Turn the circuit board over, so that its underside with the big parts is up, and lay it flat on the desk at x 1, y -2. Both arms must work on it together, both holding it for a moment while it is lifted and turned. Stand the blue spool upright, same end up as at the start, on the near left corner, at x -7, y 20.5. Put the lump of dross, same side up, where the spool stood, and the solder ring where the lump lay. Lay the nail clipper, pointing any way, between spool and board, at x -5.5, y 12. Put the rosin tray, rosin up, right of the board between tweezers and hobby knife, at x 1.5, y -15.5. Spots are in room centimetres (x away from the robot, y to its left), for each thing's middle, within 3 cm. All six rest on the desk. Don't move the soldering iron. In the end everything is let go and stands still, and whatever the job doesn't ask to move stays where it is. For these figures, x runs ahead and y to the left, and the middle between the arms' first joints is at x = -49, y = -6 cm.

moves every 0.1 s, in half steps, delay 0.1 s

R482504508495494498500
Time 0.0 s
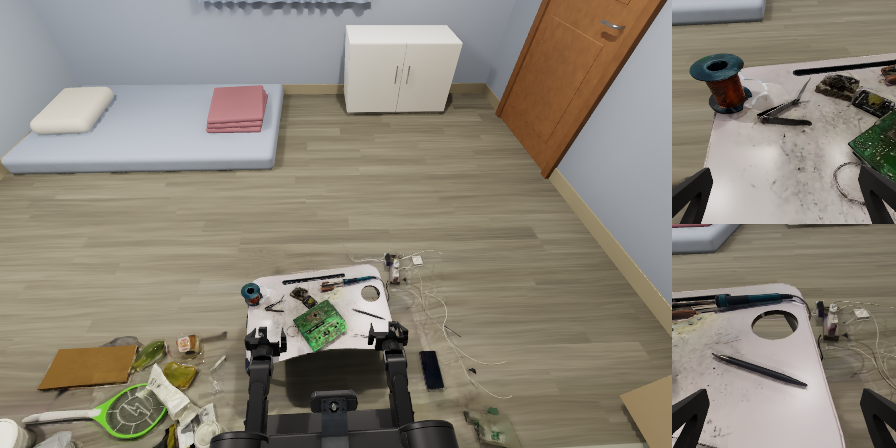C547 R552789385493533594600504506099e571790266 L442790378497535594600502503099e435789258

R459506517490490496500 L498506496
R440504528486486493500 L498506496
R429506537486482493500 L499504498
R432508533486484493500
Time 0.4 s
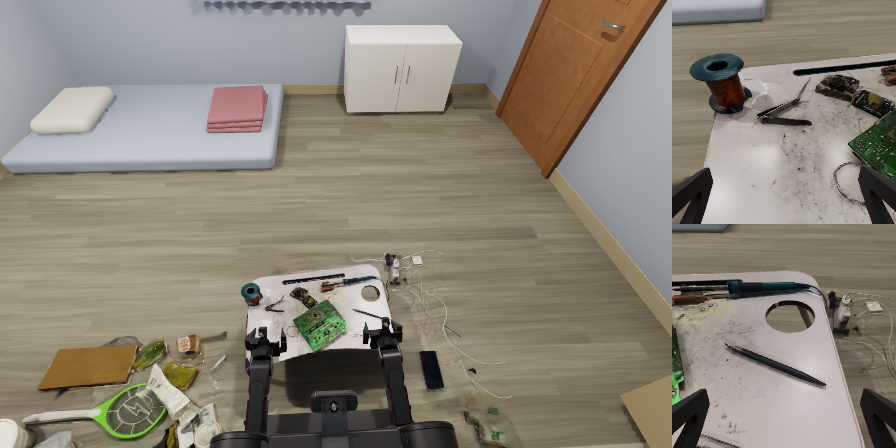C547 R545791388488541591599500513099e570790271 L442790378497535594600502503099e435789258

R430514530482484493500 L499504498
R422512531482482494500
R424508532485484495500
R426510531484484494500
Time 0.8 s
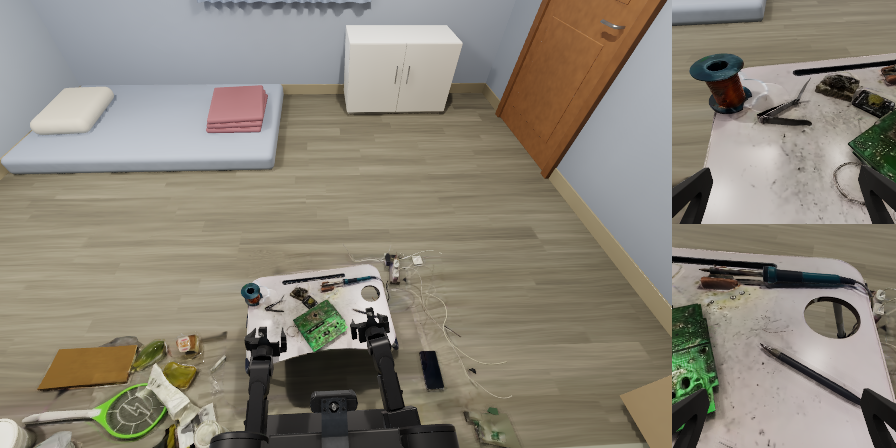C547 R532793393481552583597497525099e568790283 L442790378497535594600502503099e435789258

R424514530483482492500
R428512530484484494500
R426510531482484494500
R424514530482482493500e483476577
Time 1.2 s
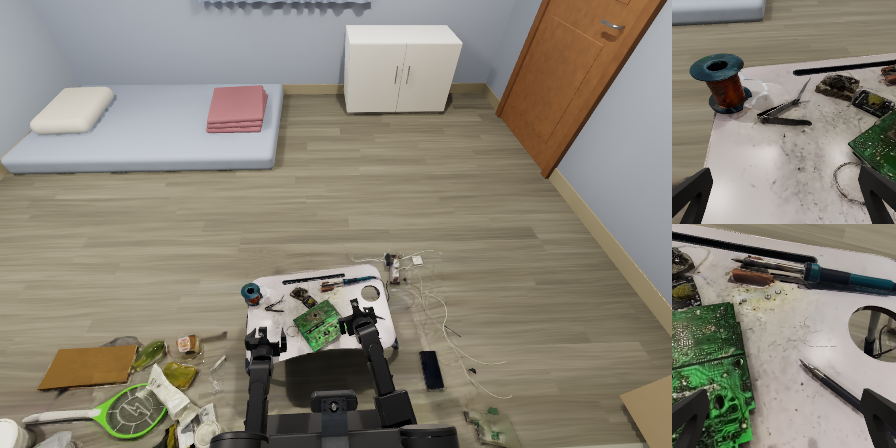C547 R520795399475562574593495536099e564787295 L442790378497535594600502503099e435789258

R424512530484484494500e486474575
R427512529483482492500
R431518527480482493500
R427514527482484493500
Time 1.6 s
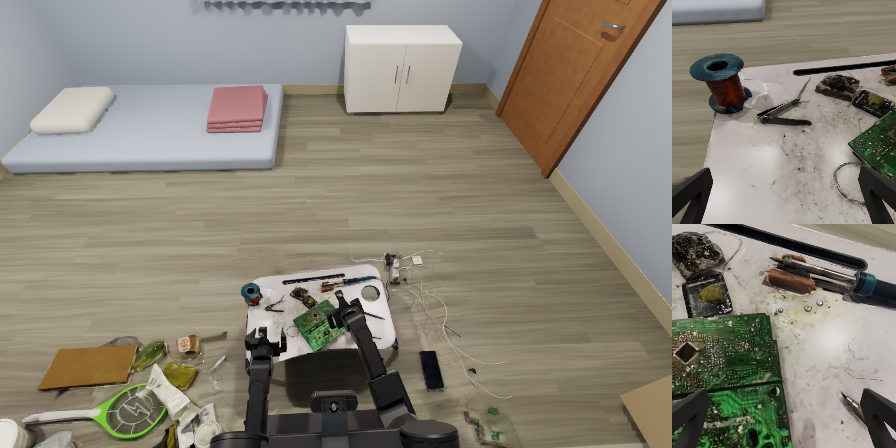C547 R508797404471572563588495547099e560783308 L442790378497535594600502503099e435789258

R422512526482484493500
R424514526482482493500
R430514523482484494500e474450572
R453510513488490497500e489462552
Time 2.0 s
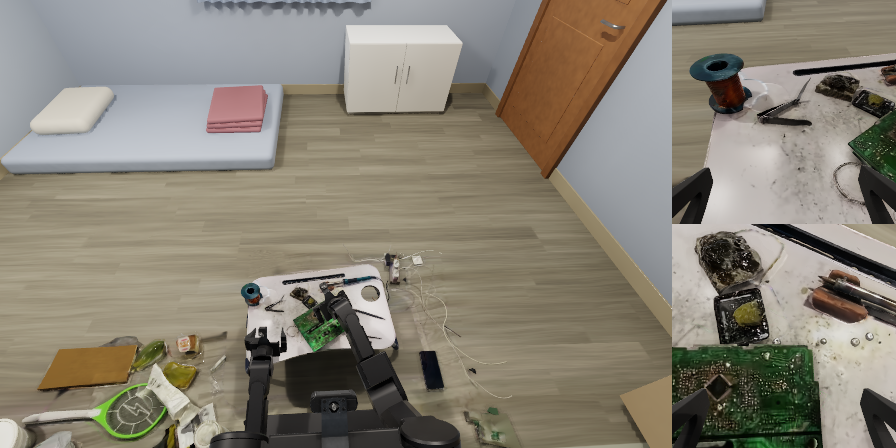C547 R494799410467580551582497557099e554776321 L442790378497535594600502503099e435789258

R471512512492492491500
R472514510489494494500
R463510509488492497500
R458498509493492499500
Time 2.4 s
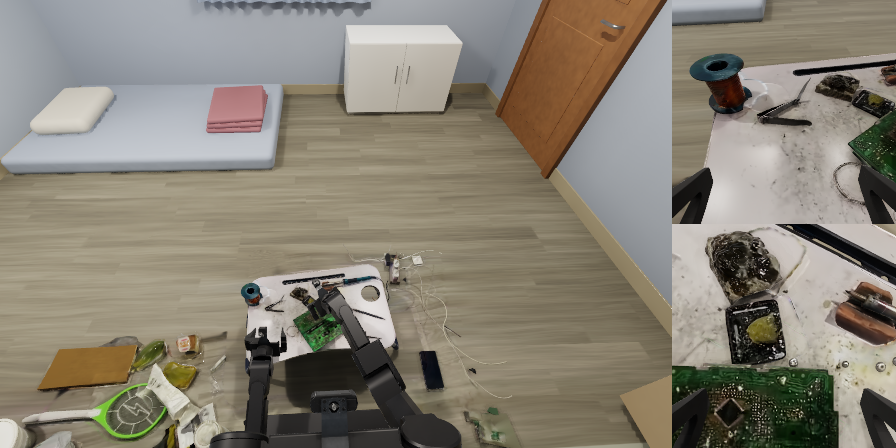C547 R489801412468584544579498562099e552770329 L442790378497535594600502503099e435789258

R468500507495494498500e490468533
R475506502494494496500e495470530
R488506507497494493500
R489504509494498496500
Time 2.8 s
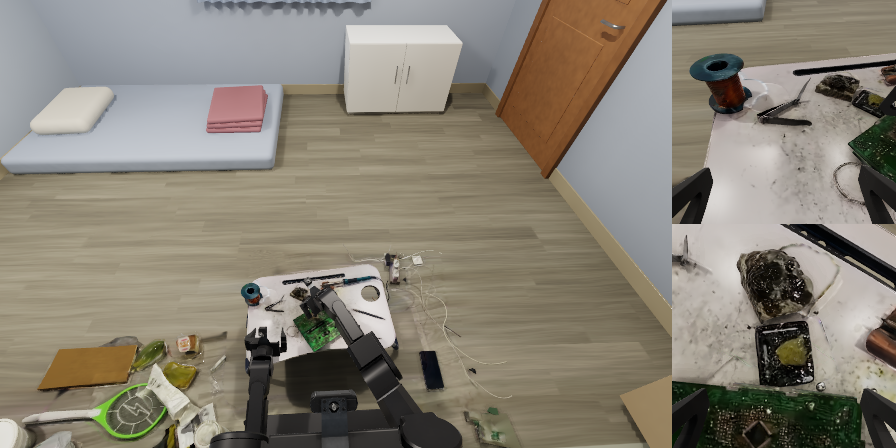C547 R482801413467586539575499566099e549765334 L442790378497535594600502503099e435789258

R486504508494498496500
R482500503
R480498498
R483498496e498488512
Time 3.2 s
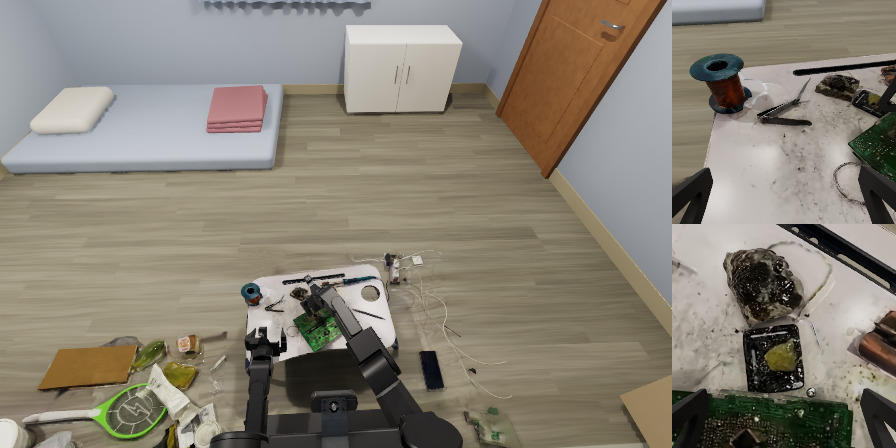C547 R482802415469587537575499566099e548762337 L442790378497535594600502503099e435789258

R488498498e502488510
R500496504
R502498506
R504498505
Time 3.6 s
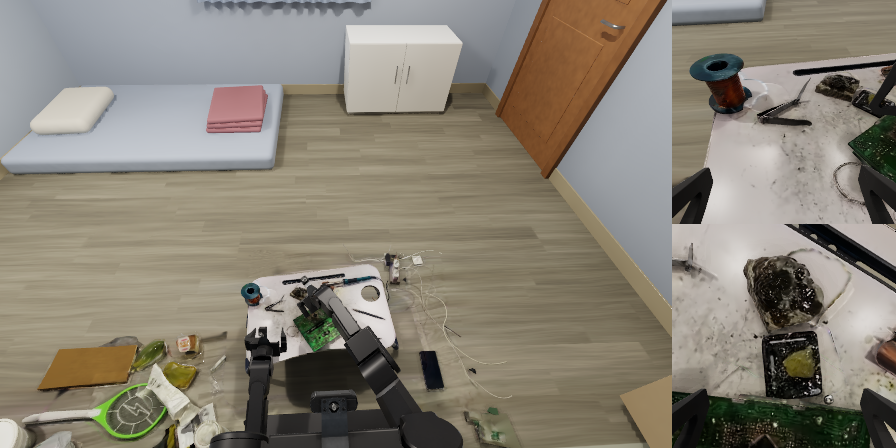C547 R479802414467587536574501567099e547761338 L442790378497535594600502503099e435789258

R503498503
R502498504
hold
hold
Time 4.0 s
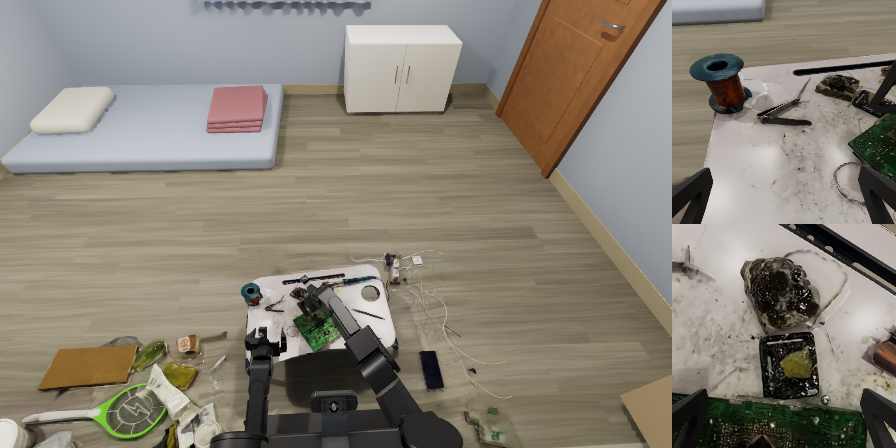C547 R479801414467587536574500567099e547761338 L442790378497535594600502503099e435789258

hold
hold
R498506501498500501475
R495510504498500501475
R495510504500498500487
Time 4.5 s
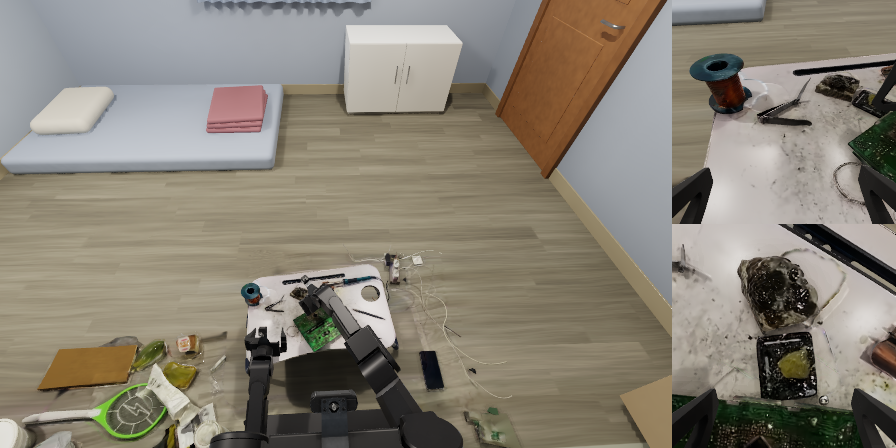C547 R480802415468588536575500566080e547760338 L442790378497535594600502503099e435789258

R495510504
R491510504
R491510504e497482514
R486508502e496480517
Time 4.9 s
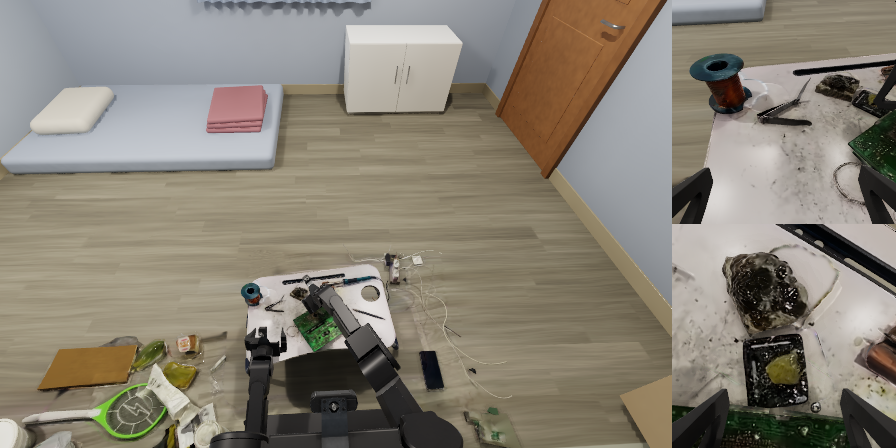C547 R480804416468587536575500566073e547759339 L442790378497535594600502503099e435789258

R488508503
R494510502
R494516500
R487514501
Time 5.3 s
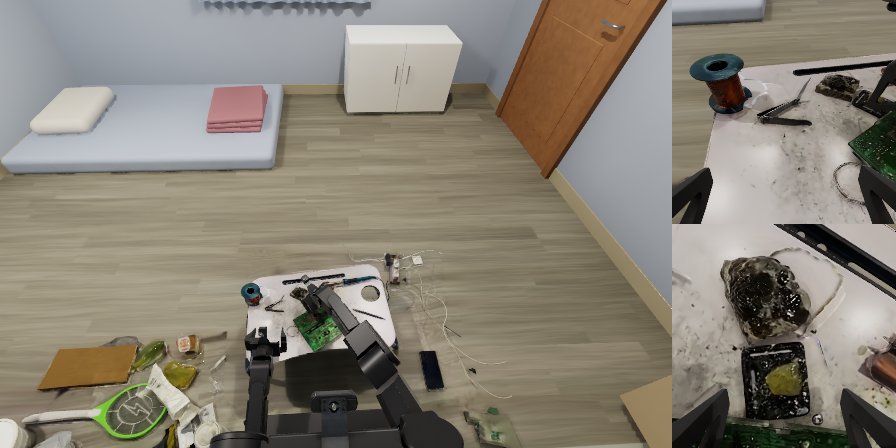C547 R480806418469587537575499566073e547756342 L442790378497535594600502503099e435789258

R485508500
R477506497
R478508499e486480513
R480508498e488480514
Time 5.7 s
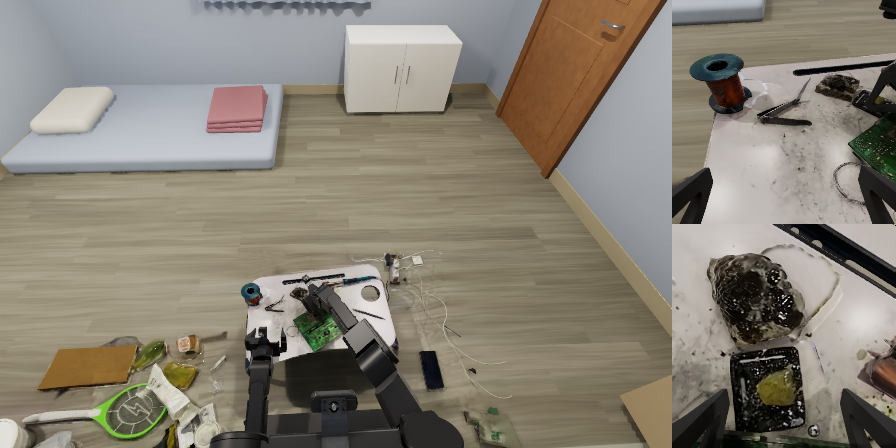C547 R479808419468587537575500566073e546755343 L442790378497535594600502503099e435789258

R489506500
R488508498
R484510494
R483510492
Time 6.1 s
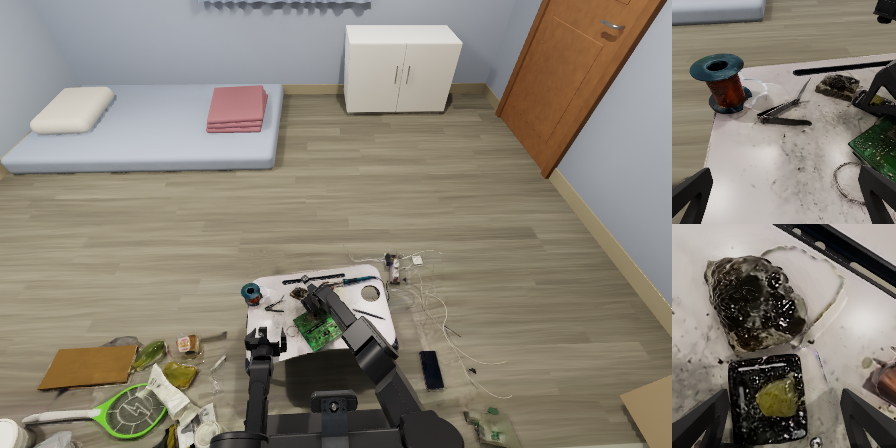C547 R479810420468588537575499566073e545752344 L442790378497535594600502503099e435789258

R486508493
R486510493
R485512491
R500500500500500500500
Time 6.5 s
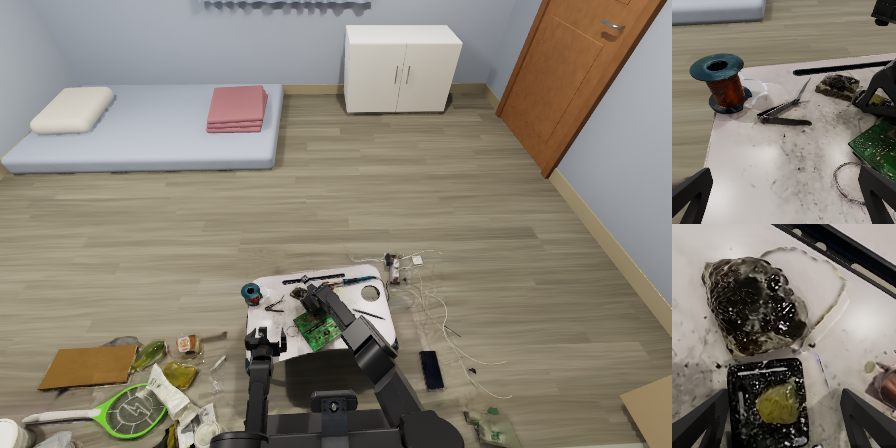C547 R479811421468587537575499566073e544752345 L442790378497535594600502503099e435789258

R500500500
hold
R495500498
R497500499500500500494
R497500499500500500494
R497500499500498500488
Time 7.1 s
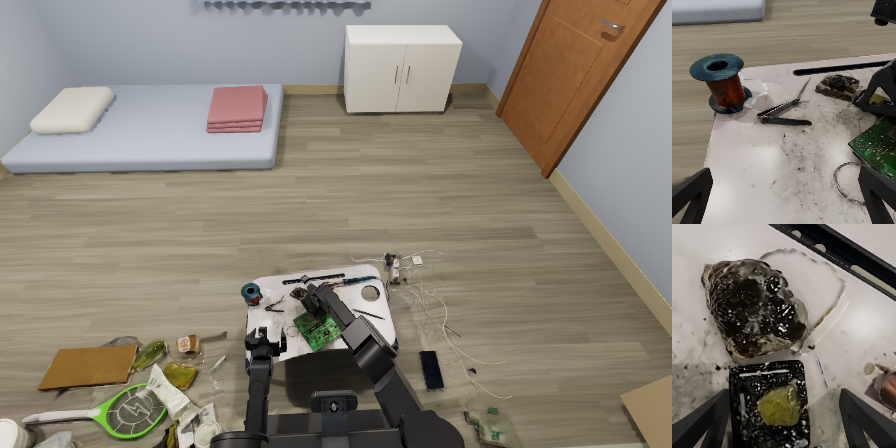C547 R479811421468587537575499566069e544751345 L442790378497535594600502503099e435789258

R499500498500500500488
R500500500500500500488
R497500499501500502488
R497500499500500500488
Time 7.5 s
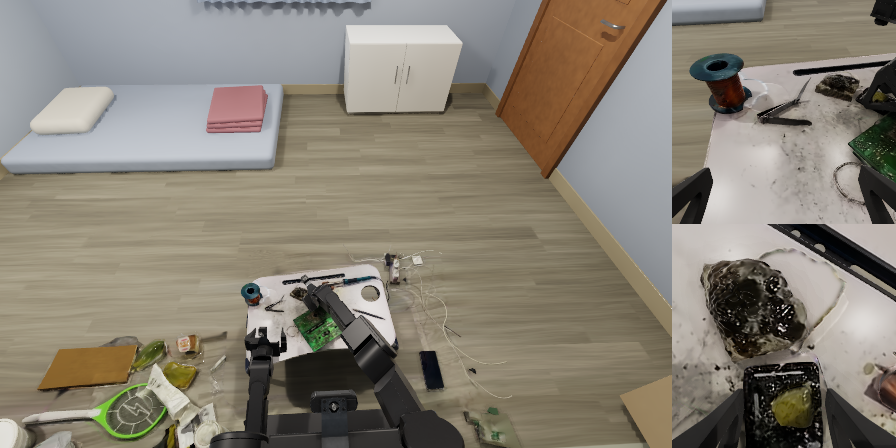C547 R479811421468587537575499566051e544751345 L442790378497535594600502503099e435789258

R497500497500498500488
R499500498500500500494
R499500498500500500494
R497500499500498500494
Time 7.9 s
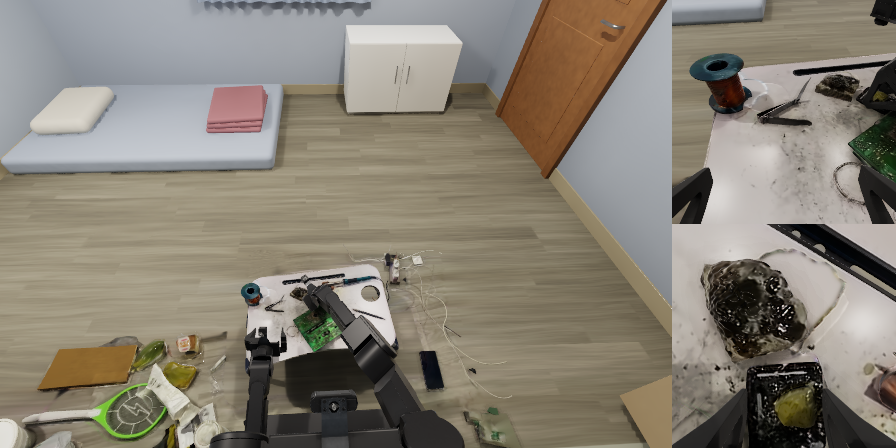C547 R479811421468587537575499566048e544751345 L442790378497535594600502503099e435789258

R499500498500500500504
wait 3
R501496508
R505494513
R511482511
R509468507
R525462492502494504500
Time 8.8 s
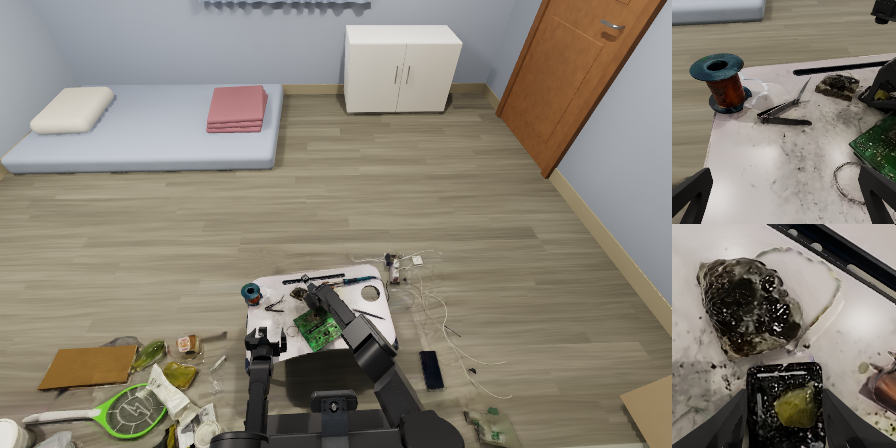C547 R479810421469588536575499567048e545751345 L442790378497535594600502503099e435789258

R552466480502490506500
R558488484503494503500
R557504476501490502500
R551494467499480503500e574514486
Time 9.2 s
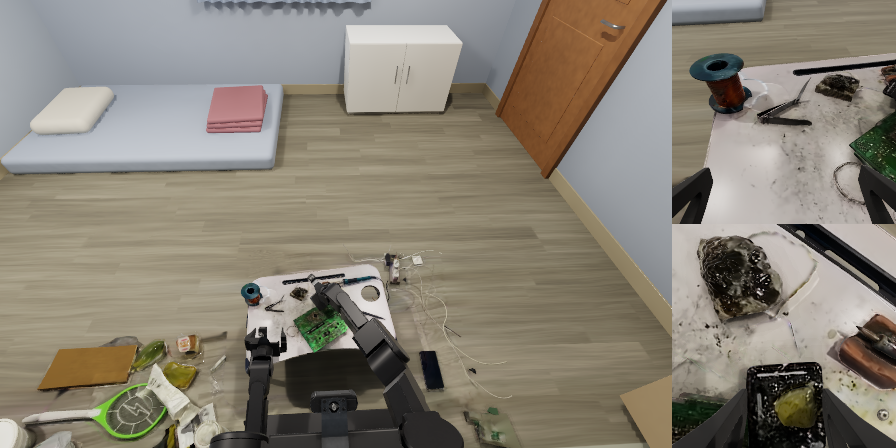C547 R488805418467588535570498571048e556755343 L442790378497535594600502503099e435789258

R554486473502480504500e576508485
R578496478503480497500
R572502465500480500500
R561502465501482502500
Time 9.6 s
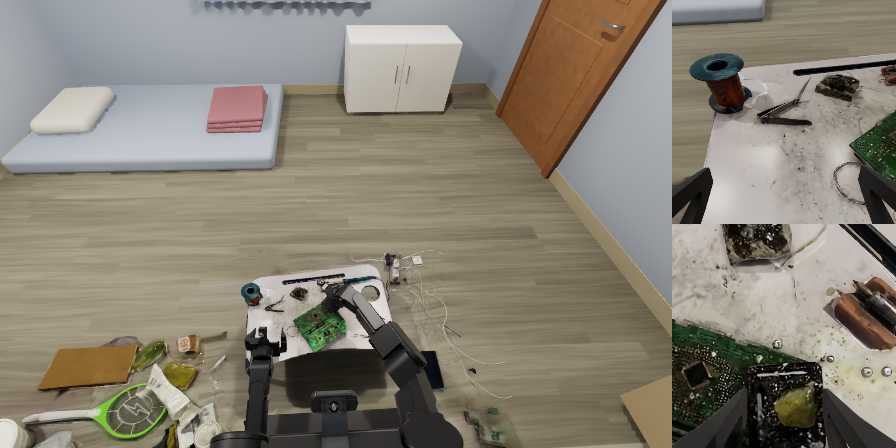C547 R498803412461587529558499581048e569756340 L442790378497535594600502503099e435789258

R564500466501480502500
R567496468500478500500
R566496472500482500500
R564500471500484500500
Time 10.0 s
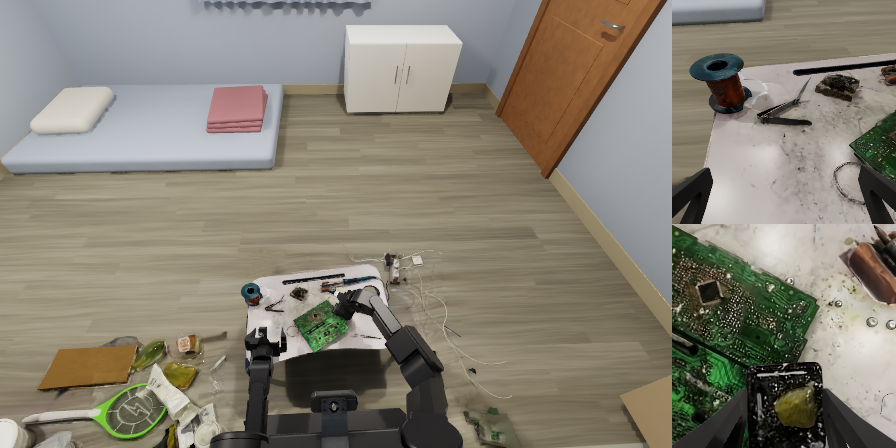C547 R510803405456587522545500590048e581756336 L442790378497535594600502503099e435789258

R557504470500484500500
R549504473500486500500
R541502478500490500500
R524502485500494500500
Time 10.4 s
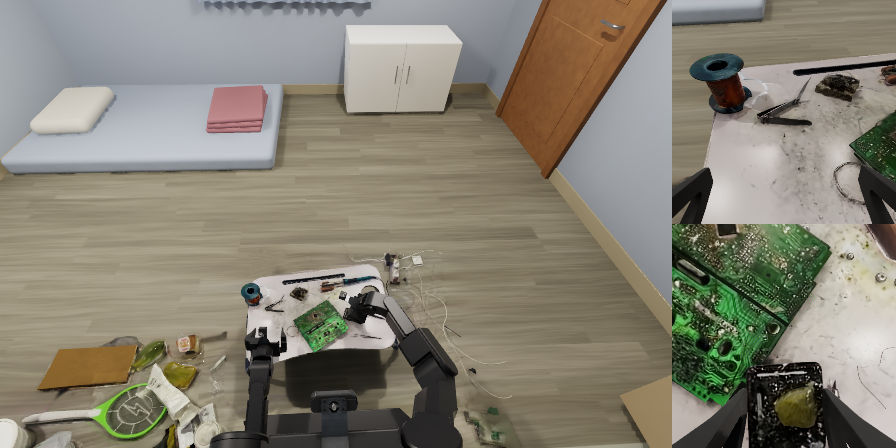C547 R520803401454587517534500594048e590755334 L442790378497535594600502503099e435789258

R514512487
R509518485
R513522484
R516522487
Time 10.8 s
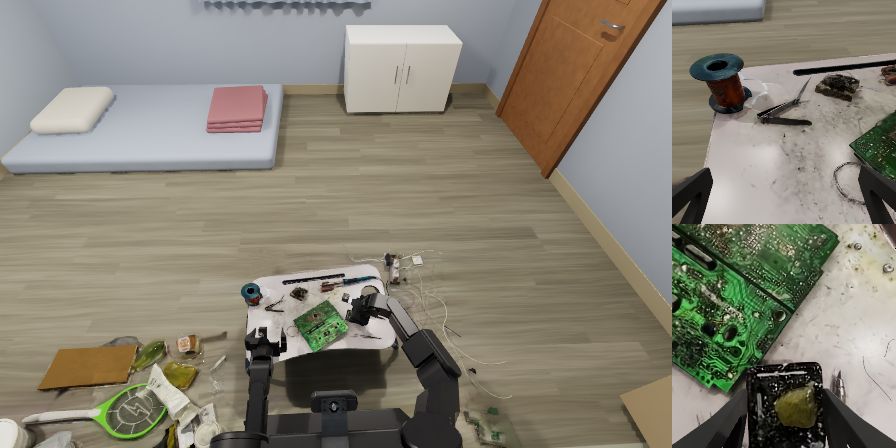C547 R521804399453587516533500594048e592755332 L442790378497535594600502503099e435789258

R515518489
R513516490
R515518489
R513514490
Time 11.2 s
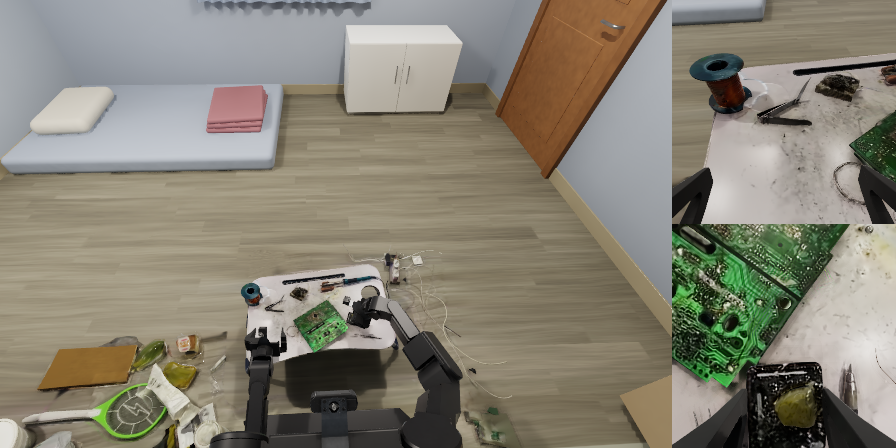C547 R522807398453587516533500594048e593755331 L442790378497535594600502503099e435789258

R512510493
R509506496
R509504496
R509504496
R509504496
R507504497
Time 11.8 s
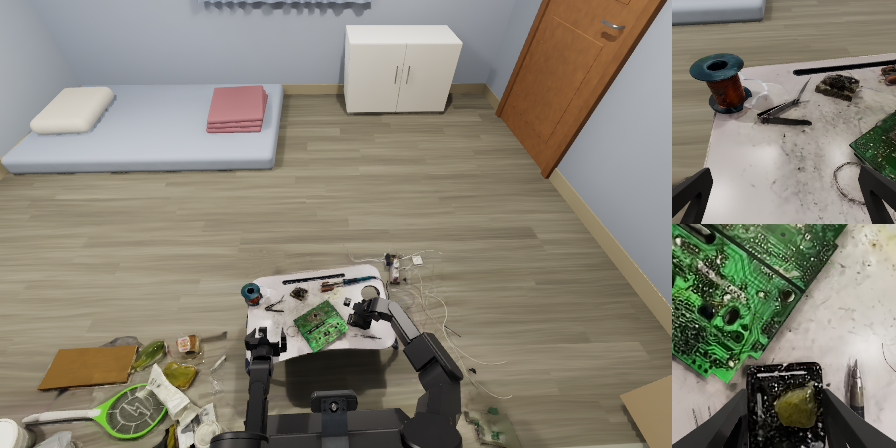C547 R523808397454587516533500594048e593756331 L442790378497535594600502503099e435789258

R504502498
hold
hold
R500498500500500500516 L499500509494504502500
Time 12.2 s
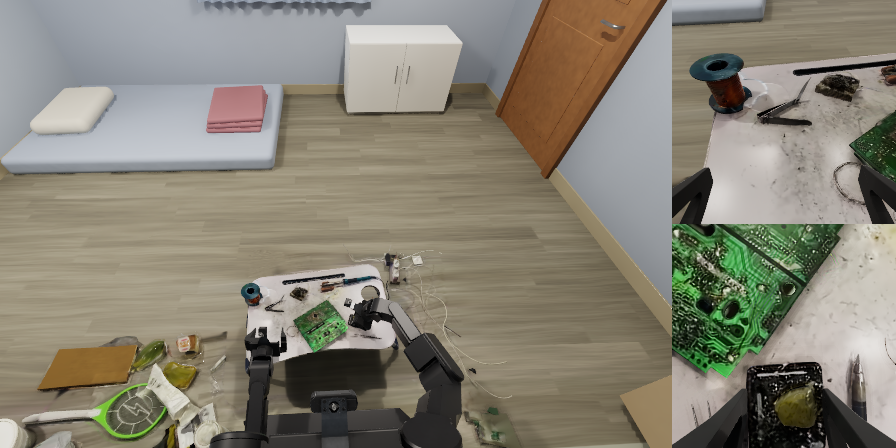C547 R524809396454587516533500595048e594756330 L442790378497535594600502503099e435789258

R500498500500500500516 L499500518488508503500
R500498500500500500511 L494492537483516505500
L492484558480520509500
R506488498505496496500 L486478565481520510500
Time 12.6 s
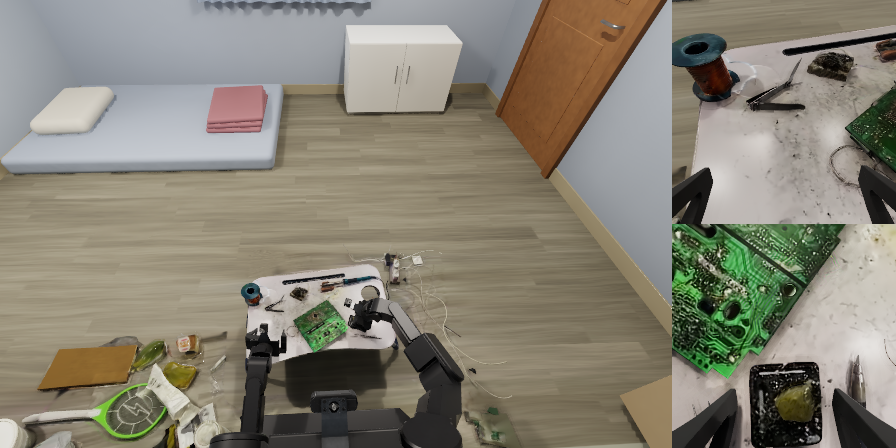C547 R524808396454587516532500595062e594756330 L442792380503548588600503494099e431788263

R510478493509494492500 L493486560477522508500
R518466486517488484500 L491494556475522508500
R520458476524484479500 L490494559476520510500
R520456470526482480500 L488492559476520510500
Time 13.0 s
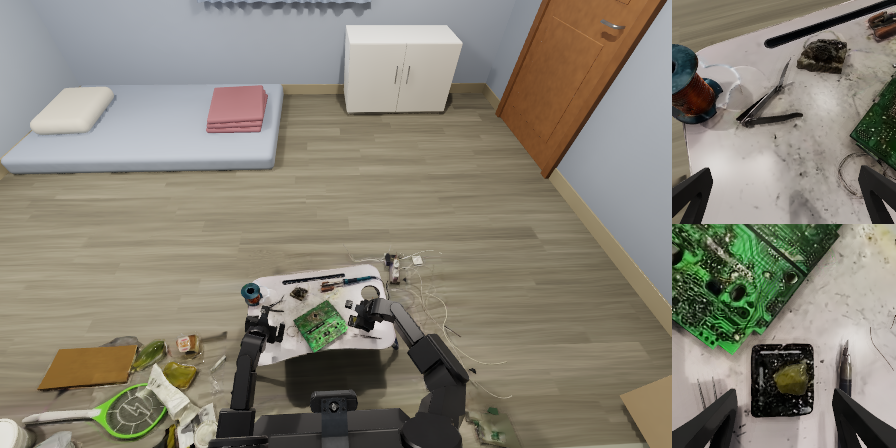C547 R528804395461590521527489596062e598754329 L442791389514564576597506477099e421784279

R518456466525482481500 L492492558475520508500
R519460464524482479500 L486494558475518508500
R520458465526480480500 L487494557475520508500
R521460463525480481500 L485496556473520509500
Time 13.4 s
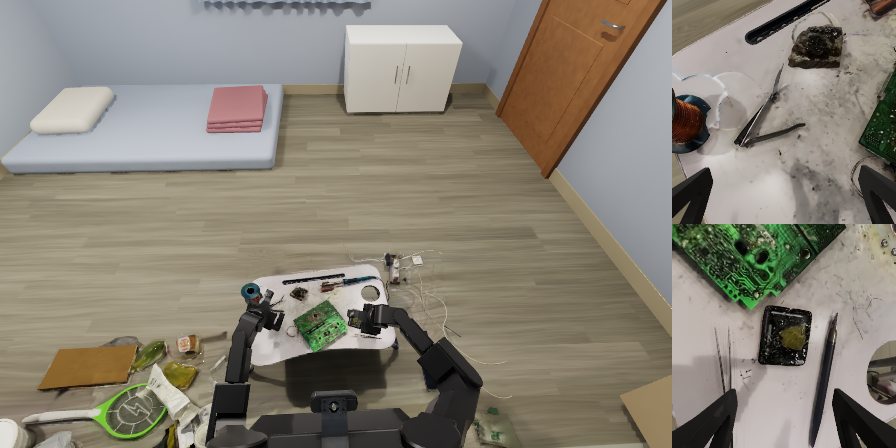C547 R534796390472590533513469594062e606752324 L442792398521578559592505460099e415776296

R523460462524482479500 L484494555473518507500
R518464466522484480500 L485494552475516508500
R511470469518484486500 L486496545479514507500
R509476475515488489500 L487496536483510505500e483438562
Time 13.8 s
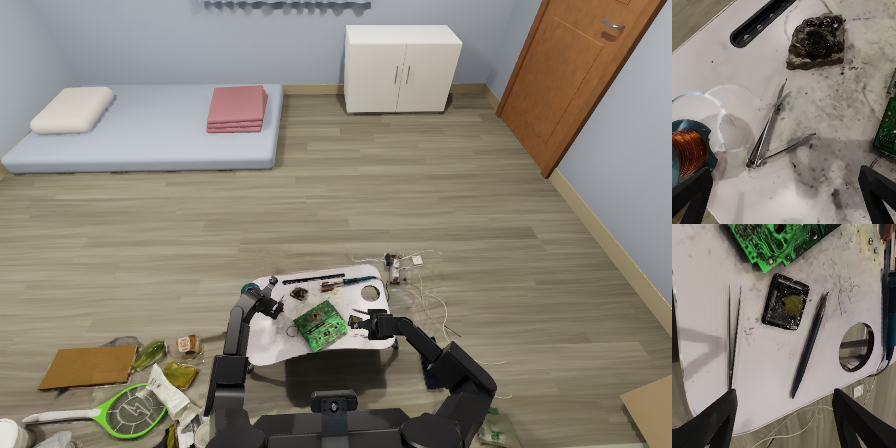C547 R539788384481587546497453588062e613748320 L441791407524588541584502446099e412766312

R506488484508494492500 L489496524488504503500e481454538
R503490486506494493500 L484496513496500506500
R505490487508494492500 L491494508
R508488488508494492500 L496492506
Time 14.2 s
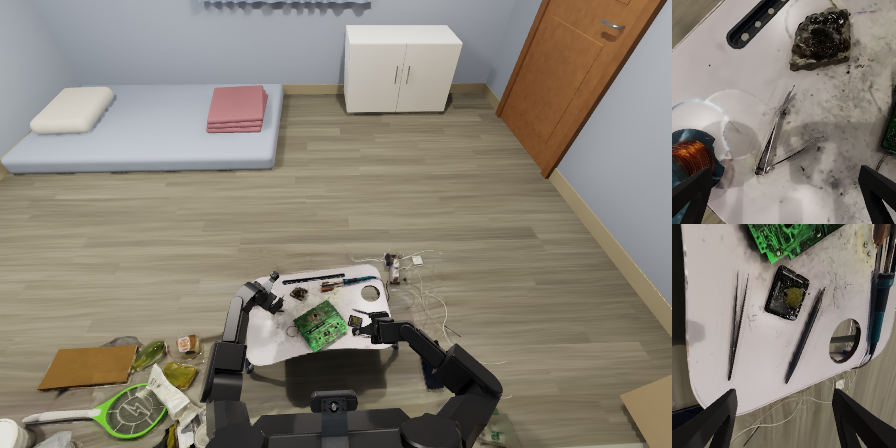C547 R541785381484585551490447584062e615747319 L440792410524591534582499443099e410759319

R508492488506494493500 L496492506
R504492490507494495500 L496492506e481480506
R506492489507496495500 L494490507e479478507
R506492489506496493500 L489490505
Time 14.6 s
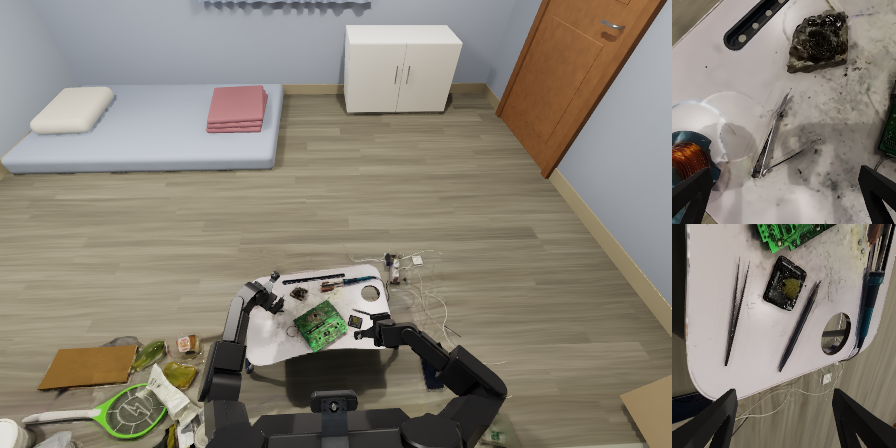C547 R543783379486583555484444581062e617745317 L440792410524591533582499443099e409758319

R501496491 L500492506
R498500496
hold
hold
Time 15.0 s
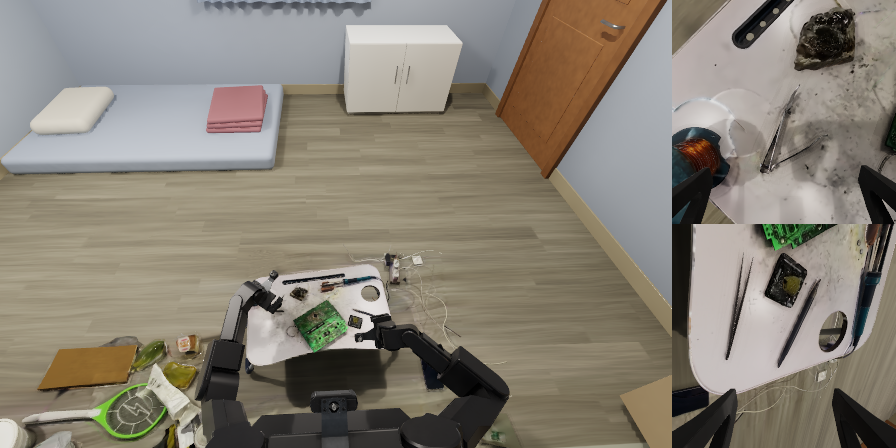C547 R543782378487582556482442580062e618745317 L439791410523591534582500443099e408757319

hold
hold
hold
hold
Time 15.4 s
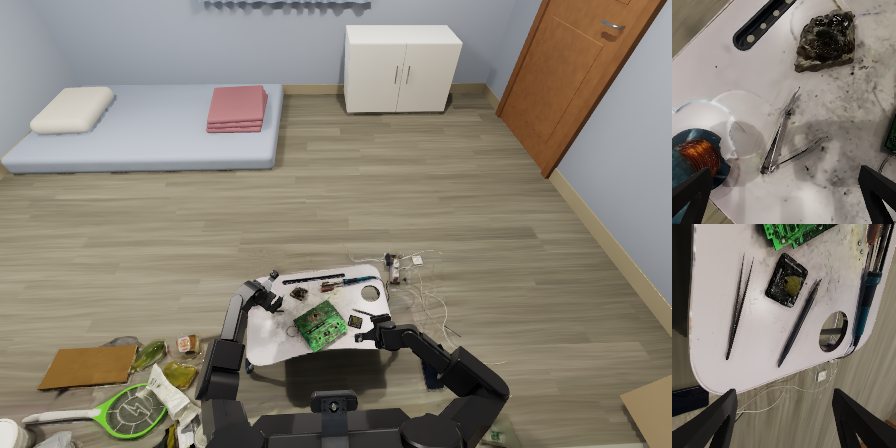C547 R543782378487582556482443580062e618745317 L439791411523591534582501443099e408757319

hold
hold
hold
L501510502499500498460
L502520506499500498460
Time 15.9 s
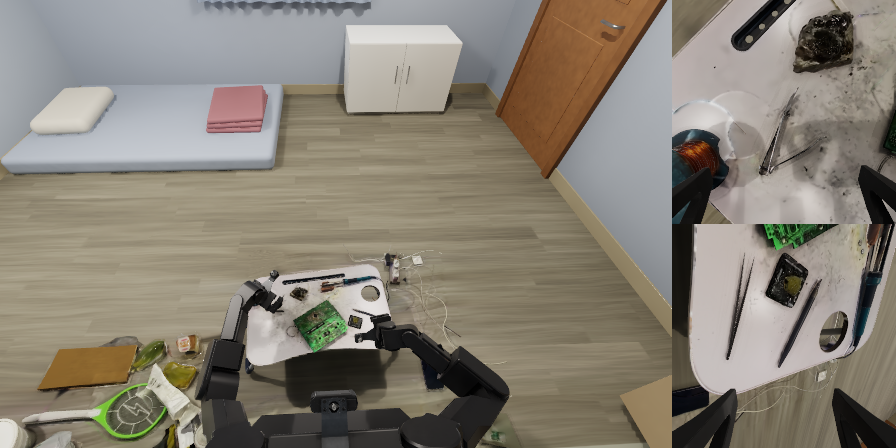C547 R543782378487582556482443580062e618745317 L440791411523591534582500443092e408756320

L504538509498502501460
L505548511498502501470
L507554510496500502486
L510550509
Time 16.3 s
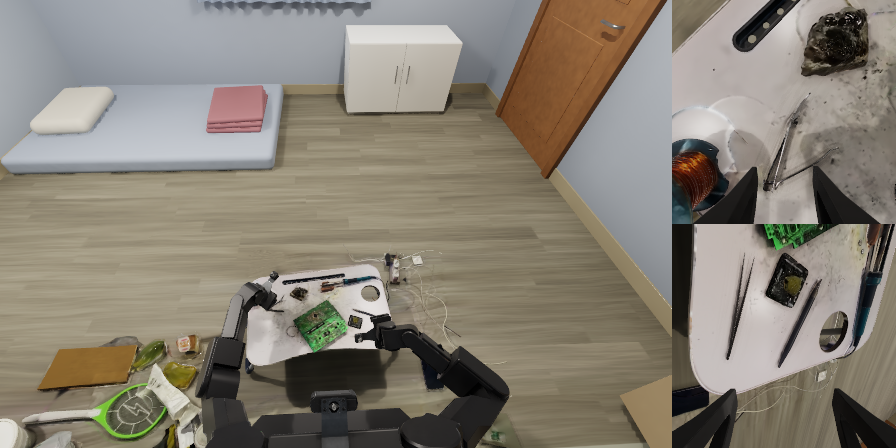C547 R543782378487582556482443580062e618745317 L439798413524590535582500443035e408756321

L510536504
L506528504
L504524505
L506524504
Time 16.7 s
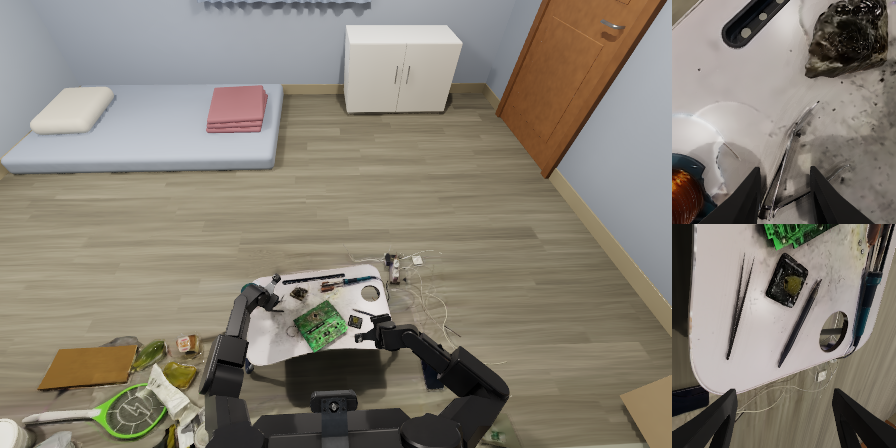C547 R543782378487582556482443580062e618745317 L440804415524591534583499444033e410755323

L507518501
L504516500
L504516500
L504518498
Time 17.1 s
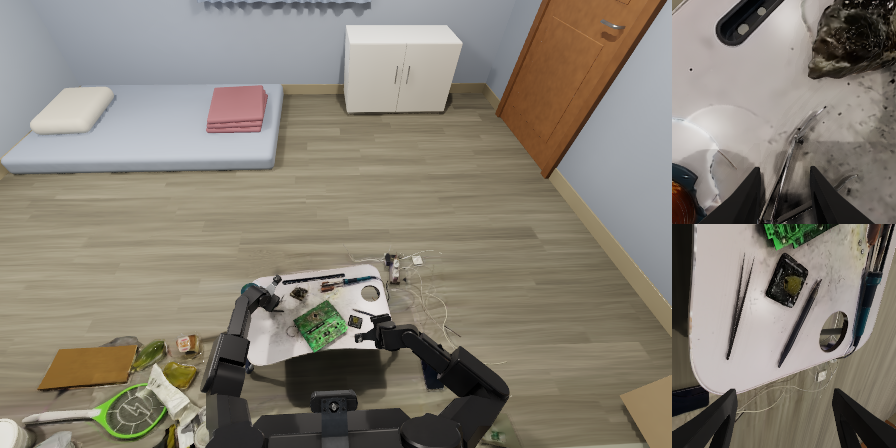C547 R543782378487582556482443580062e618745317 L440807415524591534583499444033e411755324

L506518498
L506512498
L506508500
L506504500
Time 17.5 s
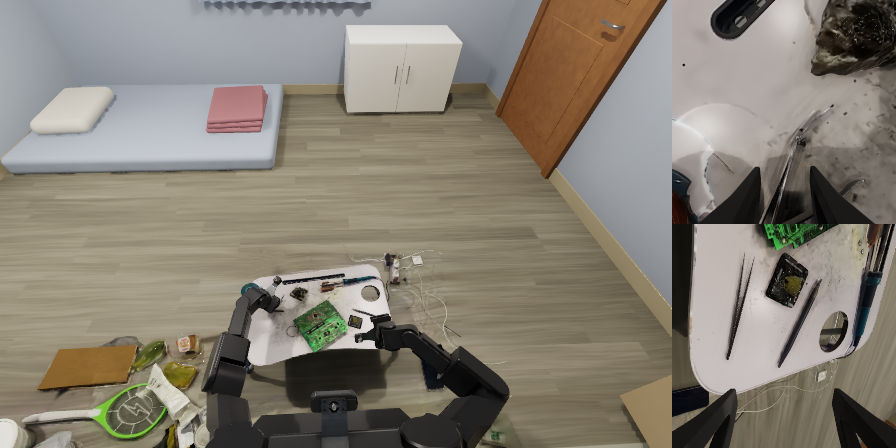C547 R543782378487582556482443580062e618745317 L440809415524591534583499444033e412755324

L506504500
L506502500
L506502500
L504502500
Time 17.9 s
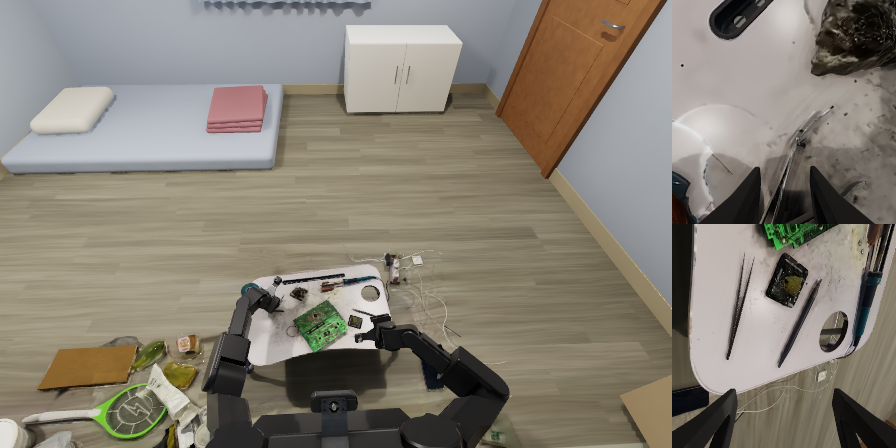C547 R543782378487582556482443580062e618745317 L441810415524591534583499444033e412755324

L502500499
hold
hold
L500500500500500500494
L500500500500500500494
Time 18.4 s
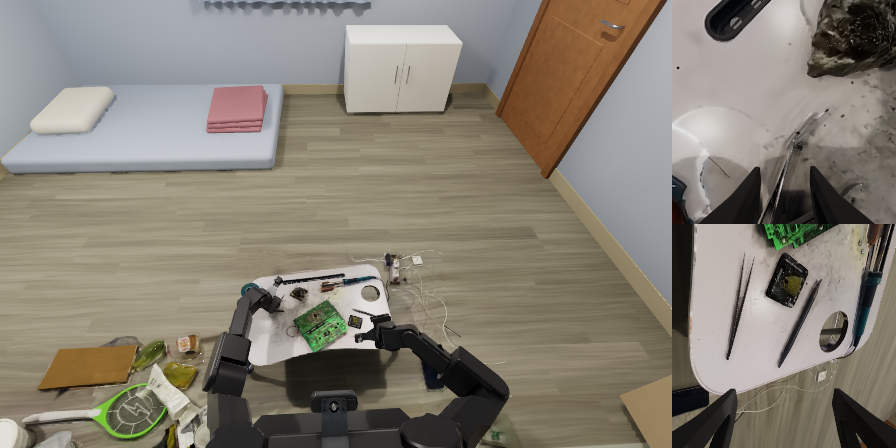C547 R543782378487582556482443580062e618745317 L441810415524591534582499443032e412755324

L500500500500500500488
L500500500500500500488
L500500500500500500488
L500500500500500500491
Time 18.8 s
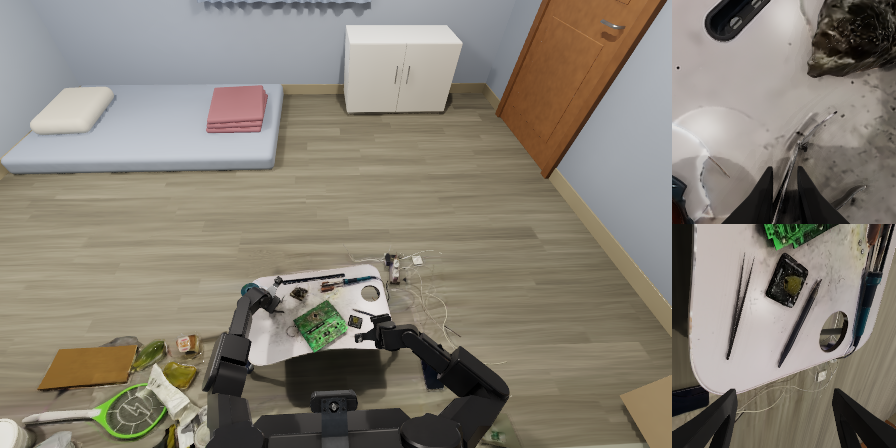C547 R543782378487582556482443580062e618745317 L441810415524591534582499443014e412755324

L500500500500500500492
L500500500500500500495
L500500500500500500495
L500500500500500500495
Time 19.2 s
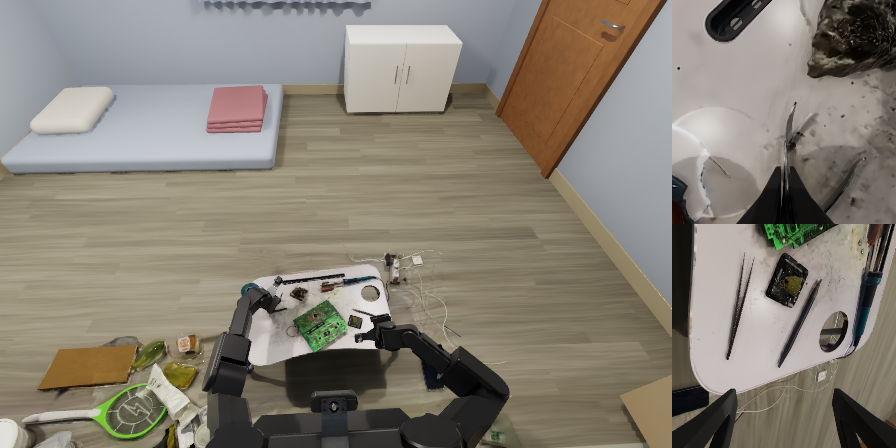C547 R543782378487582556482443580062e618745317 L441810415524591534582499443005e412755324

L500500500500500500495
L500500500500500500504
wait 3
L503490492500508500500
L507480486500516500500
L508472473502526499500
L515466459503534497500
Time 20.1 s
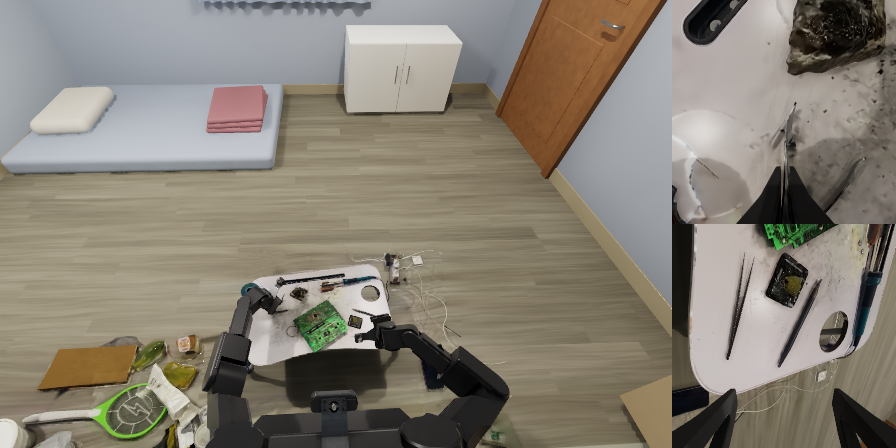C547 R543782378487582556482443580062e618745317 L444808413527591530577499436005e412755324

L506478448503534501500
L507496440501534502500
L516512430497536499500
L516512430497536499500
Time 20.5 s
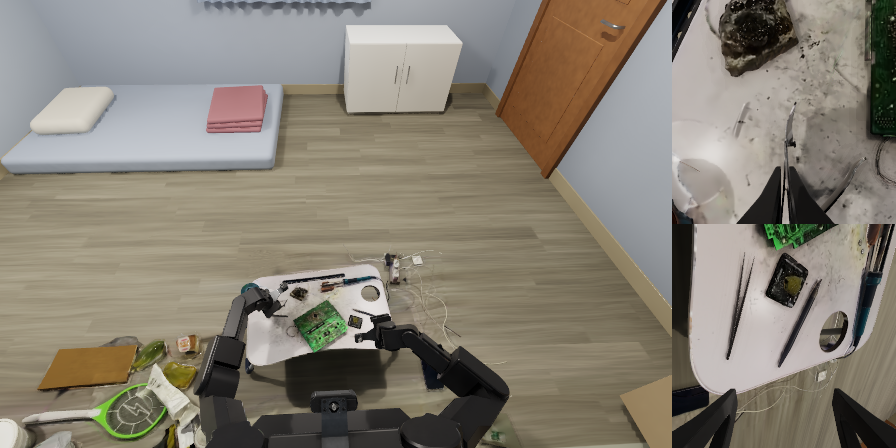C547 R543782378487582556482443580062e618745317 L447802405534591524557500418005e407754321

L513508434500536500500
L513506434500536500500
L515506433497536499500
L515508433498536501500
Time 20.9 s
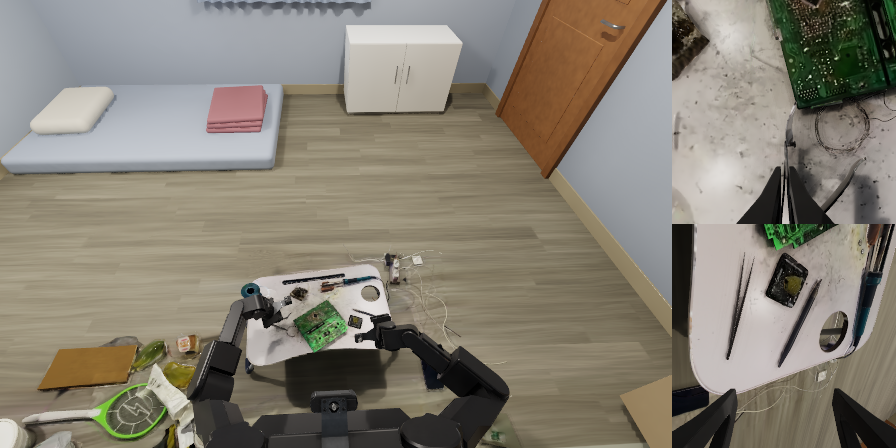C547 R543782378487582556482443580062e618745317 L451802393540591514533501406005e404754318

L514508435500534500500
L513508438499530498500
L509508450497522499500
L506516463497510499500
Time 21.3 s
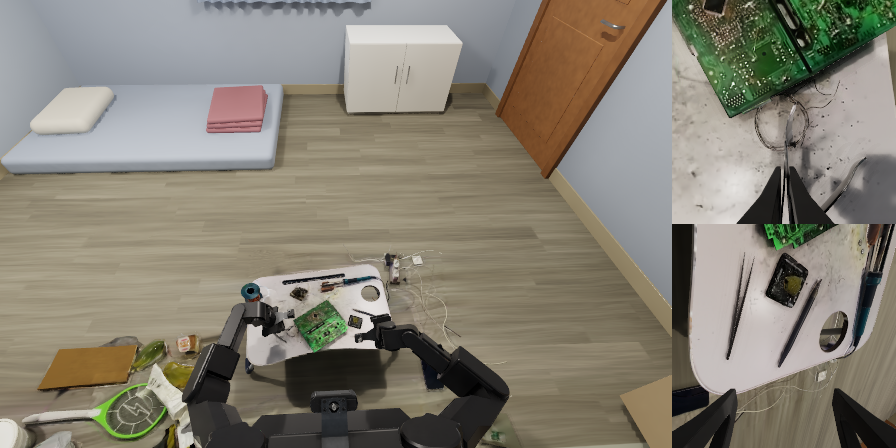C547 R543782378487582556482443580062e618745317 L454803383541591506511501401005e401754316

L506522467
L502526469e483500481
L500522474e483496485
L490516476
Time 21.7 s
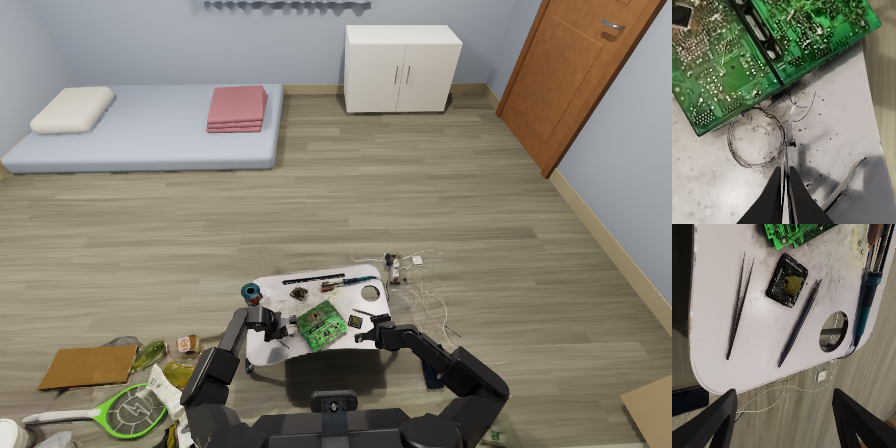C547 R543782378487582556482443580062e618745317 L456806378543590504508500400005e401755314

L497512482
L501518478
L499520477
L499514481e489498489
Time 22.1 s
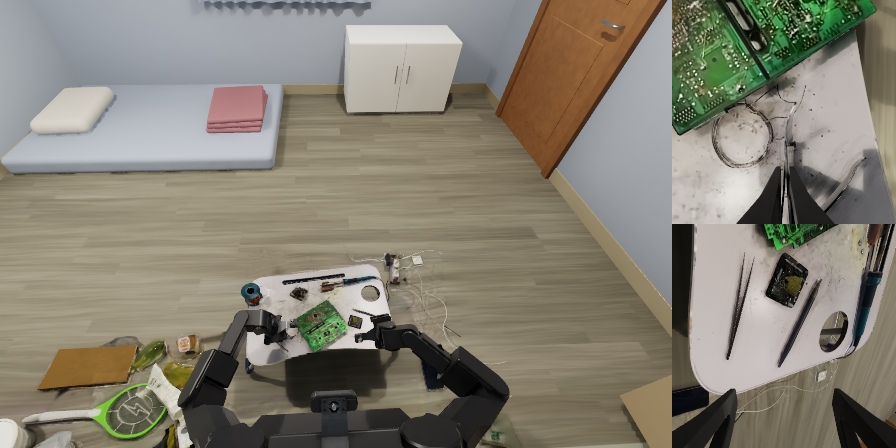C547 R543782378487582556482443580062e618745317 L456807376542591504508501400005e399755313

L497506488e489494494
L491506489
L495502493
L495502493
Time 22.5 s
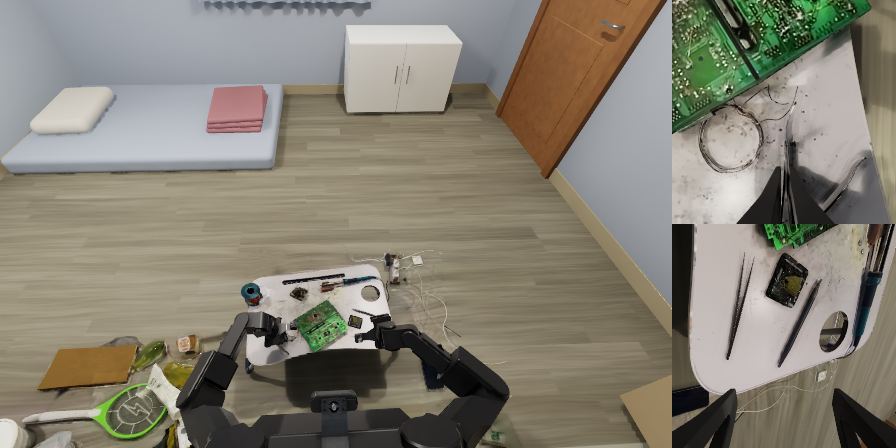C547 R543782378487582556482443580062e618745317 L457809375542590504508500400005e399755312

L495502493
L496502495
L498502496
L500502496
L500502496
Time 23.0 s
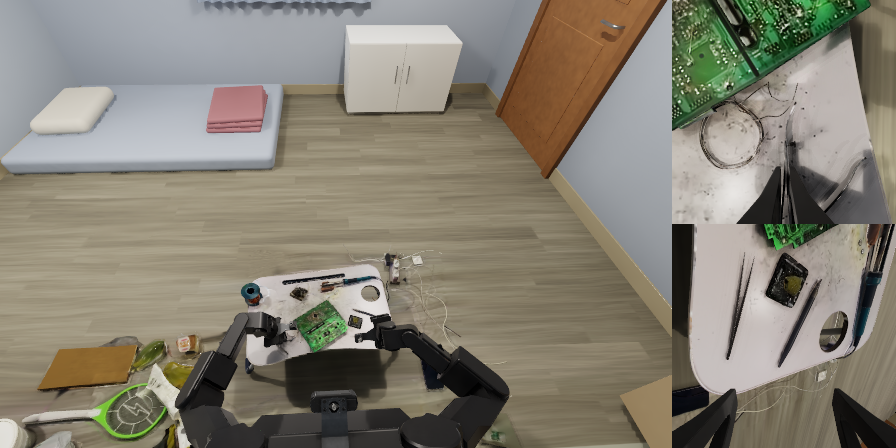C547 R543782378487582556482443580062e618745317 L456808375542591504508501400005e398755312

L498502496
L499504498
L501504497
L501504497
L501502497
hold
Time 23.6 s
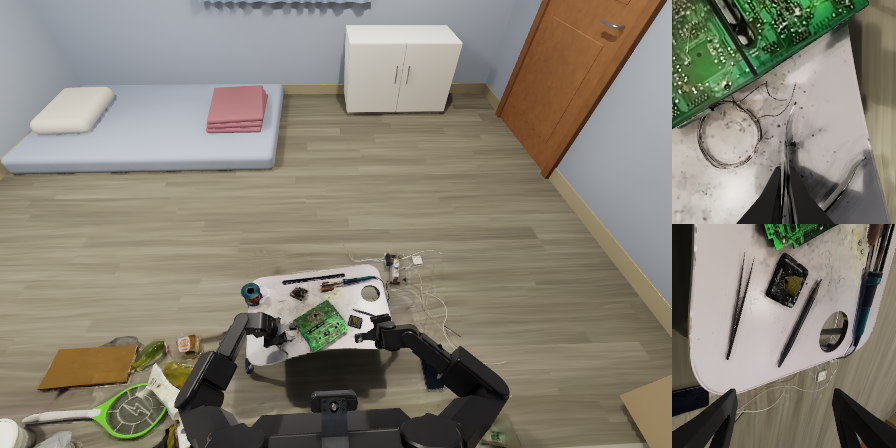C547 R543782378487582556482443580062e618745317 L456808375542591504508500400005e398755312

hold
hold
L500500500500500500515
L500500500500500500515
L500498500500500500510
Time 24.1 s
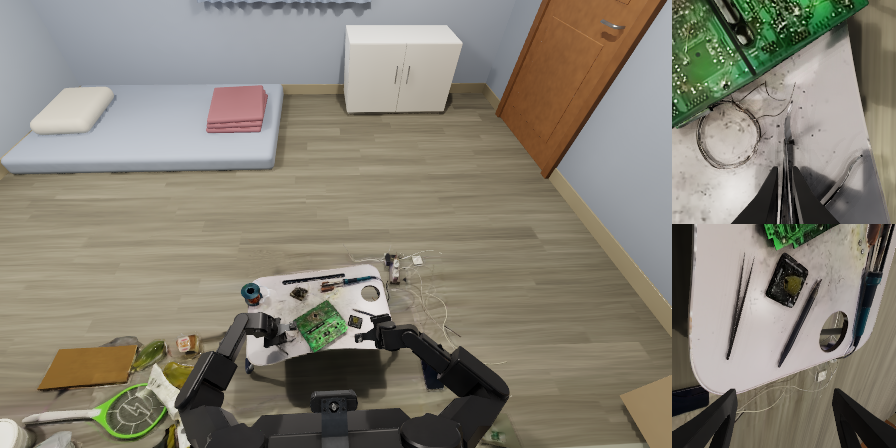C547 R543782378487582556482443580062e618745317 L456809375542591504508500400014e398755312

hold
L496484502
L491468504
L475460524503494501500
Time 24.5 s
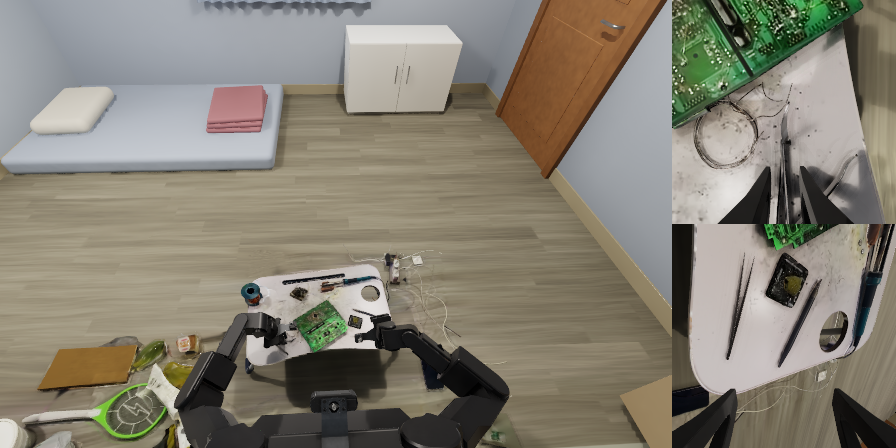C547 R543782378487582556482443580062e618745317 L456808373542591502508499400019e398754312

L462456544504486500500
L461456556506474500500e481468510
L458468555504464500500e482480499
L457480542503466501500
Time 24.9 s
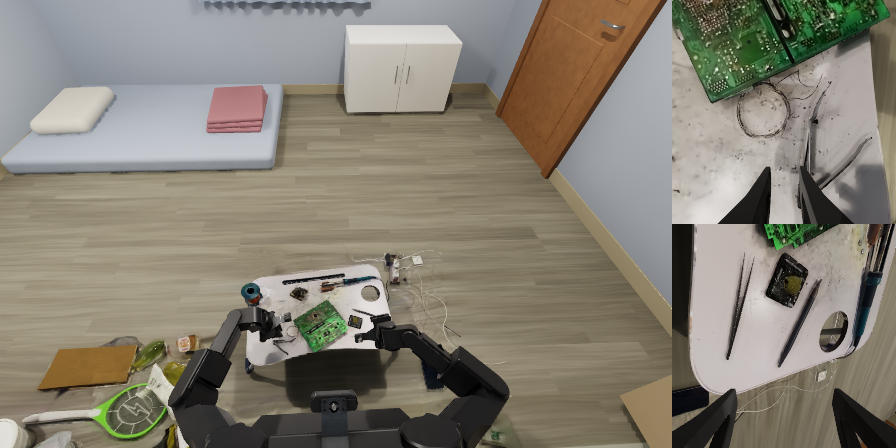C547 R543782378487582556482443580062e618745317 L450802380542591509521500402019e395751312

L468478542504464498500
L468476542503462497500
L465482534503464497500
L468484531501466497500
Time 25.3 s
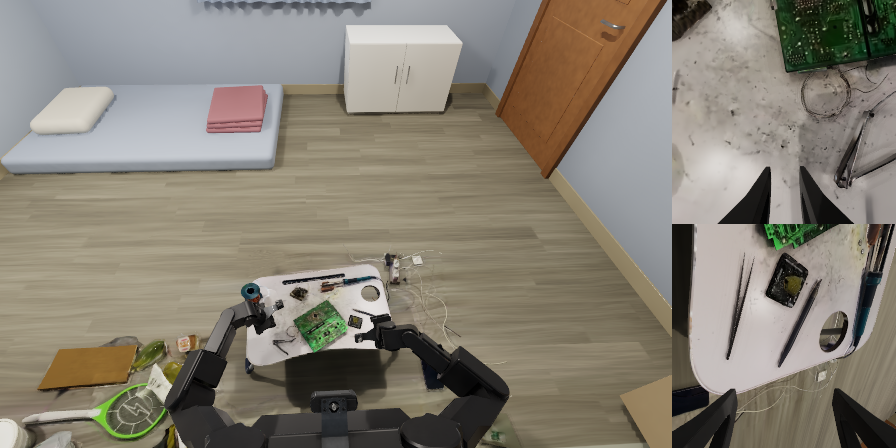C547 R543782378487582556482443580062e618745317 L443799388537590521547501412019e393750310

L469482530501466497500
L472478536505464496500
L473480533505466496500
L475482532503466497500
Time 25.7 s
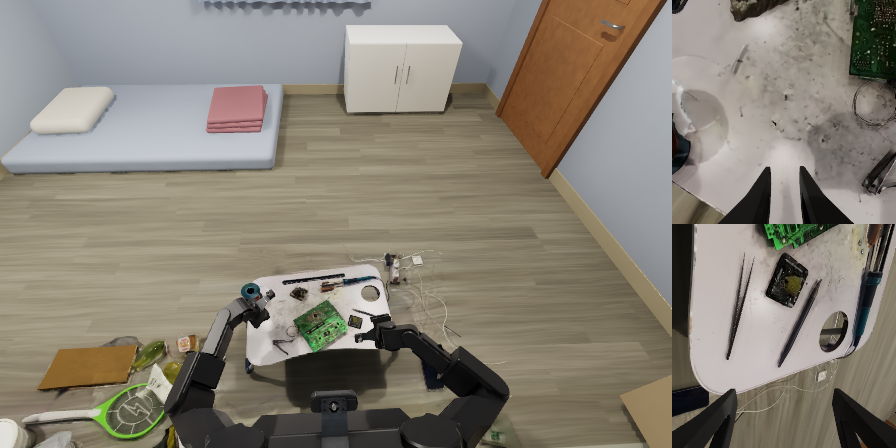C547 R543782378487582556482443580062e618745317 L436796395532590531569500427019e393751309

L472484536502464499500
L478482535504466498500
L482484536503468497500
L478482535503466497500
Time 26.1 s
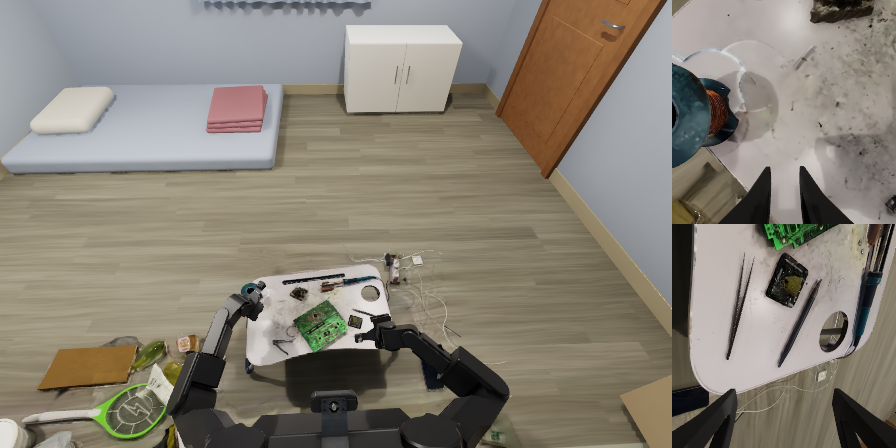C547 R543782378487582556482443580062e618745317 L428794402522590538586501449019e394753309

L473480540504464498500
L474478541504466498500
L476480541503466497500
L484478533504478498500
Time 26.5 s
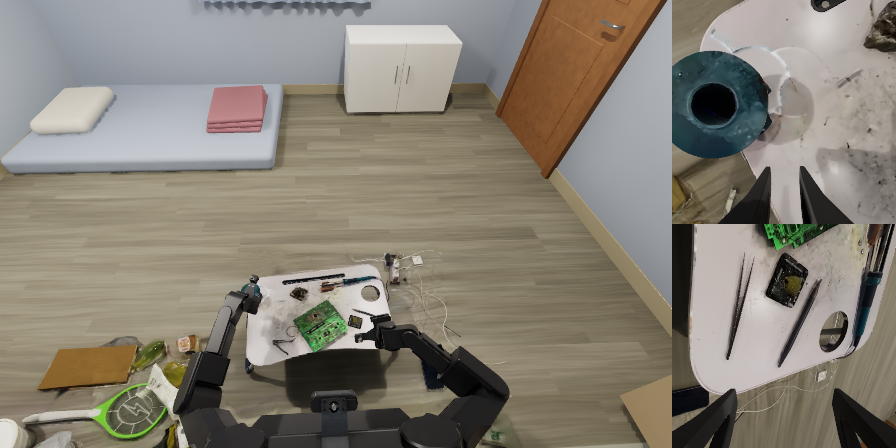C547 R543782378487582556482443580062e618745317 L423793407512589543596500472019e397755310

L484474533506482498500
L478476535504476498500
L480476535504476498500
L492478527504488498500e502484521
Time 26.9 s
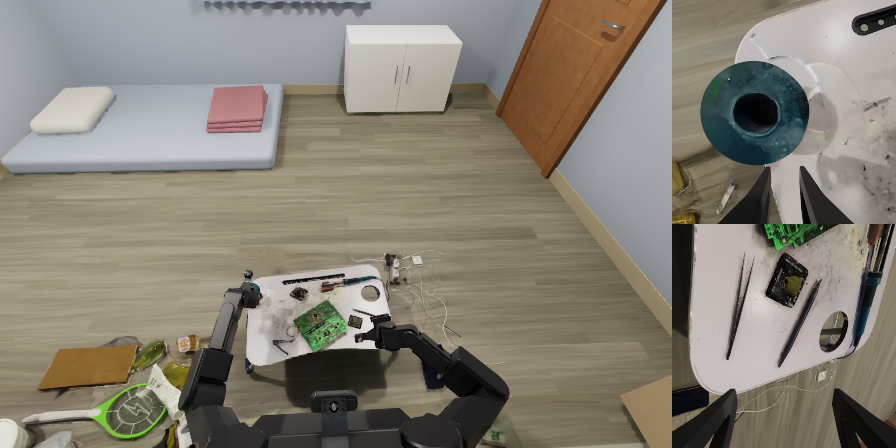C547 R543782378487582556482443580062e618745317 L419791411506589545599500487019e399755313

L492482523504490498500e501484517
L489484520502488499500
L487484521502486499500
L485482521502488499500
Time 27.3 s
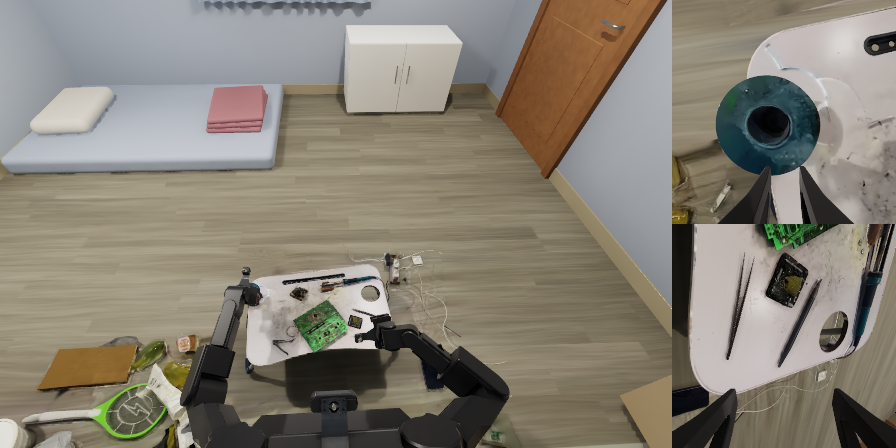C547 R543782378487582556482443580062e618745317 L417790414503589546600499496019e400754315

L490482524502488499500
L491482525504488498500
L496482521504492498500
L495484515
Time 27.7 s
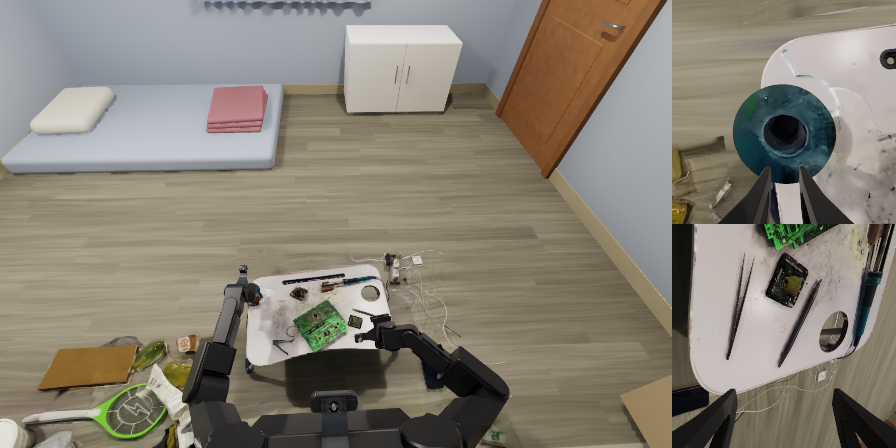C547 R543782378487582556482443580062e618745317 L415790416499589546600499503019e401754316

L497484512
L498484512
L498484512
L499484513
L500486511
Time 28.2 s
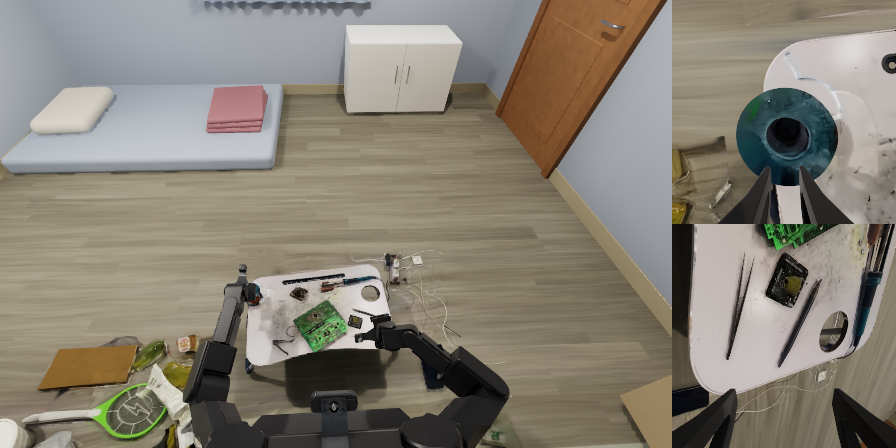C547 R543782378487582556482443580062e618745317 L415789416499589547600499504019e401753317

L498492505
hold
hold
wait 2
L501498502500500500540
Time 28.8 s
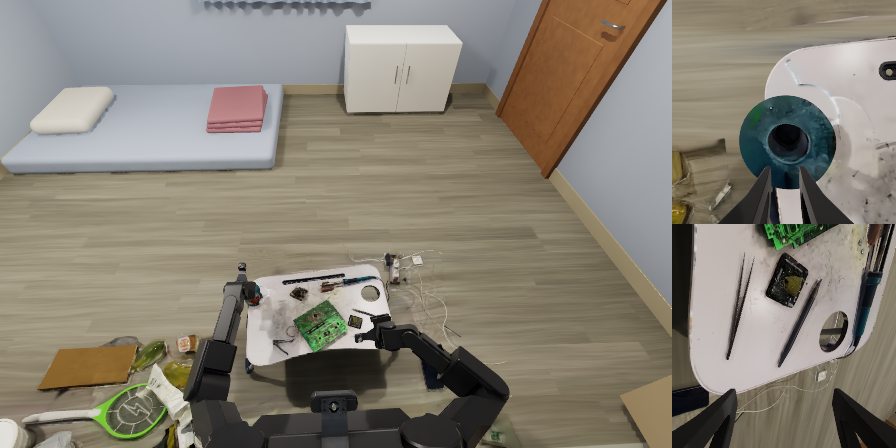C547 R543782378487582556482443580062e618745317 L415788417499588547600499505019e402753318

L501498502500500500540
L501500502500500500540
L502500499500500500540
L502500499500500500534
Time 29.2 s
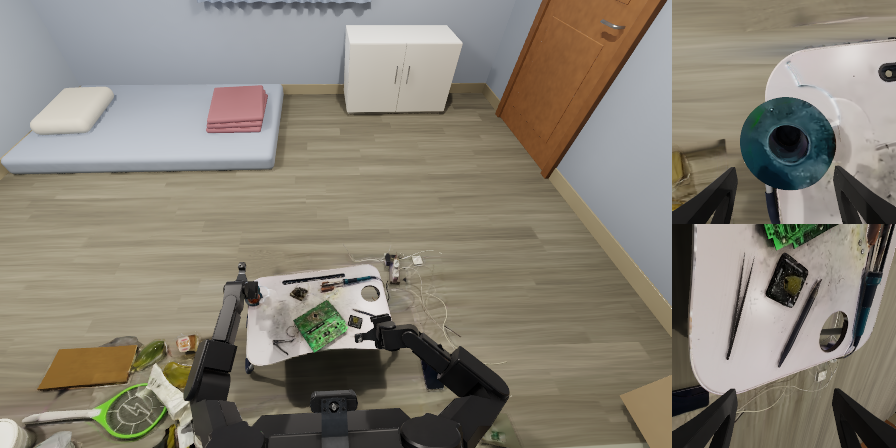C547 R543782378487582556482443580062e618745317 L415788418499588547600499505074e402753318

L502500499500502500518
L501508508500500500505
L501518517
L500526522
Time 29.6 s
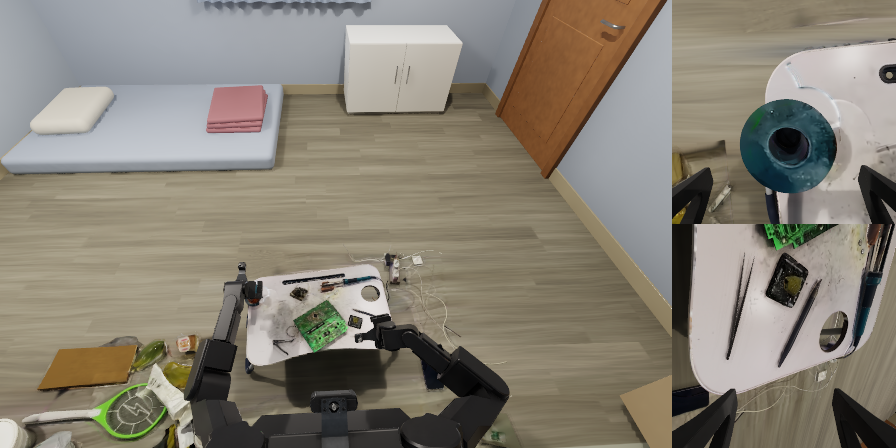C547 R543782378487582556482443580062e618745317 L415788419499588548600499505099e402753318

L500528520
L497528514
L499524509
L500516504
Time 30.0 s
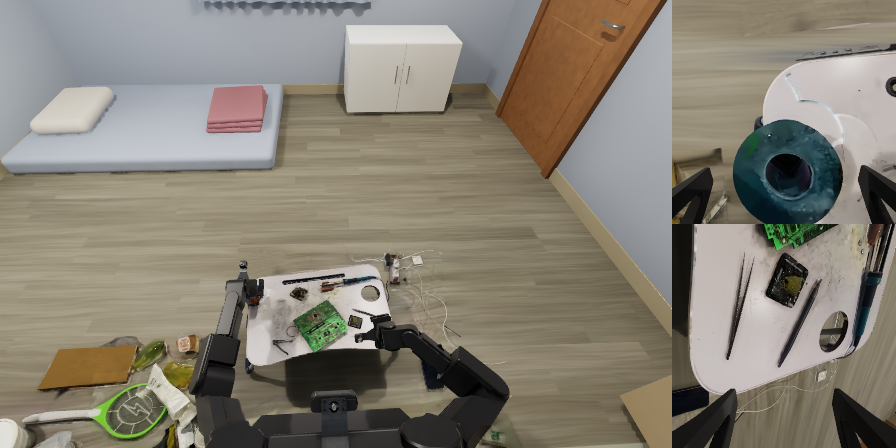C547 R543782378487582556482443580062e618745317 L415792423499588548600498506099e405752322

L501514502
L502516504
L501520502
L503520501
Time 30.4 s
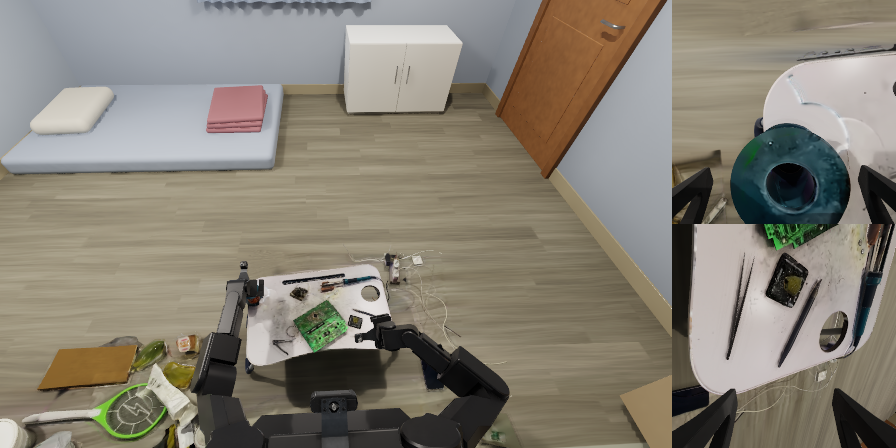C547 R543782378487582556482443580062e618745317 L414795424499588548600498506099e406751323

L503516501
L502510499
L502504499
hold
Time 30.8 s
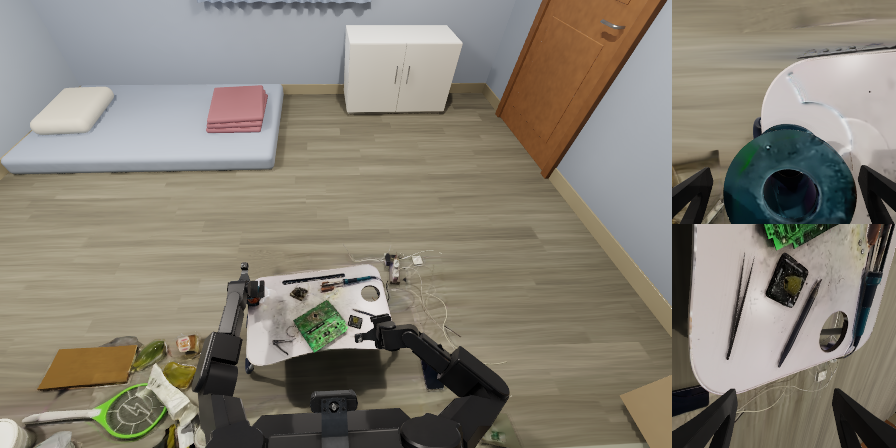C547 R543782378487582556482443580062e618745317 L415797424499588547600498506099e406752323

hold
L503502501499502503494
L500502500499502503494
L500500500500500500488
L500502500500500500488
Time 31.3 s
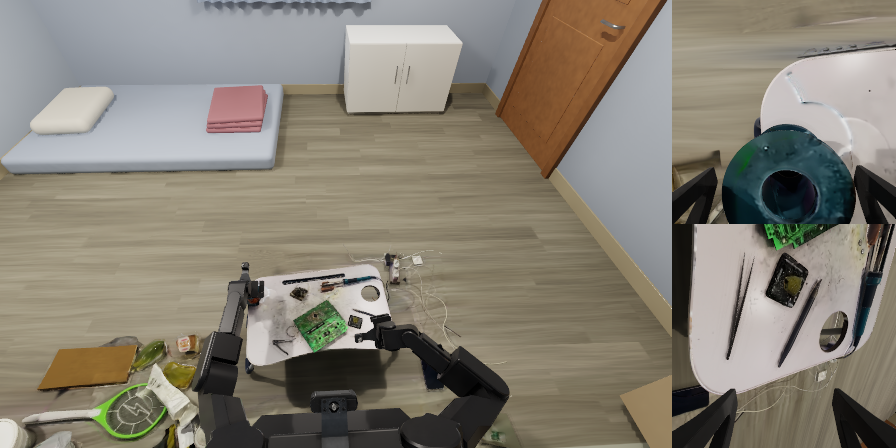C547 R543782378487582556482443580062e618745317 L415797424498588547600499505091e406751323

L500502500500500500488
L499502498500500500488
L499502498498500501488
L497502499498500501488
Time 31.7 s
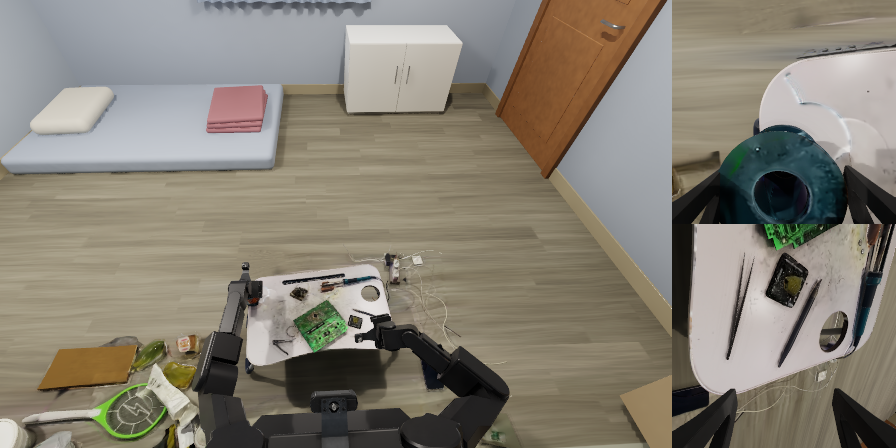C547 R543782378487582556482443580062e618745317 L415797424499588547600499505078e407751324

L497500499500500500494
L497502499500498500494
L497502499500500500494
L499502498500500500504
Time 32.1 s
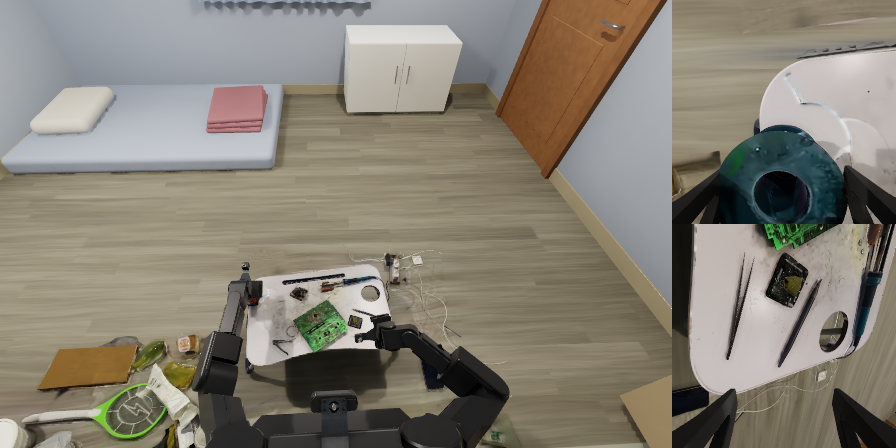C547 R543782378487582556482443580062e618745317 L415797424498588547600499505078e406752323

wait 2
L503484488
L506468478
L520464461
L520462446507502501500
L522466445509504501500
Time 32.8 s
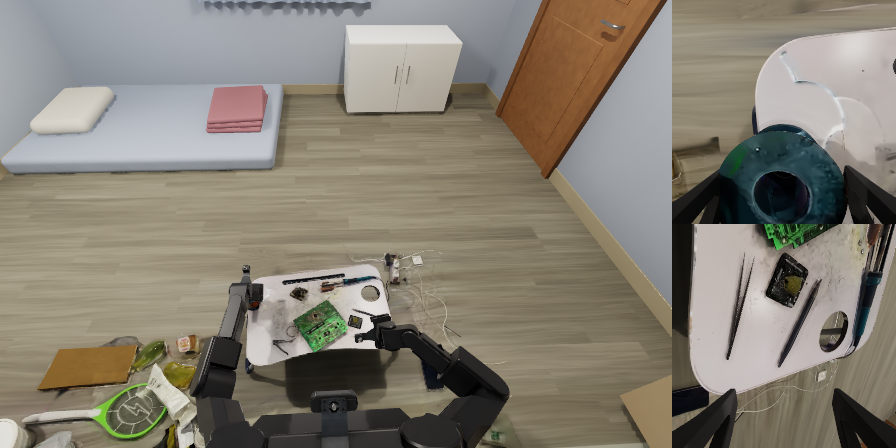C547 R543782378487582556482443580062e618745317 L417796417498590543600500506078e405754319

L525468446511504500500
L524470440508502499500
L522468445509504501500
L520470444509504501500
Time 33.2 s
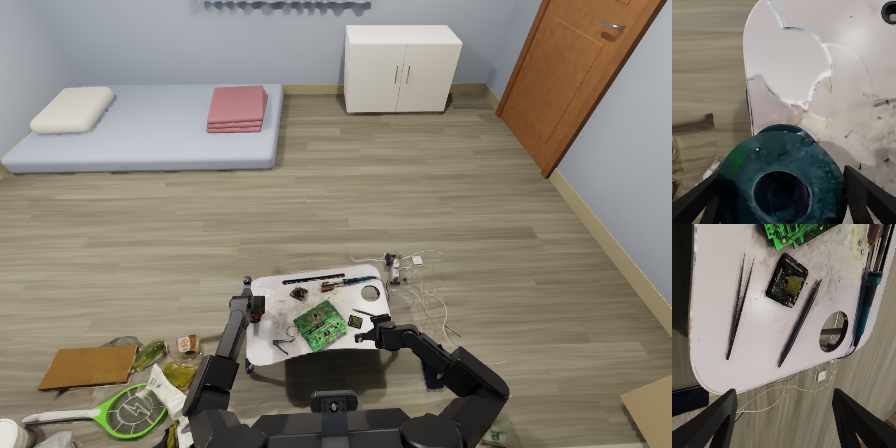C547 R543782378487582556482443580062e618745317 L421796404498590543600499506078e401760308

L522472439508502499500
L521470441511502500500
L522476439509504501500e469498452
L523474436506504500500e467492453
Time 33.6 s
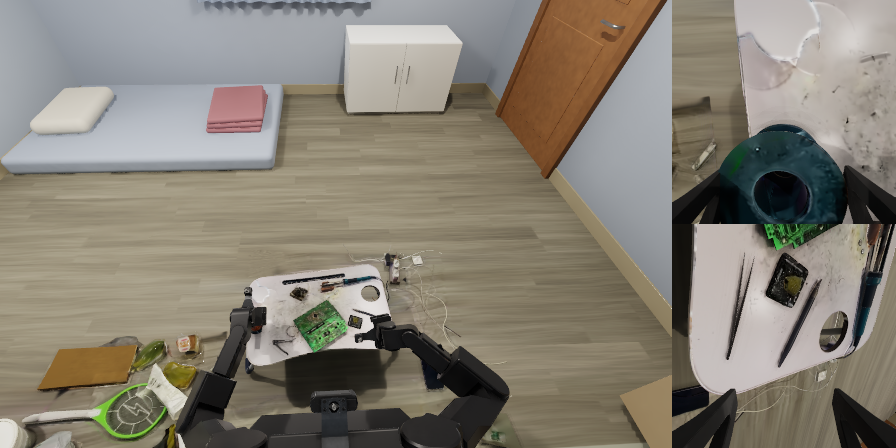C547 R543782378487582556482443580062e618745317 L424794391498590544600499507078e398764298

L523476436505506502500
L530478442508504499500
L530484444506504500500
L518484451504504500500e474486470
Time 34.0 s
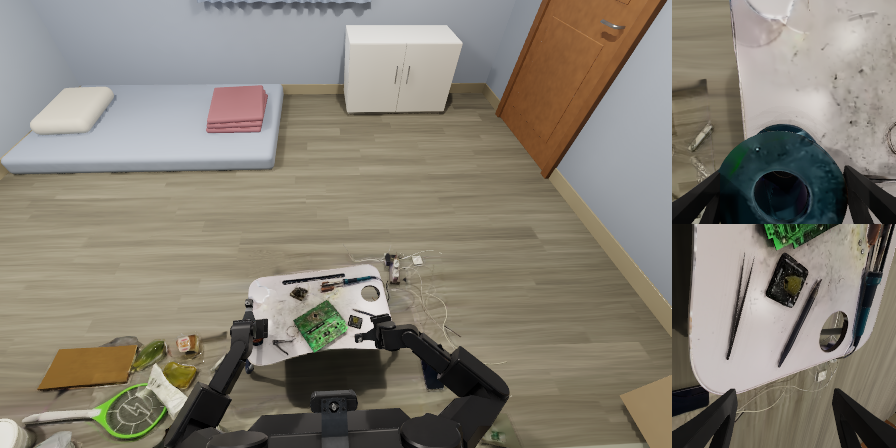C547 R543782378487582556482443580062e618745317 L428794379498590544600499507078e394764291

L513480464506504500500e471478482
L511488474505506502500
L516496480506504500500
L516506480
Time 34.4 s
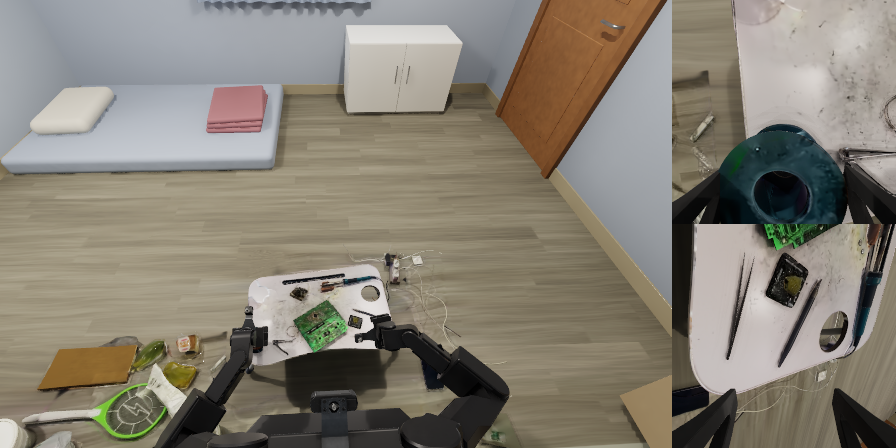C547 R543782378487582556482443580062e618745317 L429793373497589546600500506078e391762286

L513506484e489492494
L512500488e487486499
L509498485
L509496490
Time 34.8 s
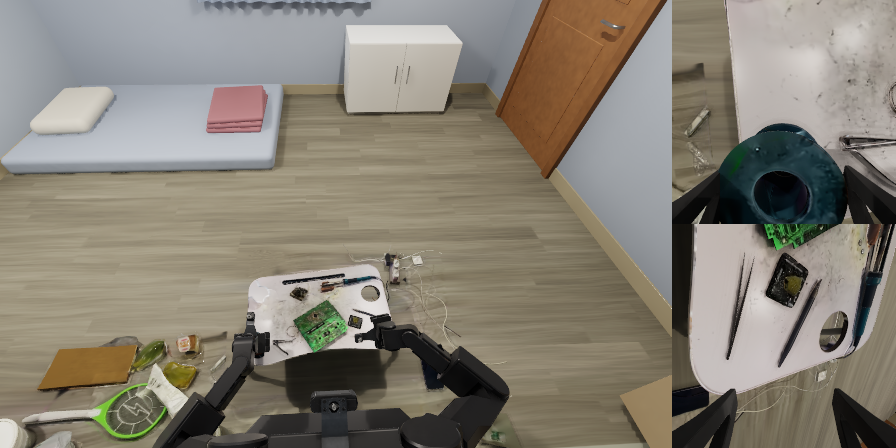C547 R543782378487582556482443580062e618745317 L430797370497589546600501506078e390762285

L511498489
L511496489
L509496492
L506496493
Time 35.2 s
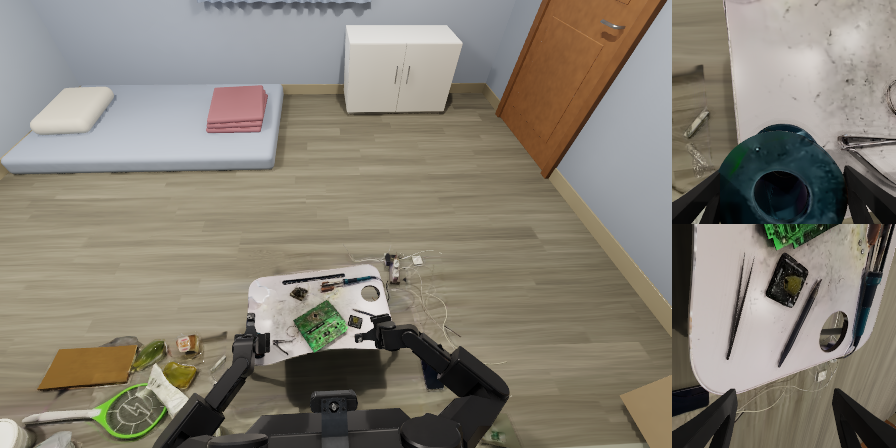C547 R543782378487582556482443580062e618745317 L430797369497588547600500506078e389762284

L506496493
L506496493
L506496493
L505496496
L503496497
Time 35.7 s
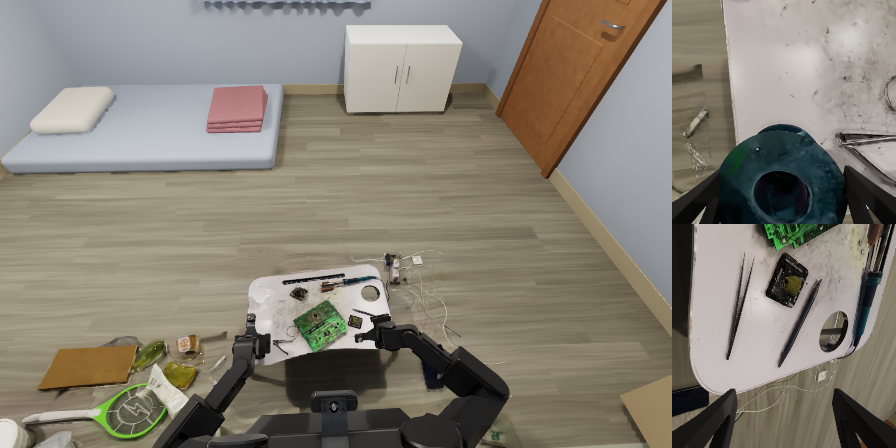C547 R543782378487582556482443580062e618745317 L431797369497588547600500505078e389762284

L502496499
L502496499
L501496502
hold
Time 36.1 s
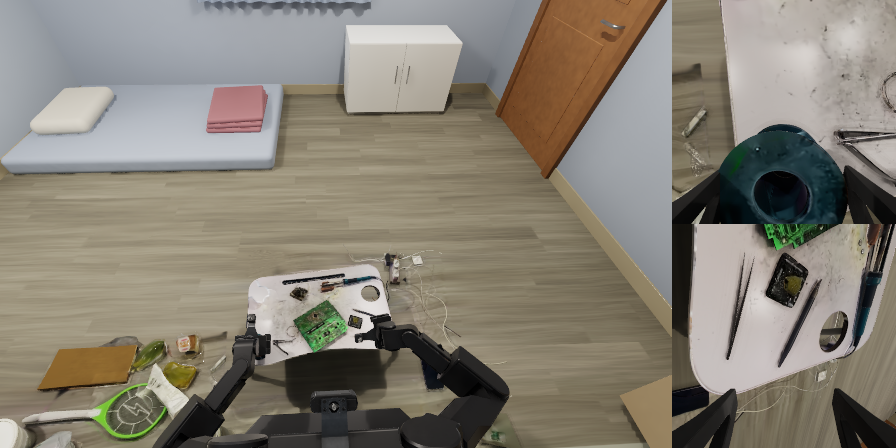C547 R543782378487582556482443580062e618745317 L431797368498588547600500505078e389762283

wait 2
L500498500500500500523
L500498500500500500523
L498500501500500500515
L496504502
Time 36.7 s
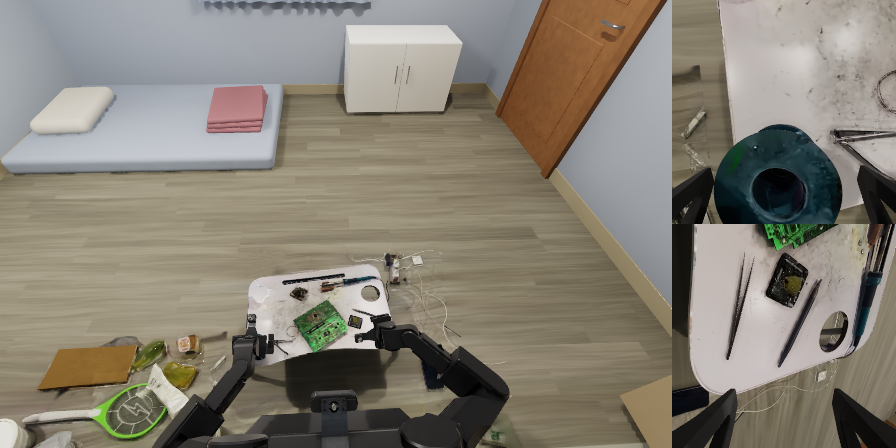C547 R543782378487582556482443580062e618745317 L432796368498588548600500504099e389761283

L495488498e487482510
L496474495e482474514
L508446509
L526430526
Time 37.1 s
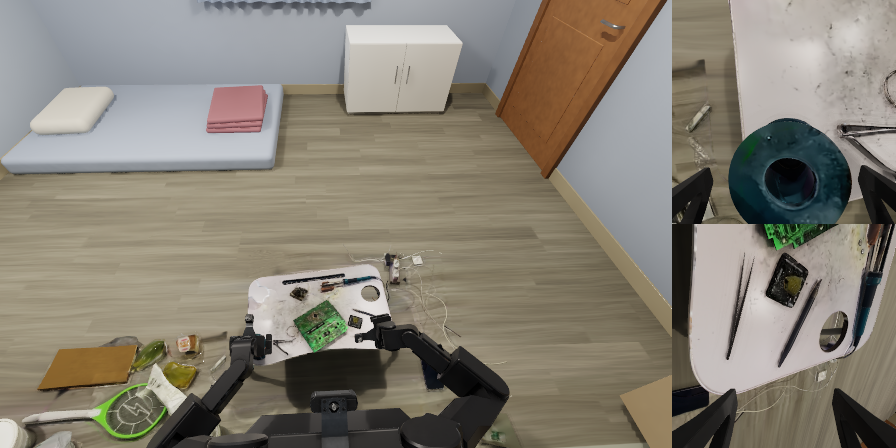C547 R543782378487582556482443580062e618745317 L430794367497589545600500507099e387759285

L536454550506508500500
L543484566508514499500e516490563
L541512556504512498500e517492556
L525520554501512502500
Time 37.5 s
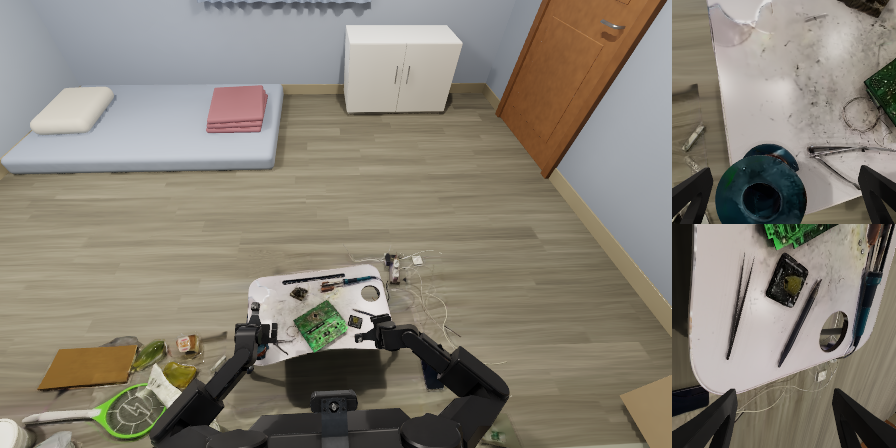C547 R543782378487582556482443580062e618745317 L436785376501587550600499500099e388756294

L528524562502516499500
L532524567504516498500
L532526565502516499500
L531526567503516501500
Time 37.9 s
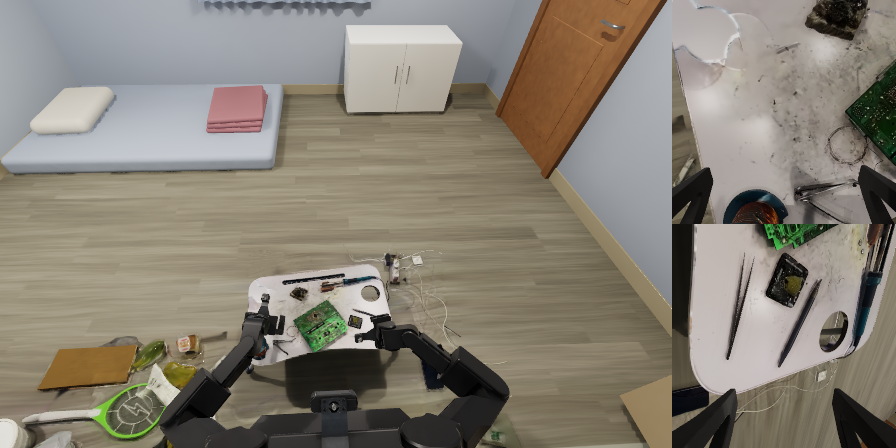C547 R543782378487582556482443580062e618745317 L442788387508585552599498487099e392756302

L530524566503514501500
L532524565502516499500
L532526567504516498500
L527526564502514499500
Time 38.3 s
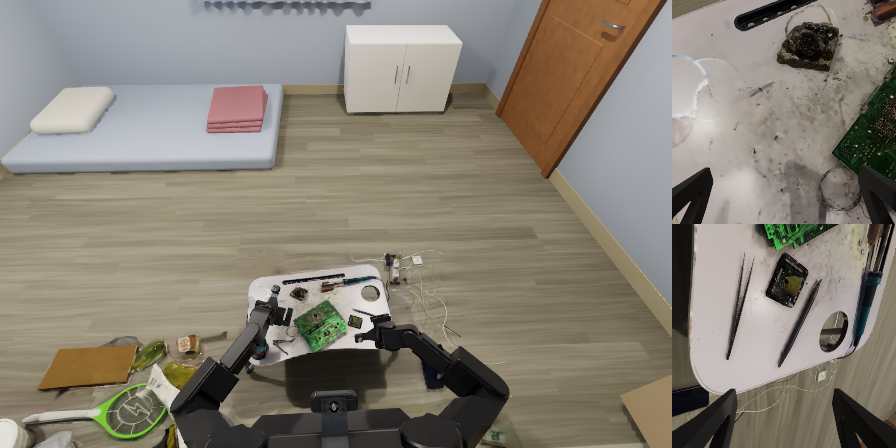C547 R543782378487582556482443580062e618745317 L449792399516582554596499473099e397755310

L529526564502516499500
L528526566503516501500
L526524561501512502500
L517518541498506501500
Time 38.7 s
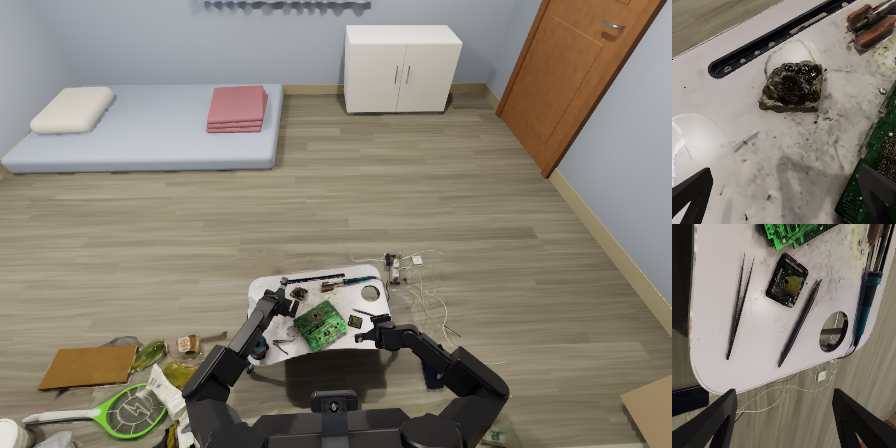C547 R543782378487582556482443580062e618745317 L456795411524580555592499461099e403753318

L513516531500506500500
L513516531502508499500
L516514532500508500500
L516510528501506502500
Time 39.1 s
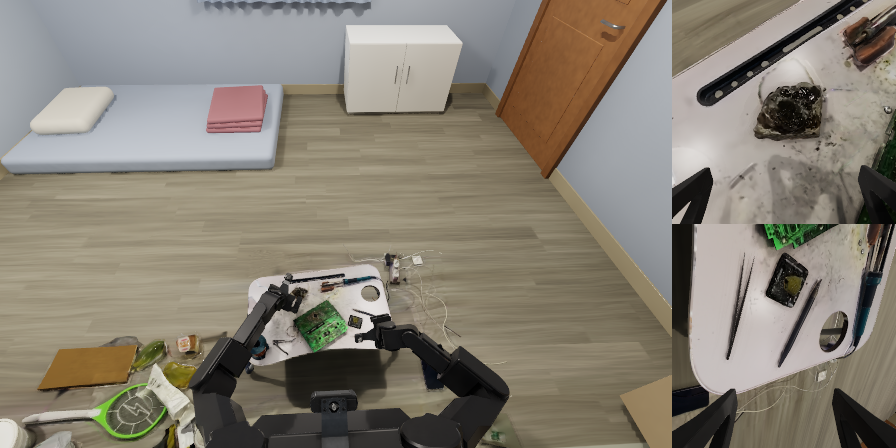C547 R543782378487582556482443580062e618745317 L458798418528579554589499455099e407752323

L512508523499504503500
L510508518499504503500
L509506520501504502500
L510506519
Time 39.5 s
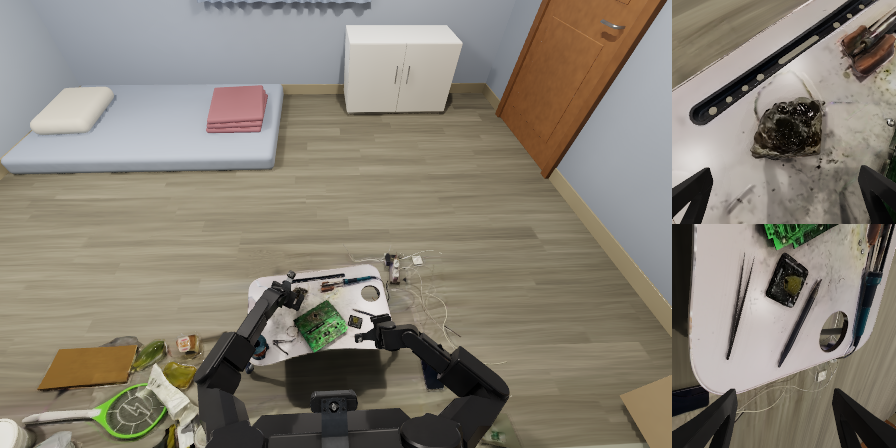C547 R543782378487582556482443580062e618745317 L460799421530579554588499452099e410750327

L512506519501504502500
L513504514
L507502510
L503502507
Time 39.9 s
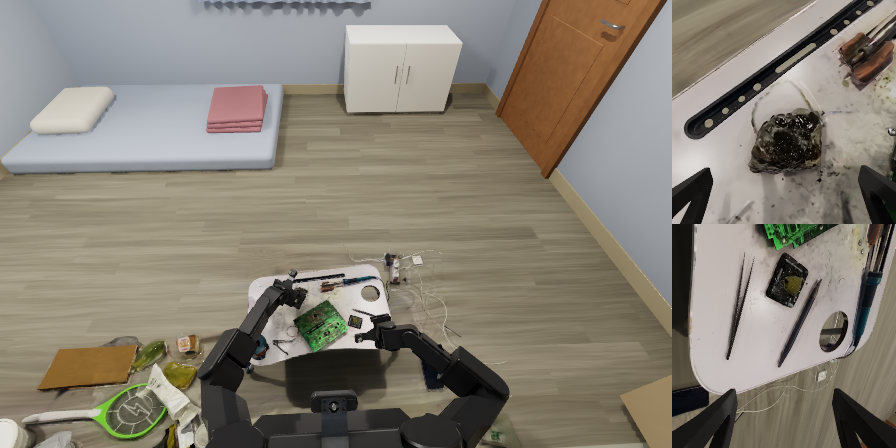C547 R543782378487582556482443580062e618745317 L462800423531578554587499451099e412749329

L506500504
L506500504
L509500505
L509500505
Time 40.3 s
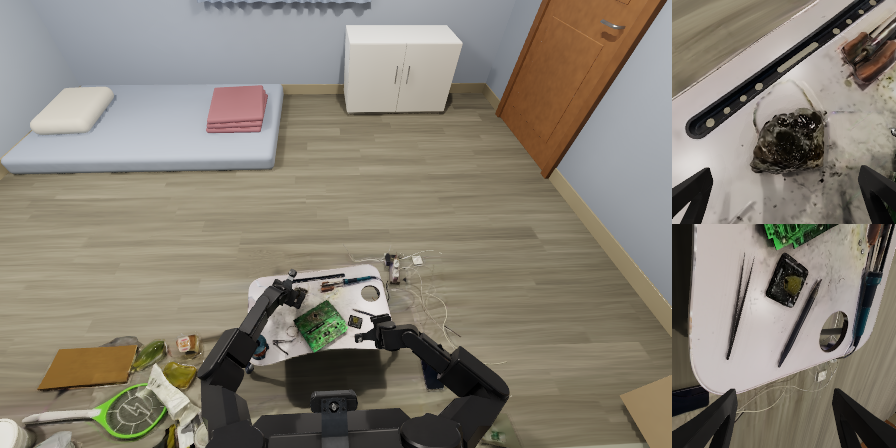C547 R543782378487582556482443580062e618745317 L461800424531578554587499451099e412749329

L506498504
hold
hold
hold
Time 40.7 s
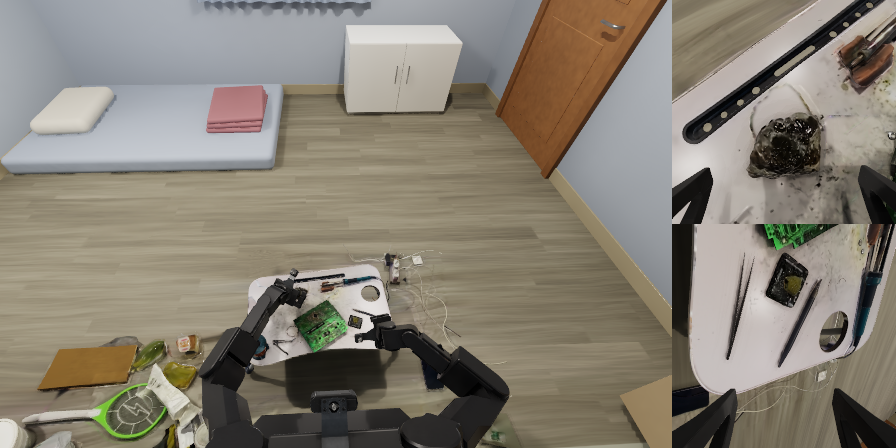C547 R543782378487582556482443580062e618745317 L462800424531579554587500450099e413749330

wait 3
L501506502
L502510506
L502512506
L505512507
L505514507
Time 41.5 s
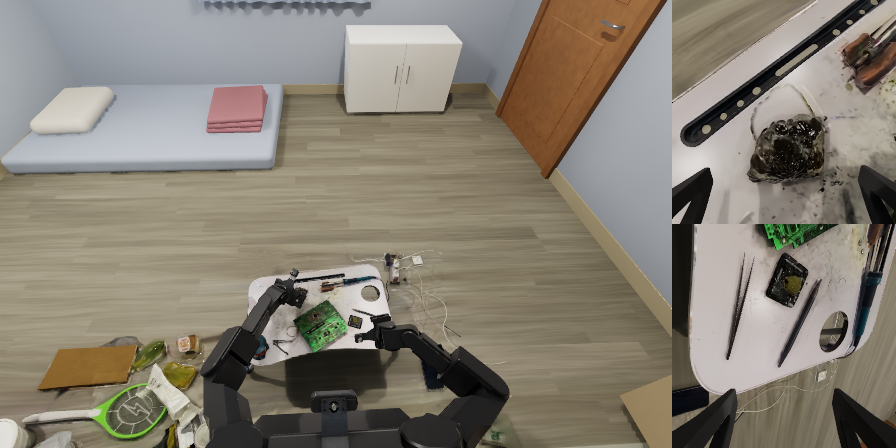C547 R543782378487582556482443580062e618745317 L463801425531579554587500450099e414748331

L502512506
L504512505
L502512506
L504512505
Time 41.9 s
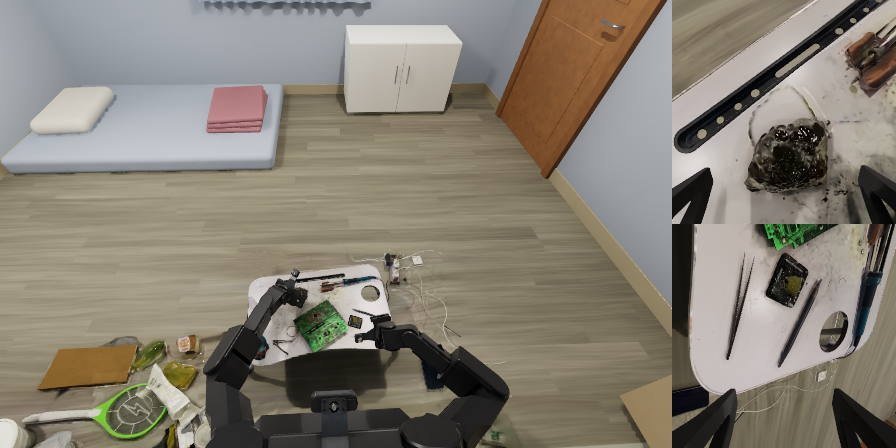C547 R543782378487582556482443580062e618745317 L463804426531579554587500450099e416748332

L502512506
L503512507500498500500
L502512506
L504512505
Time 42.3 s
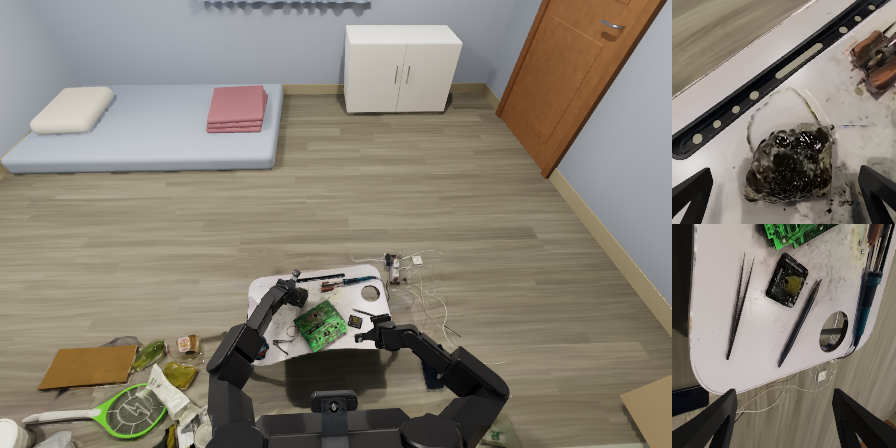C547 R543782378487582556482443580062e618745317 L464806427531578554587500451099e418748333

L502512506
L502512506
L502512506
L503512503
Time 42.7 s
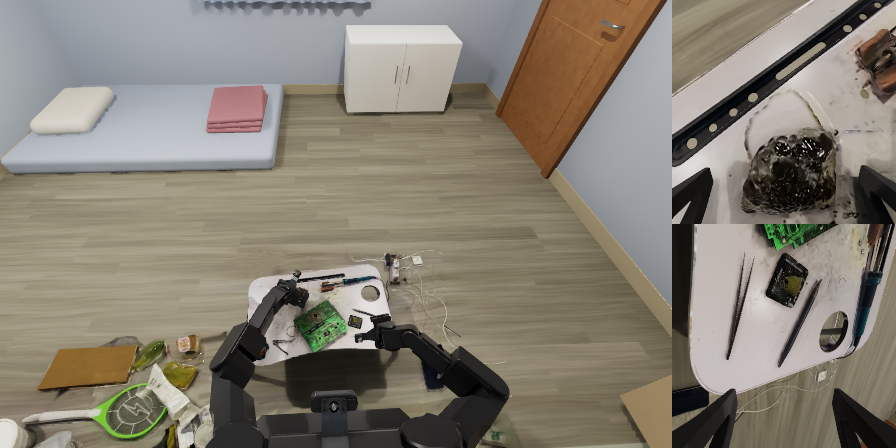C547 R543782378487582556482443580062e618745317 L464808429531578554587500451099e420748334

L501512502
L501510502
L500510500
L502510499
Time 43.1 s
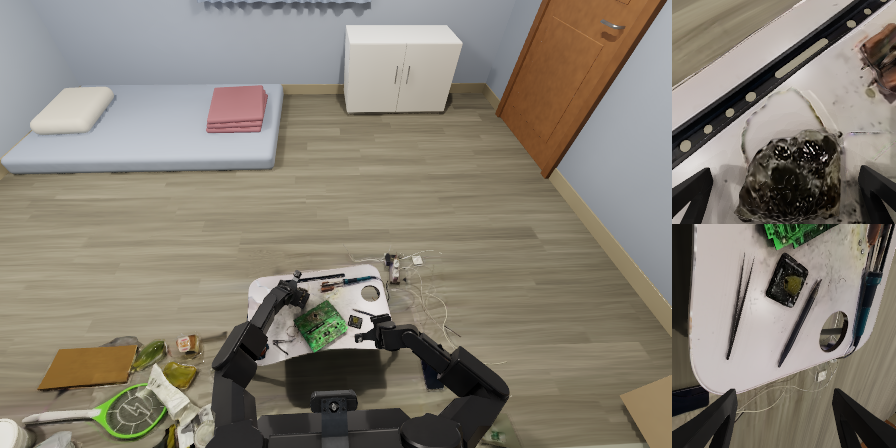C547 R543782378487582556482443580062e618745317 L465810429530579554587500451099e421748335

L502510499
L502512499
L501516497
L500518496
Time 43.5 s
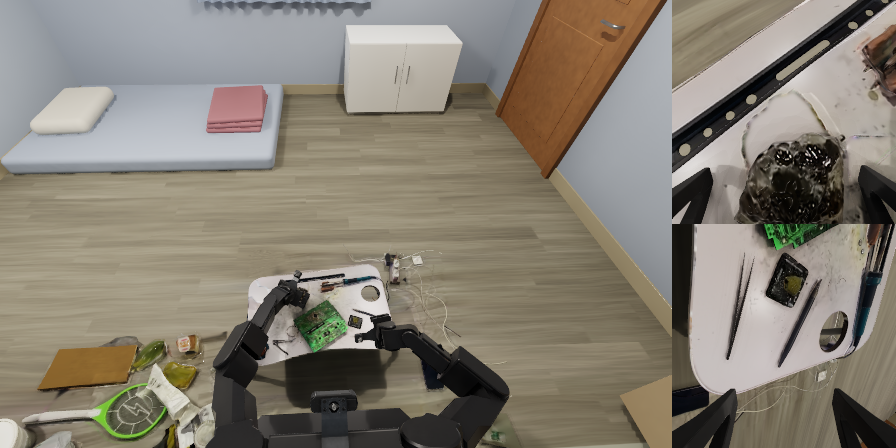C547 R543782378487582556482443580062e618745317 L465810430531578555587500451099e422748336

L501518493
L500500500500500500500
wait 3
L500500500500500500494
L500500500500500500494
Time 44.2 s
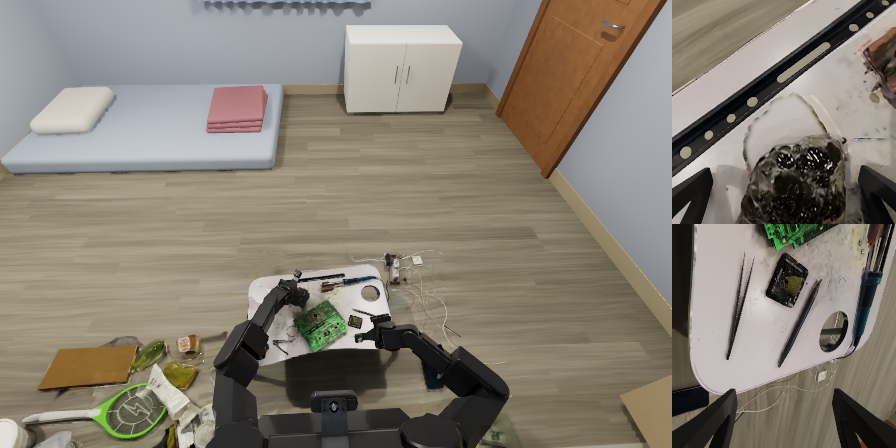C547 R543782378487582556482443580062e618745317 L465810430531578555587500451098e422747336

L500500500500500500488
L500500500500500500488
L500500500500500500488
L500500500500500500488
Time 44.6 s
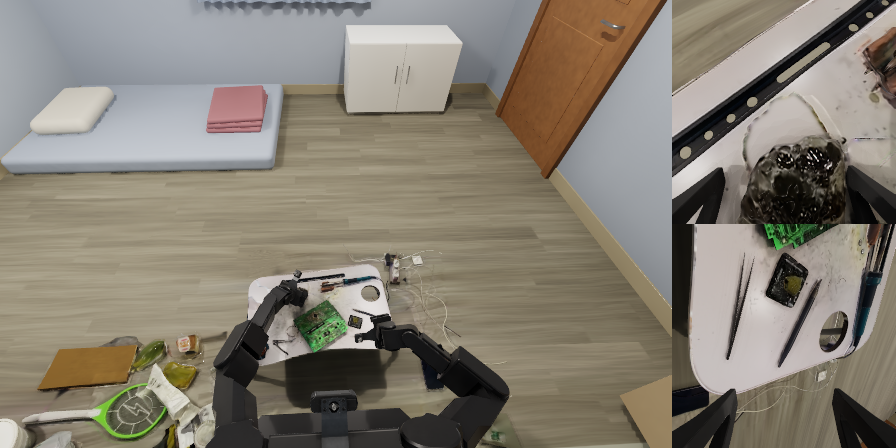C547 R543782378487582556482443580062e618745317 L465810430531578555587500451080e422747336

L500500500500500500488
L500500500500500500488
L500500500500500500488
L500500500500500500488
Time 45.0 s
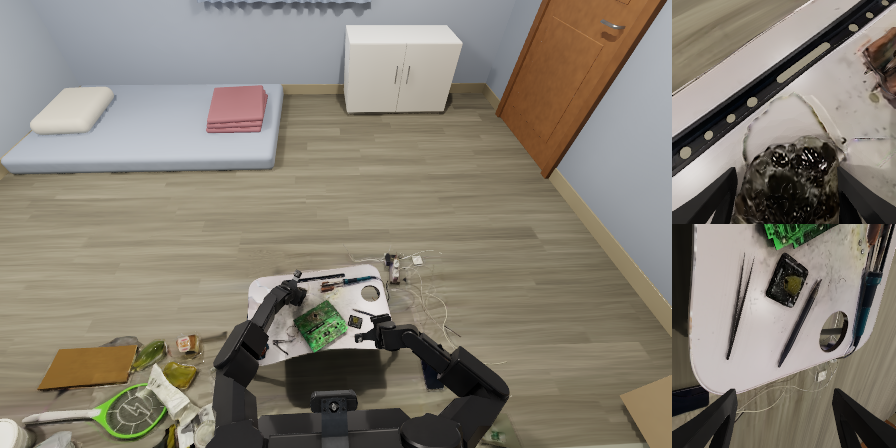C547 R543782378487582556482443580062e618745317 L465810430531578555587500451065e422747336

L500500500500500500494
L500500500500500500494
L500500500500500500494
L500500500500500500504
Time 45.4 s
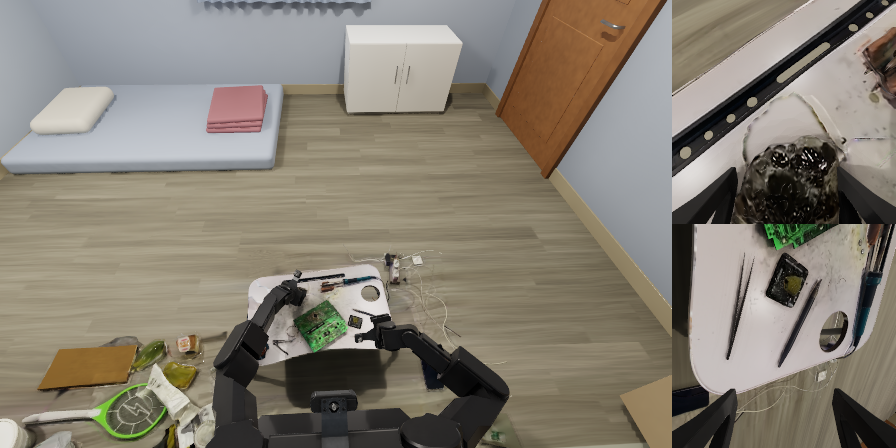C547 R543782378487582556482443580062e618745317 L465810430531578555587500451065e422747336

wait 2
L493488499500492500500
L488476498500484500500
L477470492503478497500
L460470487502470495500
L439490478500466494500
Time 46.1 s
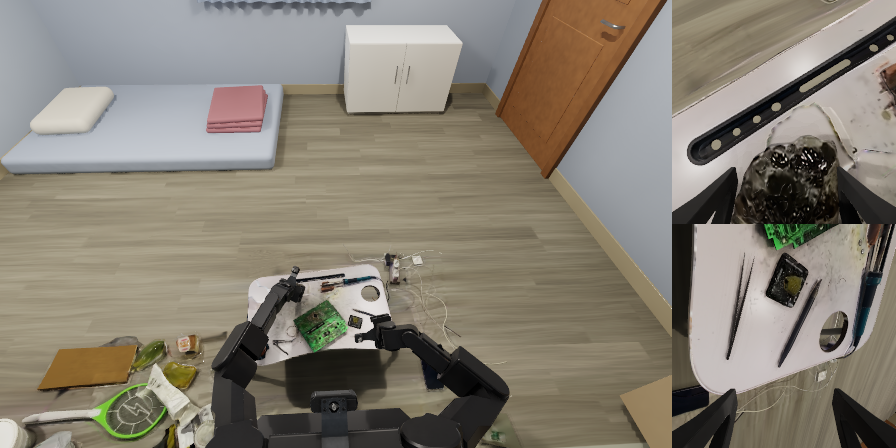C547 R543782378487582556482443580062e618745317 L460805432521578559593502464065e420749334

L439498480500466494500
L444500480500468496500
L445498482500468496500
L440500482500466496500
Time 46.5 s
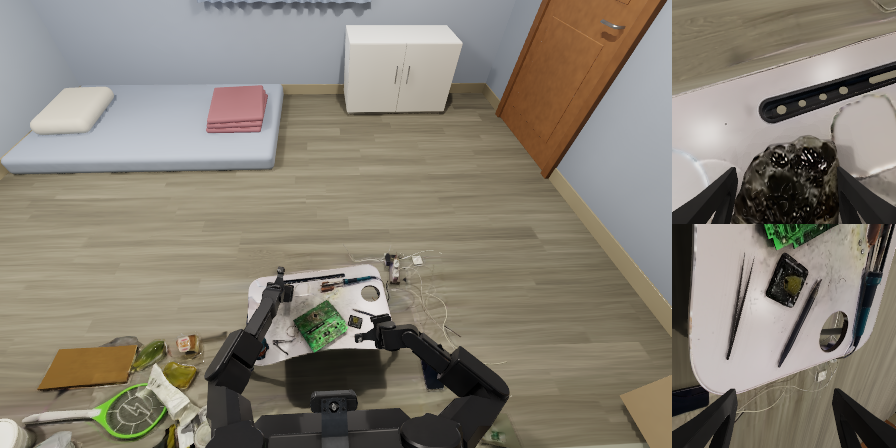C547 R543782378487582556482443580062e618745317 L447804429506578562599501489065e415752329

L436502482501466497500
L435502480499466498500
L434502482499466498500
L439502484501470497500
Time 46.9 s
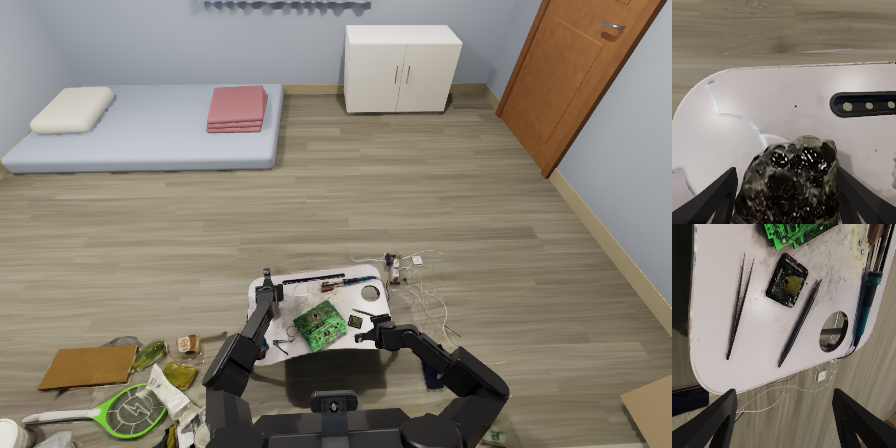C547 R543782378487582556482443580062e618745317 L434803427490578561599500516065e414755326

L445504484499474498500e497516484
L452510483499480498500
L468522485498488494500
L477530486
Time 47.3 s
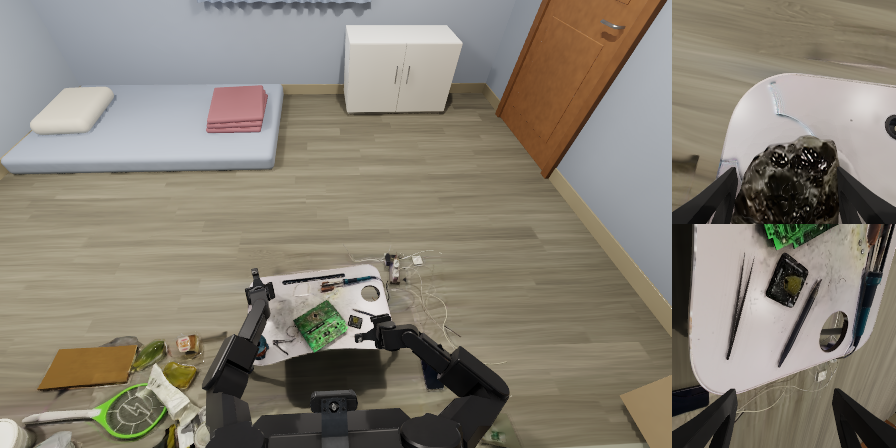C547 R543782378487582556482443580062e618745317 L424802426481577560595500531065e413756325

L479534485
L480532484
L482530484
L480528484
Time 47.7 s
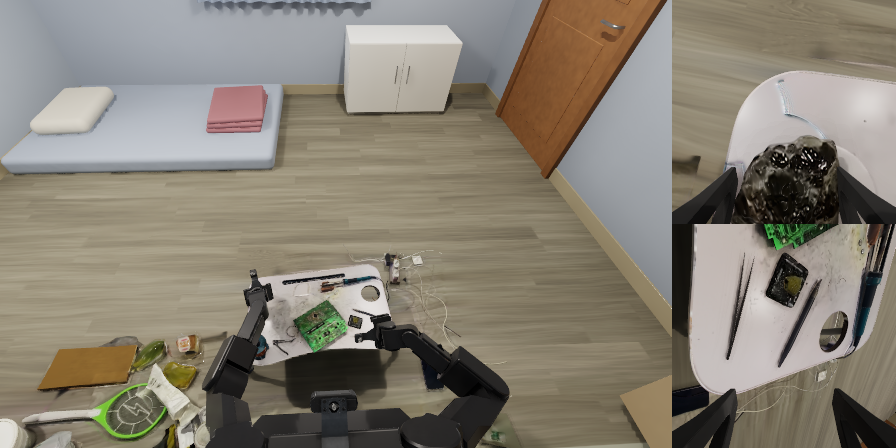C547 R543782378487582556482443580062e618745317 L422804426480578560595500531065e413756324

L479528485
L476528484
L478524483
L482520484
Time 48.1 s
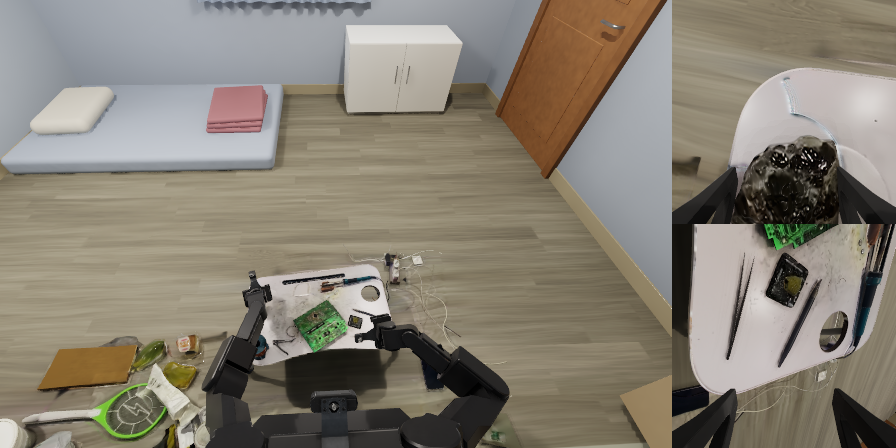C547 R543782378487582556482443580062e618745317 L420806426480578560595500531065e413756324

L488518488
L491516489
L490516487
L493512490
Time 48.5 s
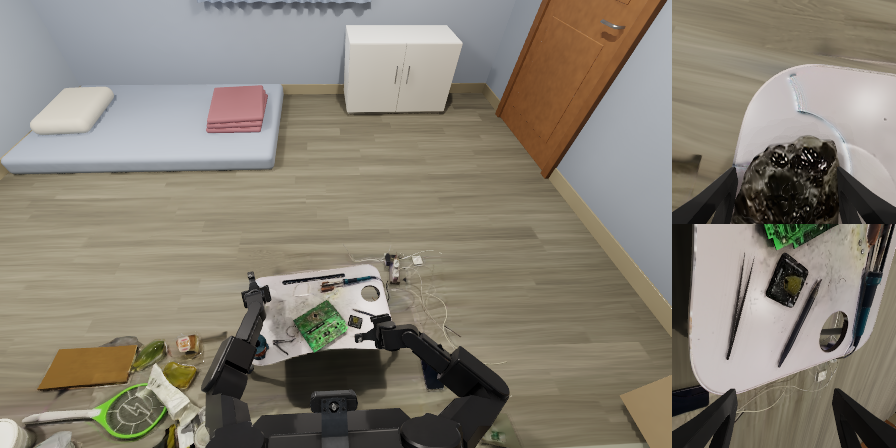C547 R543782378487582556482443580062e618745317 L419807425480578559595500532065e413757323

L495506493
hold
hold
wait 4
L500500500500500500526
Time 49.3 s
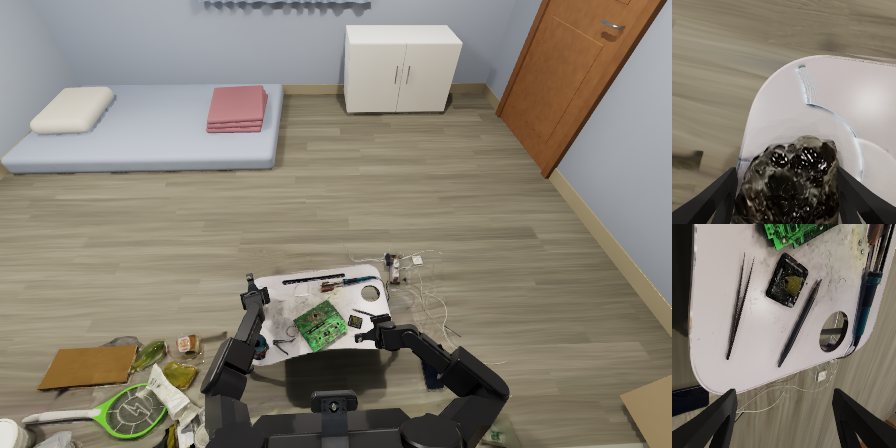C547 R543782378487582556482443580062e618745317 L418809424480579558595500532065e412757323

L500500500500500500526
L500498500500500500516
hold
L506486493500508500500
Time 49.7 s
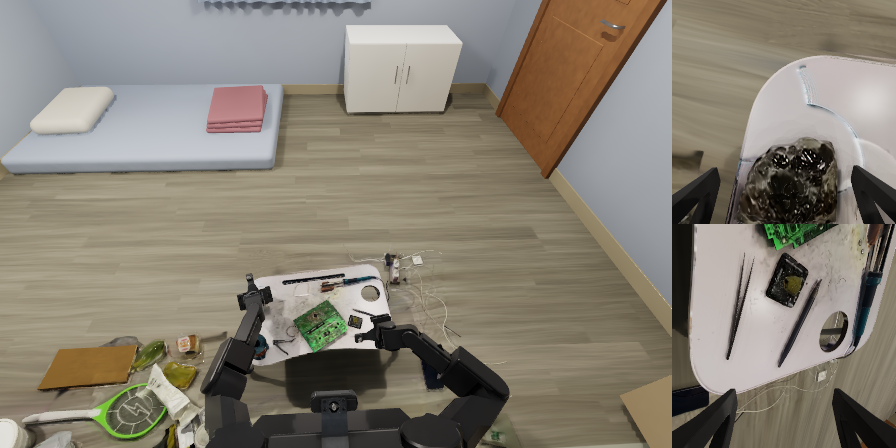C547 R543782378487582556482443580062e618745317 L418809424480579558595500532089e412757322

L512474486498514501500
L523460473499526503500
L541454463499536503500
L554462453498538501500
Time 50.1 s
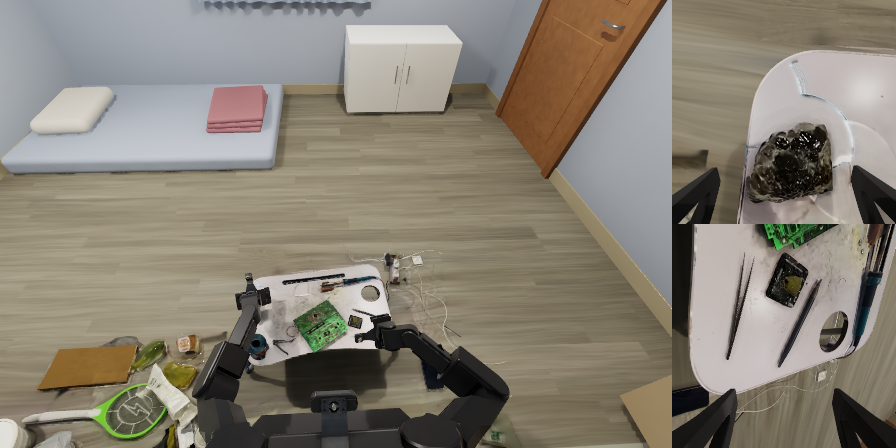C547 R543782378487582556482443580062e618745317 L419803420487580558598500522089e406756319

L561472450498538501500
L567484448498540501500
L568490445498538501500
L563494443496536502500
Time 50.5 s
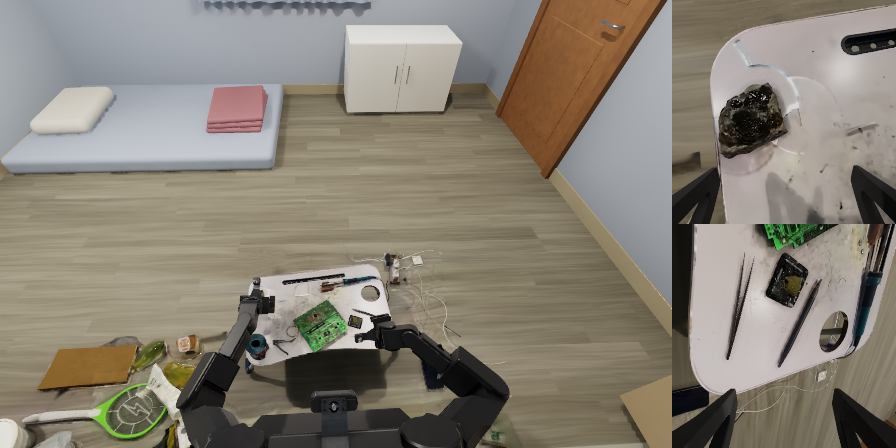C547 R543782378487582556482443580062e618745317 L429799410502581558600501496089e398756311

L565494442496538502500
L563492443496538502500
L560494442496538502500
L539498464498522501500
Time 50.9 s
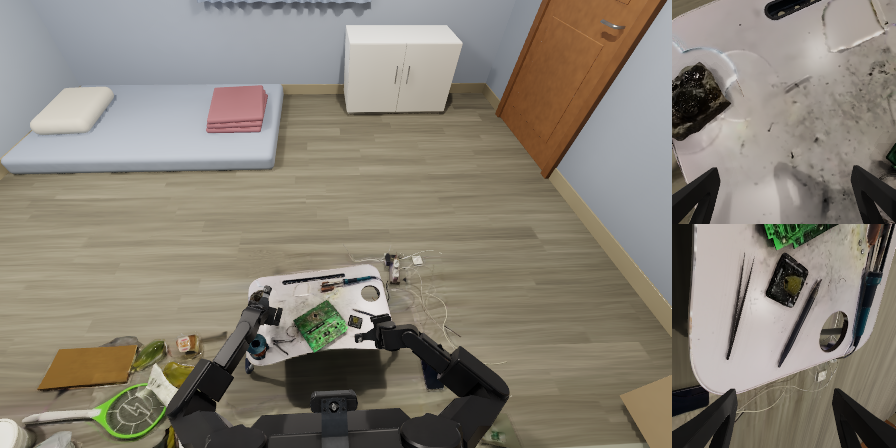C547 R543782378487582556482443580062e618745317 L440797400515583554596501471089e394755306

L535500466496518502500e497506488
L540500461496524502500
L541498463497524499500
L519496479500512500500
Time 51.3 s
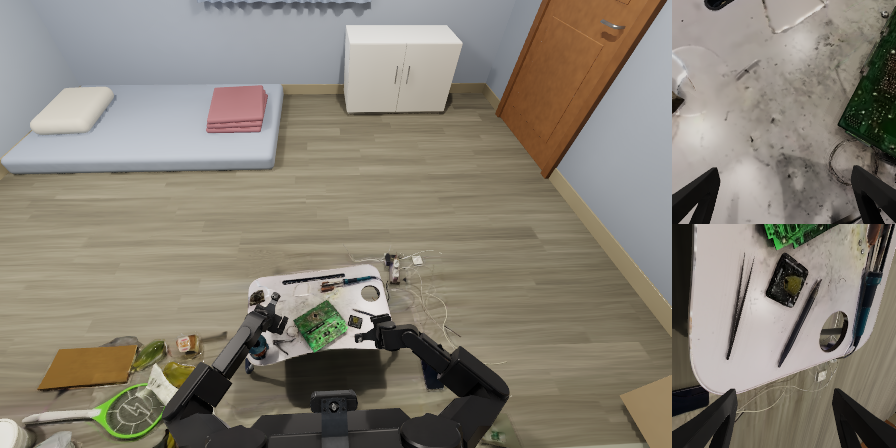C547 R543782378487582556482443580062e618745317 L447797393523584549590500457089e392755304

L518498481501510502500
L525502476498514501500
L525504476496514502500
L519504479496510502500
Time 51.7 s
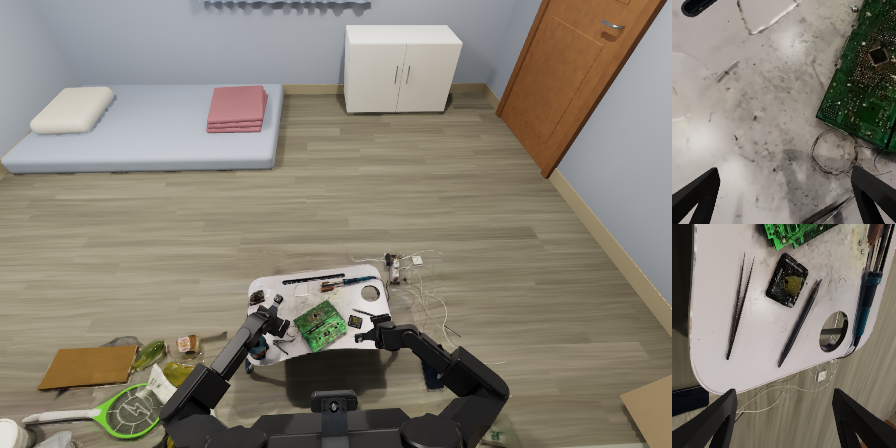C547 R543782378487582556482443580062e618745317 L450796390527584547587500450089e391754303

L518502481498510501500
L520500481498510501500
L518502481498510501500
L520504481498510501500
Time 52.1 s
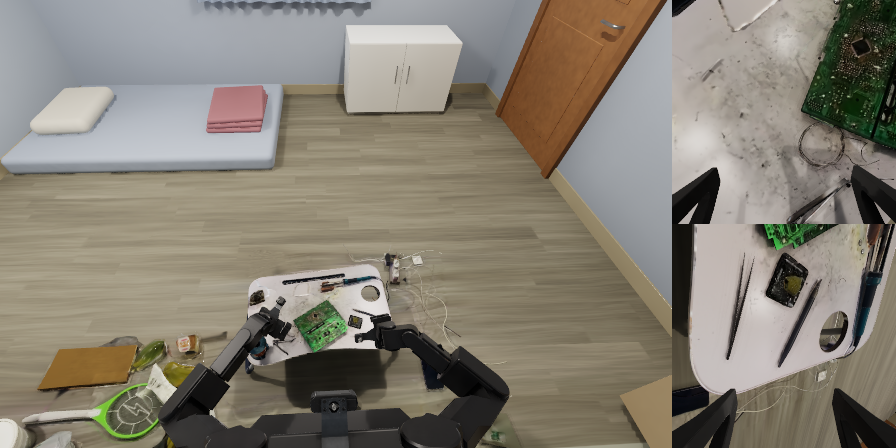C547 R543782378487582556482443580062e618745317 L452795387529585545584500446089e391754303

L513504486498506501500
L511504489
L508506492
L508506492
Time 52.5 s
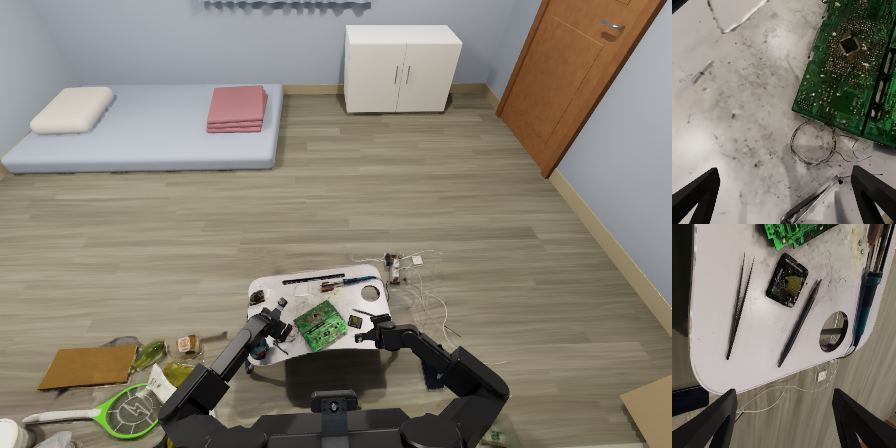C547 R543782378487582556482443580062e618745317 L453795386530585544583500444089e391753303

L508506492
L506504493
L505502496
hold
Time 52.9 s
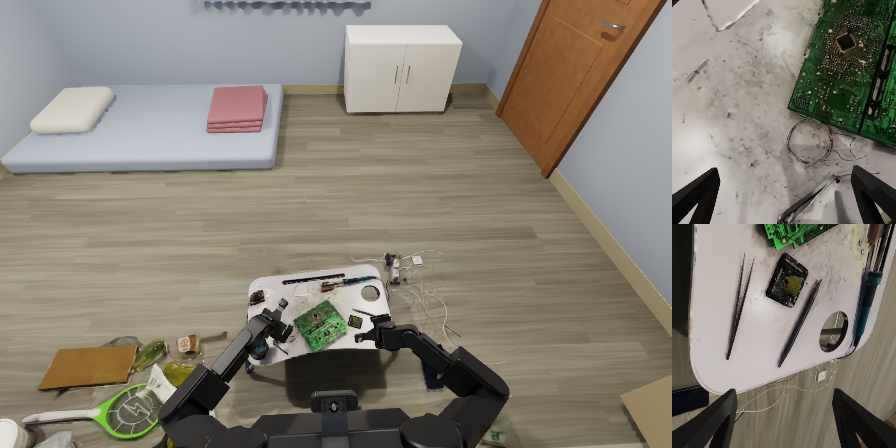C547 R543782378487582556482443580062e618745317 L454796385530585543582500443089e391754303

hold
hold
L503506501500502500494
L503510503500502500494
L500512506500500500488
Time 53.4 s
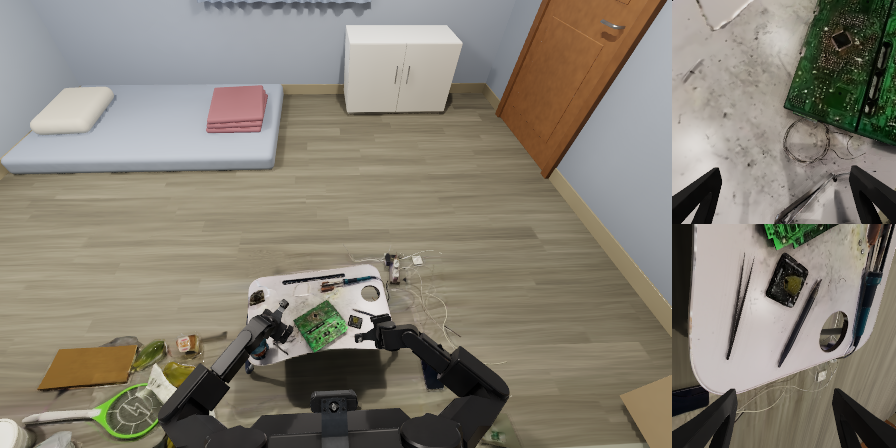C547 R543782378487582556482443580062e618745317 L454796385530585543581500442085e391754303

L501514508500500500488
L497520508499498503488
L495518509499498503488
L502518510500500500488
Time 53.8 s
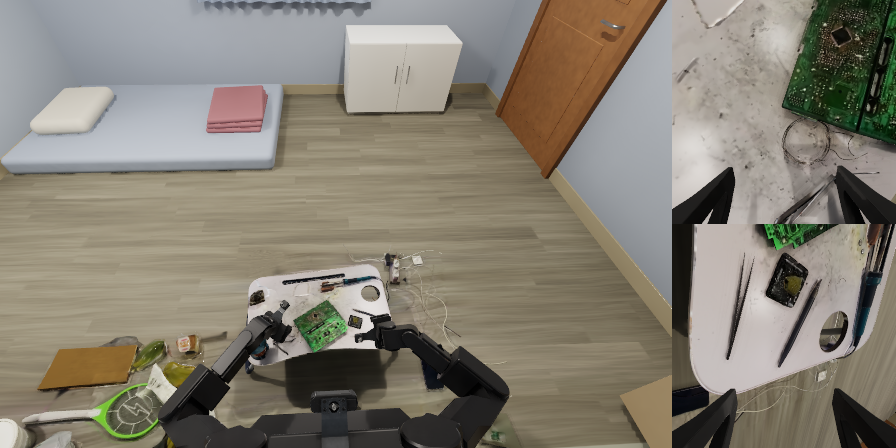C547 R543782378487582556482443580062e618745317 L455798385531585542581500441066e391754303

L501518513501500502488
L500518511501498502488
L500516511501498502488
L500518511501500502488
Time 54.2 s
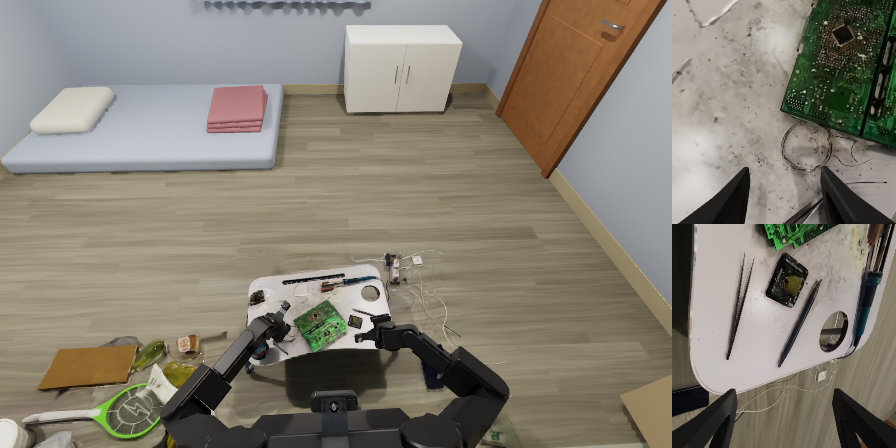C547 R543782378487582556482443580062e618745317 L455800386531585542581500441045e392754304

L500518511501500502488
L498518512499498503488
L501518513501500502493
L503516512
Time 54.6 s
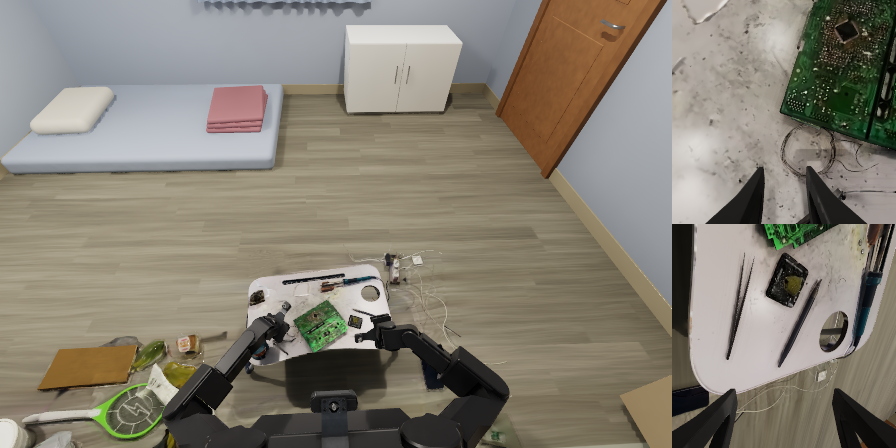C547 R543782378487582556482443580062e618745317 L456803386532585542580500440027e393755304

L498514512
L499514513
L501516513
L501516513
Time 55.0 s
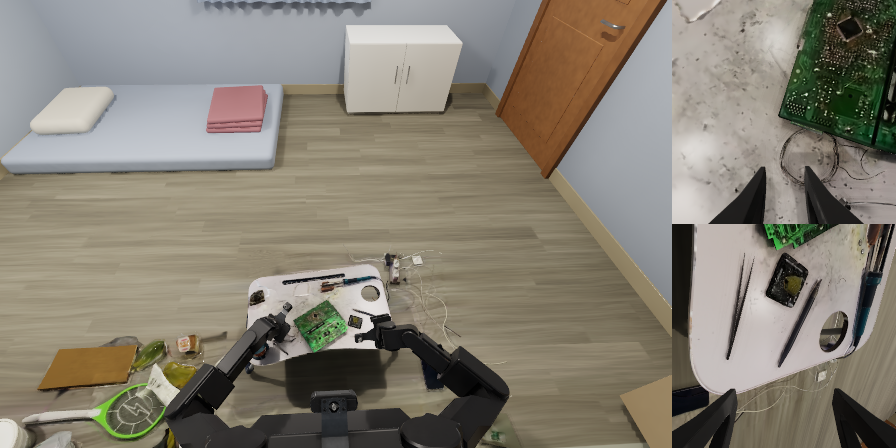C547 R543782378487582556482443580062e618745317 L456805387532585542580500440026e394756305

L501516513501500502500
L499514513
L499512513
L499508513
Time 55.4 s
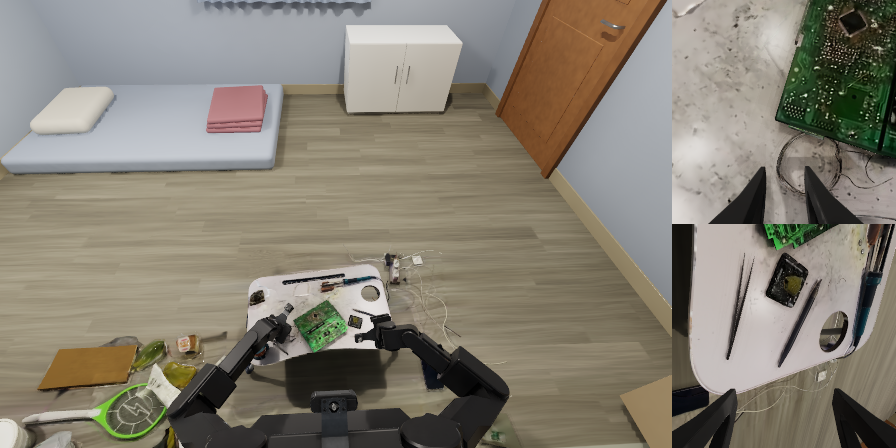C547 R543782378487582556482443580062e618745317 L457808387532585542580500439026e395756306

L498510512
L497510512
L498510512
L498510510
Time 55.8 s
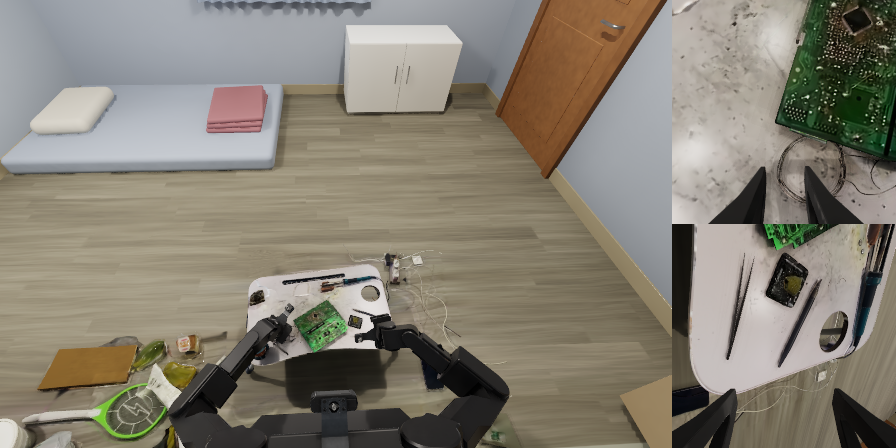C547 R543782378487582556482443580062e618745317 L457810388532585542580500439026e396757306

L498512510
L498512510
L497514508
L500500500500500500500
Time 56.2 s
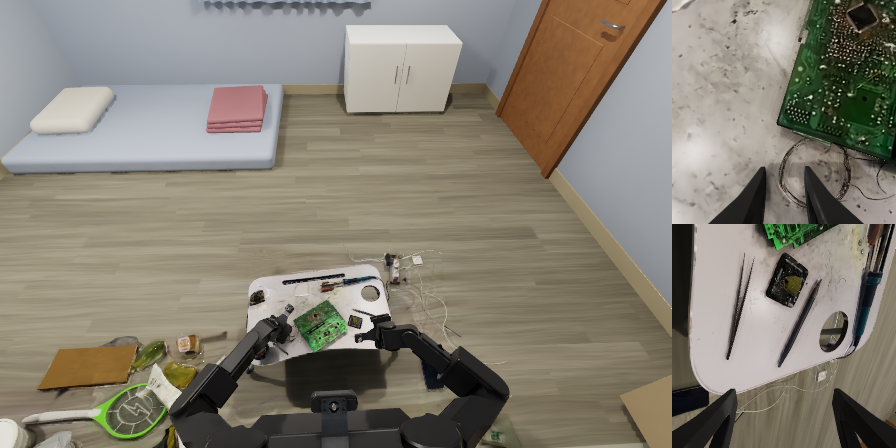C547 R543782378487582556482443580062e618745317 L457811388532585542580500439026e396757306

hold
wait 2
L499502503500500500494
L497502503500500500494
L497502503500498500488
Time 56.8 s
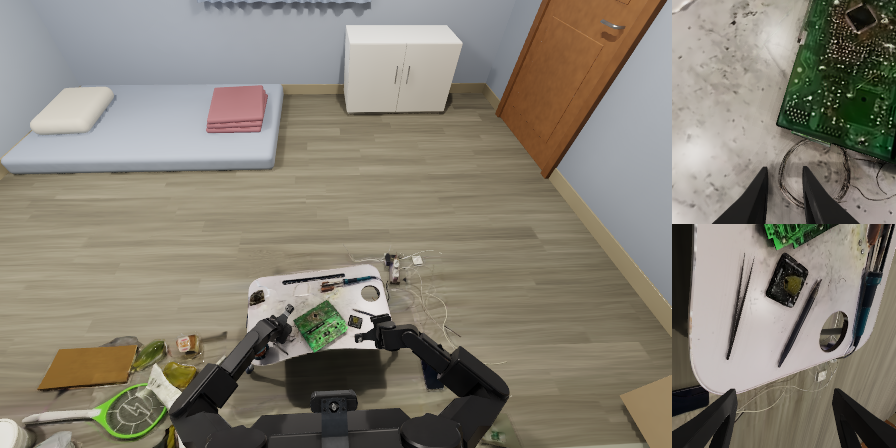C547 R543782378487582556482443580062e618745317 L458811388532585542579500439021e396757306

L499500503500498500489
L501500502500500500491
L502500499502500499495
L502500499500500500495
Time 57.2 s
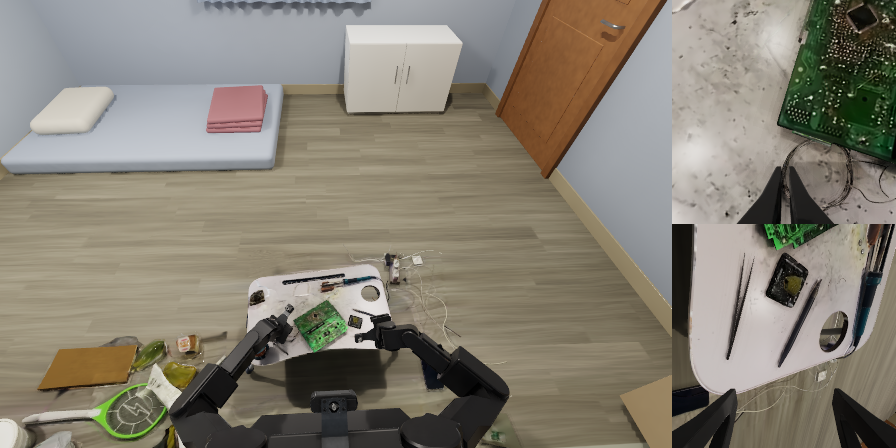C547 R543782378487582556482443580062e618745317 L457810388532585542579500439004e396757306

L502502499
hold
hold
L500500500500500500504
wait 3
L486498504
L473496509
L454498515
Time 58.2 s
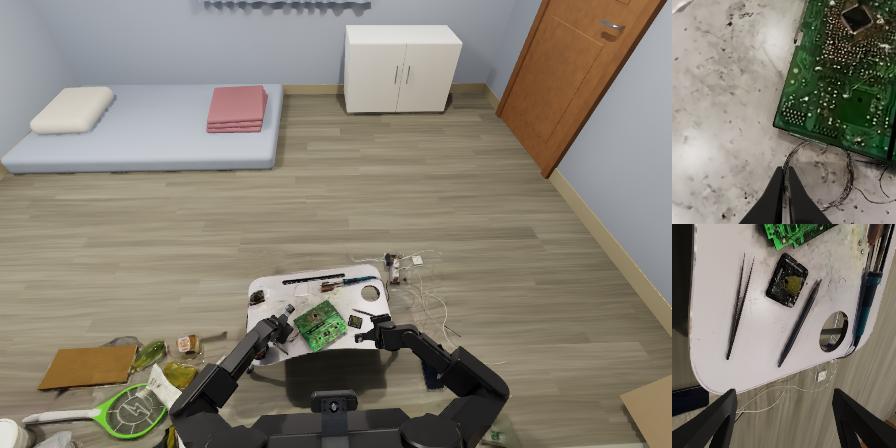C547 R543782378487582556482443580062e618745317 L458810388533585542578500438004e396757306

L441496520
L446486525500486504500
L461472532500478504500
L489464552501474502500
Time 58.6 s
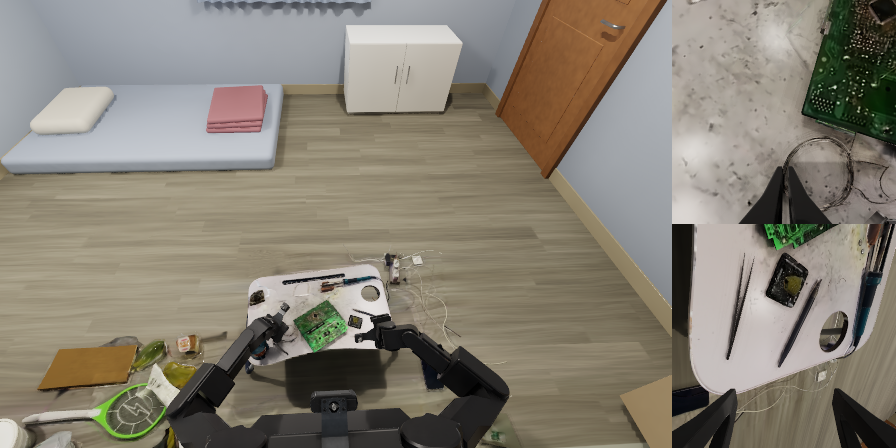C547 R543782378487582556482443580062e618745317 L452811390531585542581499441004e395756306

L510458576504470498500
L523458569507482497500
L518468568506482500500
L501482575503472501500
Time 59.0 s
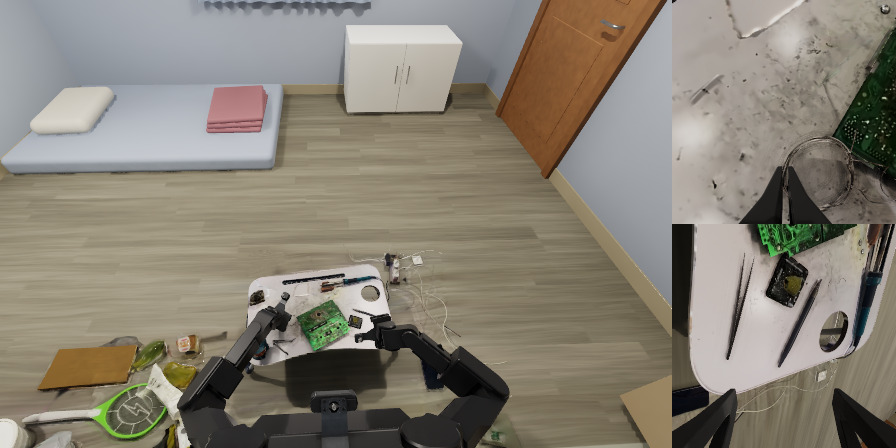C547 R543782378487582556482443580062e618745317 L454807399524586546590498456004e401758312

L494482568503476501500
L510476570504478500500
L505480578505472502500
L505482568503478501500
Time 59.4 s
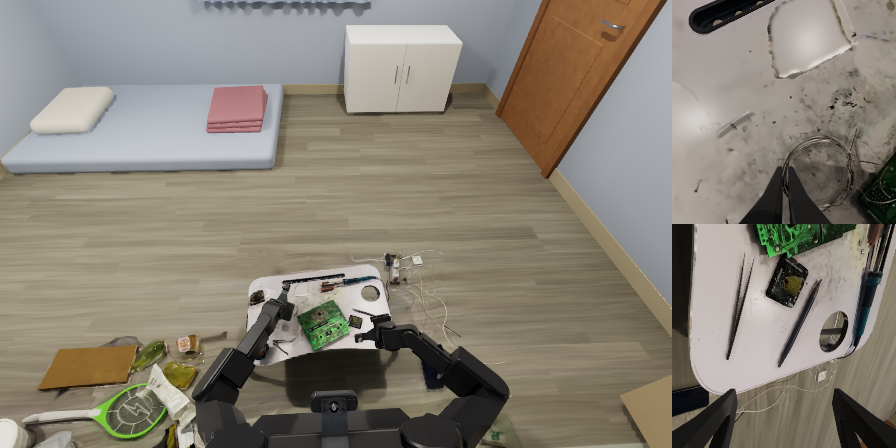C547 R543782378487582556482443580062e618745317 L455807410514586549596499473004e409758319

L507478562504482498500
L496482562503478501500e547490539
L493482561503478501500
L507480547503486497500
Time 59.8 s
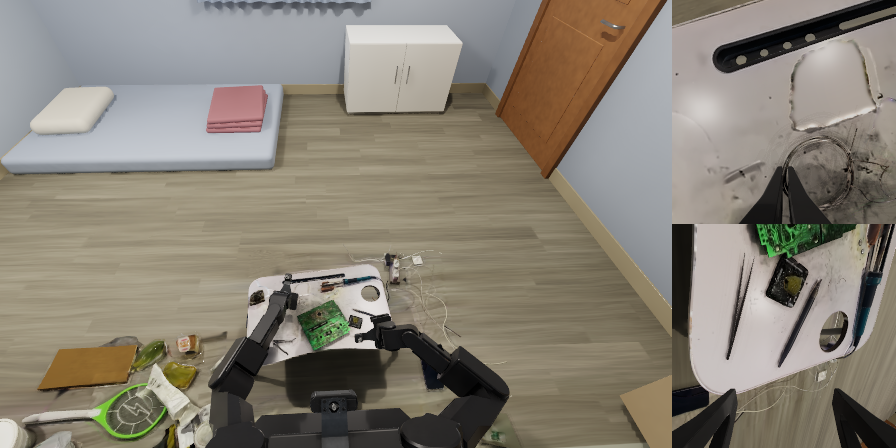C547 R543782378487582556482443580062e618745317 L456807420507586550599500487004e418758326

L498488538503494501500
L490498533
L488498529
L496494526
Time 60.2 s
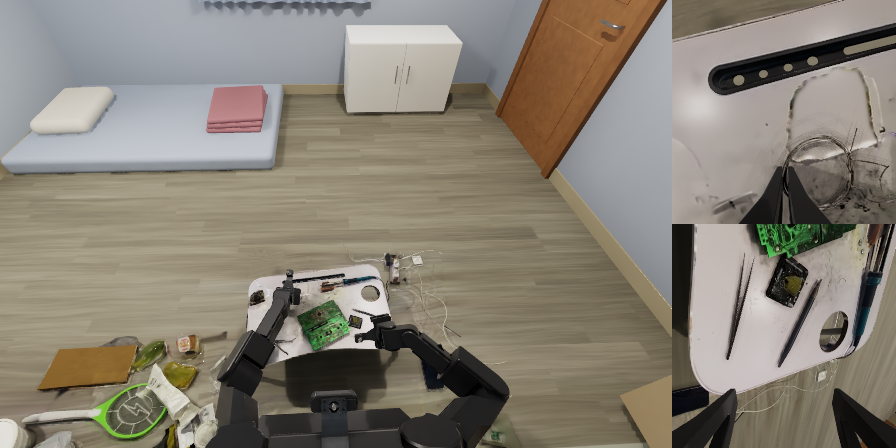C547 R543782378487582556482443580062e618745317 L457809425505586550600499491004e424756330

L498490527
L498488527
L500490526
L498492525
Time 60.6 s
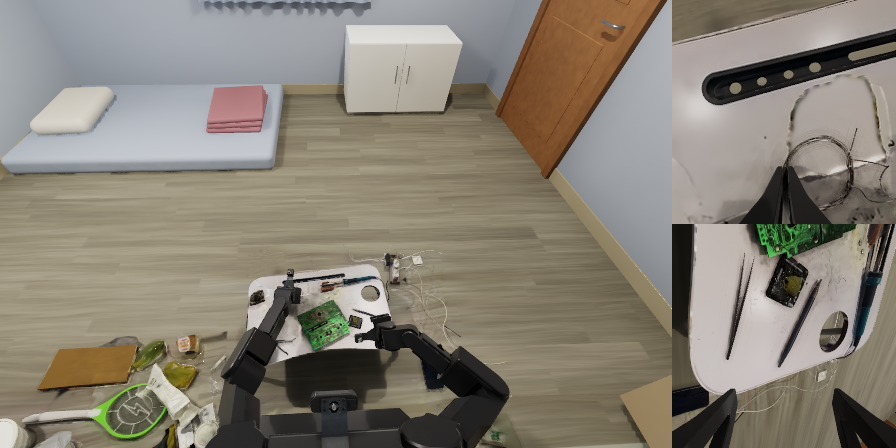C547 R543782378487582556482443580062e618745317 L458811427505586551600499491004e426755332

L496492517
L494492511
L495492509
L493492509
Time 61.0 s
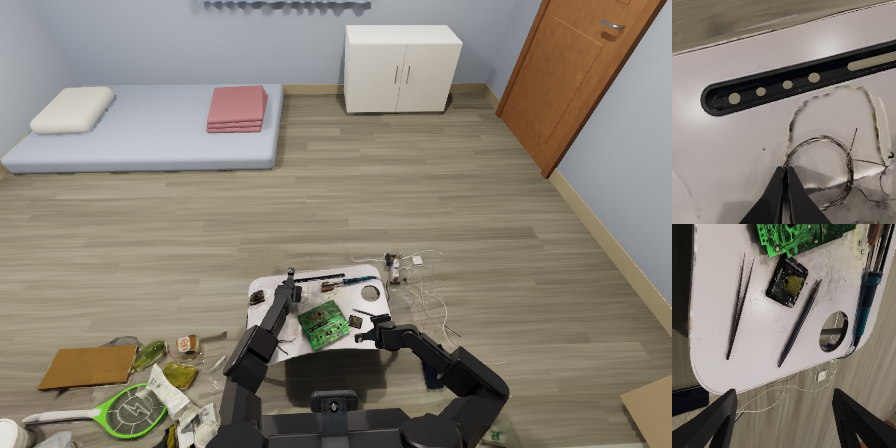C547 R543782378487582556482443580062e618745317 L458811429505586551600500491004e428754333

L493490509
L493492509
L494492507
L496492506
L498492505
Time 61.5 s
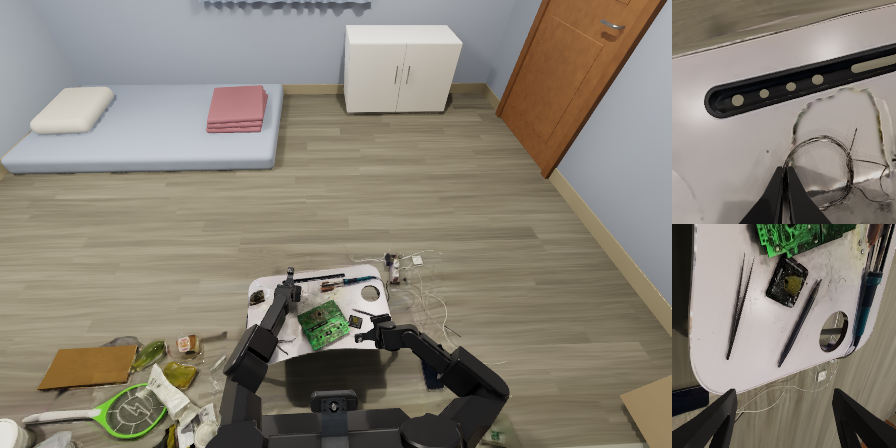C547 R543782378487582556482443580062e618745317 L457811429504586551600500492004e428754334

L498492505
L500492504
L501494502
hold
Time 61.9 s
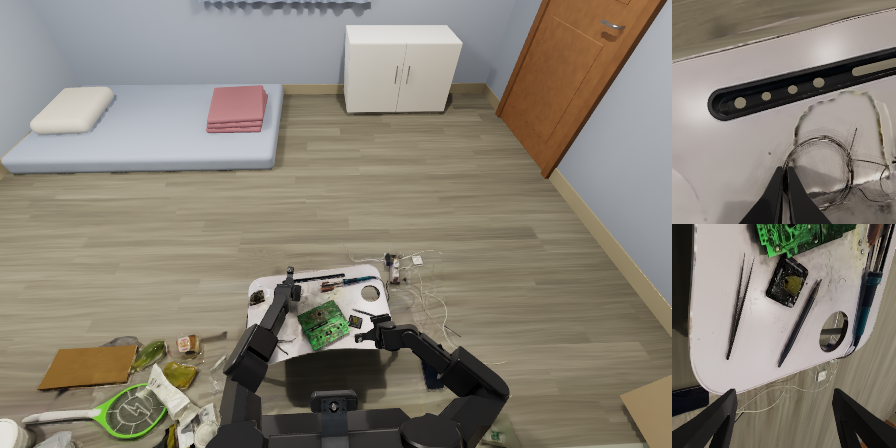C547 R543782378487582556482443580062e618745317 L457810430504586551600500492004e428753334

L503496501
hold
R500500500500500500534 L500498500500500500514
R500500500500500500534 L500498500500500500514
R500500500500500500521 L500498500502500499509
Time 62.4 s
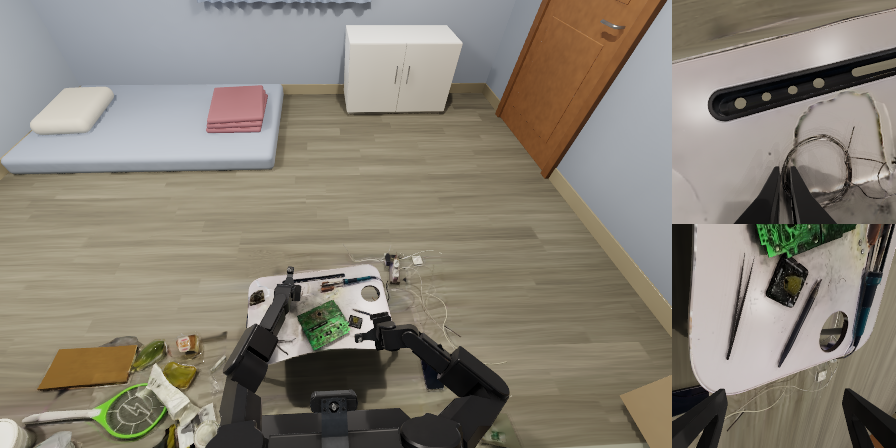C547 R543782378487582556482443580084e618745317 L457810430504586551600500492011e428753334

hold
L501484491504504494500
L499472483508506488500
R480500498504502500500 L486456467512508477500
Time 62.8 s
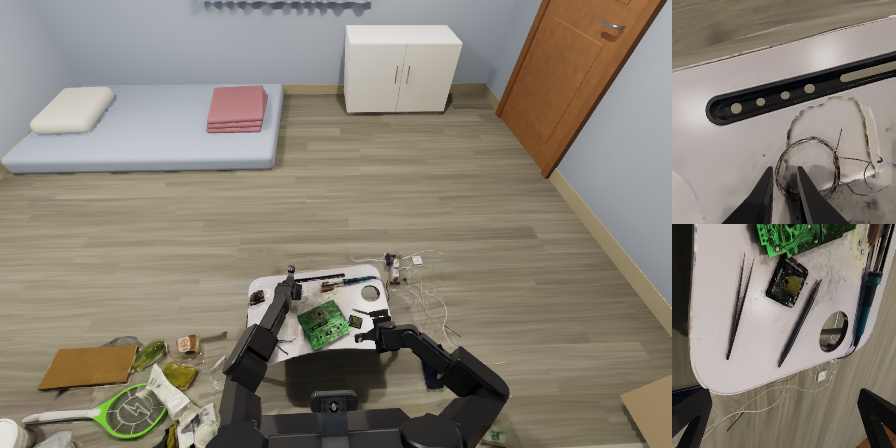C547 R543782378487582556482443580095e618745317 L459806430507584554599498490016e426754333

R462502497512504502500 L477466445511510474500
R454506489508500503500 L478480453510508483500
R433512474506498504500 L486478462509506485500
R426508484517504504500 L493468462511508480500
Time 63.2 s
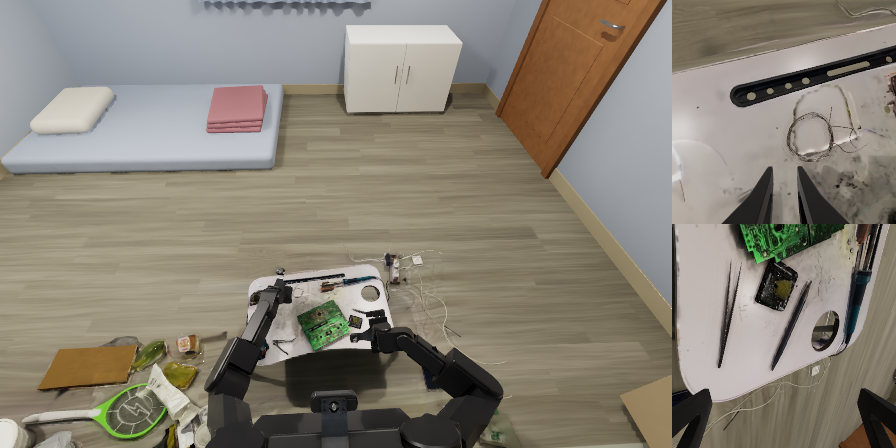C547 R540782379491578562485437576095e614749318 L454798424521578559598485484016e414758323

R406510477516502506500 L490468456513510479500
R402514470513502505500 L473476451509508481500
R410508477517502504500 L469474452509506481500
R412510476516502506500 L477470456511506480500
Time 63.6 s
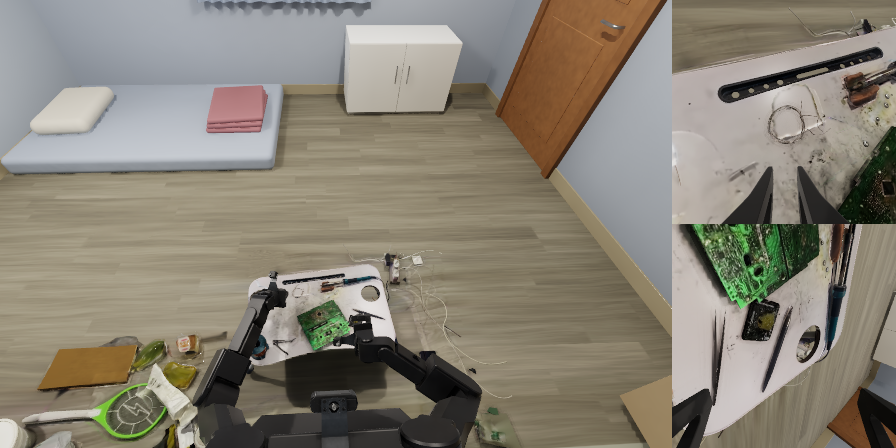C547 R526783378495568573489427567095e603759320 L453790417537568563593473475016e407761314

R414512478515504505500 L483470455511508480500
R414516478514504503500 L479472455509508481500
R416518481514506503500e412556483 L476472454509508481500
R421524483513508501500e408556474 L474472454510506483500
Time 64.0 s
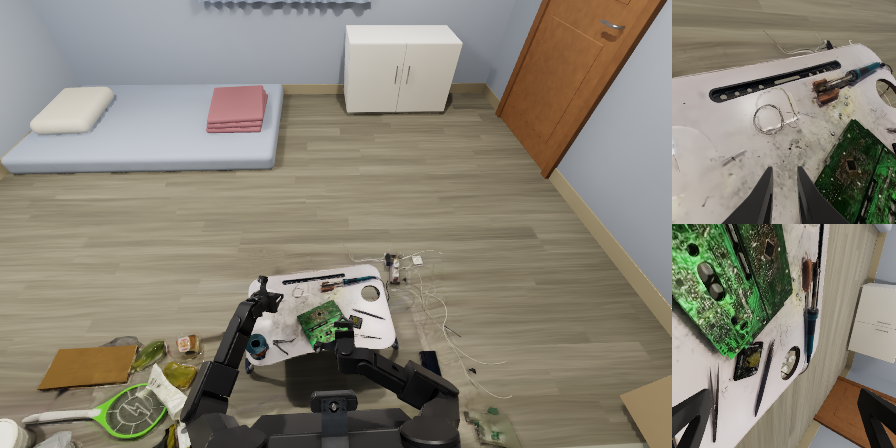C547 R510782376497555583494417555095e588768320 L450782409551556566586462466016e400762305

R421528481512508502500 L476474454509506481500e478512444
R422522485512508502500 L479474455509508481500e482512447
R423524487513508501500e412536472 L477474456509506481500
R422528485513506501500e409540460 L475472456509506481500
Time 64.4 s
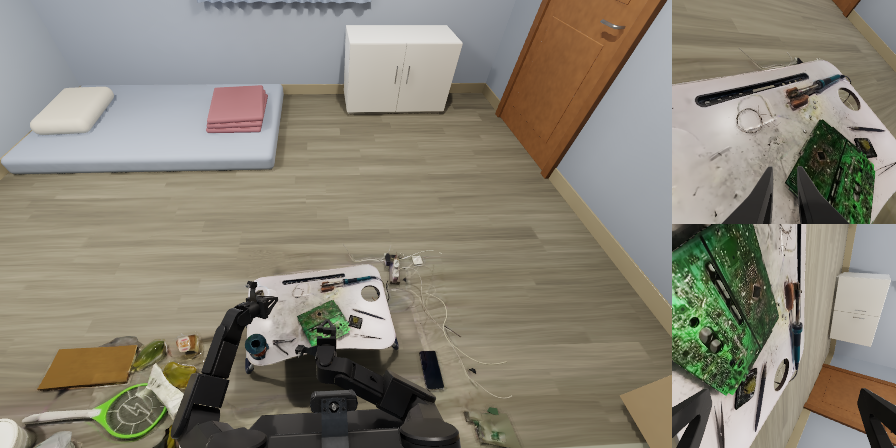C547 R496783375502542591498409542095e572776317 L447774402562542566577453457016e396763296

R428538478507506501500 L476476458508506483500
R457526490506506498500 L481490471505502491500
R469532494505504496500 L487494475503502492500
R475532498508504499500e464518467 L491490473504504490500
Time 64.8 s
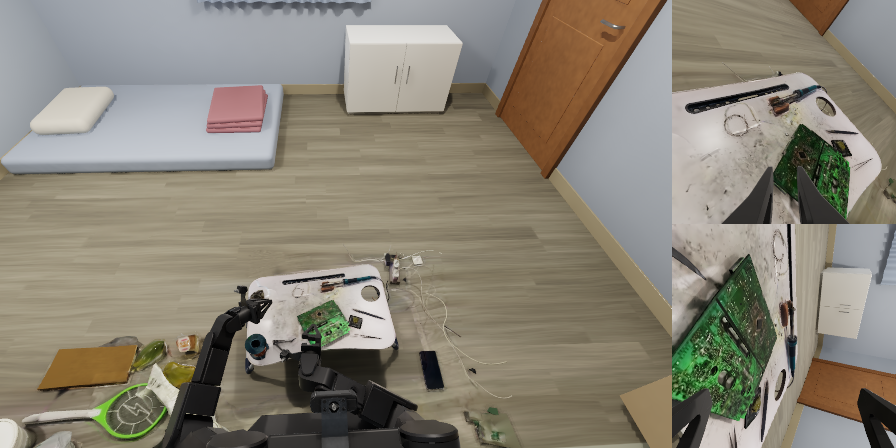C547 R485786373505534594501406534095e559781311 L444768396568531566570448451016e393763290

R473542492504502498500e463520459 L485492474503502492500
R479546485498506501500 L484498478501502493500
R488528498503506497500 L490498481501502493500
R487522499 L489502485
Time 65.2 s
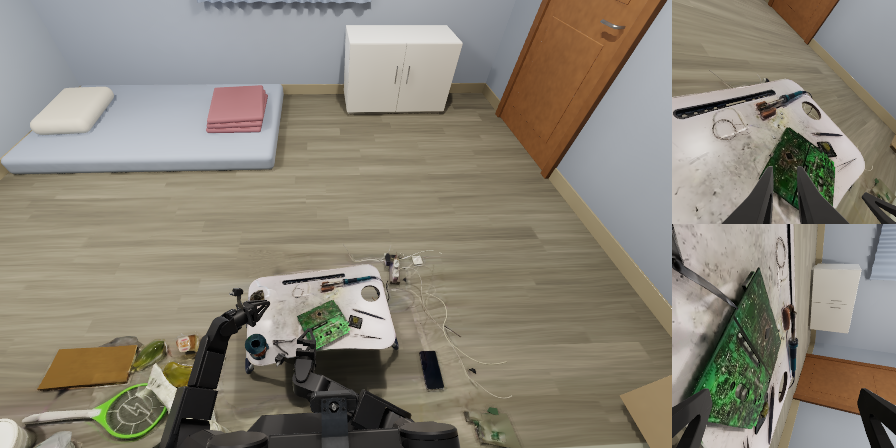C547 R481792371508529595502404529095e554784306 L443765393572524565566446447016e392763287

R484516498502502499500 L489504483500500496500
R484514498504502500500e479508481 L490500482
R483518496e478508479 L491502484500500496500
R486526488498502501500 L493500483
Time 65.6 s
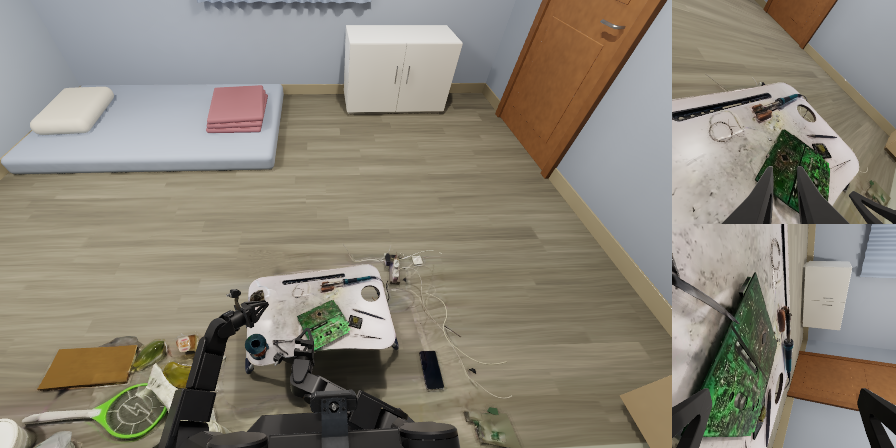C547 R479793372509525596502403525095e552784306 L442763391573521565564445446016e391763286

R496516495 L493506488
R497512499 L495508489
R495506498 L494508492
R495506498 L496508491
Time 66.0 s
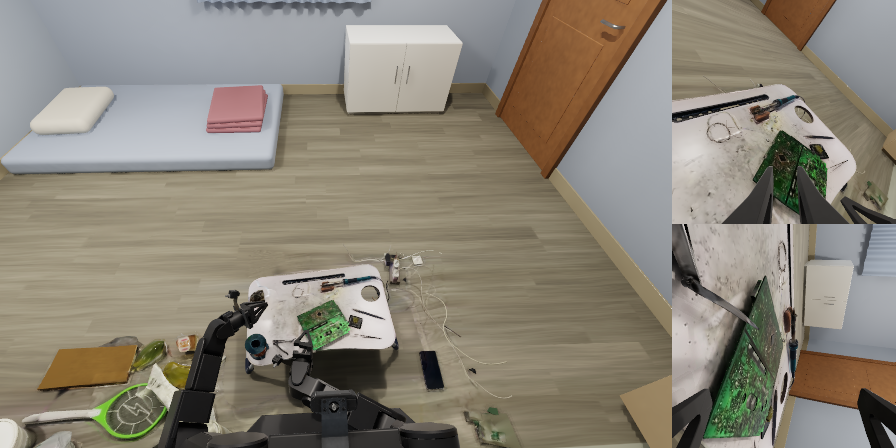C547 R478795372509525596502403525095e550785304 L441763391573520565563445445016e391763285

R495504498 L494508492
R495504498 L496508491
R497504497 L495506493
R499504498
R501504497
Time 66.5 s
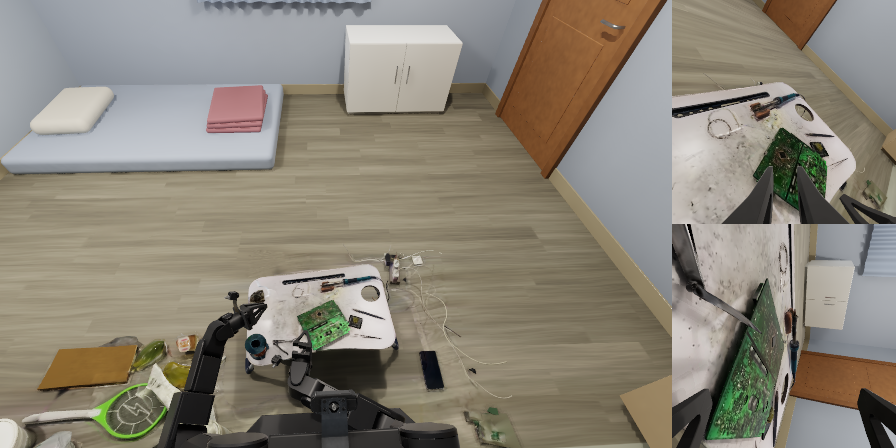C547 R477796371509526596502403526095e549785304 L441764390573521565563444446016e391763284

hold
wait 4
R501506502
R501512502
R503514501
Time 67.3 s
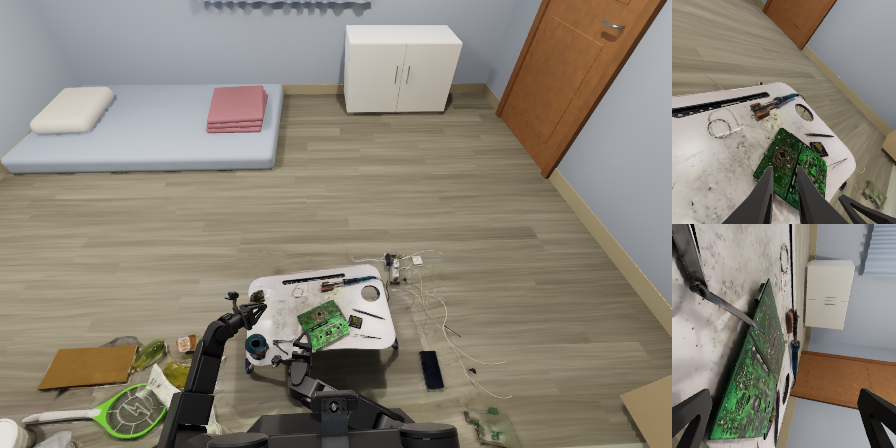C547 R477796371509525596502403525096e549785304 L441764390573521565563444446016e390763284

R502512499
R500510500
R500510500
R500512500
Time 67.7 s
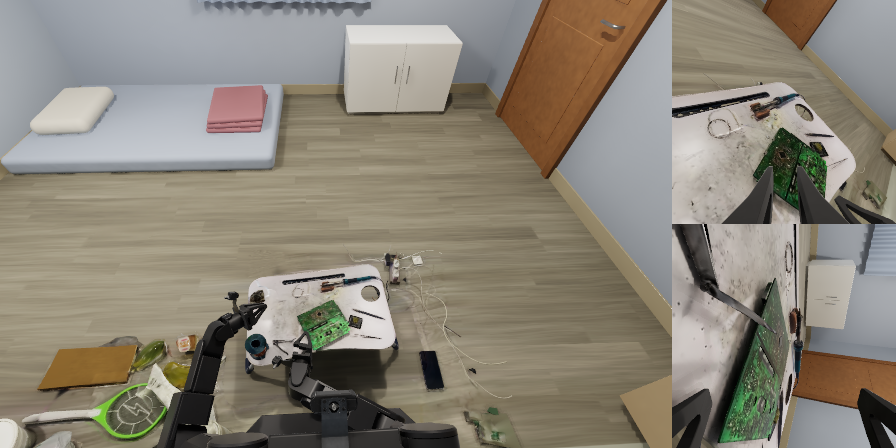C547 R478798371510526596502403526096e549785303 L441764390573521565563444446016e390763284

R500510500
R500510500
R500500500
R500500500500500500500
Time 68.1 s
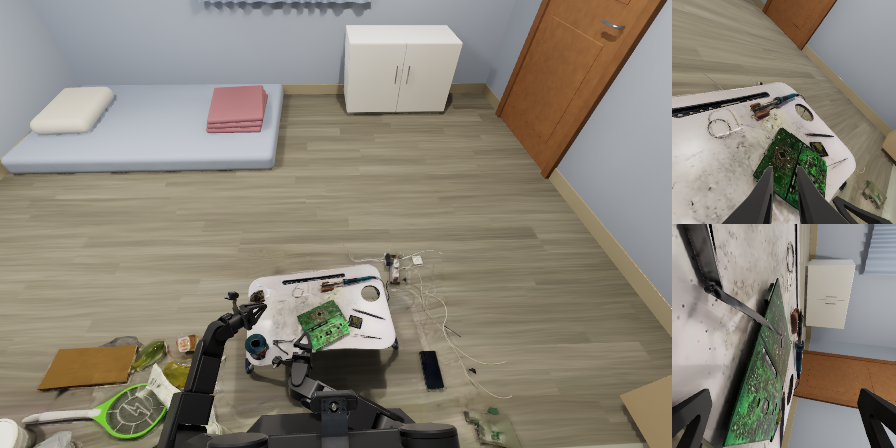C547 R477799372509525596503403525095e549785303 L441764390573521565563444446016e390763284

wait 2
R502498499
R504494498
R513492499
R522496500
R526494500
R533498501
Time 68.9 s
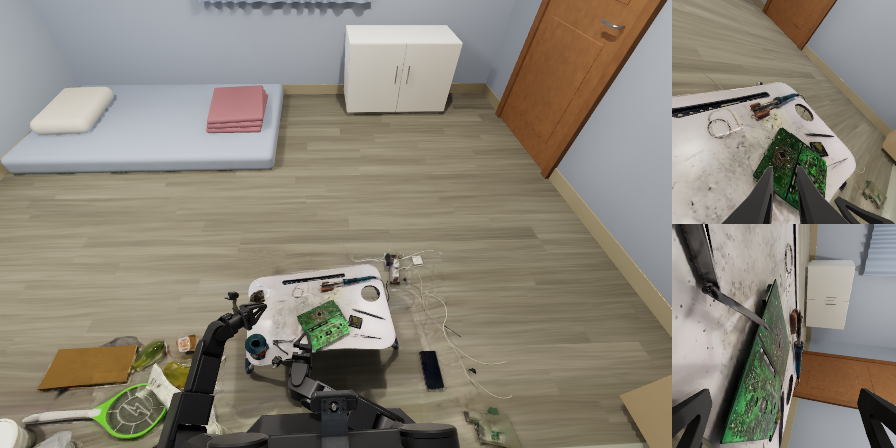C547 R478798371509525596503403525096e550785303 L441764390573521565563444446016e390763284

R534500503
R522498501
R520496500
R522498500
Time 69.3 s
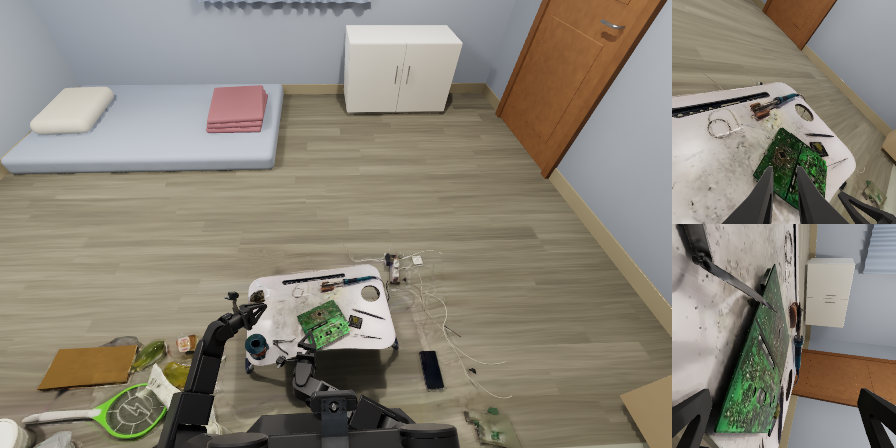C547 R481798371510525596503403525096e553786302 L441764390573521565563444446016e390763284

R528500499
R524500501
R516498502
R512496502e507504491
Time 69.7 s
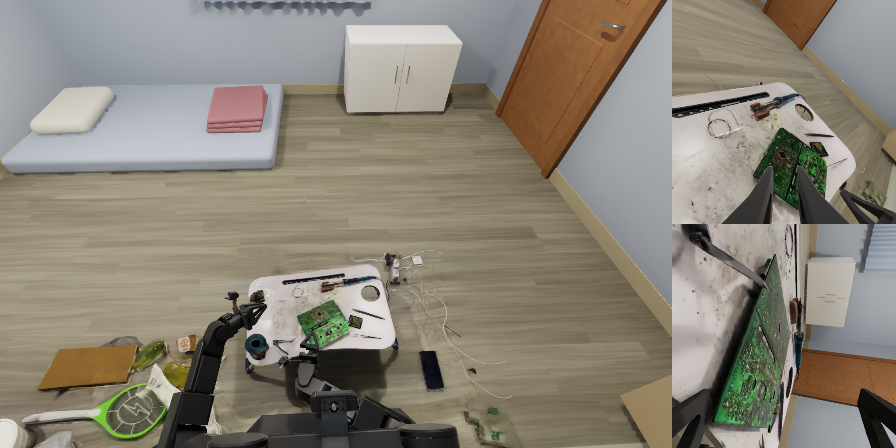C547 R483798371510525596503403525096e555786302 L441764390573521565563444446016e390763284

R510496502e507504491
R510496498
R504494500
R502494499
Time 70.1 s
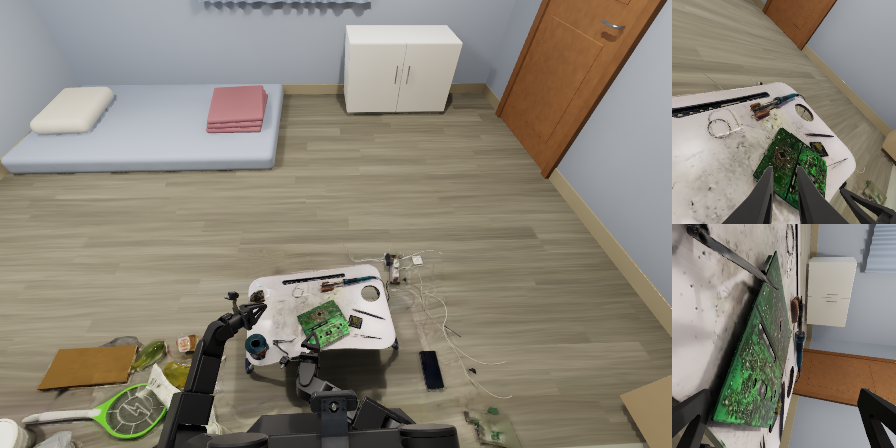C547 R484798371509526596503403525096e555786301 L441764390573521565563444446016e390763284

R504498500
R505500502
R504502500
hold
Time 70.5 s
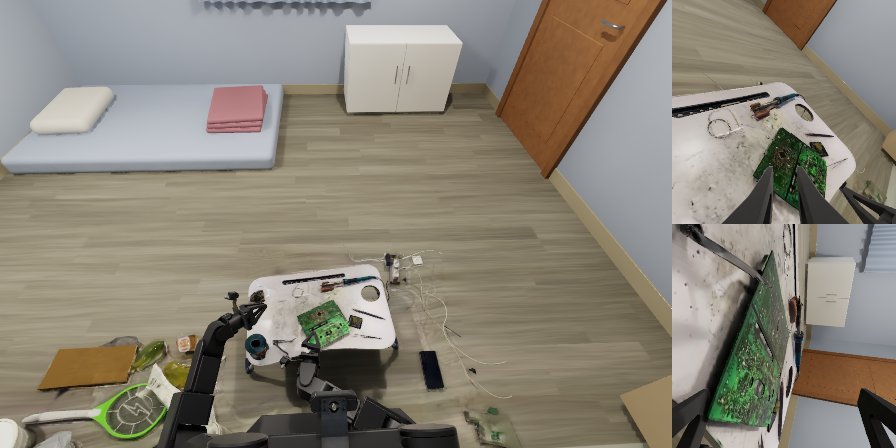C547 R485798371509525596503403525096e556786301 L441764390573521565563444446016e390763284

hold
hold
R500500500500500500460 L503498501498502496540
R500498500500500500460 L505496502498502494540
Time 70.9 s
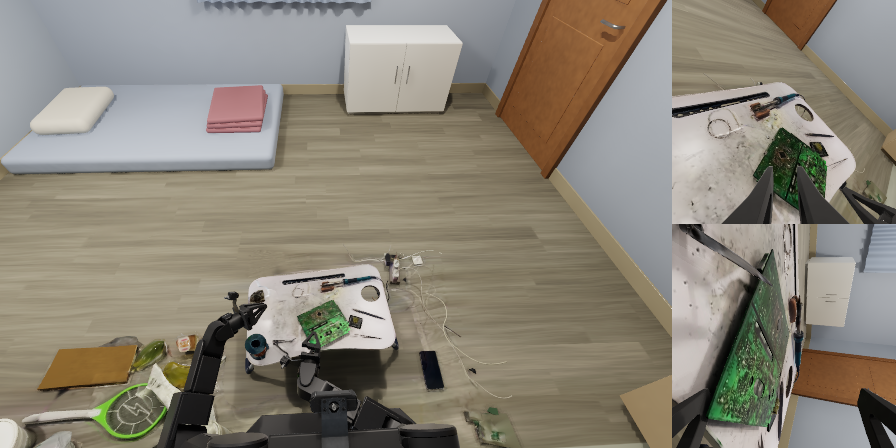C547 R485798371509525596503403525089e556786301 L441763390574520565563444446023e390763284

R500498500500500500460 L511494506496500491531
R500496500500500500460 L517486508496500486511
R500496500500500500460 L517484508497500488500
R500496500500500500471 L523482508496500486500
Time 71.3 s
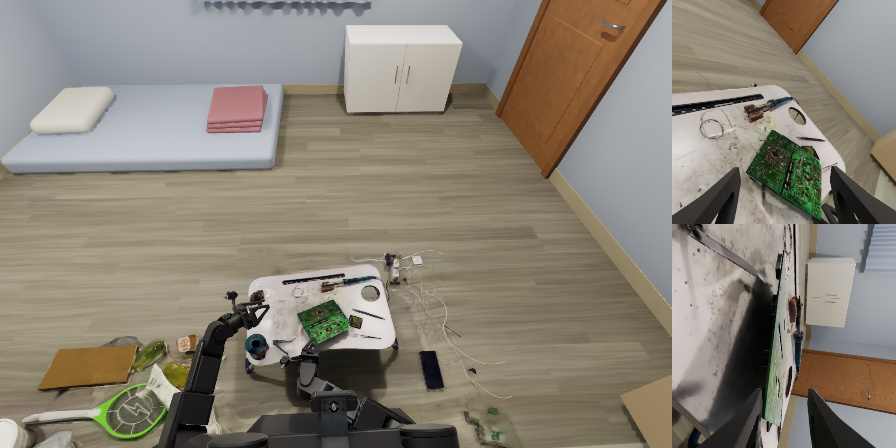C547 R485798371509525596503403525019e556786301 L441763390574518564559438448061e391763284

R500496500500500500491 L525478507498502486500
L523474508499502487500
R501496502 L522476510498500486500
R501496502 L524472510500502485500
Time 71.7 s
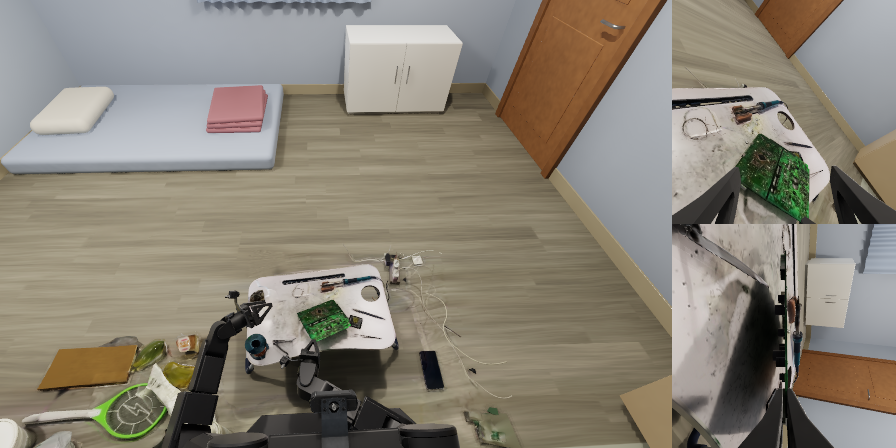C547 R484797371509525596503403525002e556786301 L444761390576514564553431452061e393765284

R501494502 L524472511499502487500
R501494502 L521470513499500487500
R502484506505494502498 L523464512501502487500
R505474511512488503498 L524464511501502487500
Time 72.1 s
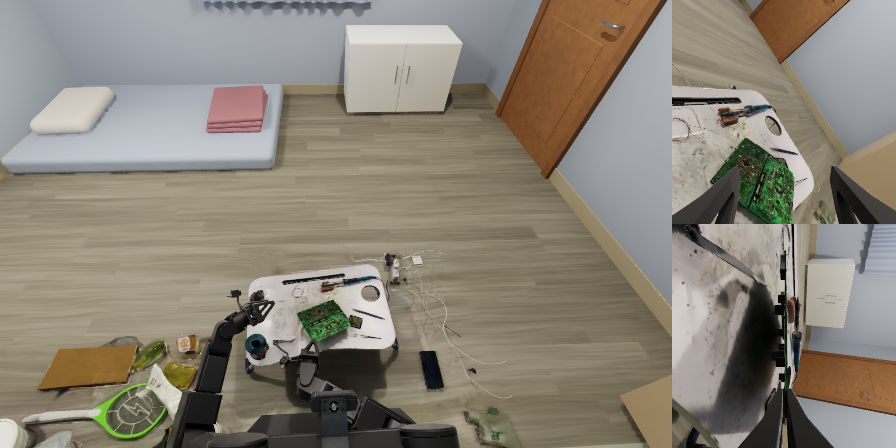C547 R485797371508525596503403525002e557786301 L447759391577509563547424455061e395767285

R512456519521482504498 L523466512501500487500
R512440528528476504498 L523466512500500485500
R514426538532472504498 L523466512500502485500
R516426543533474506498 L521464513501502487500
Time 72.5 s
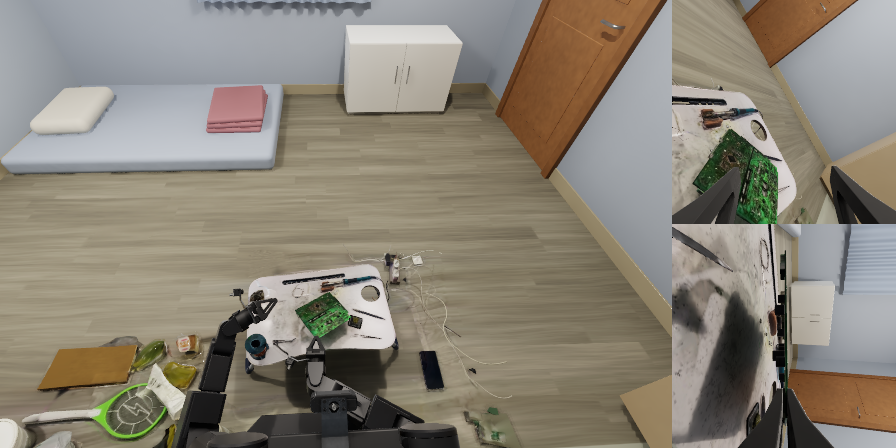C547 R487791374494514599503401514002e566784303 L450757392577504563539418458061e398769286

R519434540533474506498 L521464513501500487500
R517438536530474505498 L520464511501500487500
R520440537529474503498 L522464510501500487500
R518436538529474503498 L523464512503500486500
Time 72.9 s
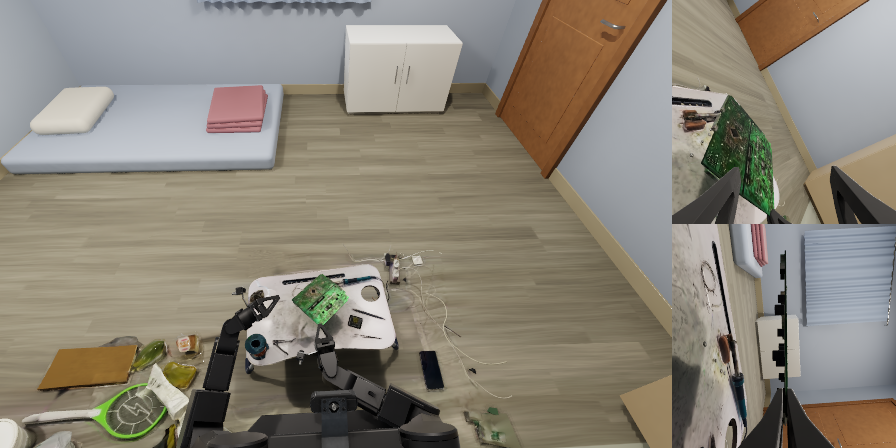C547 R491780381473493596507400495002e577779310 L453754393577500563532414461061e400770288

R519442540529476503498 L523462512503502486500
R520448542529476503498 L523466514501502487500
R524460546528478499498 L525466518503500492500
R527462549526478500498 L529466518
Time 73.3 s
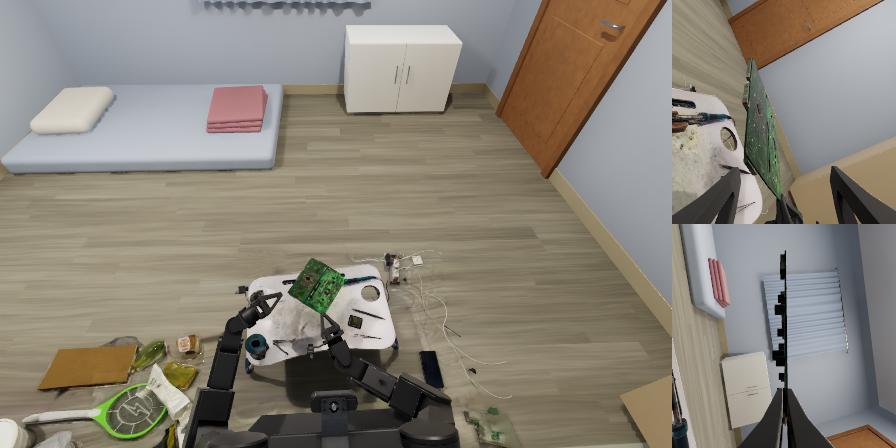C547 R493767386455471584516404476002e585773316 L456751394577495564524410463061e403772289

R521482539514490498498 L525470513
R520482537514494496498 L525476513
R512474529518486501498 L526484515
R520470537518488501498e503482523 L529484516
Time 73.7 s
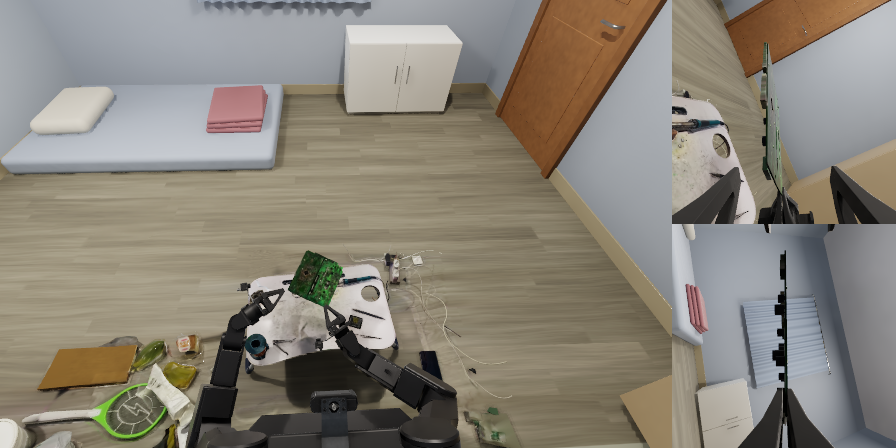C547 R495762389444461573521408467002e589768320 L458748396576493564523410462061e404772292

R517484534510496498498e500488515 L521488515
R515496524 L520490517
R508496518 L524490520
R506494515 L526488521
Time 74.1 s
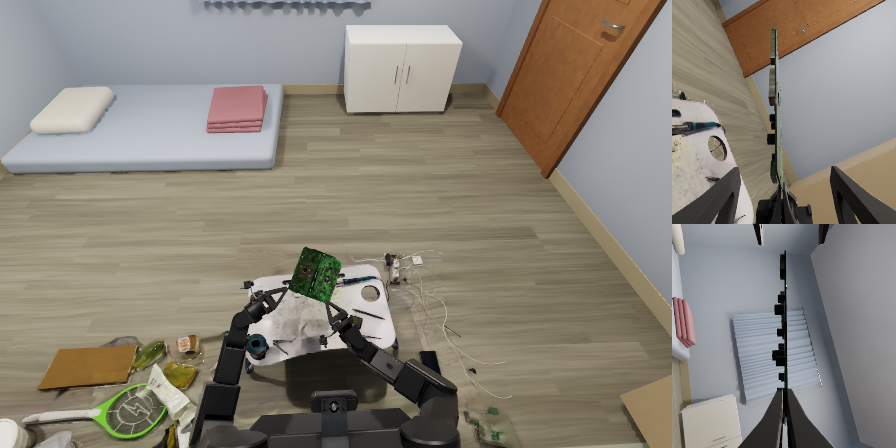C547 R496760392440457568523410463002e589767322 L461747397577492564523411461061e406772294

R506494515 L518494516
R506494515 L515496515
R506494515 L517498519
R505492513 L520494522
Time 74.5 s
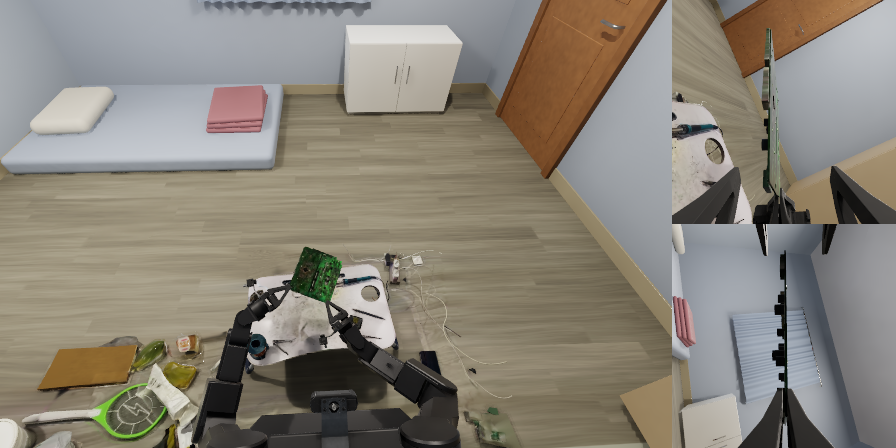C547 R497760392441457568523410463002e589767322 L463746398577492563522411461061e407772296

R501492508 L522492521
R500496504 L516494517
L512496512
L507498512
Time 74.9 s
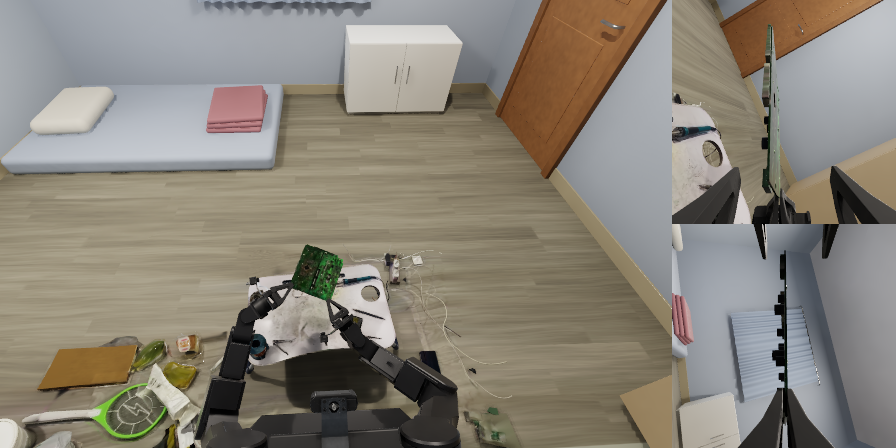C547 R497759394441457568522410462002e589766322 L465746400577491563522411461061e409772298

L508496509
L508496509
L508496509
L508496508
L504498505
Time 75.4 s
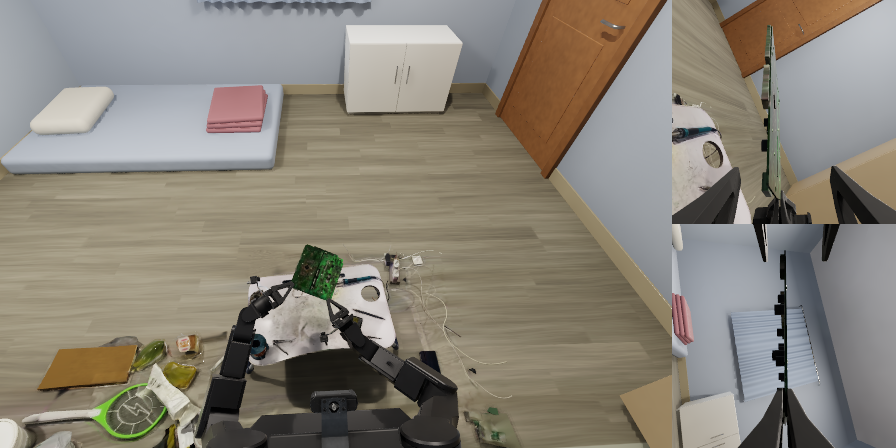C547 R498759394441457568522410462002e589766322 L466746401577492563523411461061e409772298

hold
hold
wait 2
L499504503500500500460
L496510506500500500460
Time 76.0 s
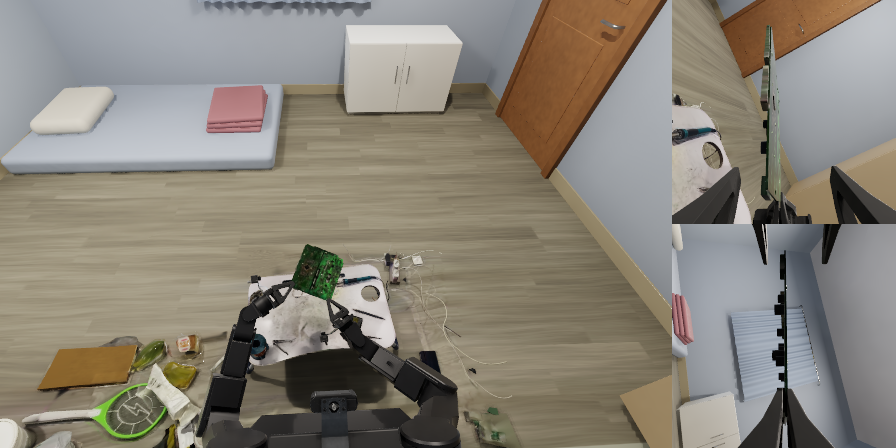C547 R498759394441457568522410462002e589766322 L466745401577492563523411461054e409772299

L496514506498502501460
L496514506498502501475
L497506503500500500493
hold
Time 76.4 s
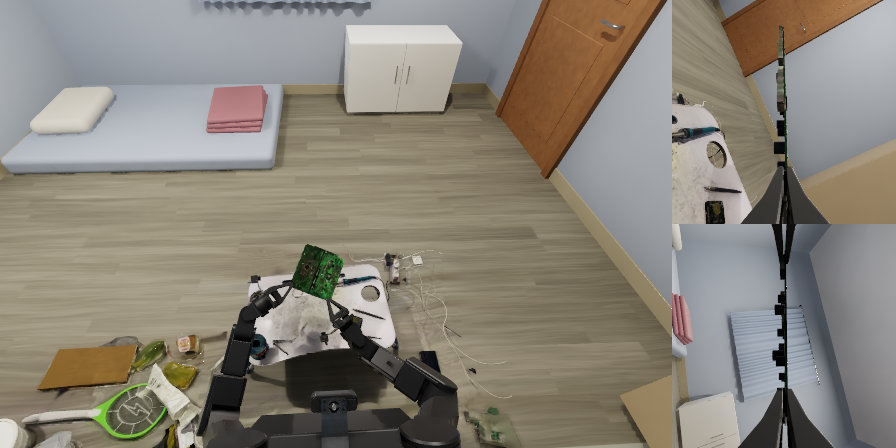C547 R498759394441457568522410462002e589766322 L465748402577492563523411461002e409772300

hold
hold
R505502502499498507498 L507494501499498507498
R509502505497496514498 L512488503497496514498
R515502511495494524498 L525470502498494525498
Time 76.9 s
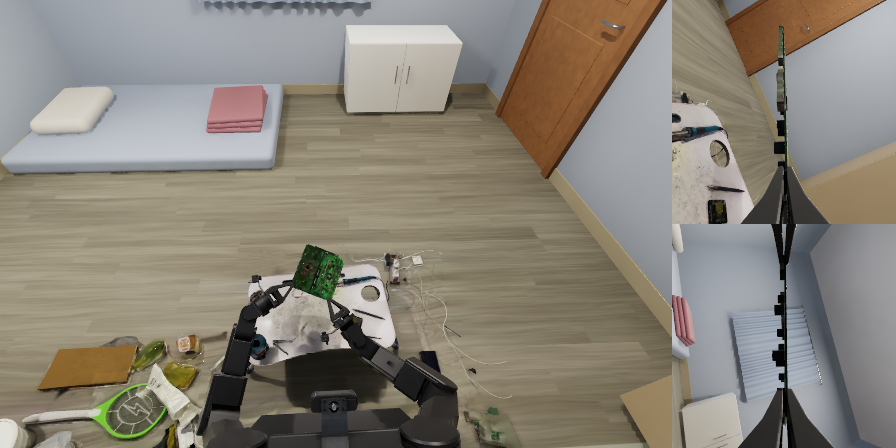C547 R499760395441456568525410463002e589766322 L467748403577496564526411463002e409771301

R514504513492492532498 L532462504495492530498
R514502512493492535498 L536456502497494534498
R513504510491492536498 L535458500498494536498
R513506510493492535498 L539460501495494535498
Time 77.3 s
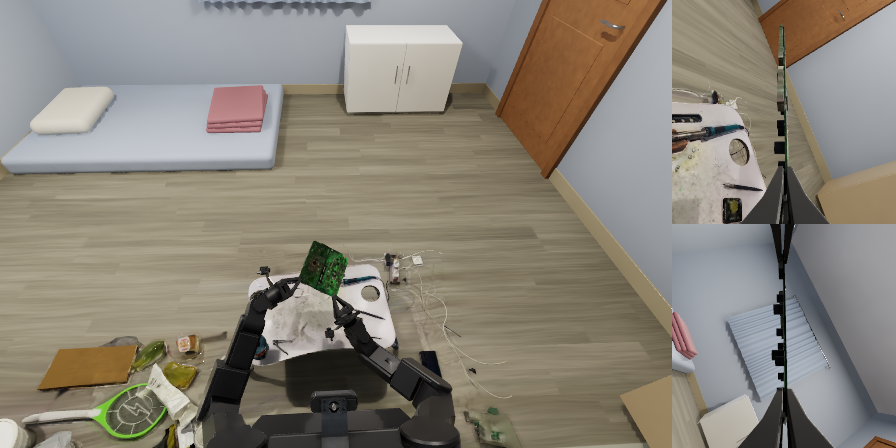C547 R503760398448448568546416471002e585768323 L474742406571515569547417470002e409766309

R512504508492492534498 L539462501495494535498
R511504511492494534498 L543462504497494534498
R515502509493494535498 L547464504497494534498
R512500508492494534498 L545470505495494530498
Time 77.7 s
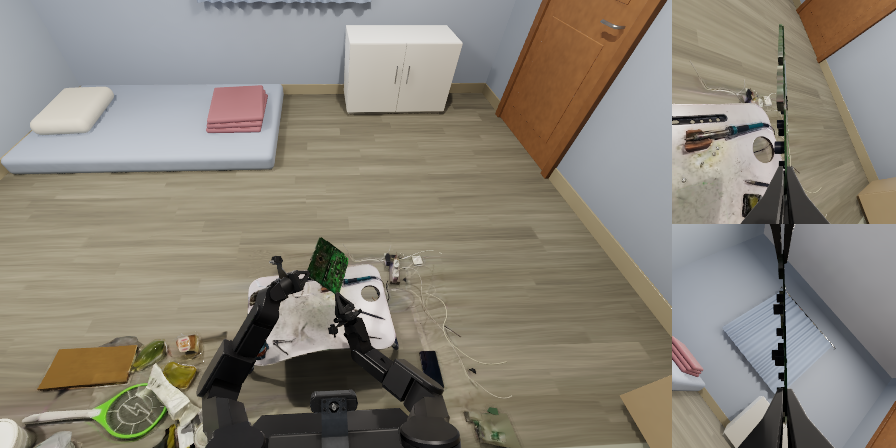C547 R506760401457440567568429480002e579771322 L481736408559536572568430479002e410755323

R509500505494496526498 L540476503496498526498
R506502504494496522498 L530482500496498521498
R500504500495498513498 L519494499498500512498
R504504500496500510498 L515498500498500510498
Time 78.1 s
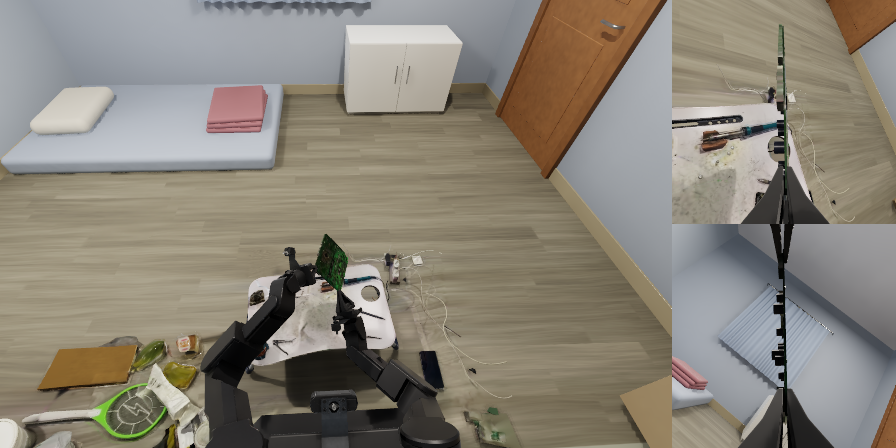C547 R508759403465435567580441485002e575773321 L487731409549547573580442484002e414743334

R504506498496498510498 L513502501496498510498
R504502500497500512498 L518498501497498512498
R502502499497498512498 L512498502498498510498
R502504499497498512498 L512498503498498510498
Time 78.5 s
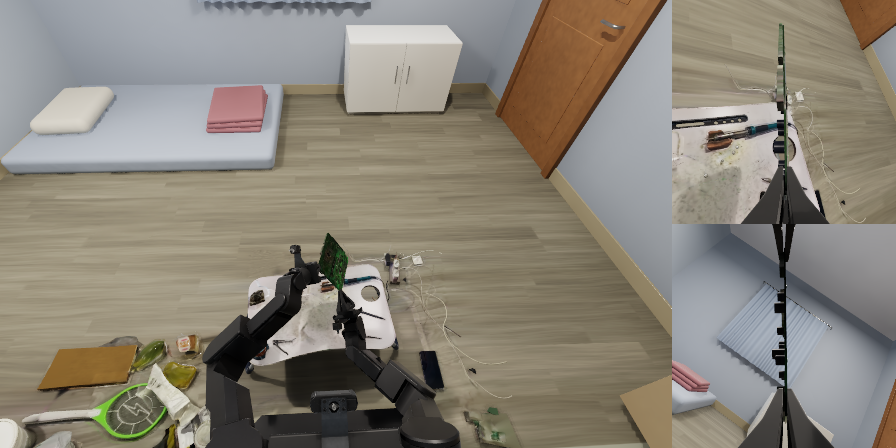C547 R509759404468434568583446487002e574773321 L490730410545552573584448486002e416738338

R500504500496498510498 L512500502496498510498
R502504499496498510498 L512502502496498510498
R498506496497498508498 L507504501498500505498e509496507
R498504496 L502506499
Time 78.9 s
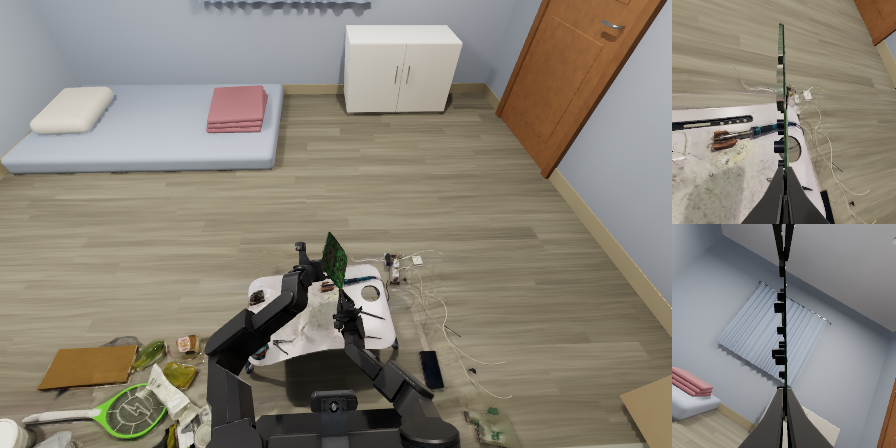C547 R509758404471433568587451490002e573774320 L493728410540555573587453488002e418734342

R498506494 L497510499
R495506493 L496508500
R496508495 L495508498
R496508495 L495508498
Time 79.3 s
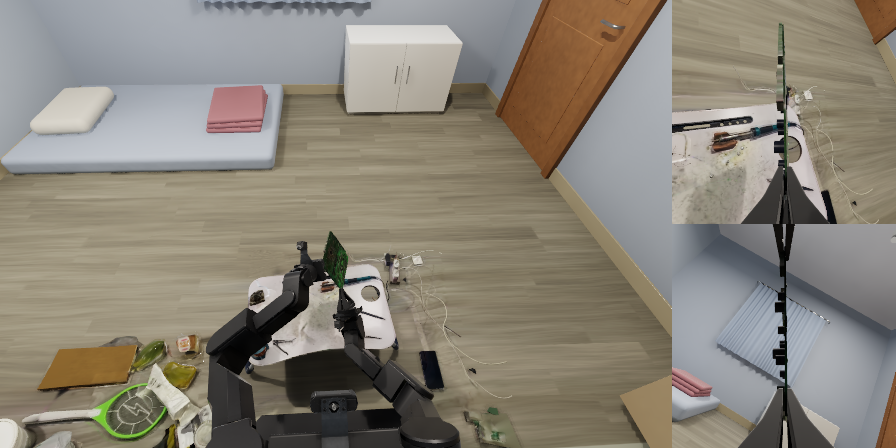C547 R510758405472433569587452489002e572774320 L493728410540555573588454487002e419733342

R498506496 L497508499
R498504496 L499506498
R499504498 L499504498
hold
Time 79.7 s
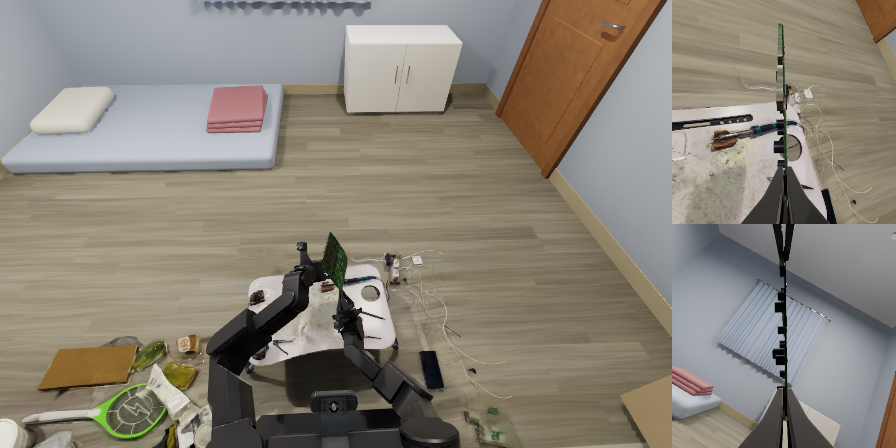C547 R509759404472433569587453490002e572775320 L493729410540556573588453487002e419734342

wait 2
R500500500500500500540
R500500500499500498540
R500500500499500498532
R499498498502500499512
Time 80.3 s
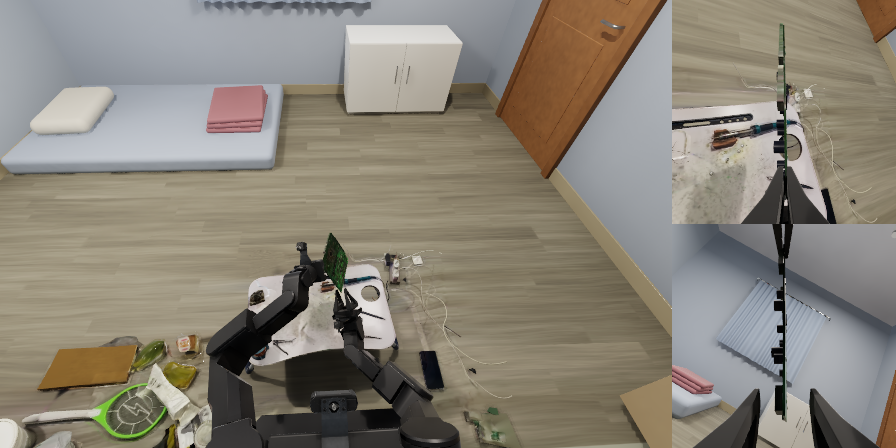C547 R510759404472434570587453490037e572775320 L493729410540556573587453488002e419734342

hold
hold
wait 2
R505514485
R510526472
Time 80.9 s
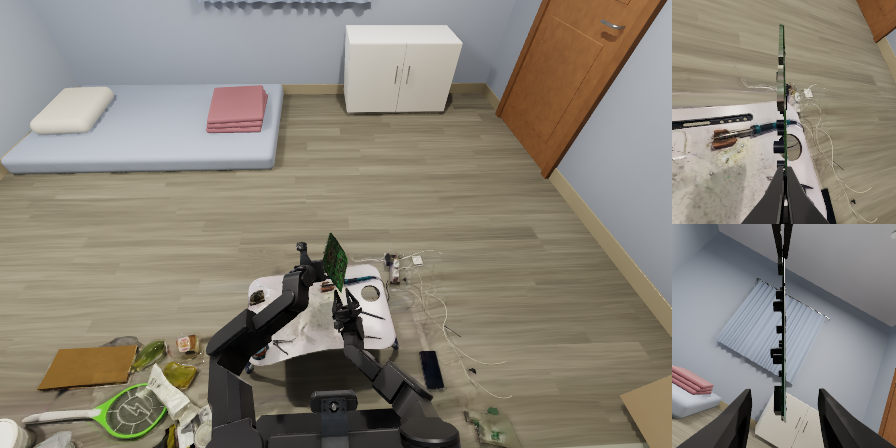C547 R510759404472433569587453489043e572775319 L493729410540556573587453488002e419734342

R523542456494500500500 L497504497504502505498
R534542447492500501500 L495510493508506509498
R537526458496500500500 L496514491508504509498
R537516469483500505500 L492524482513508516498
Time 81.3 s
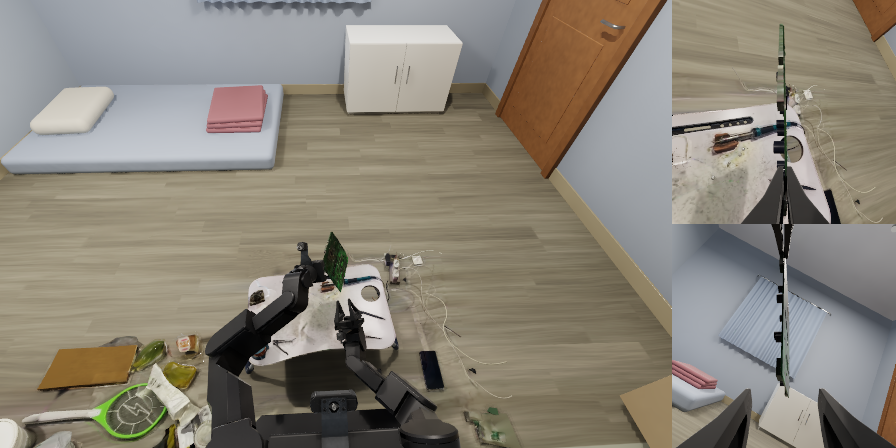C547 R513767396473436572588453491043e576778312 L493729410540555574588456485002e417734341

R535506470470500511500 L496528476523516523498
R538500456468498511500 L489534470524518527498
R539508453468498511500 L487538469522516527498
R533504454468496511500 L491534469524516527498
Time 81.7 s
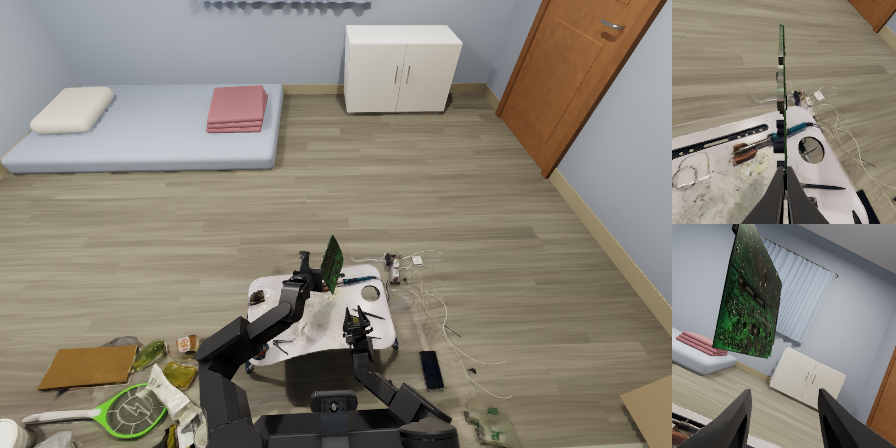C547 R522770391479452585590457498043e585779304 L490734407539549578592473471002e411736337

R531504456465498515500 L496532469524518525498
R534502457467498514500 L495536467524518525498
R532504458466498512500 L491536469524516527498
R537504458468498511500 L490538467522516526498
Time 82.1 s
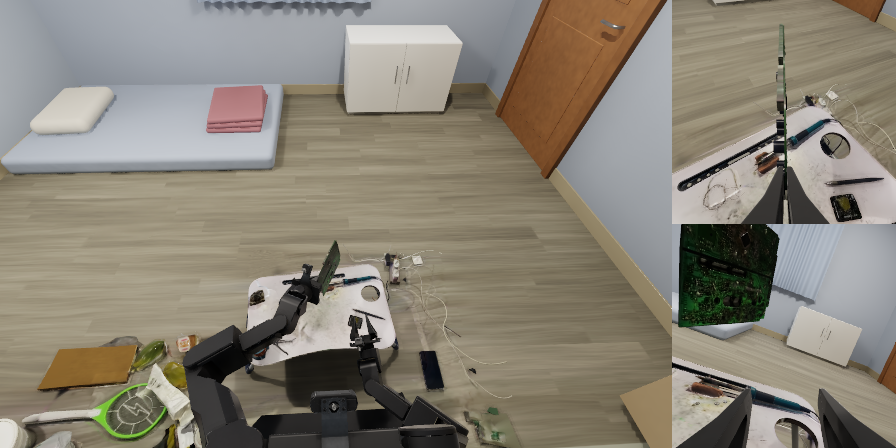C547 R528774384483476595594466508043e595777296 L489739403540540583591497458002e404736332

R537502458467498514500 L493536468522518526498
R537504458466500512500 L491536469524518525498
R538498462468500511500 L491536469524516525498e473504472
R539500464466500512500 L491540469522516526498e476504473
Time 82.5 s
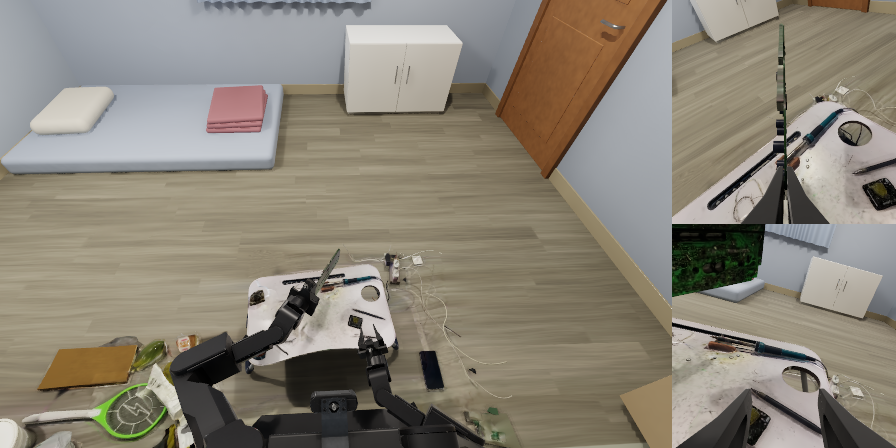C547 R535779376484501599596477515043e604774289 L486745399543531585584522450002e397735327

R541500463468500511500e543476462 L495540467519516525498
R538498462468500511500e541474463 L491538469522516526498
R540502461466500512500 L492536471522516526498
R539498464468500511500 L492542471520516526498
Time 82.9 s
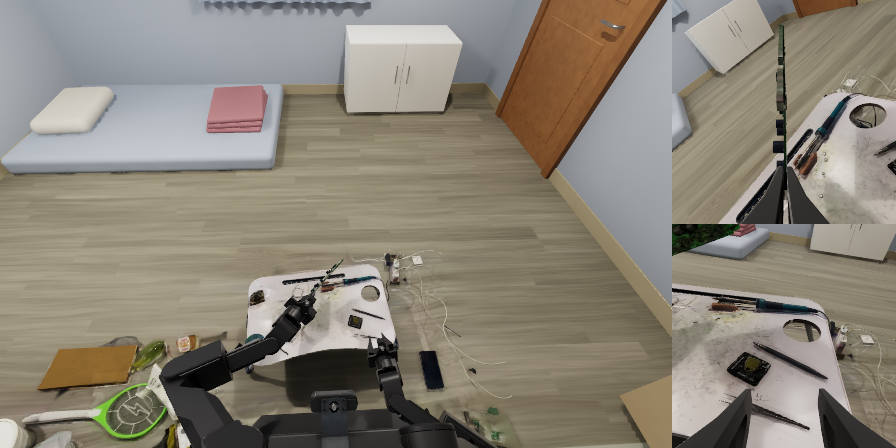C547 R543782369484528595598491519043e612770283 L485750394547523585572546448002e393735323

R542498465470500511500 L493542473522516526498
R524494479483500507500 L487544475522514526498
R512488493 L484548477520512526498
R500490500 L480560474519508529498
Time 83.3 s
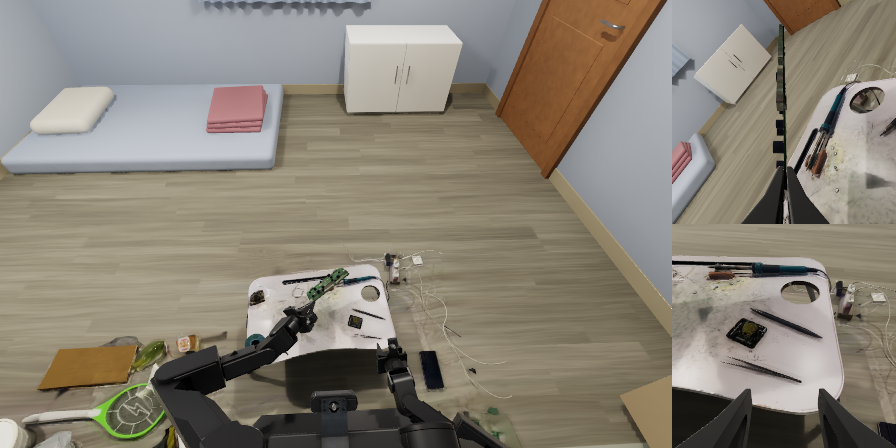C547 R548784364482544588598500519043e618764280 L485756388554515583556567451002e390734320

R500492500 L480570467518506532498
R500492500 L484578461516506532498
R500492500 L482578462516504532498e494526476
R501494502 L483576464515502531498e496528476
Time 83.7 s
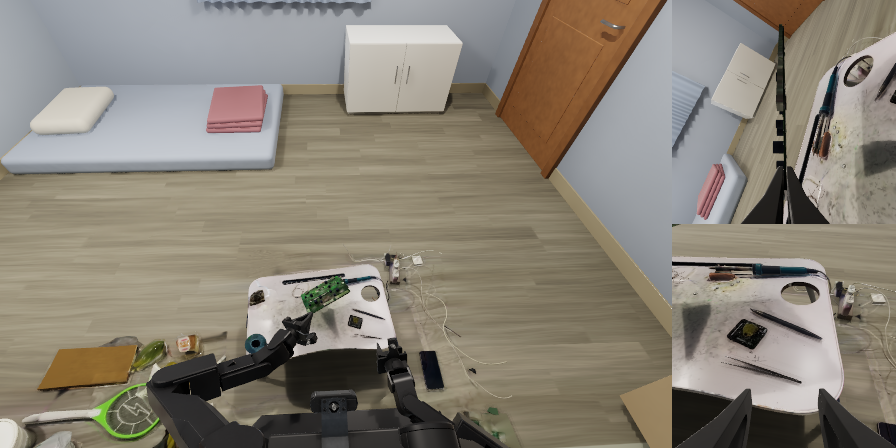C547 R548783364482543588598500520043e618764280 L483766382556513582536585462002e388736317

R503496501 L482576467515502531498
R503496501 L484572468518504532498
R503496501 L482574467518504532498
L483578464518504532498
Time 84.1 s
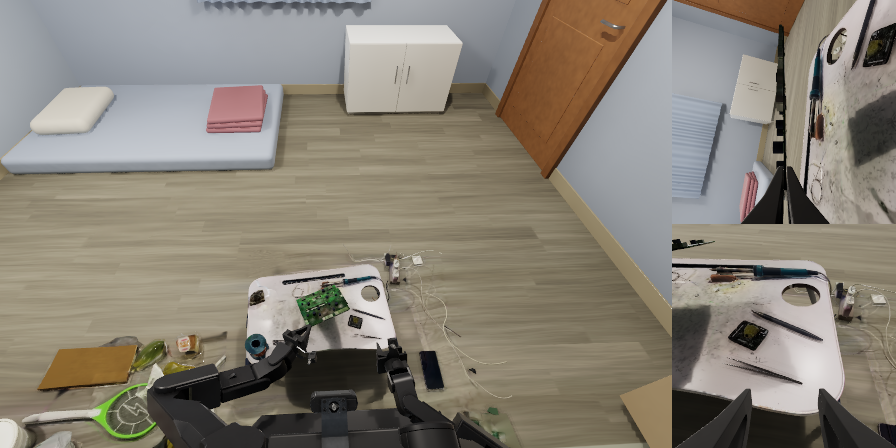C547 R548783364482543589598500520043e618764280 L481778375555512582515596476002e389741314

L483578464518504532498
L487574469510502524498
L489564474504500516498
L493550479505502511498e506526482
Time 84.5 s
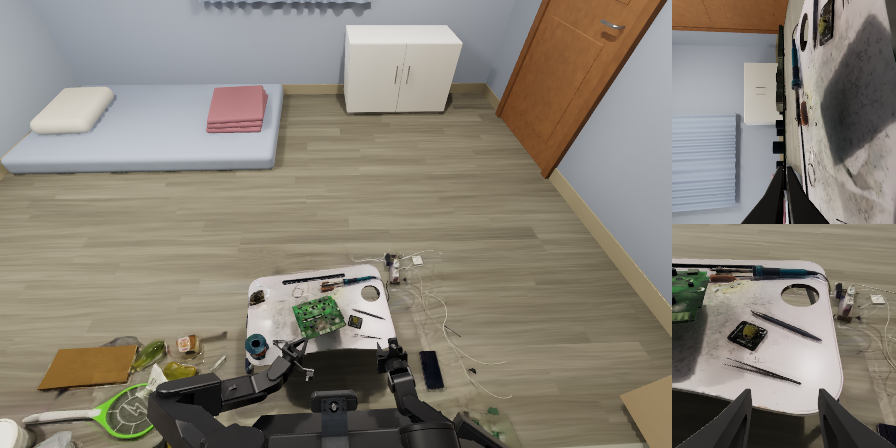C547 R548783364482543589598500520043e618764280 L477791369554513583496599487002e389744311

L501532487e506520489
L502526495
L501518502
L504524498
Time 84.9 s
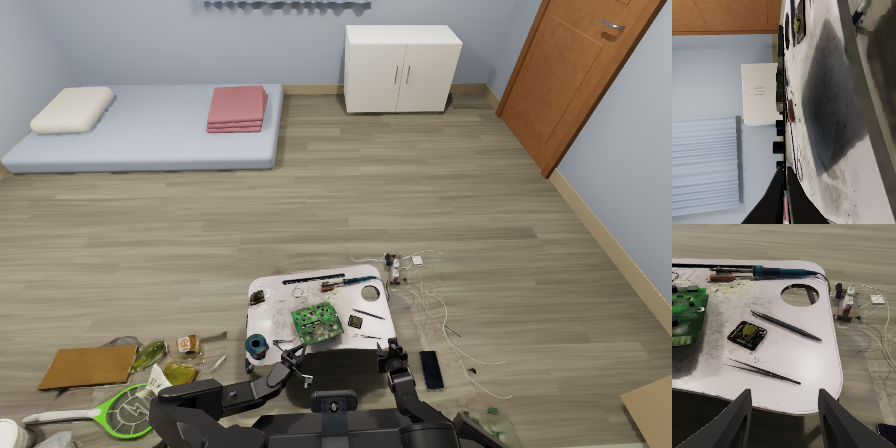C547 R549783364482543589598500520043e618764280 L476797367554514583493599488002e390748309

L502524495
L503520497
L503518497
L505518496
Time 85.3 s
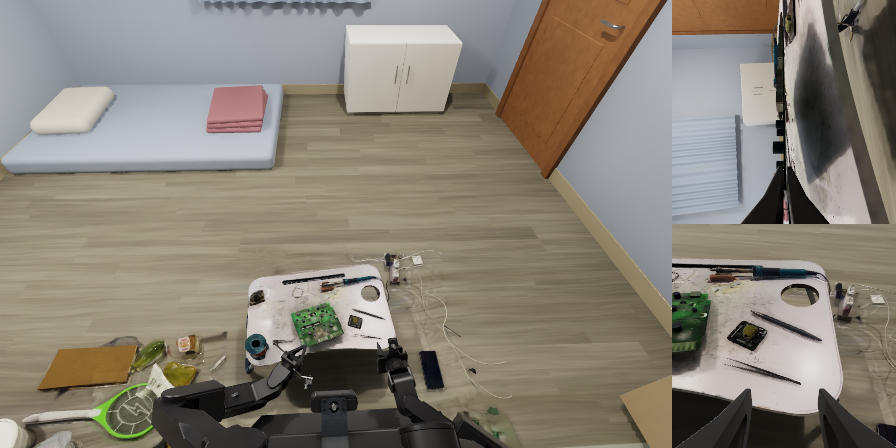C547 R549783364482543589598500520043e618764280 L476801367554514583493599488002e391750309

L505520496
L505514496
L505508496
L505502496
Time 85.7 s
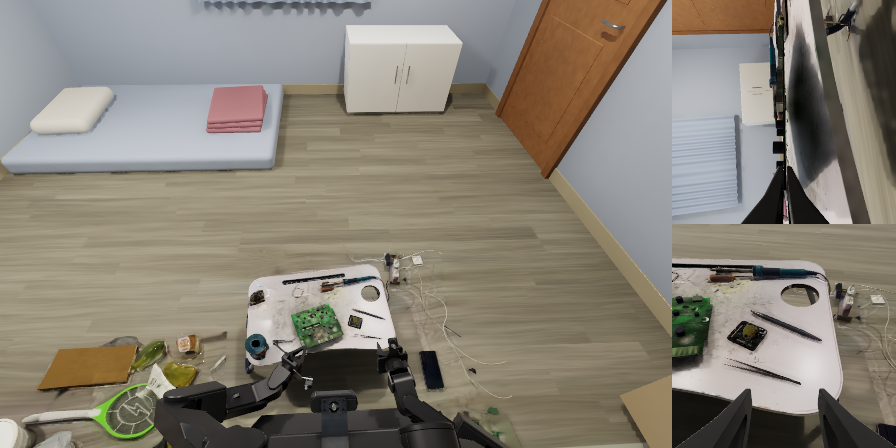C547 R549783364482543589598500520043e618764280 L476803367554514583493599488002e392751309

L505502496
L505502496
L505502496
L505502496
L504502498
hold
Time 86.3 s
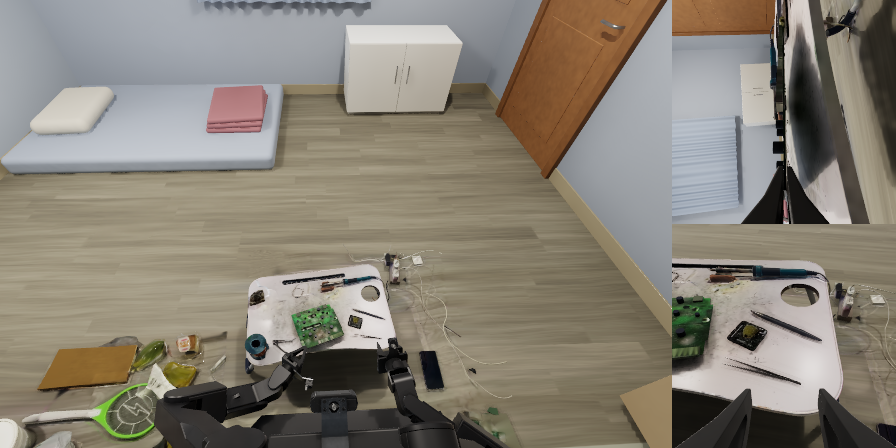C547 R549783364482543589598500520043e618764280 L477803367554513583493599489002e393751309

hold
hold
L503492503486500508540
L506484508473500518540
L514460513474502515537
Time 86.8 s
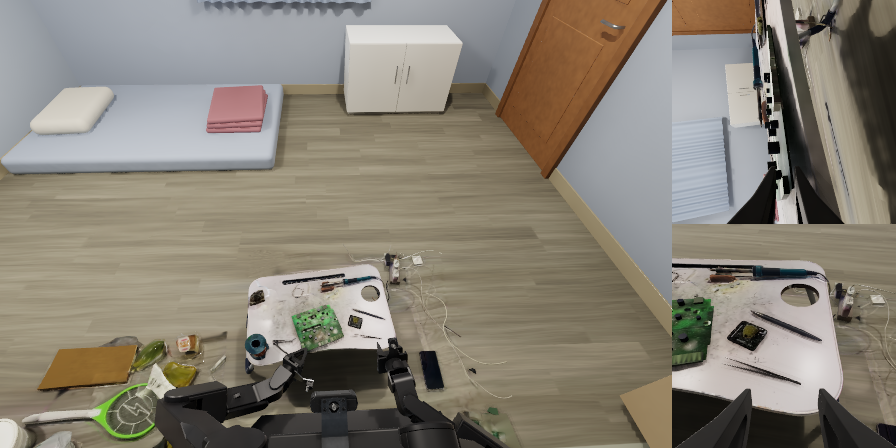C547 R549783364482543589598500520043e618764280 L477807366552525581487597479023e392750310

L511466517474502515517
L509484507470502517505
L508488503471504519500
L504488500471504519500
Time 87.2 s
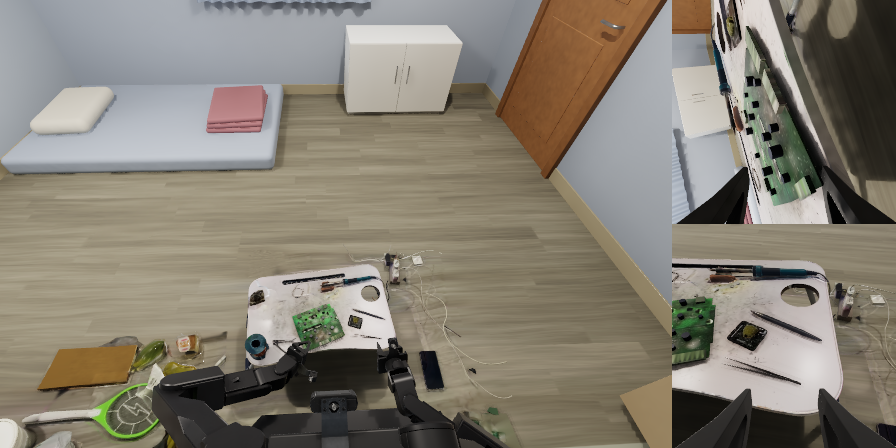C547 R549783364482543589598500520043e618764280 L478806368547549573474587458049e391741316

L502490499471502519500
L500490496472502521500
L501490491472504521500
L492486482479504513500e498478510
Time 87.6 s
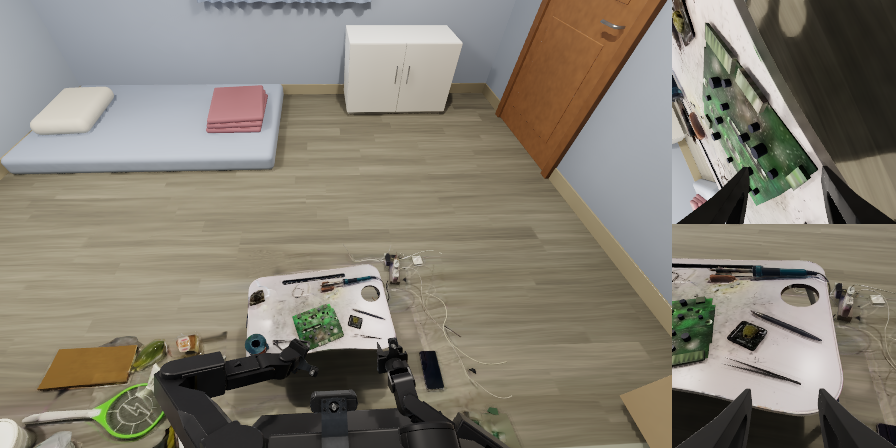C547 R549783364482543589598500520043e618764280 L476807367537572558462569439049e392735322

L485484474488502507500e486484493
L482454467
L473430462
L472412464
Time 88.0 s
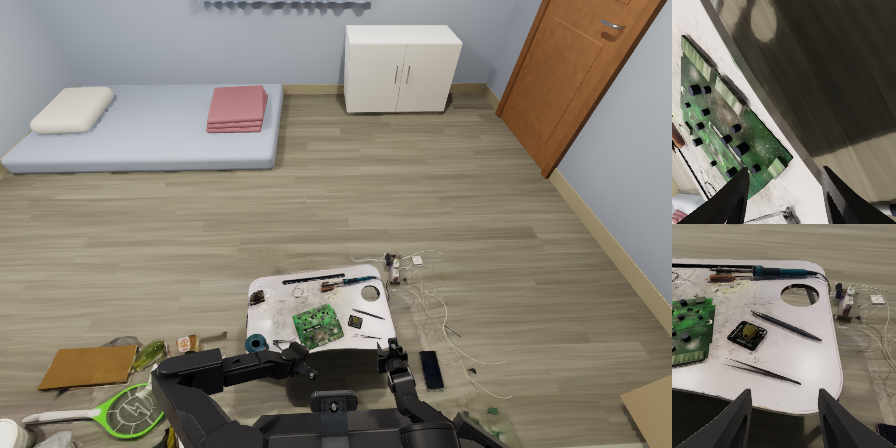C547 R549783364482543589598500520043e618764280 L474804360533580550457560433049e390731322

L477404471506502498500
L490436481
L500468494
L501486502
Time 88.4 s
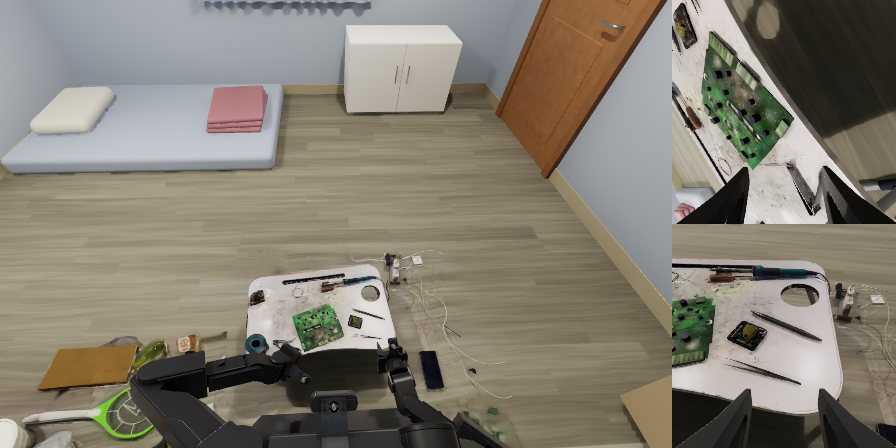C547 R549783364482543589598500520043e618764280 L469792354534579551457561434049e383724317

L499486503
L499486503
L499488503
L502488504
L502492504
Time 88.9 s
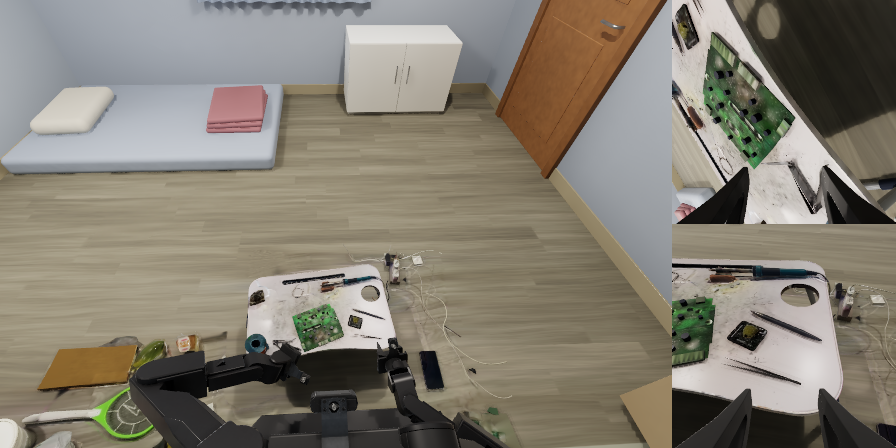C547 R549783364482543589598500520043e618764280 L470792355534579551457562434049e383724317

L501496502
hold
hold
hold
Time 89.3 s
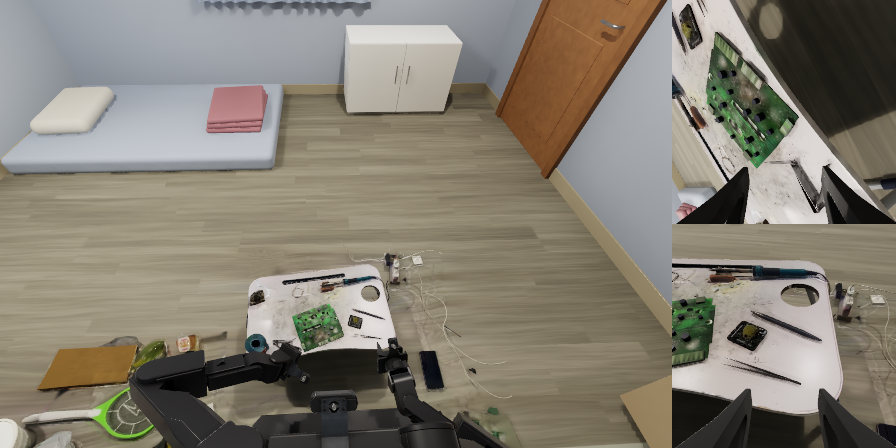C547 R549783364482543589598500520043e618764280 L470791355534579552457562434049e383723317

hold
hold
hold
hold
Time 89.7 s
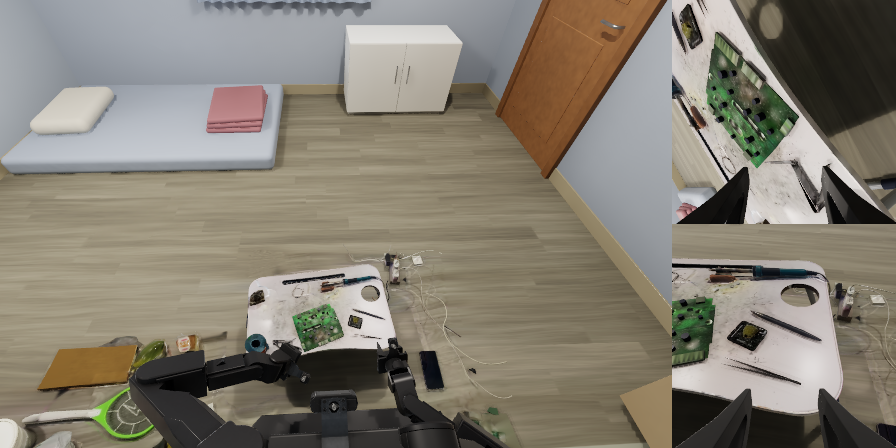C547 R549783364482543589598500520043e618764280 L470791355534579552457562434049e383723317

hold
hold
hold
hold
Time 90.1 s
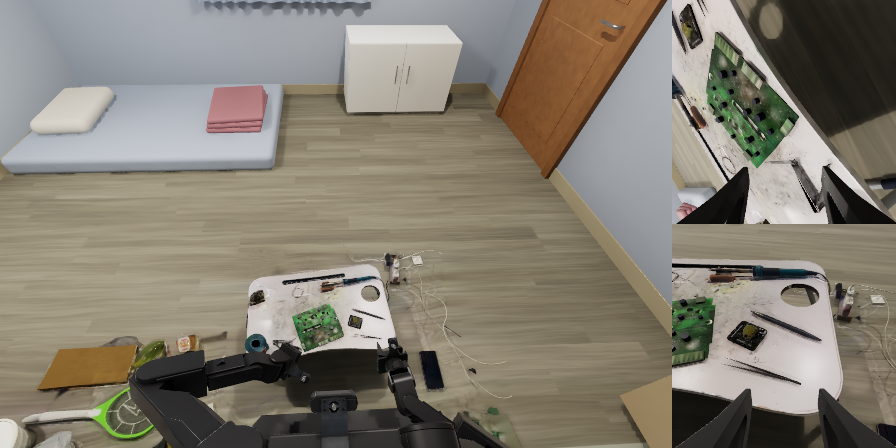C547 R549783364482543589598500520043e618764280 L470791355534579552457562434049e383723317

hold
hold
hold
hold
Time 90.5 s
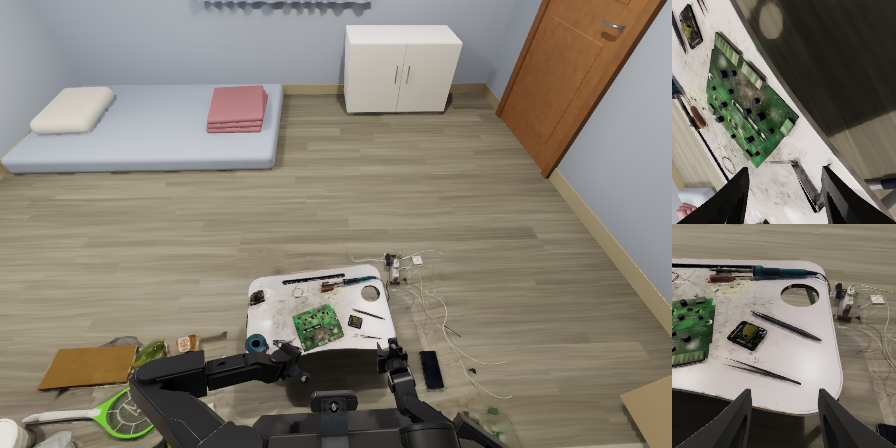C547 R549783364482543589598500520043e618764280 L470791355534579552457562434049e383723317

done
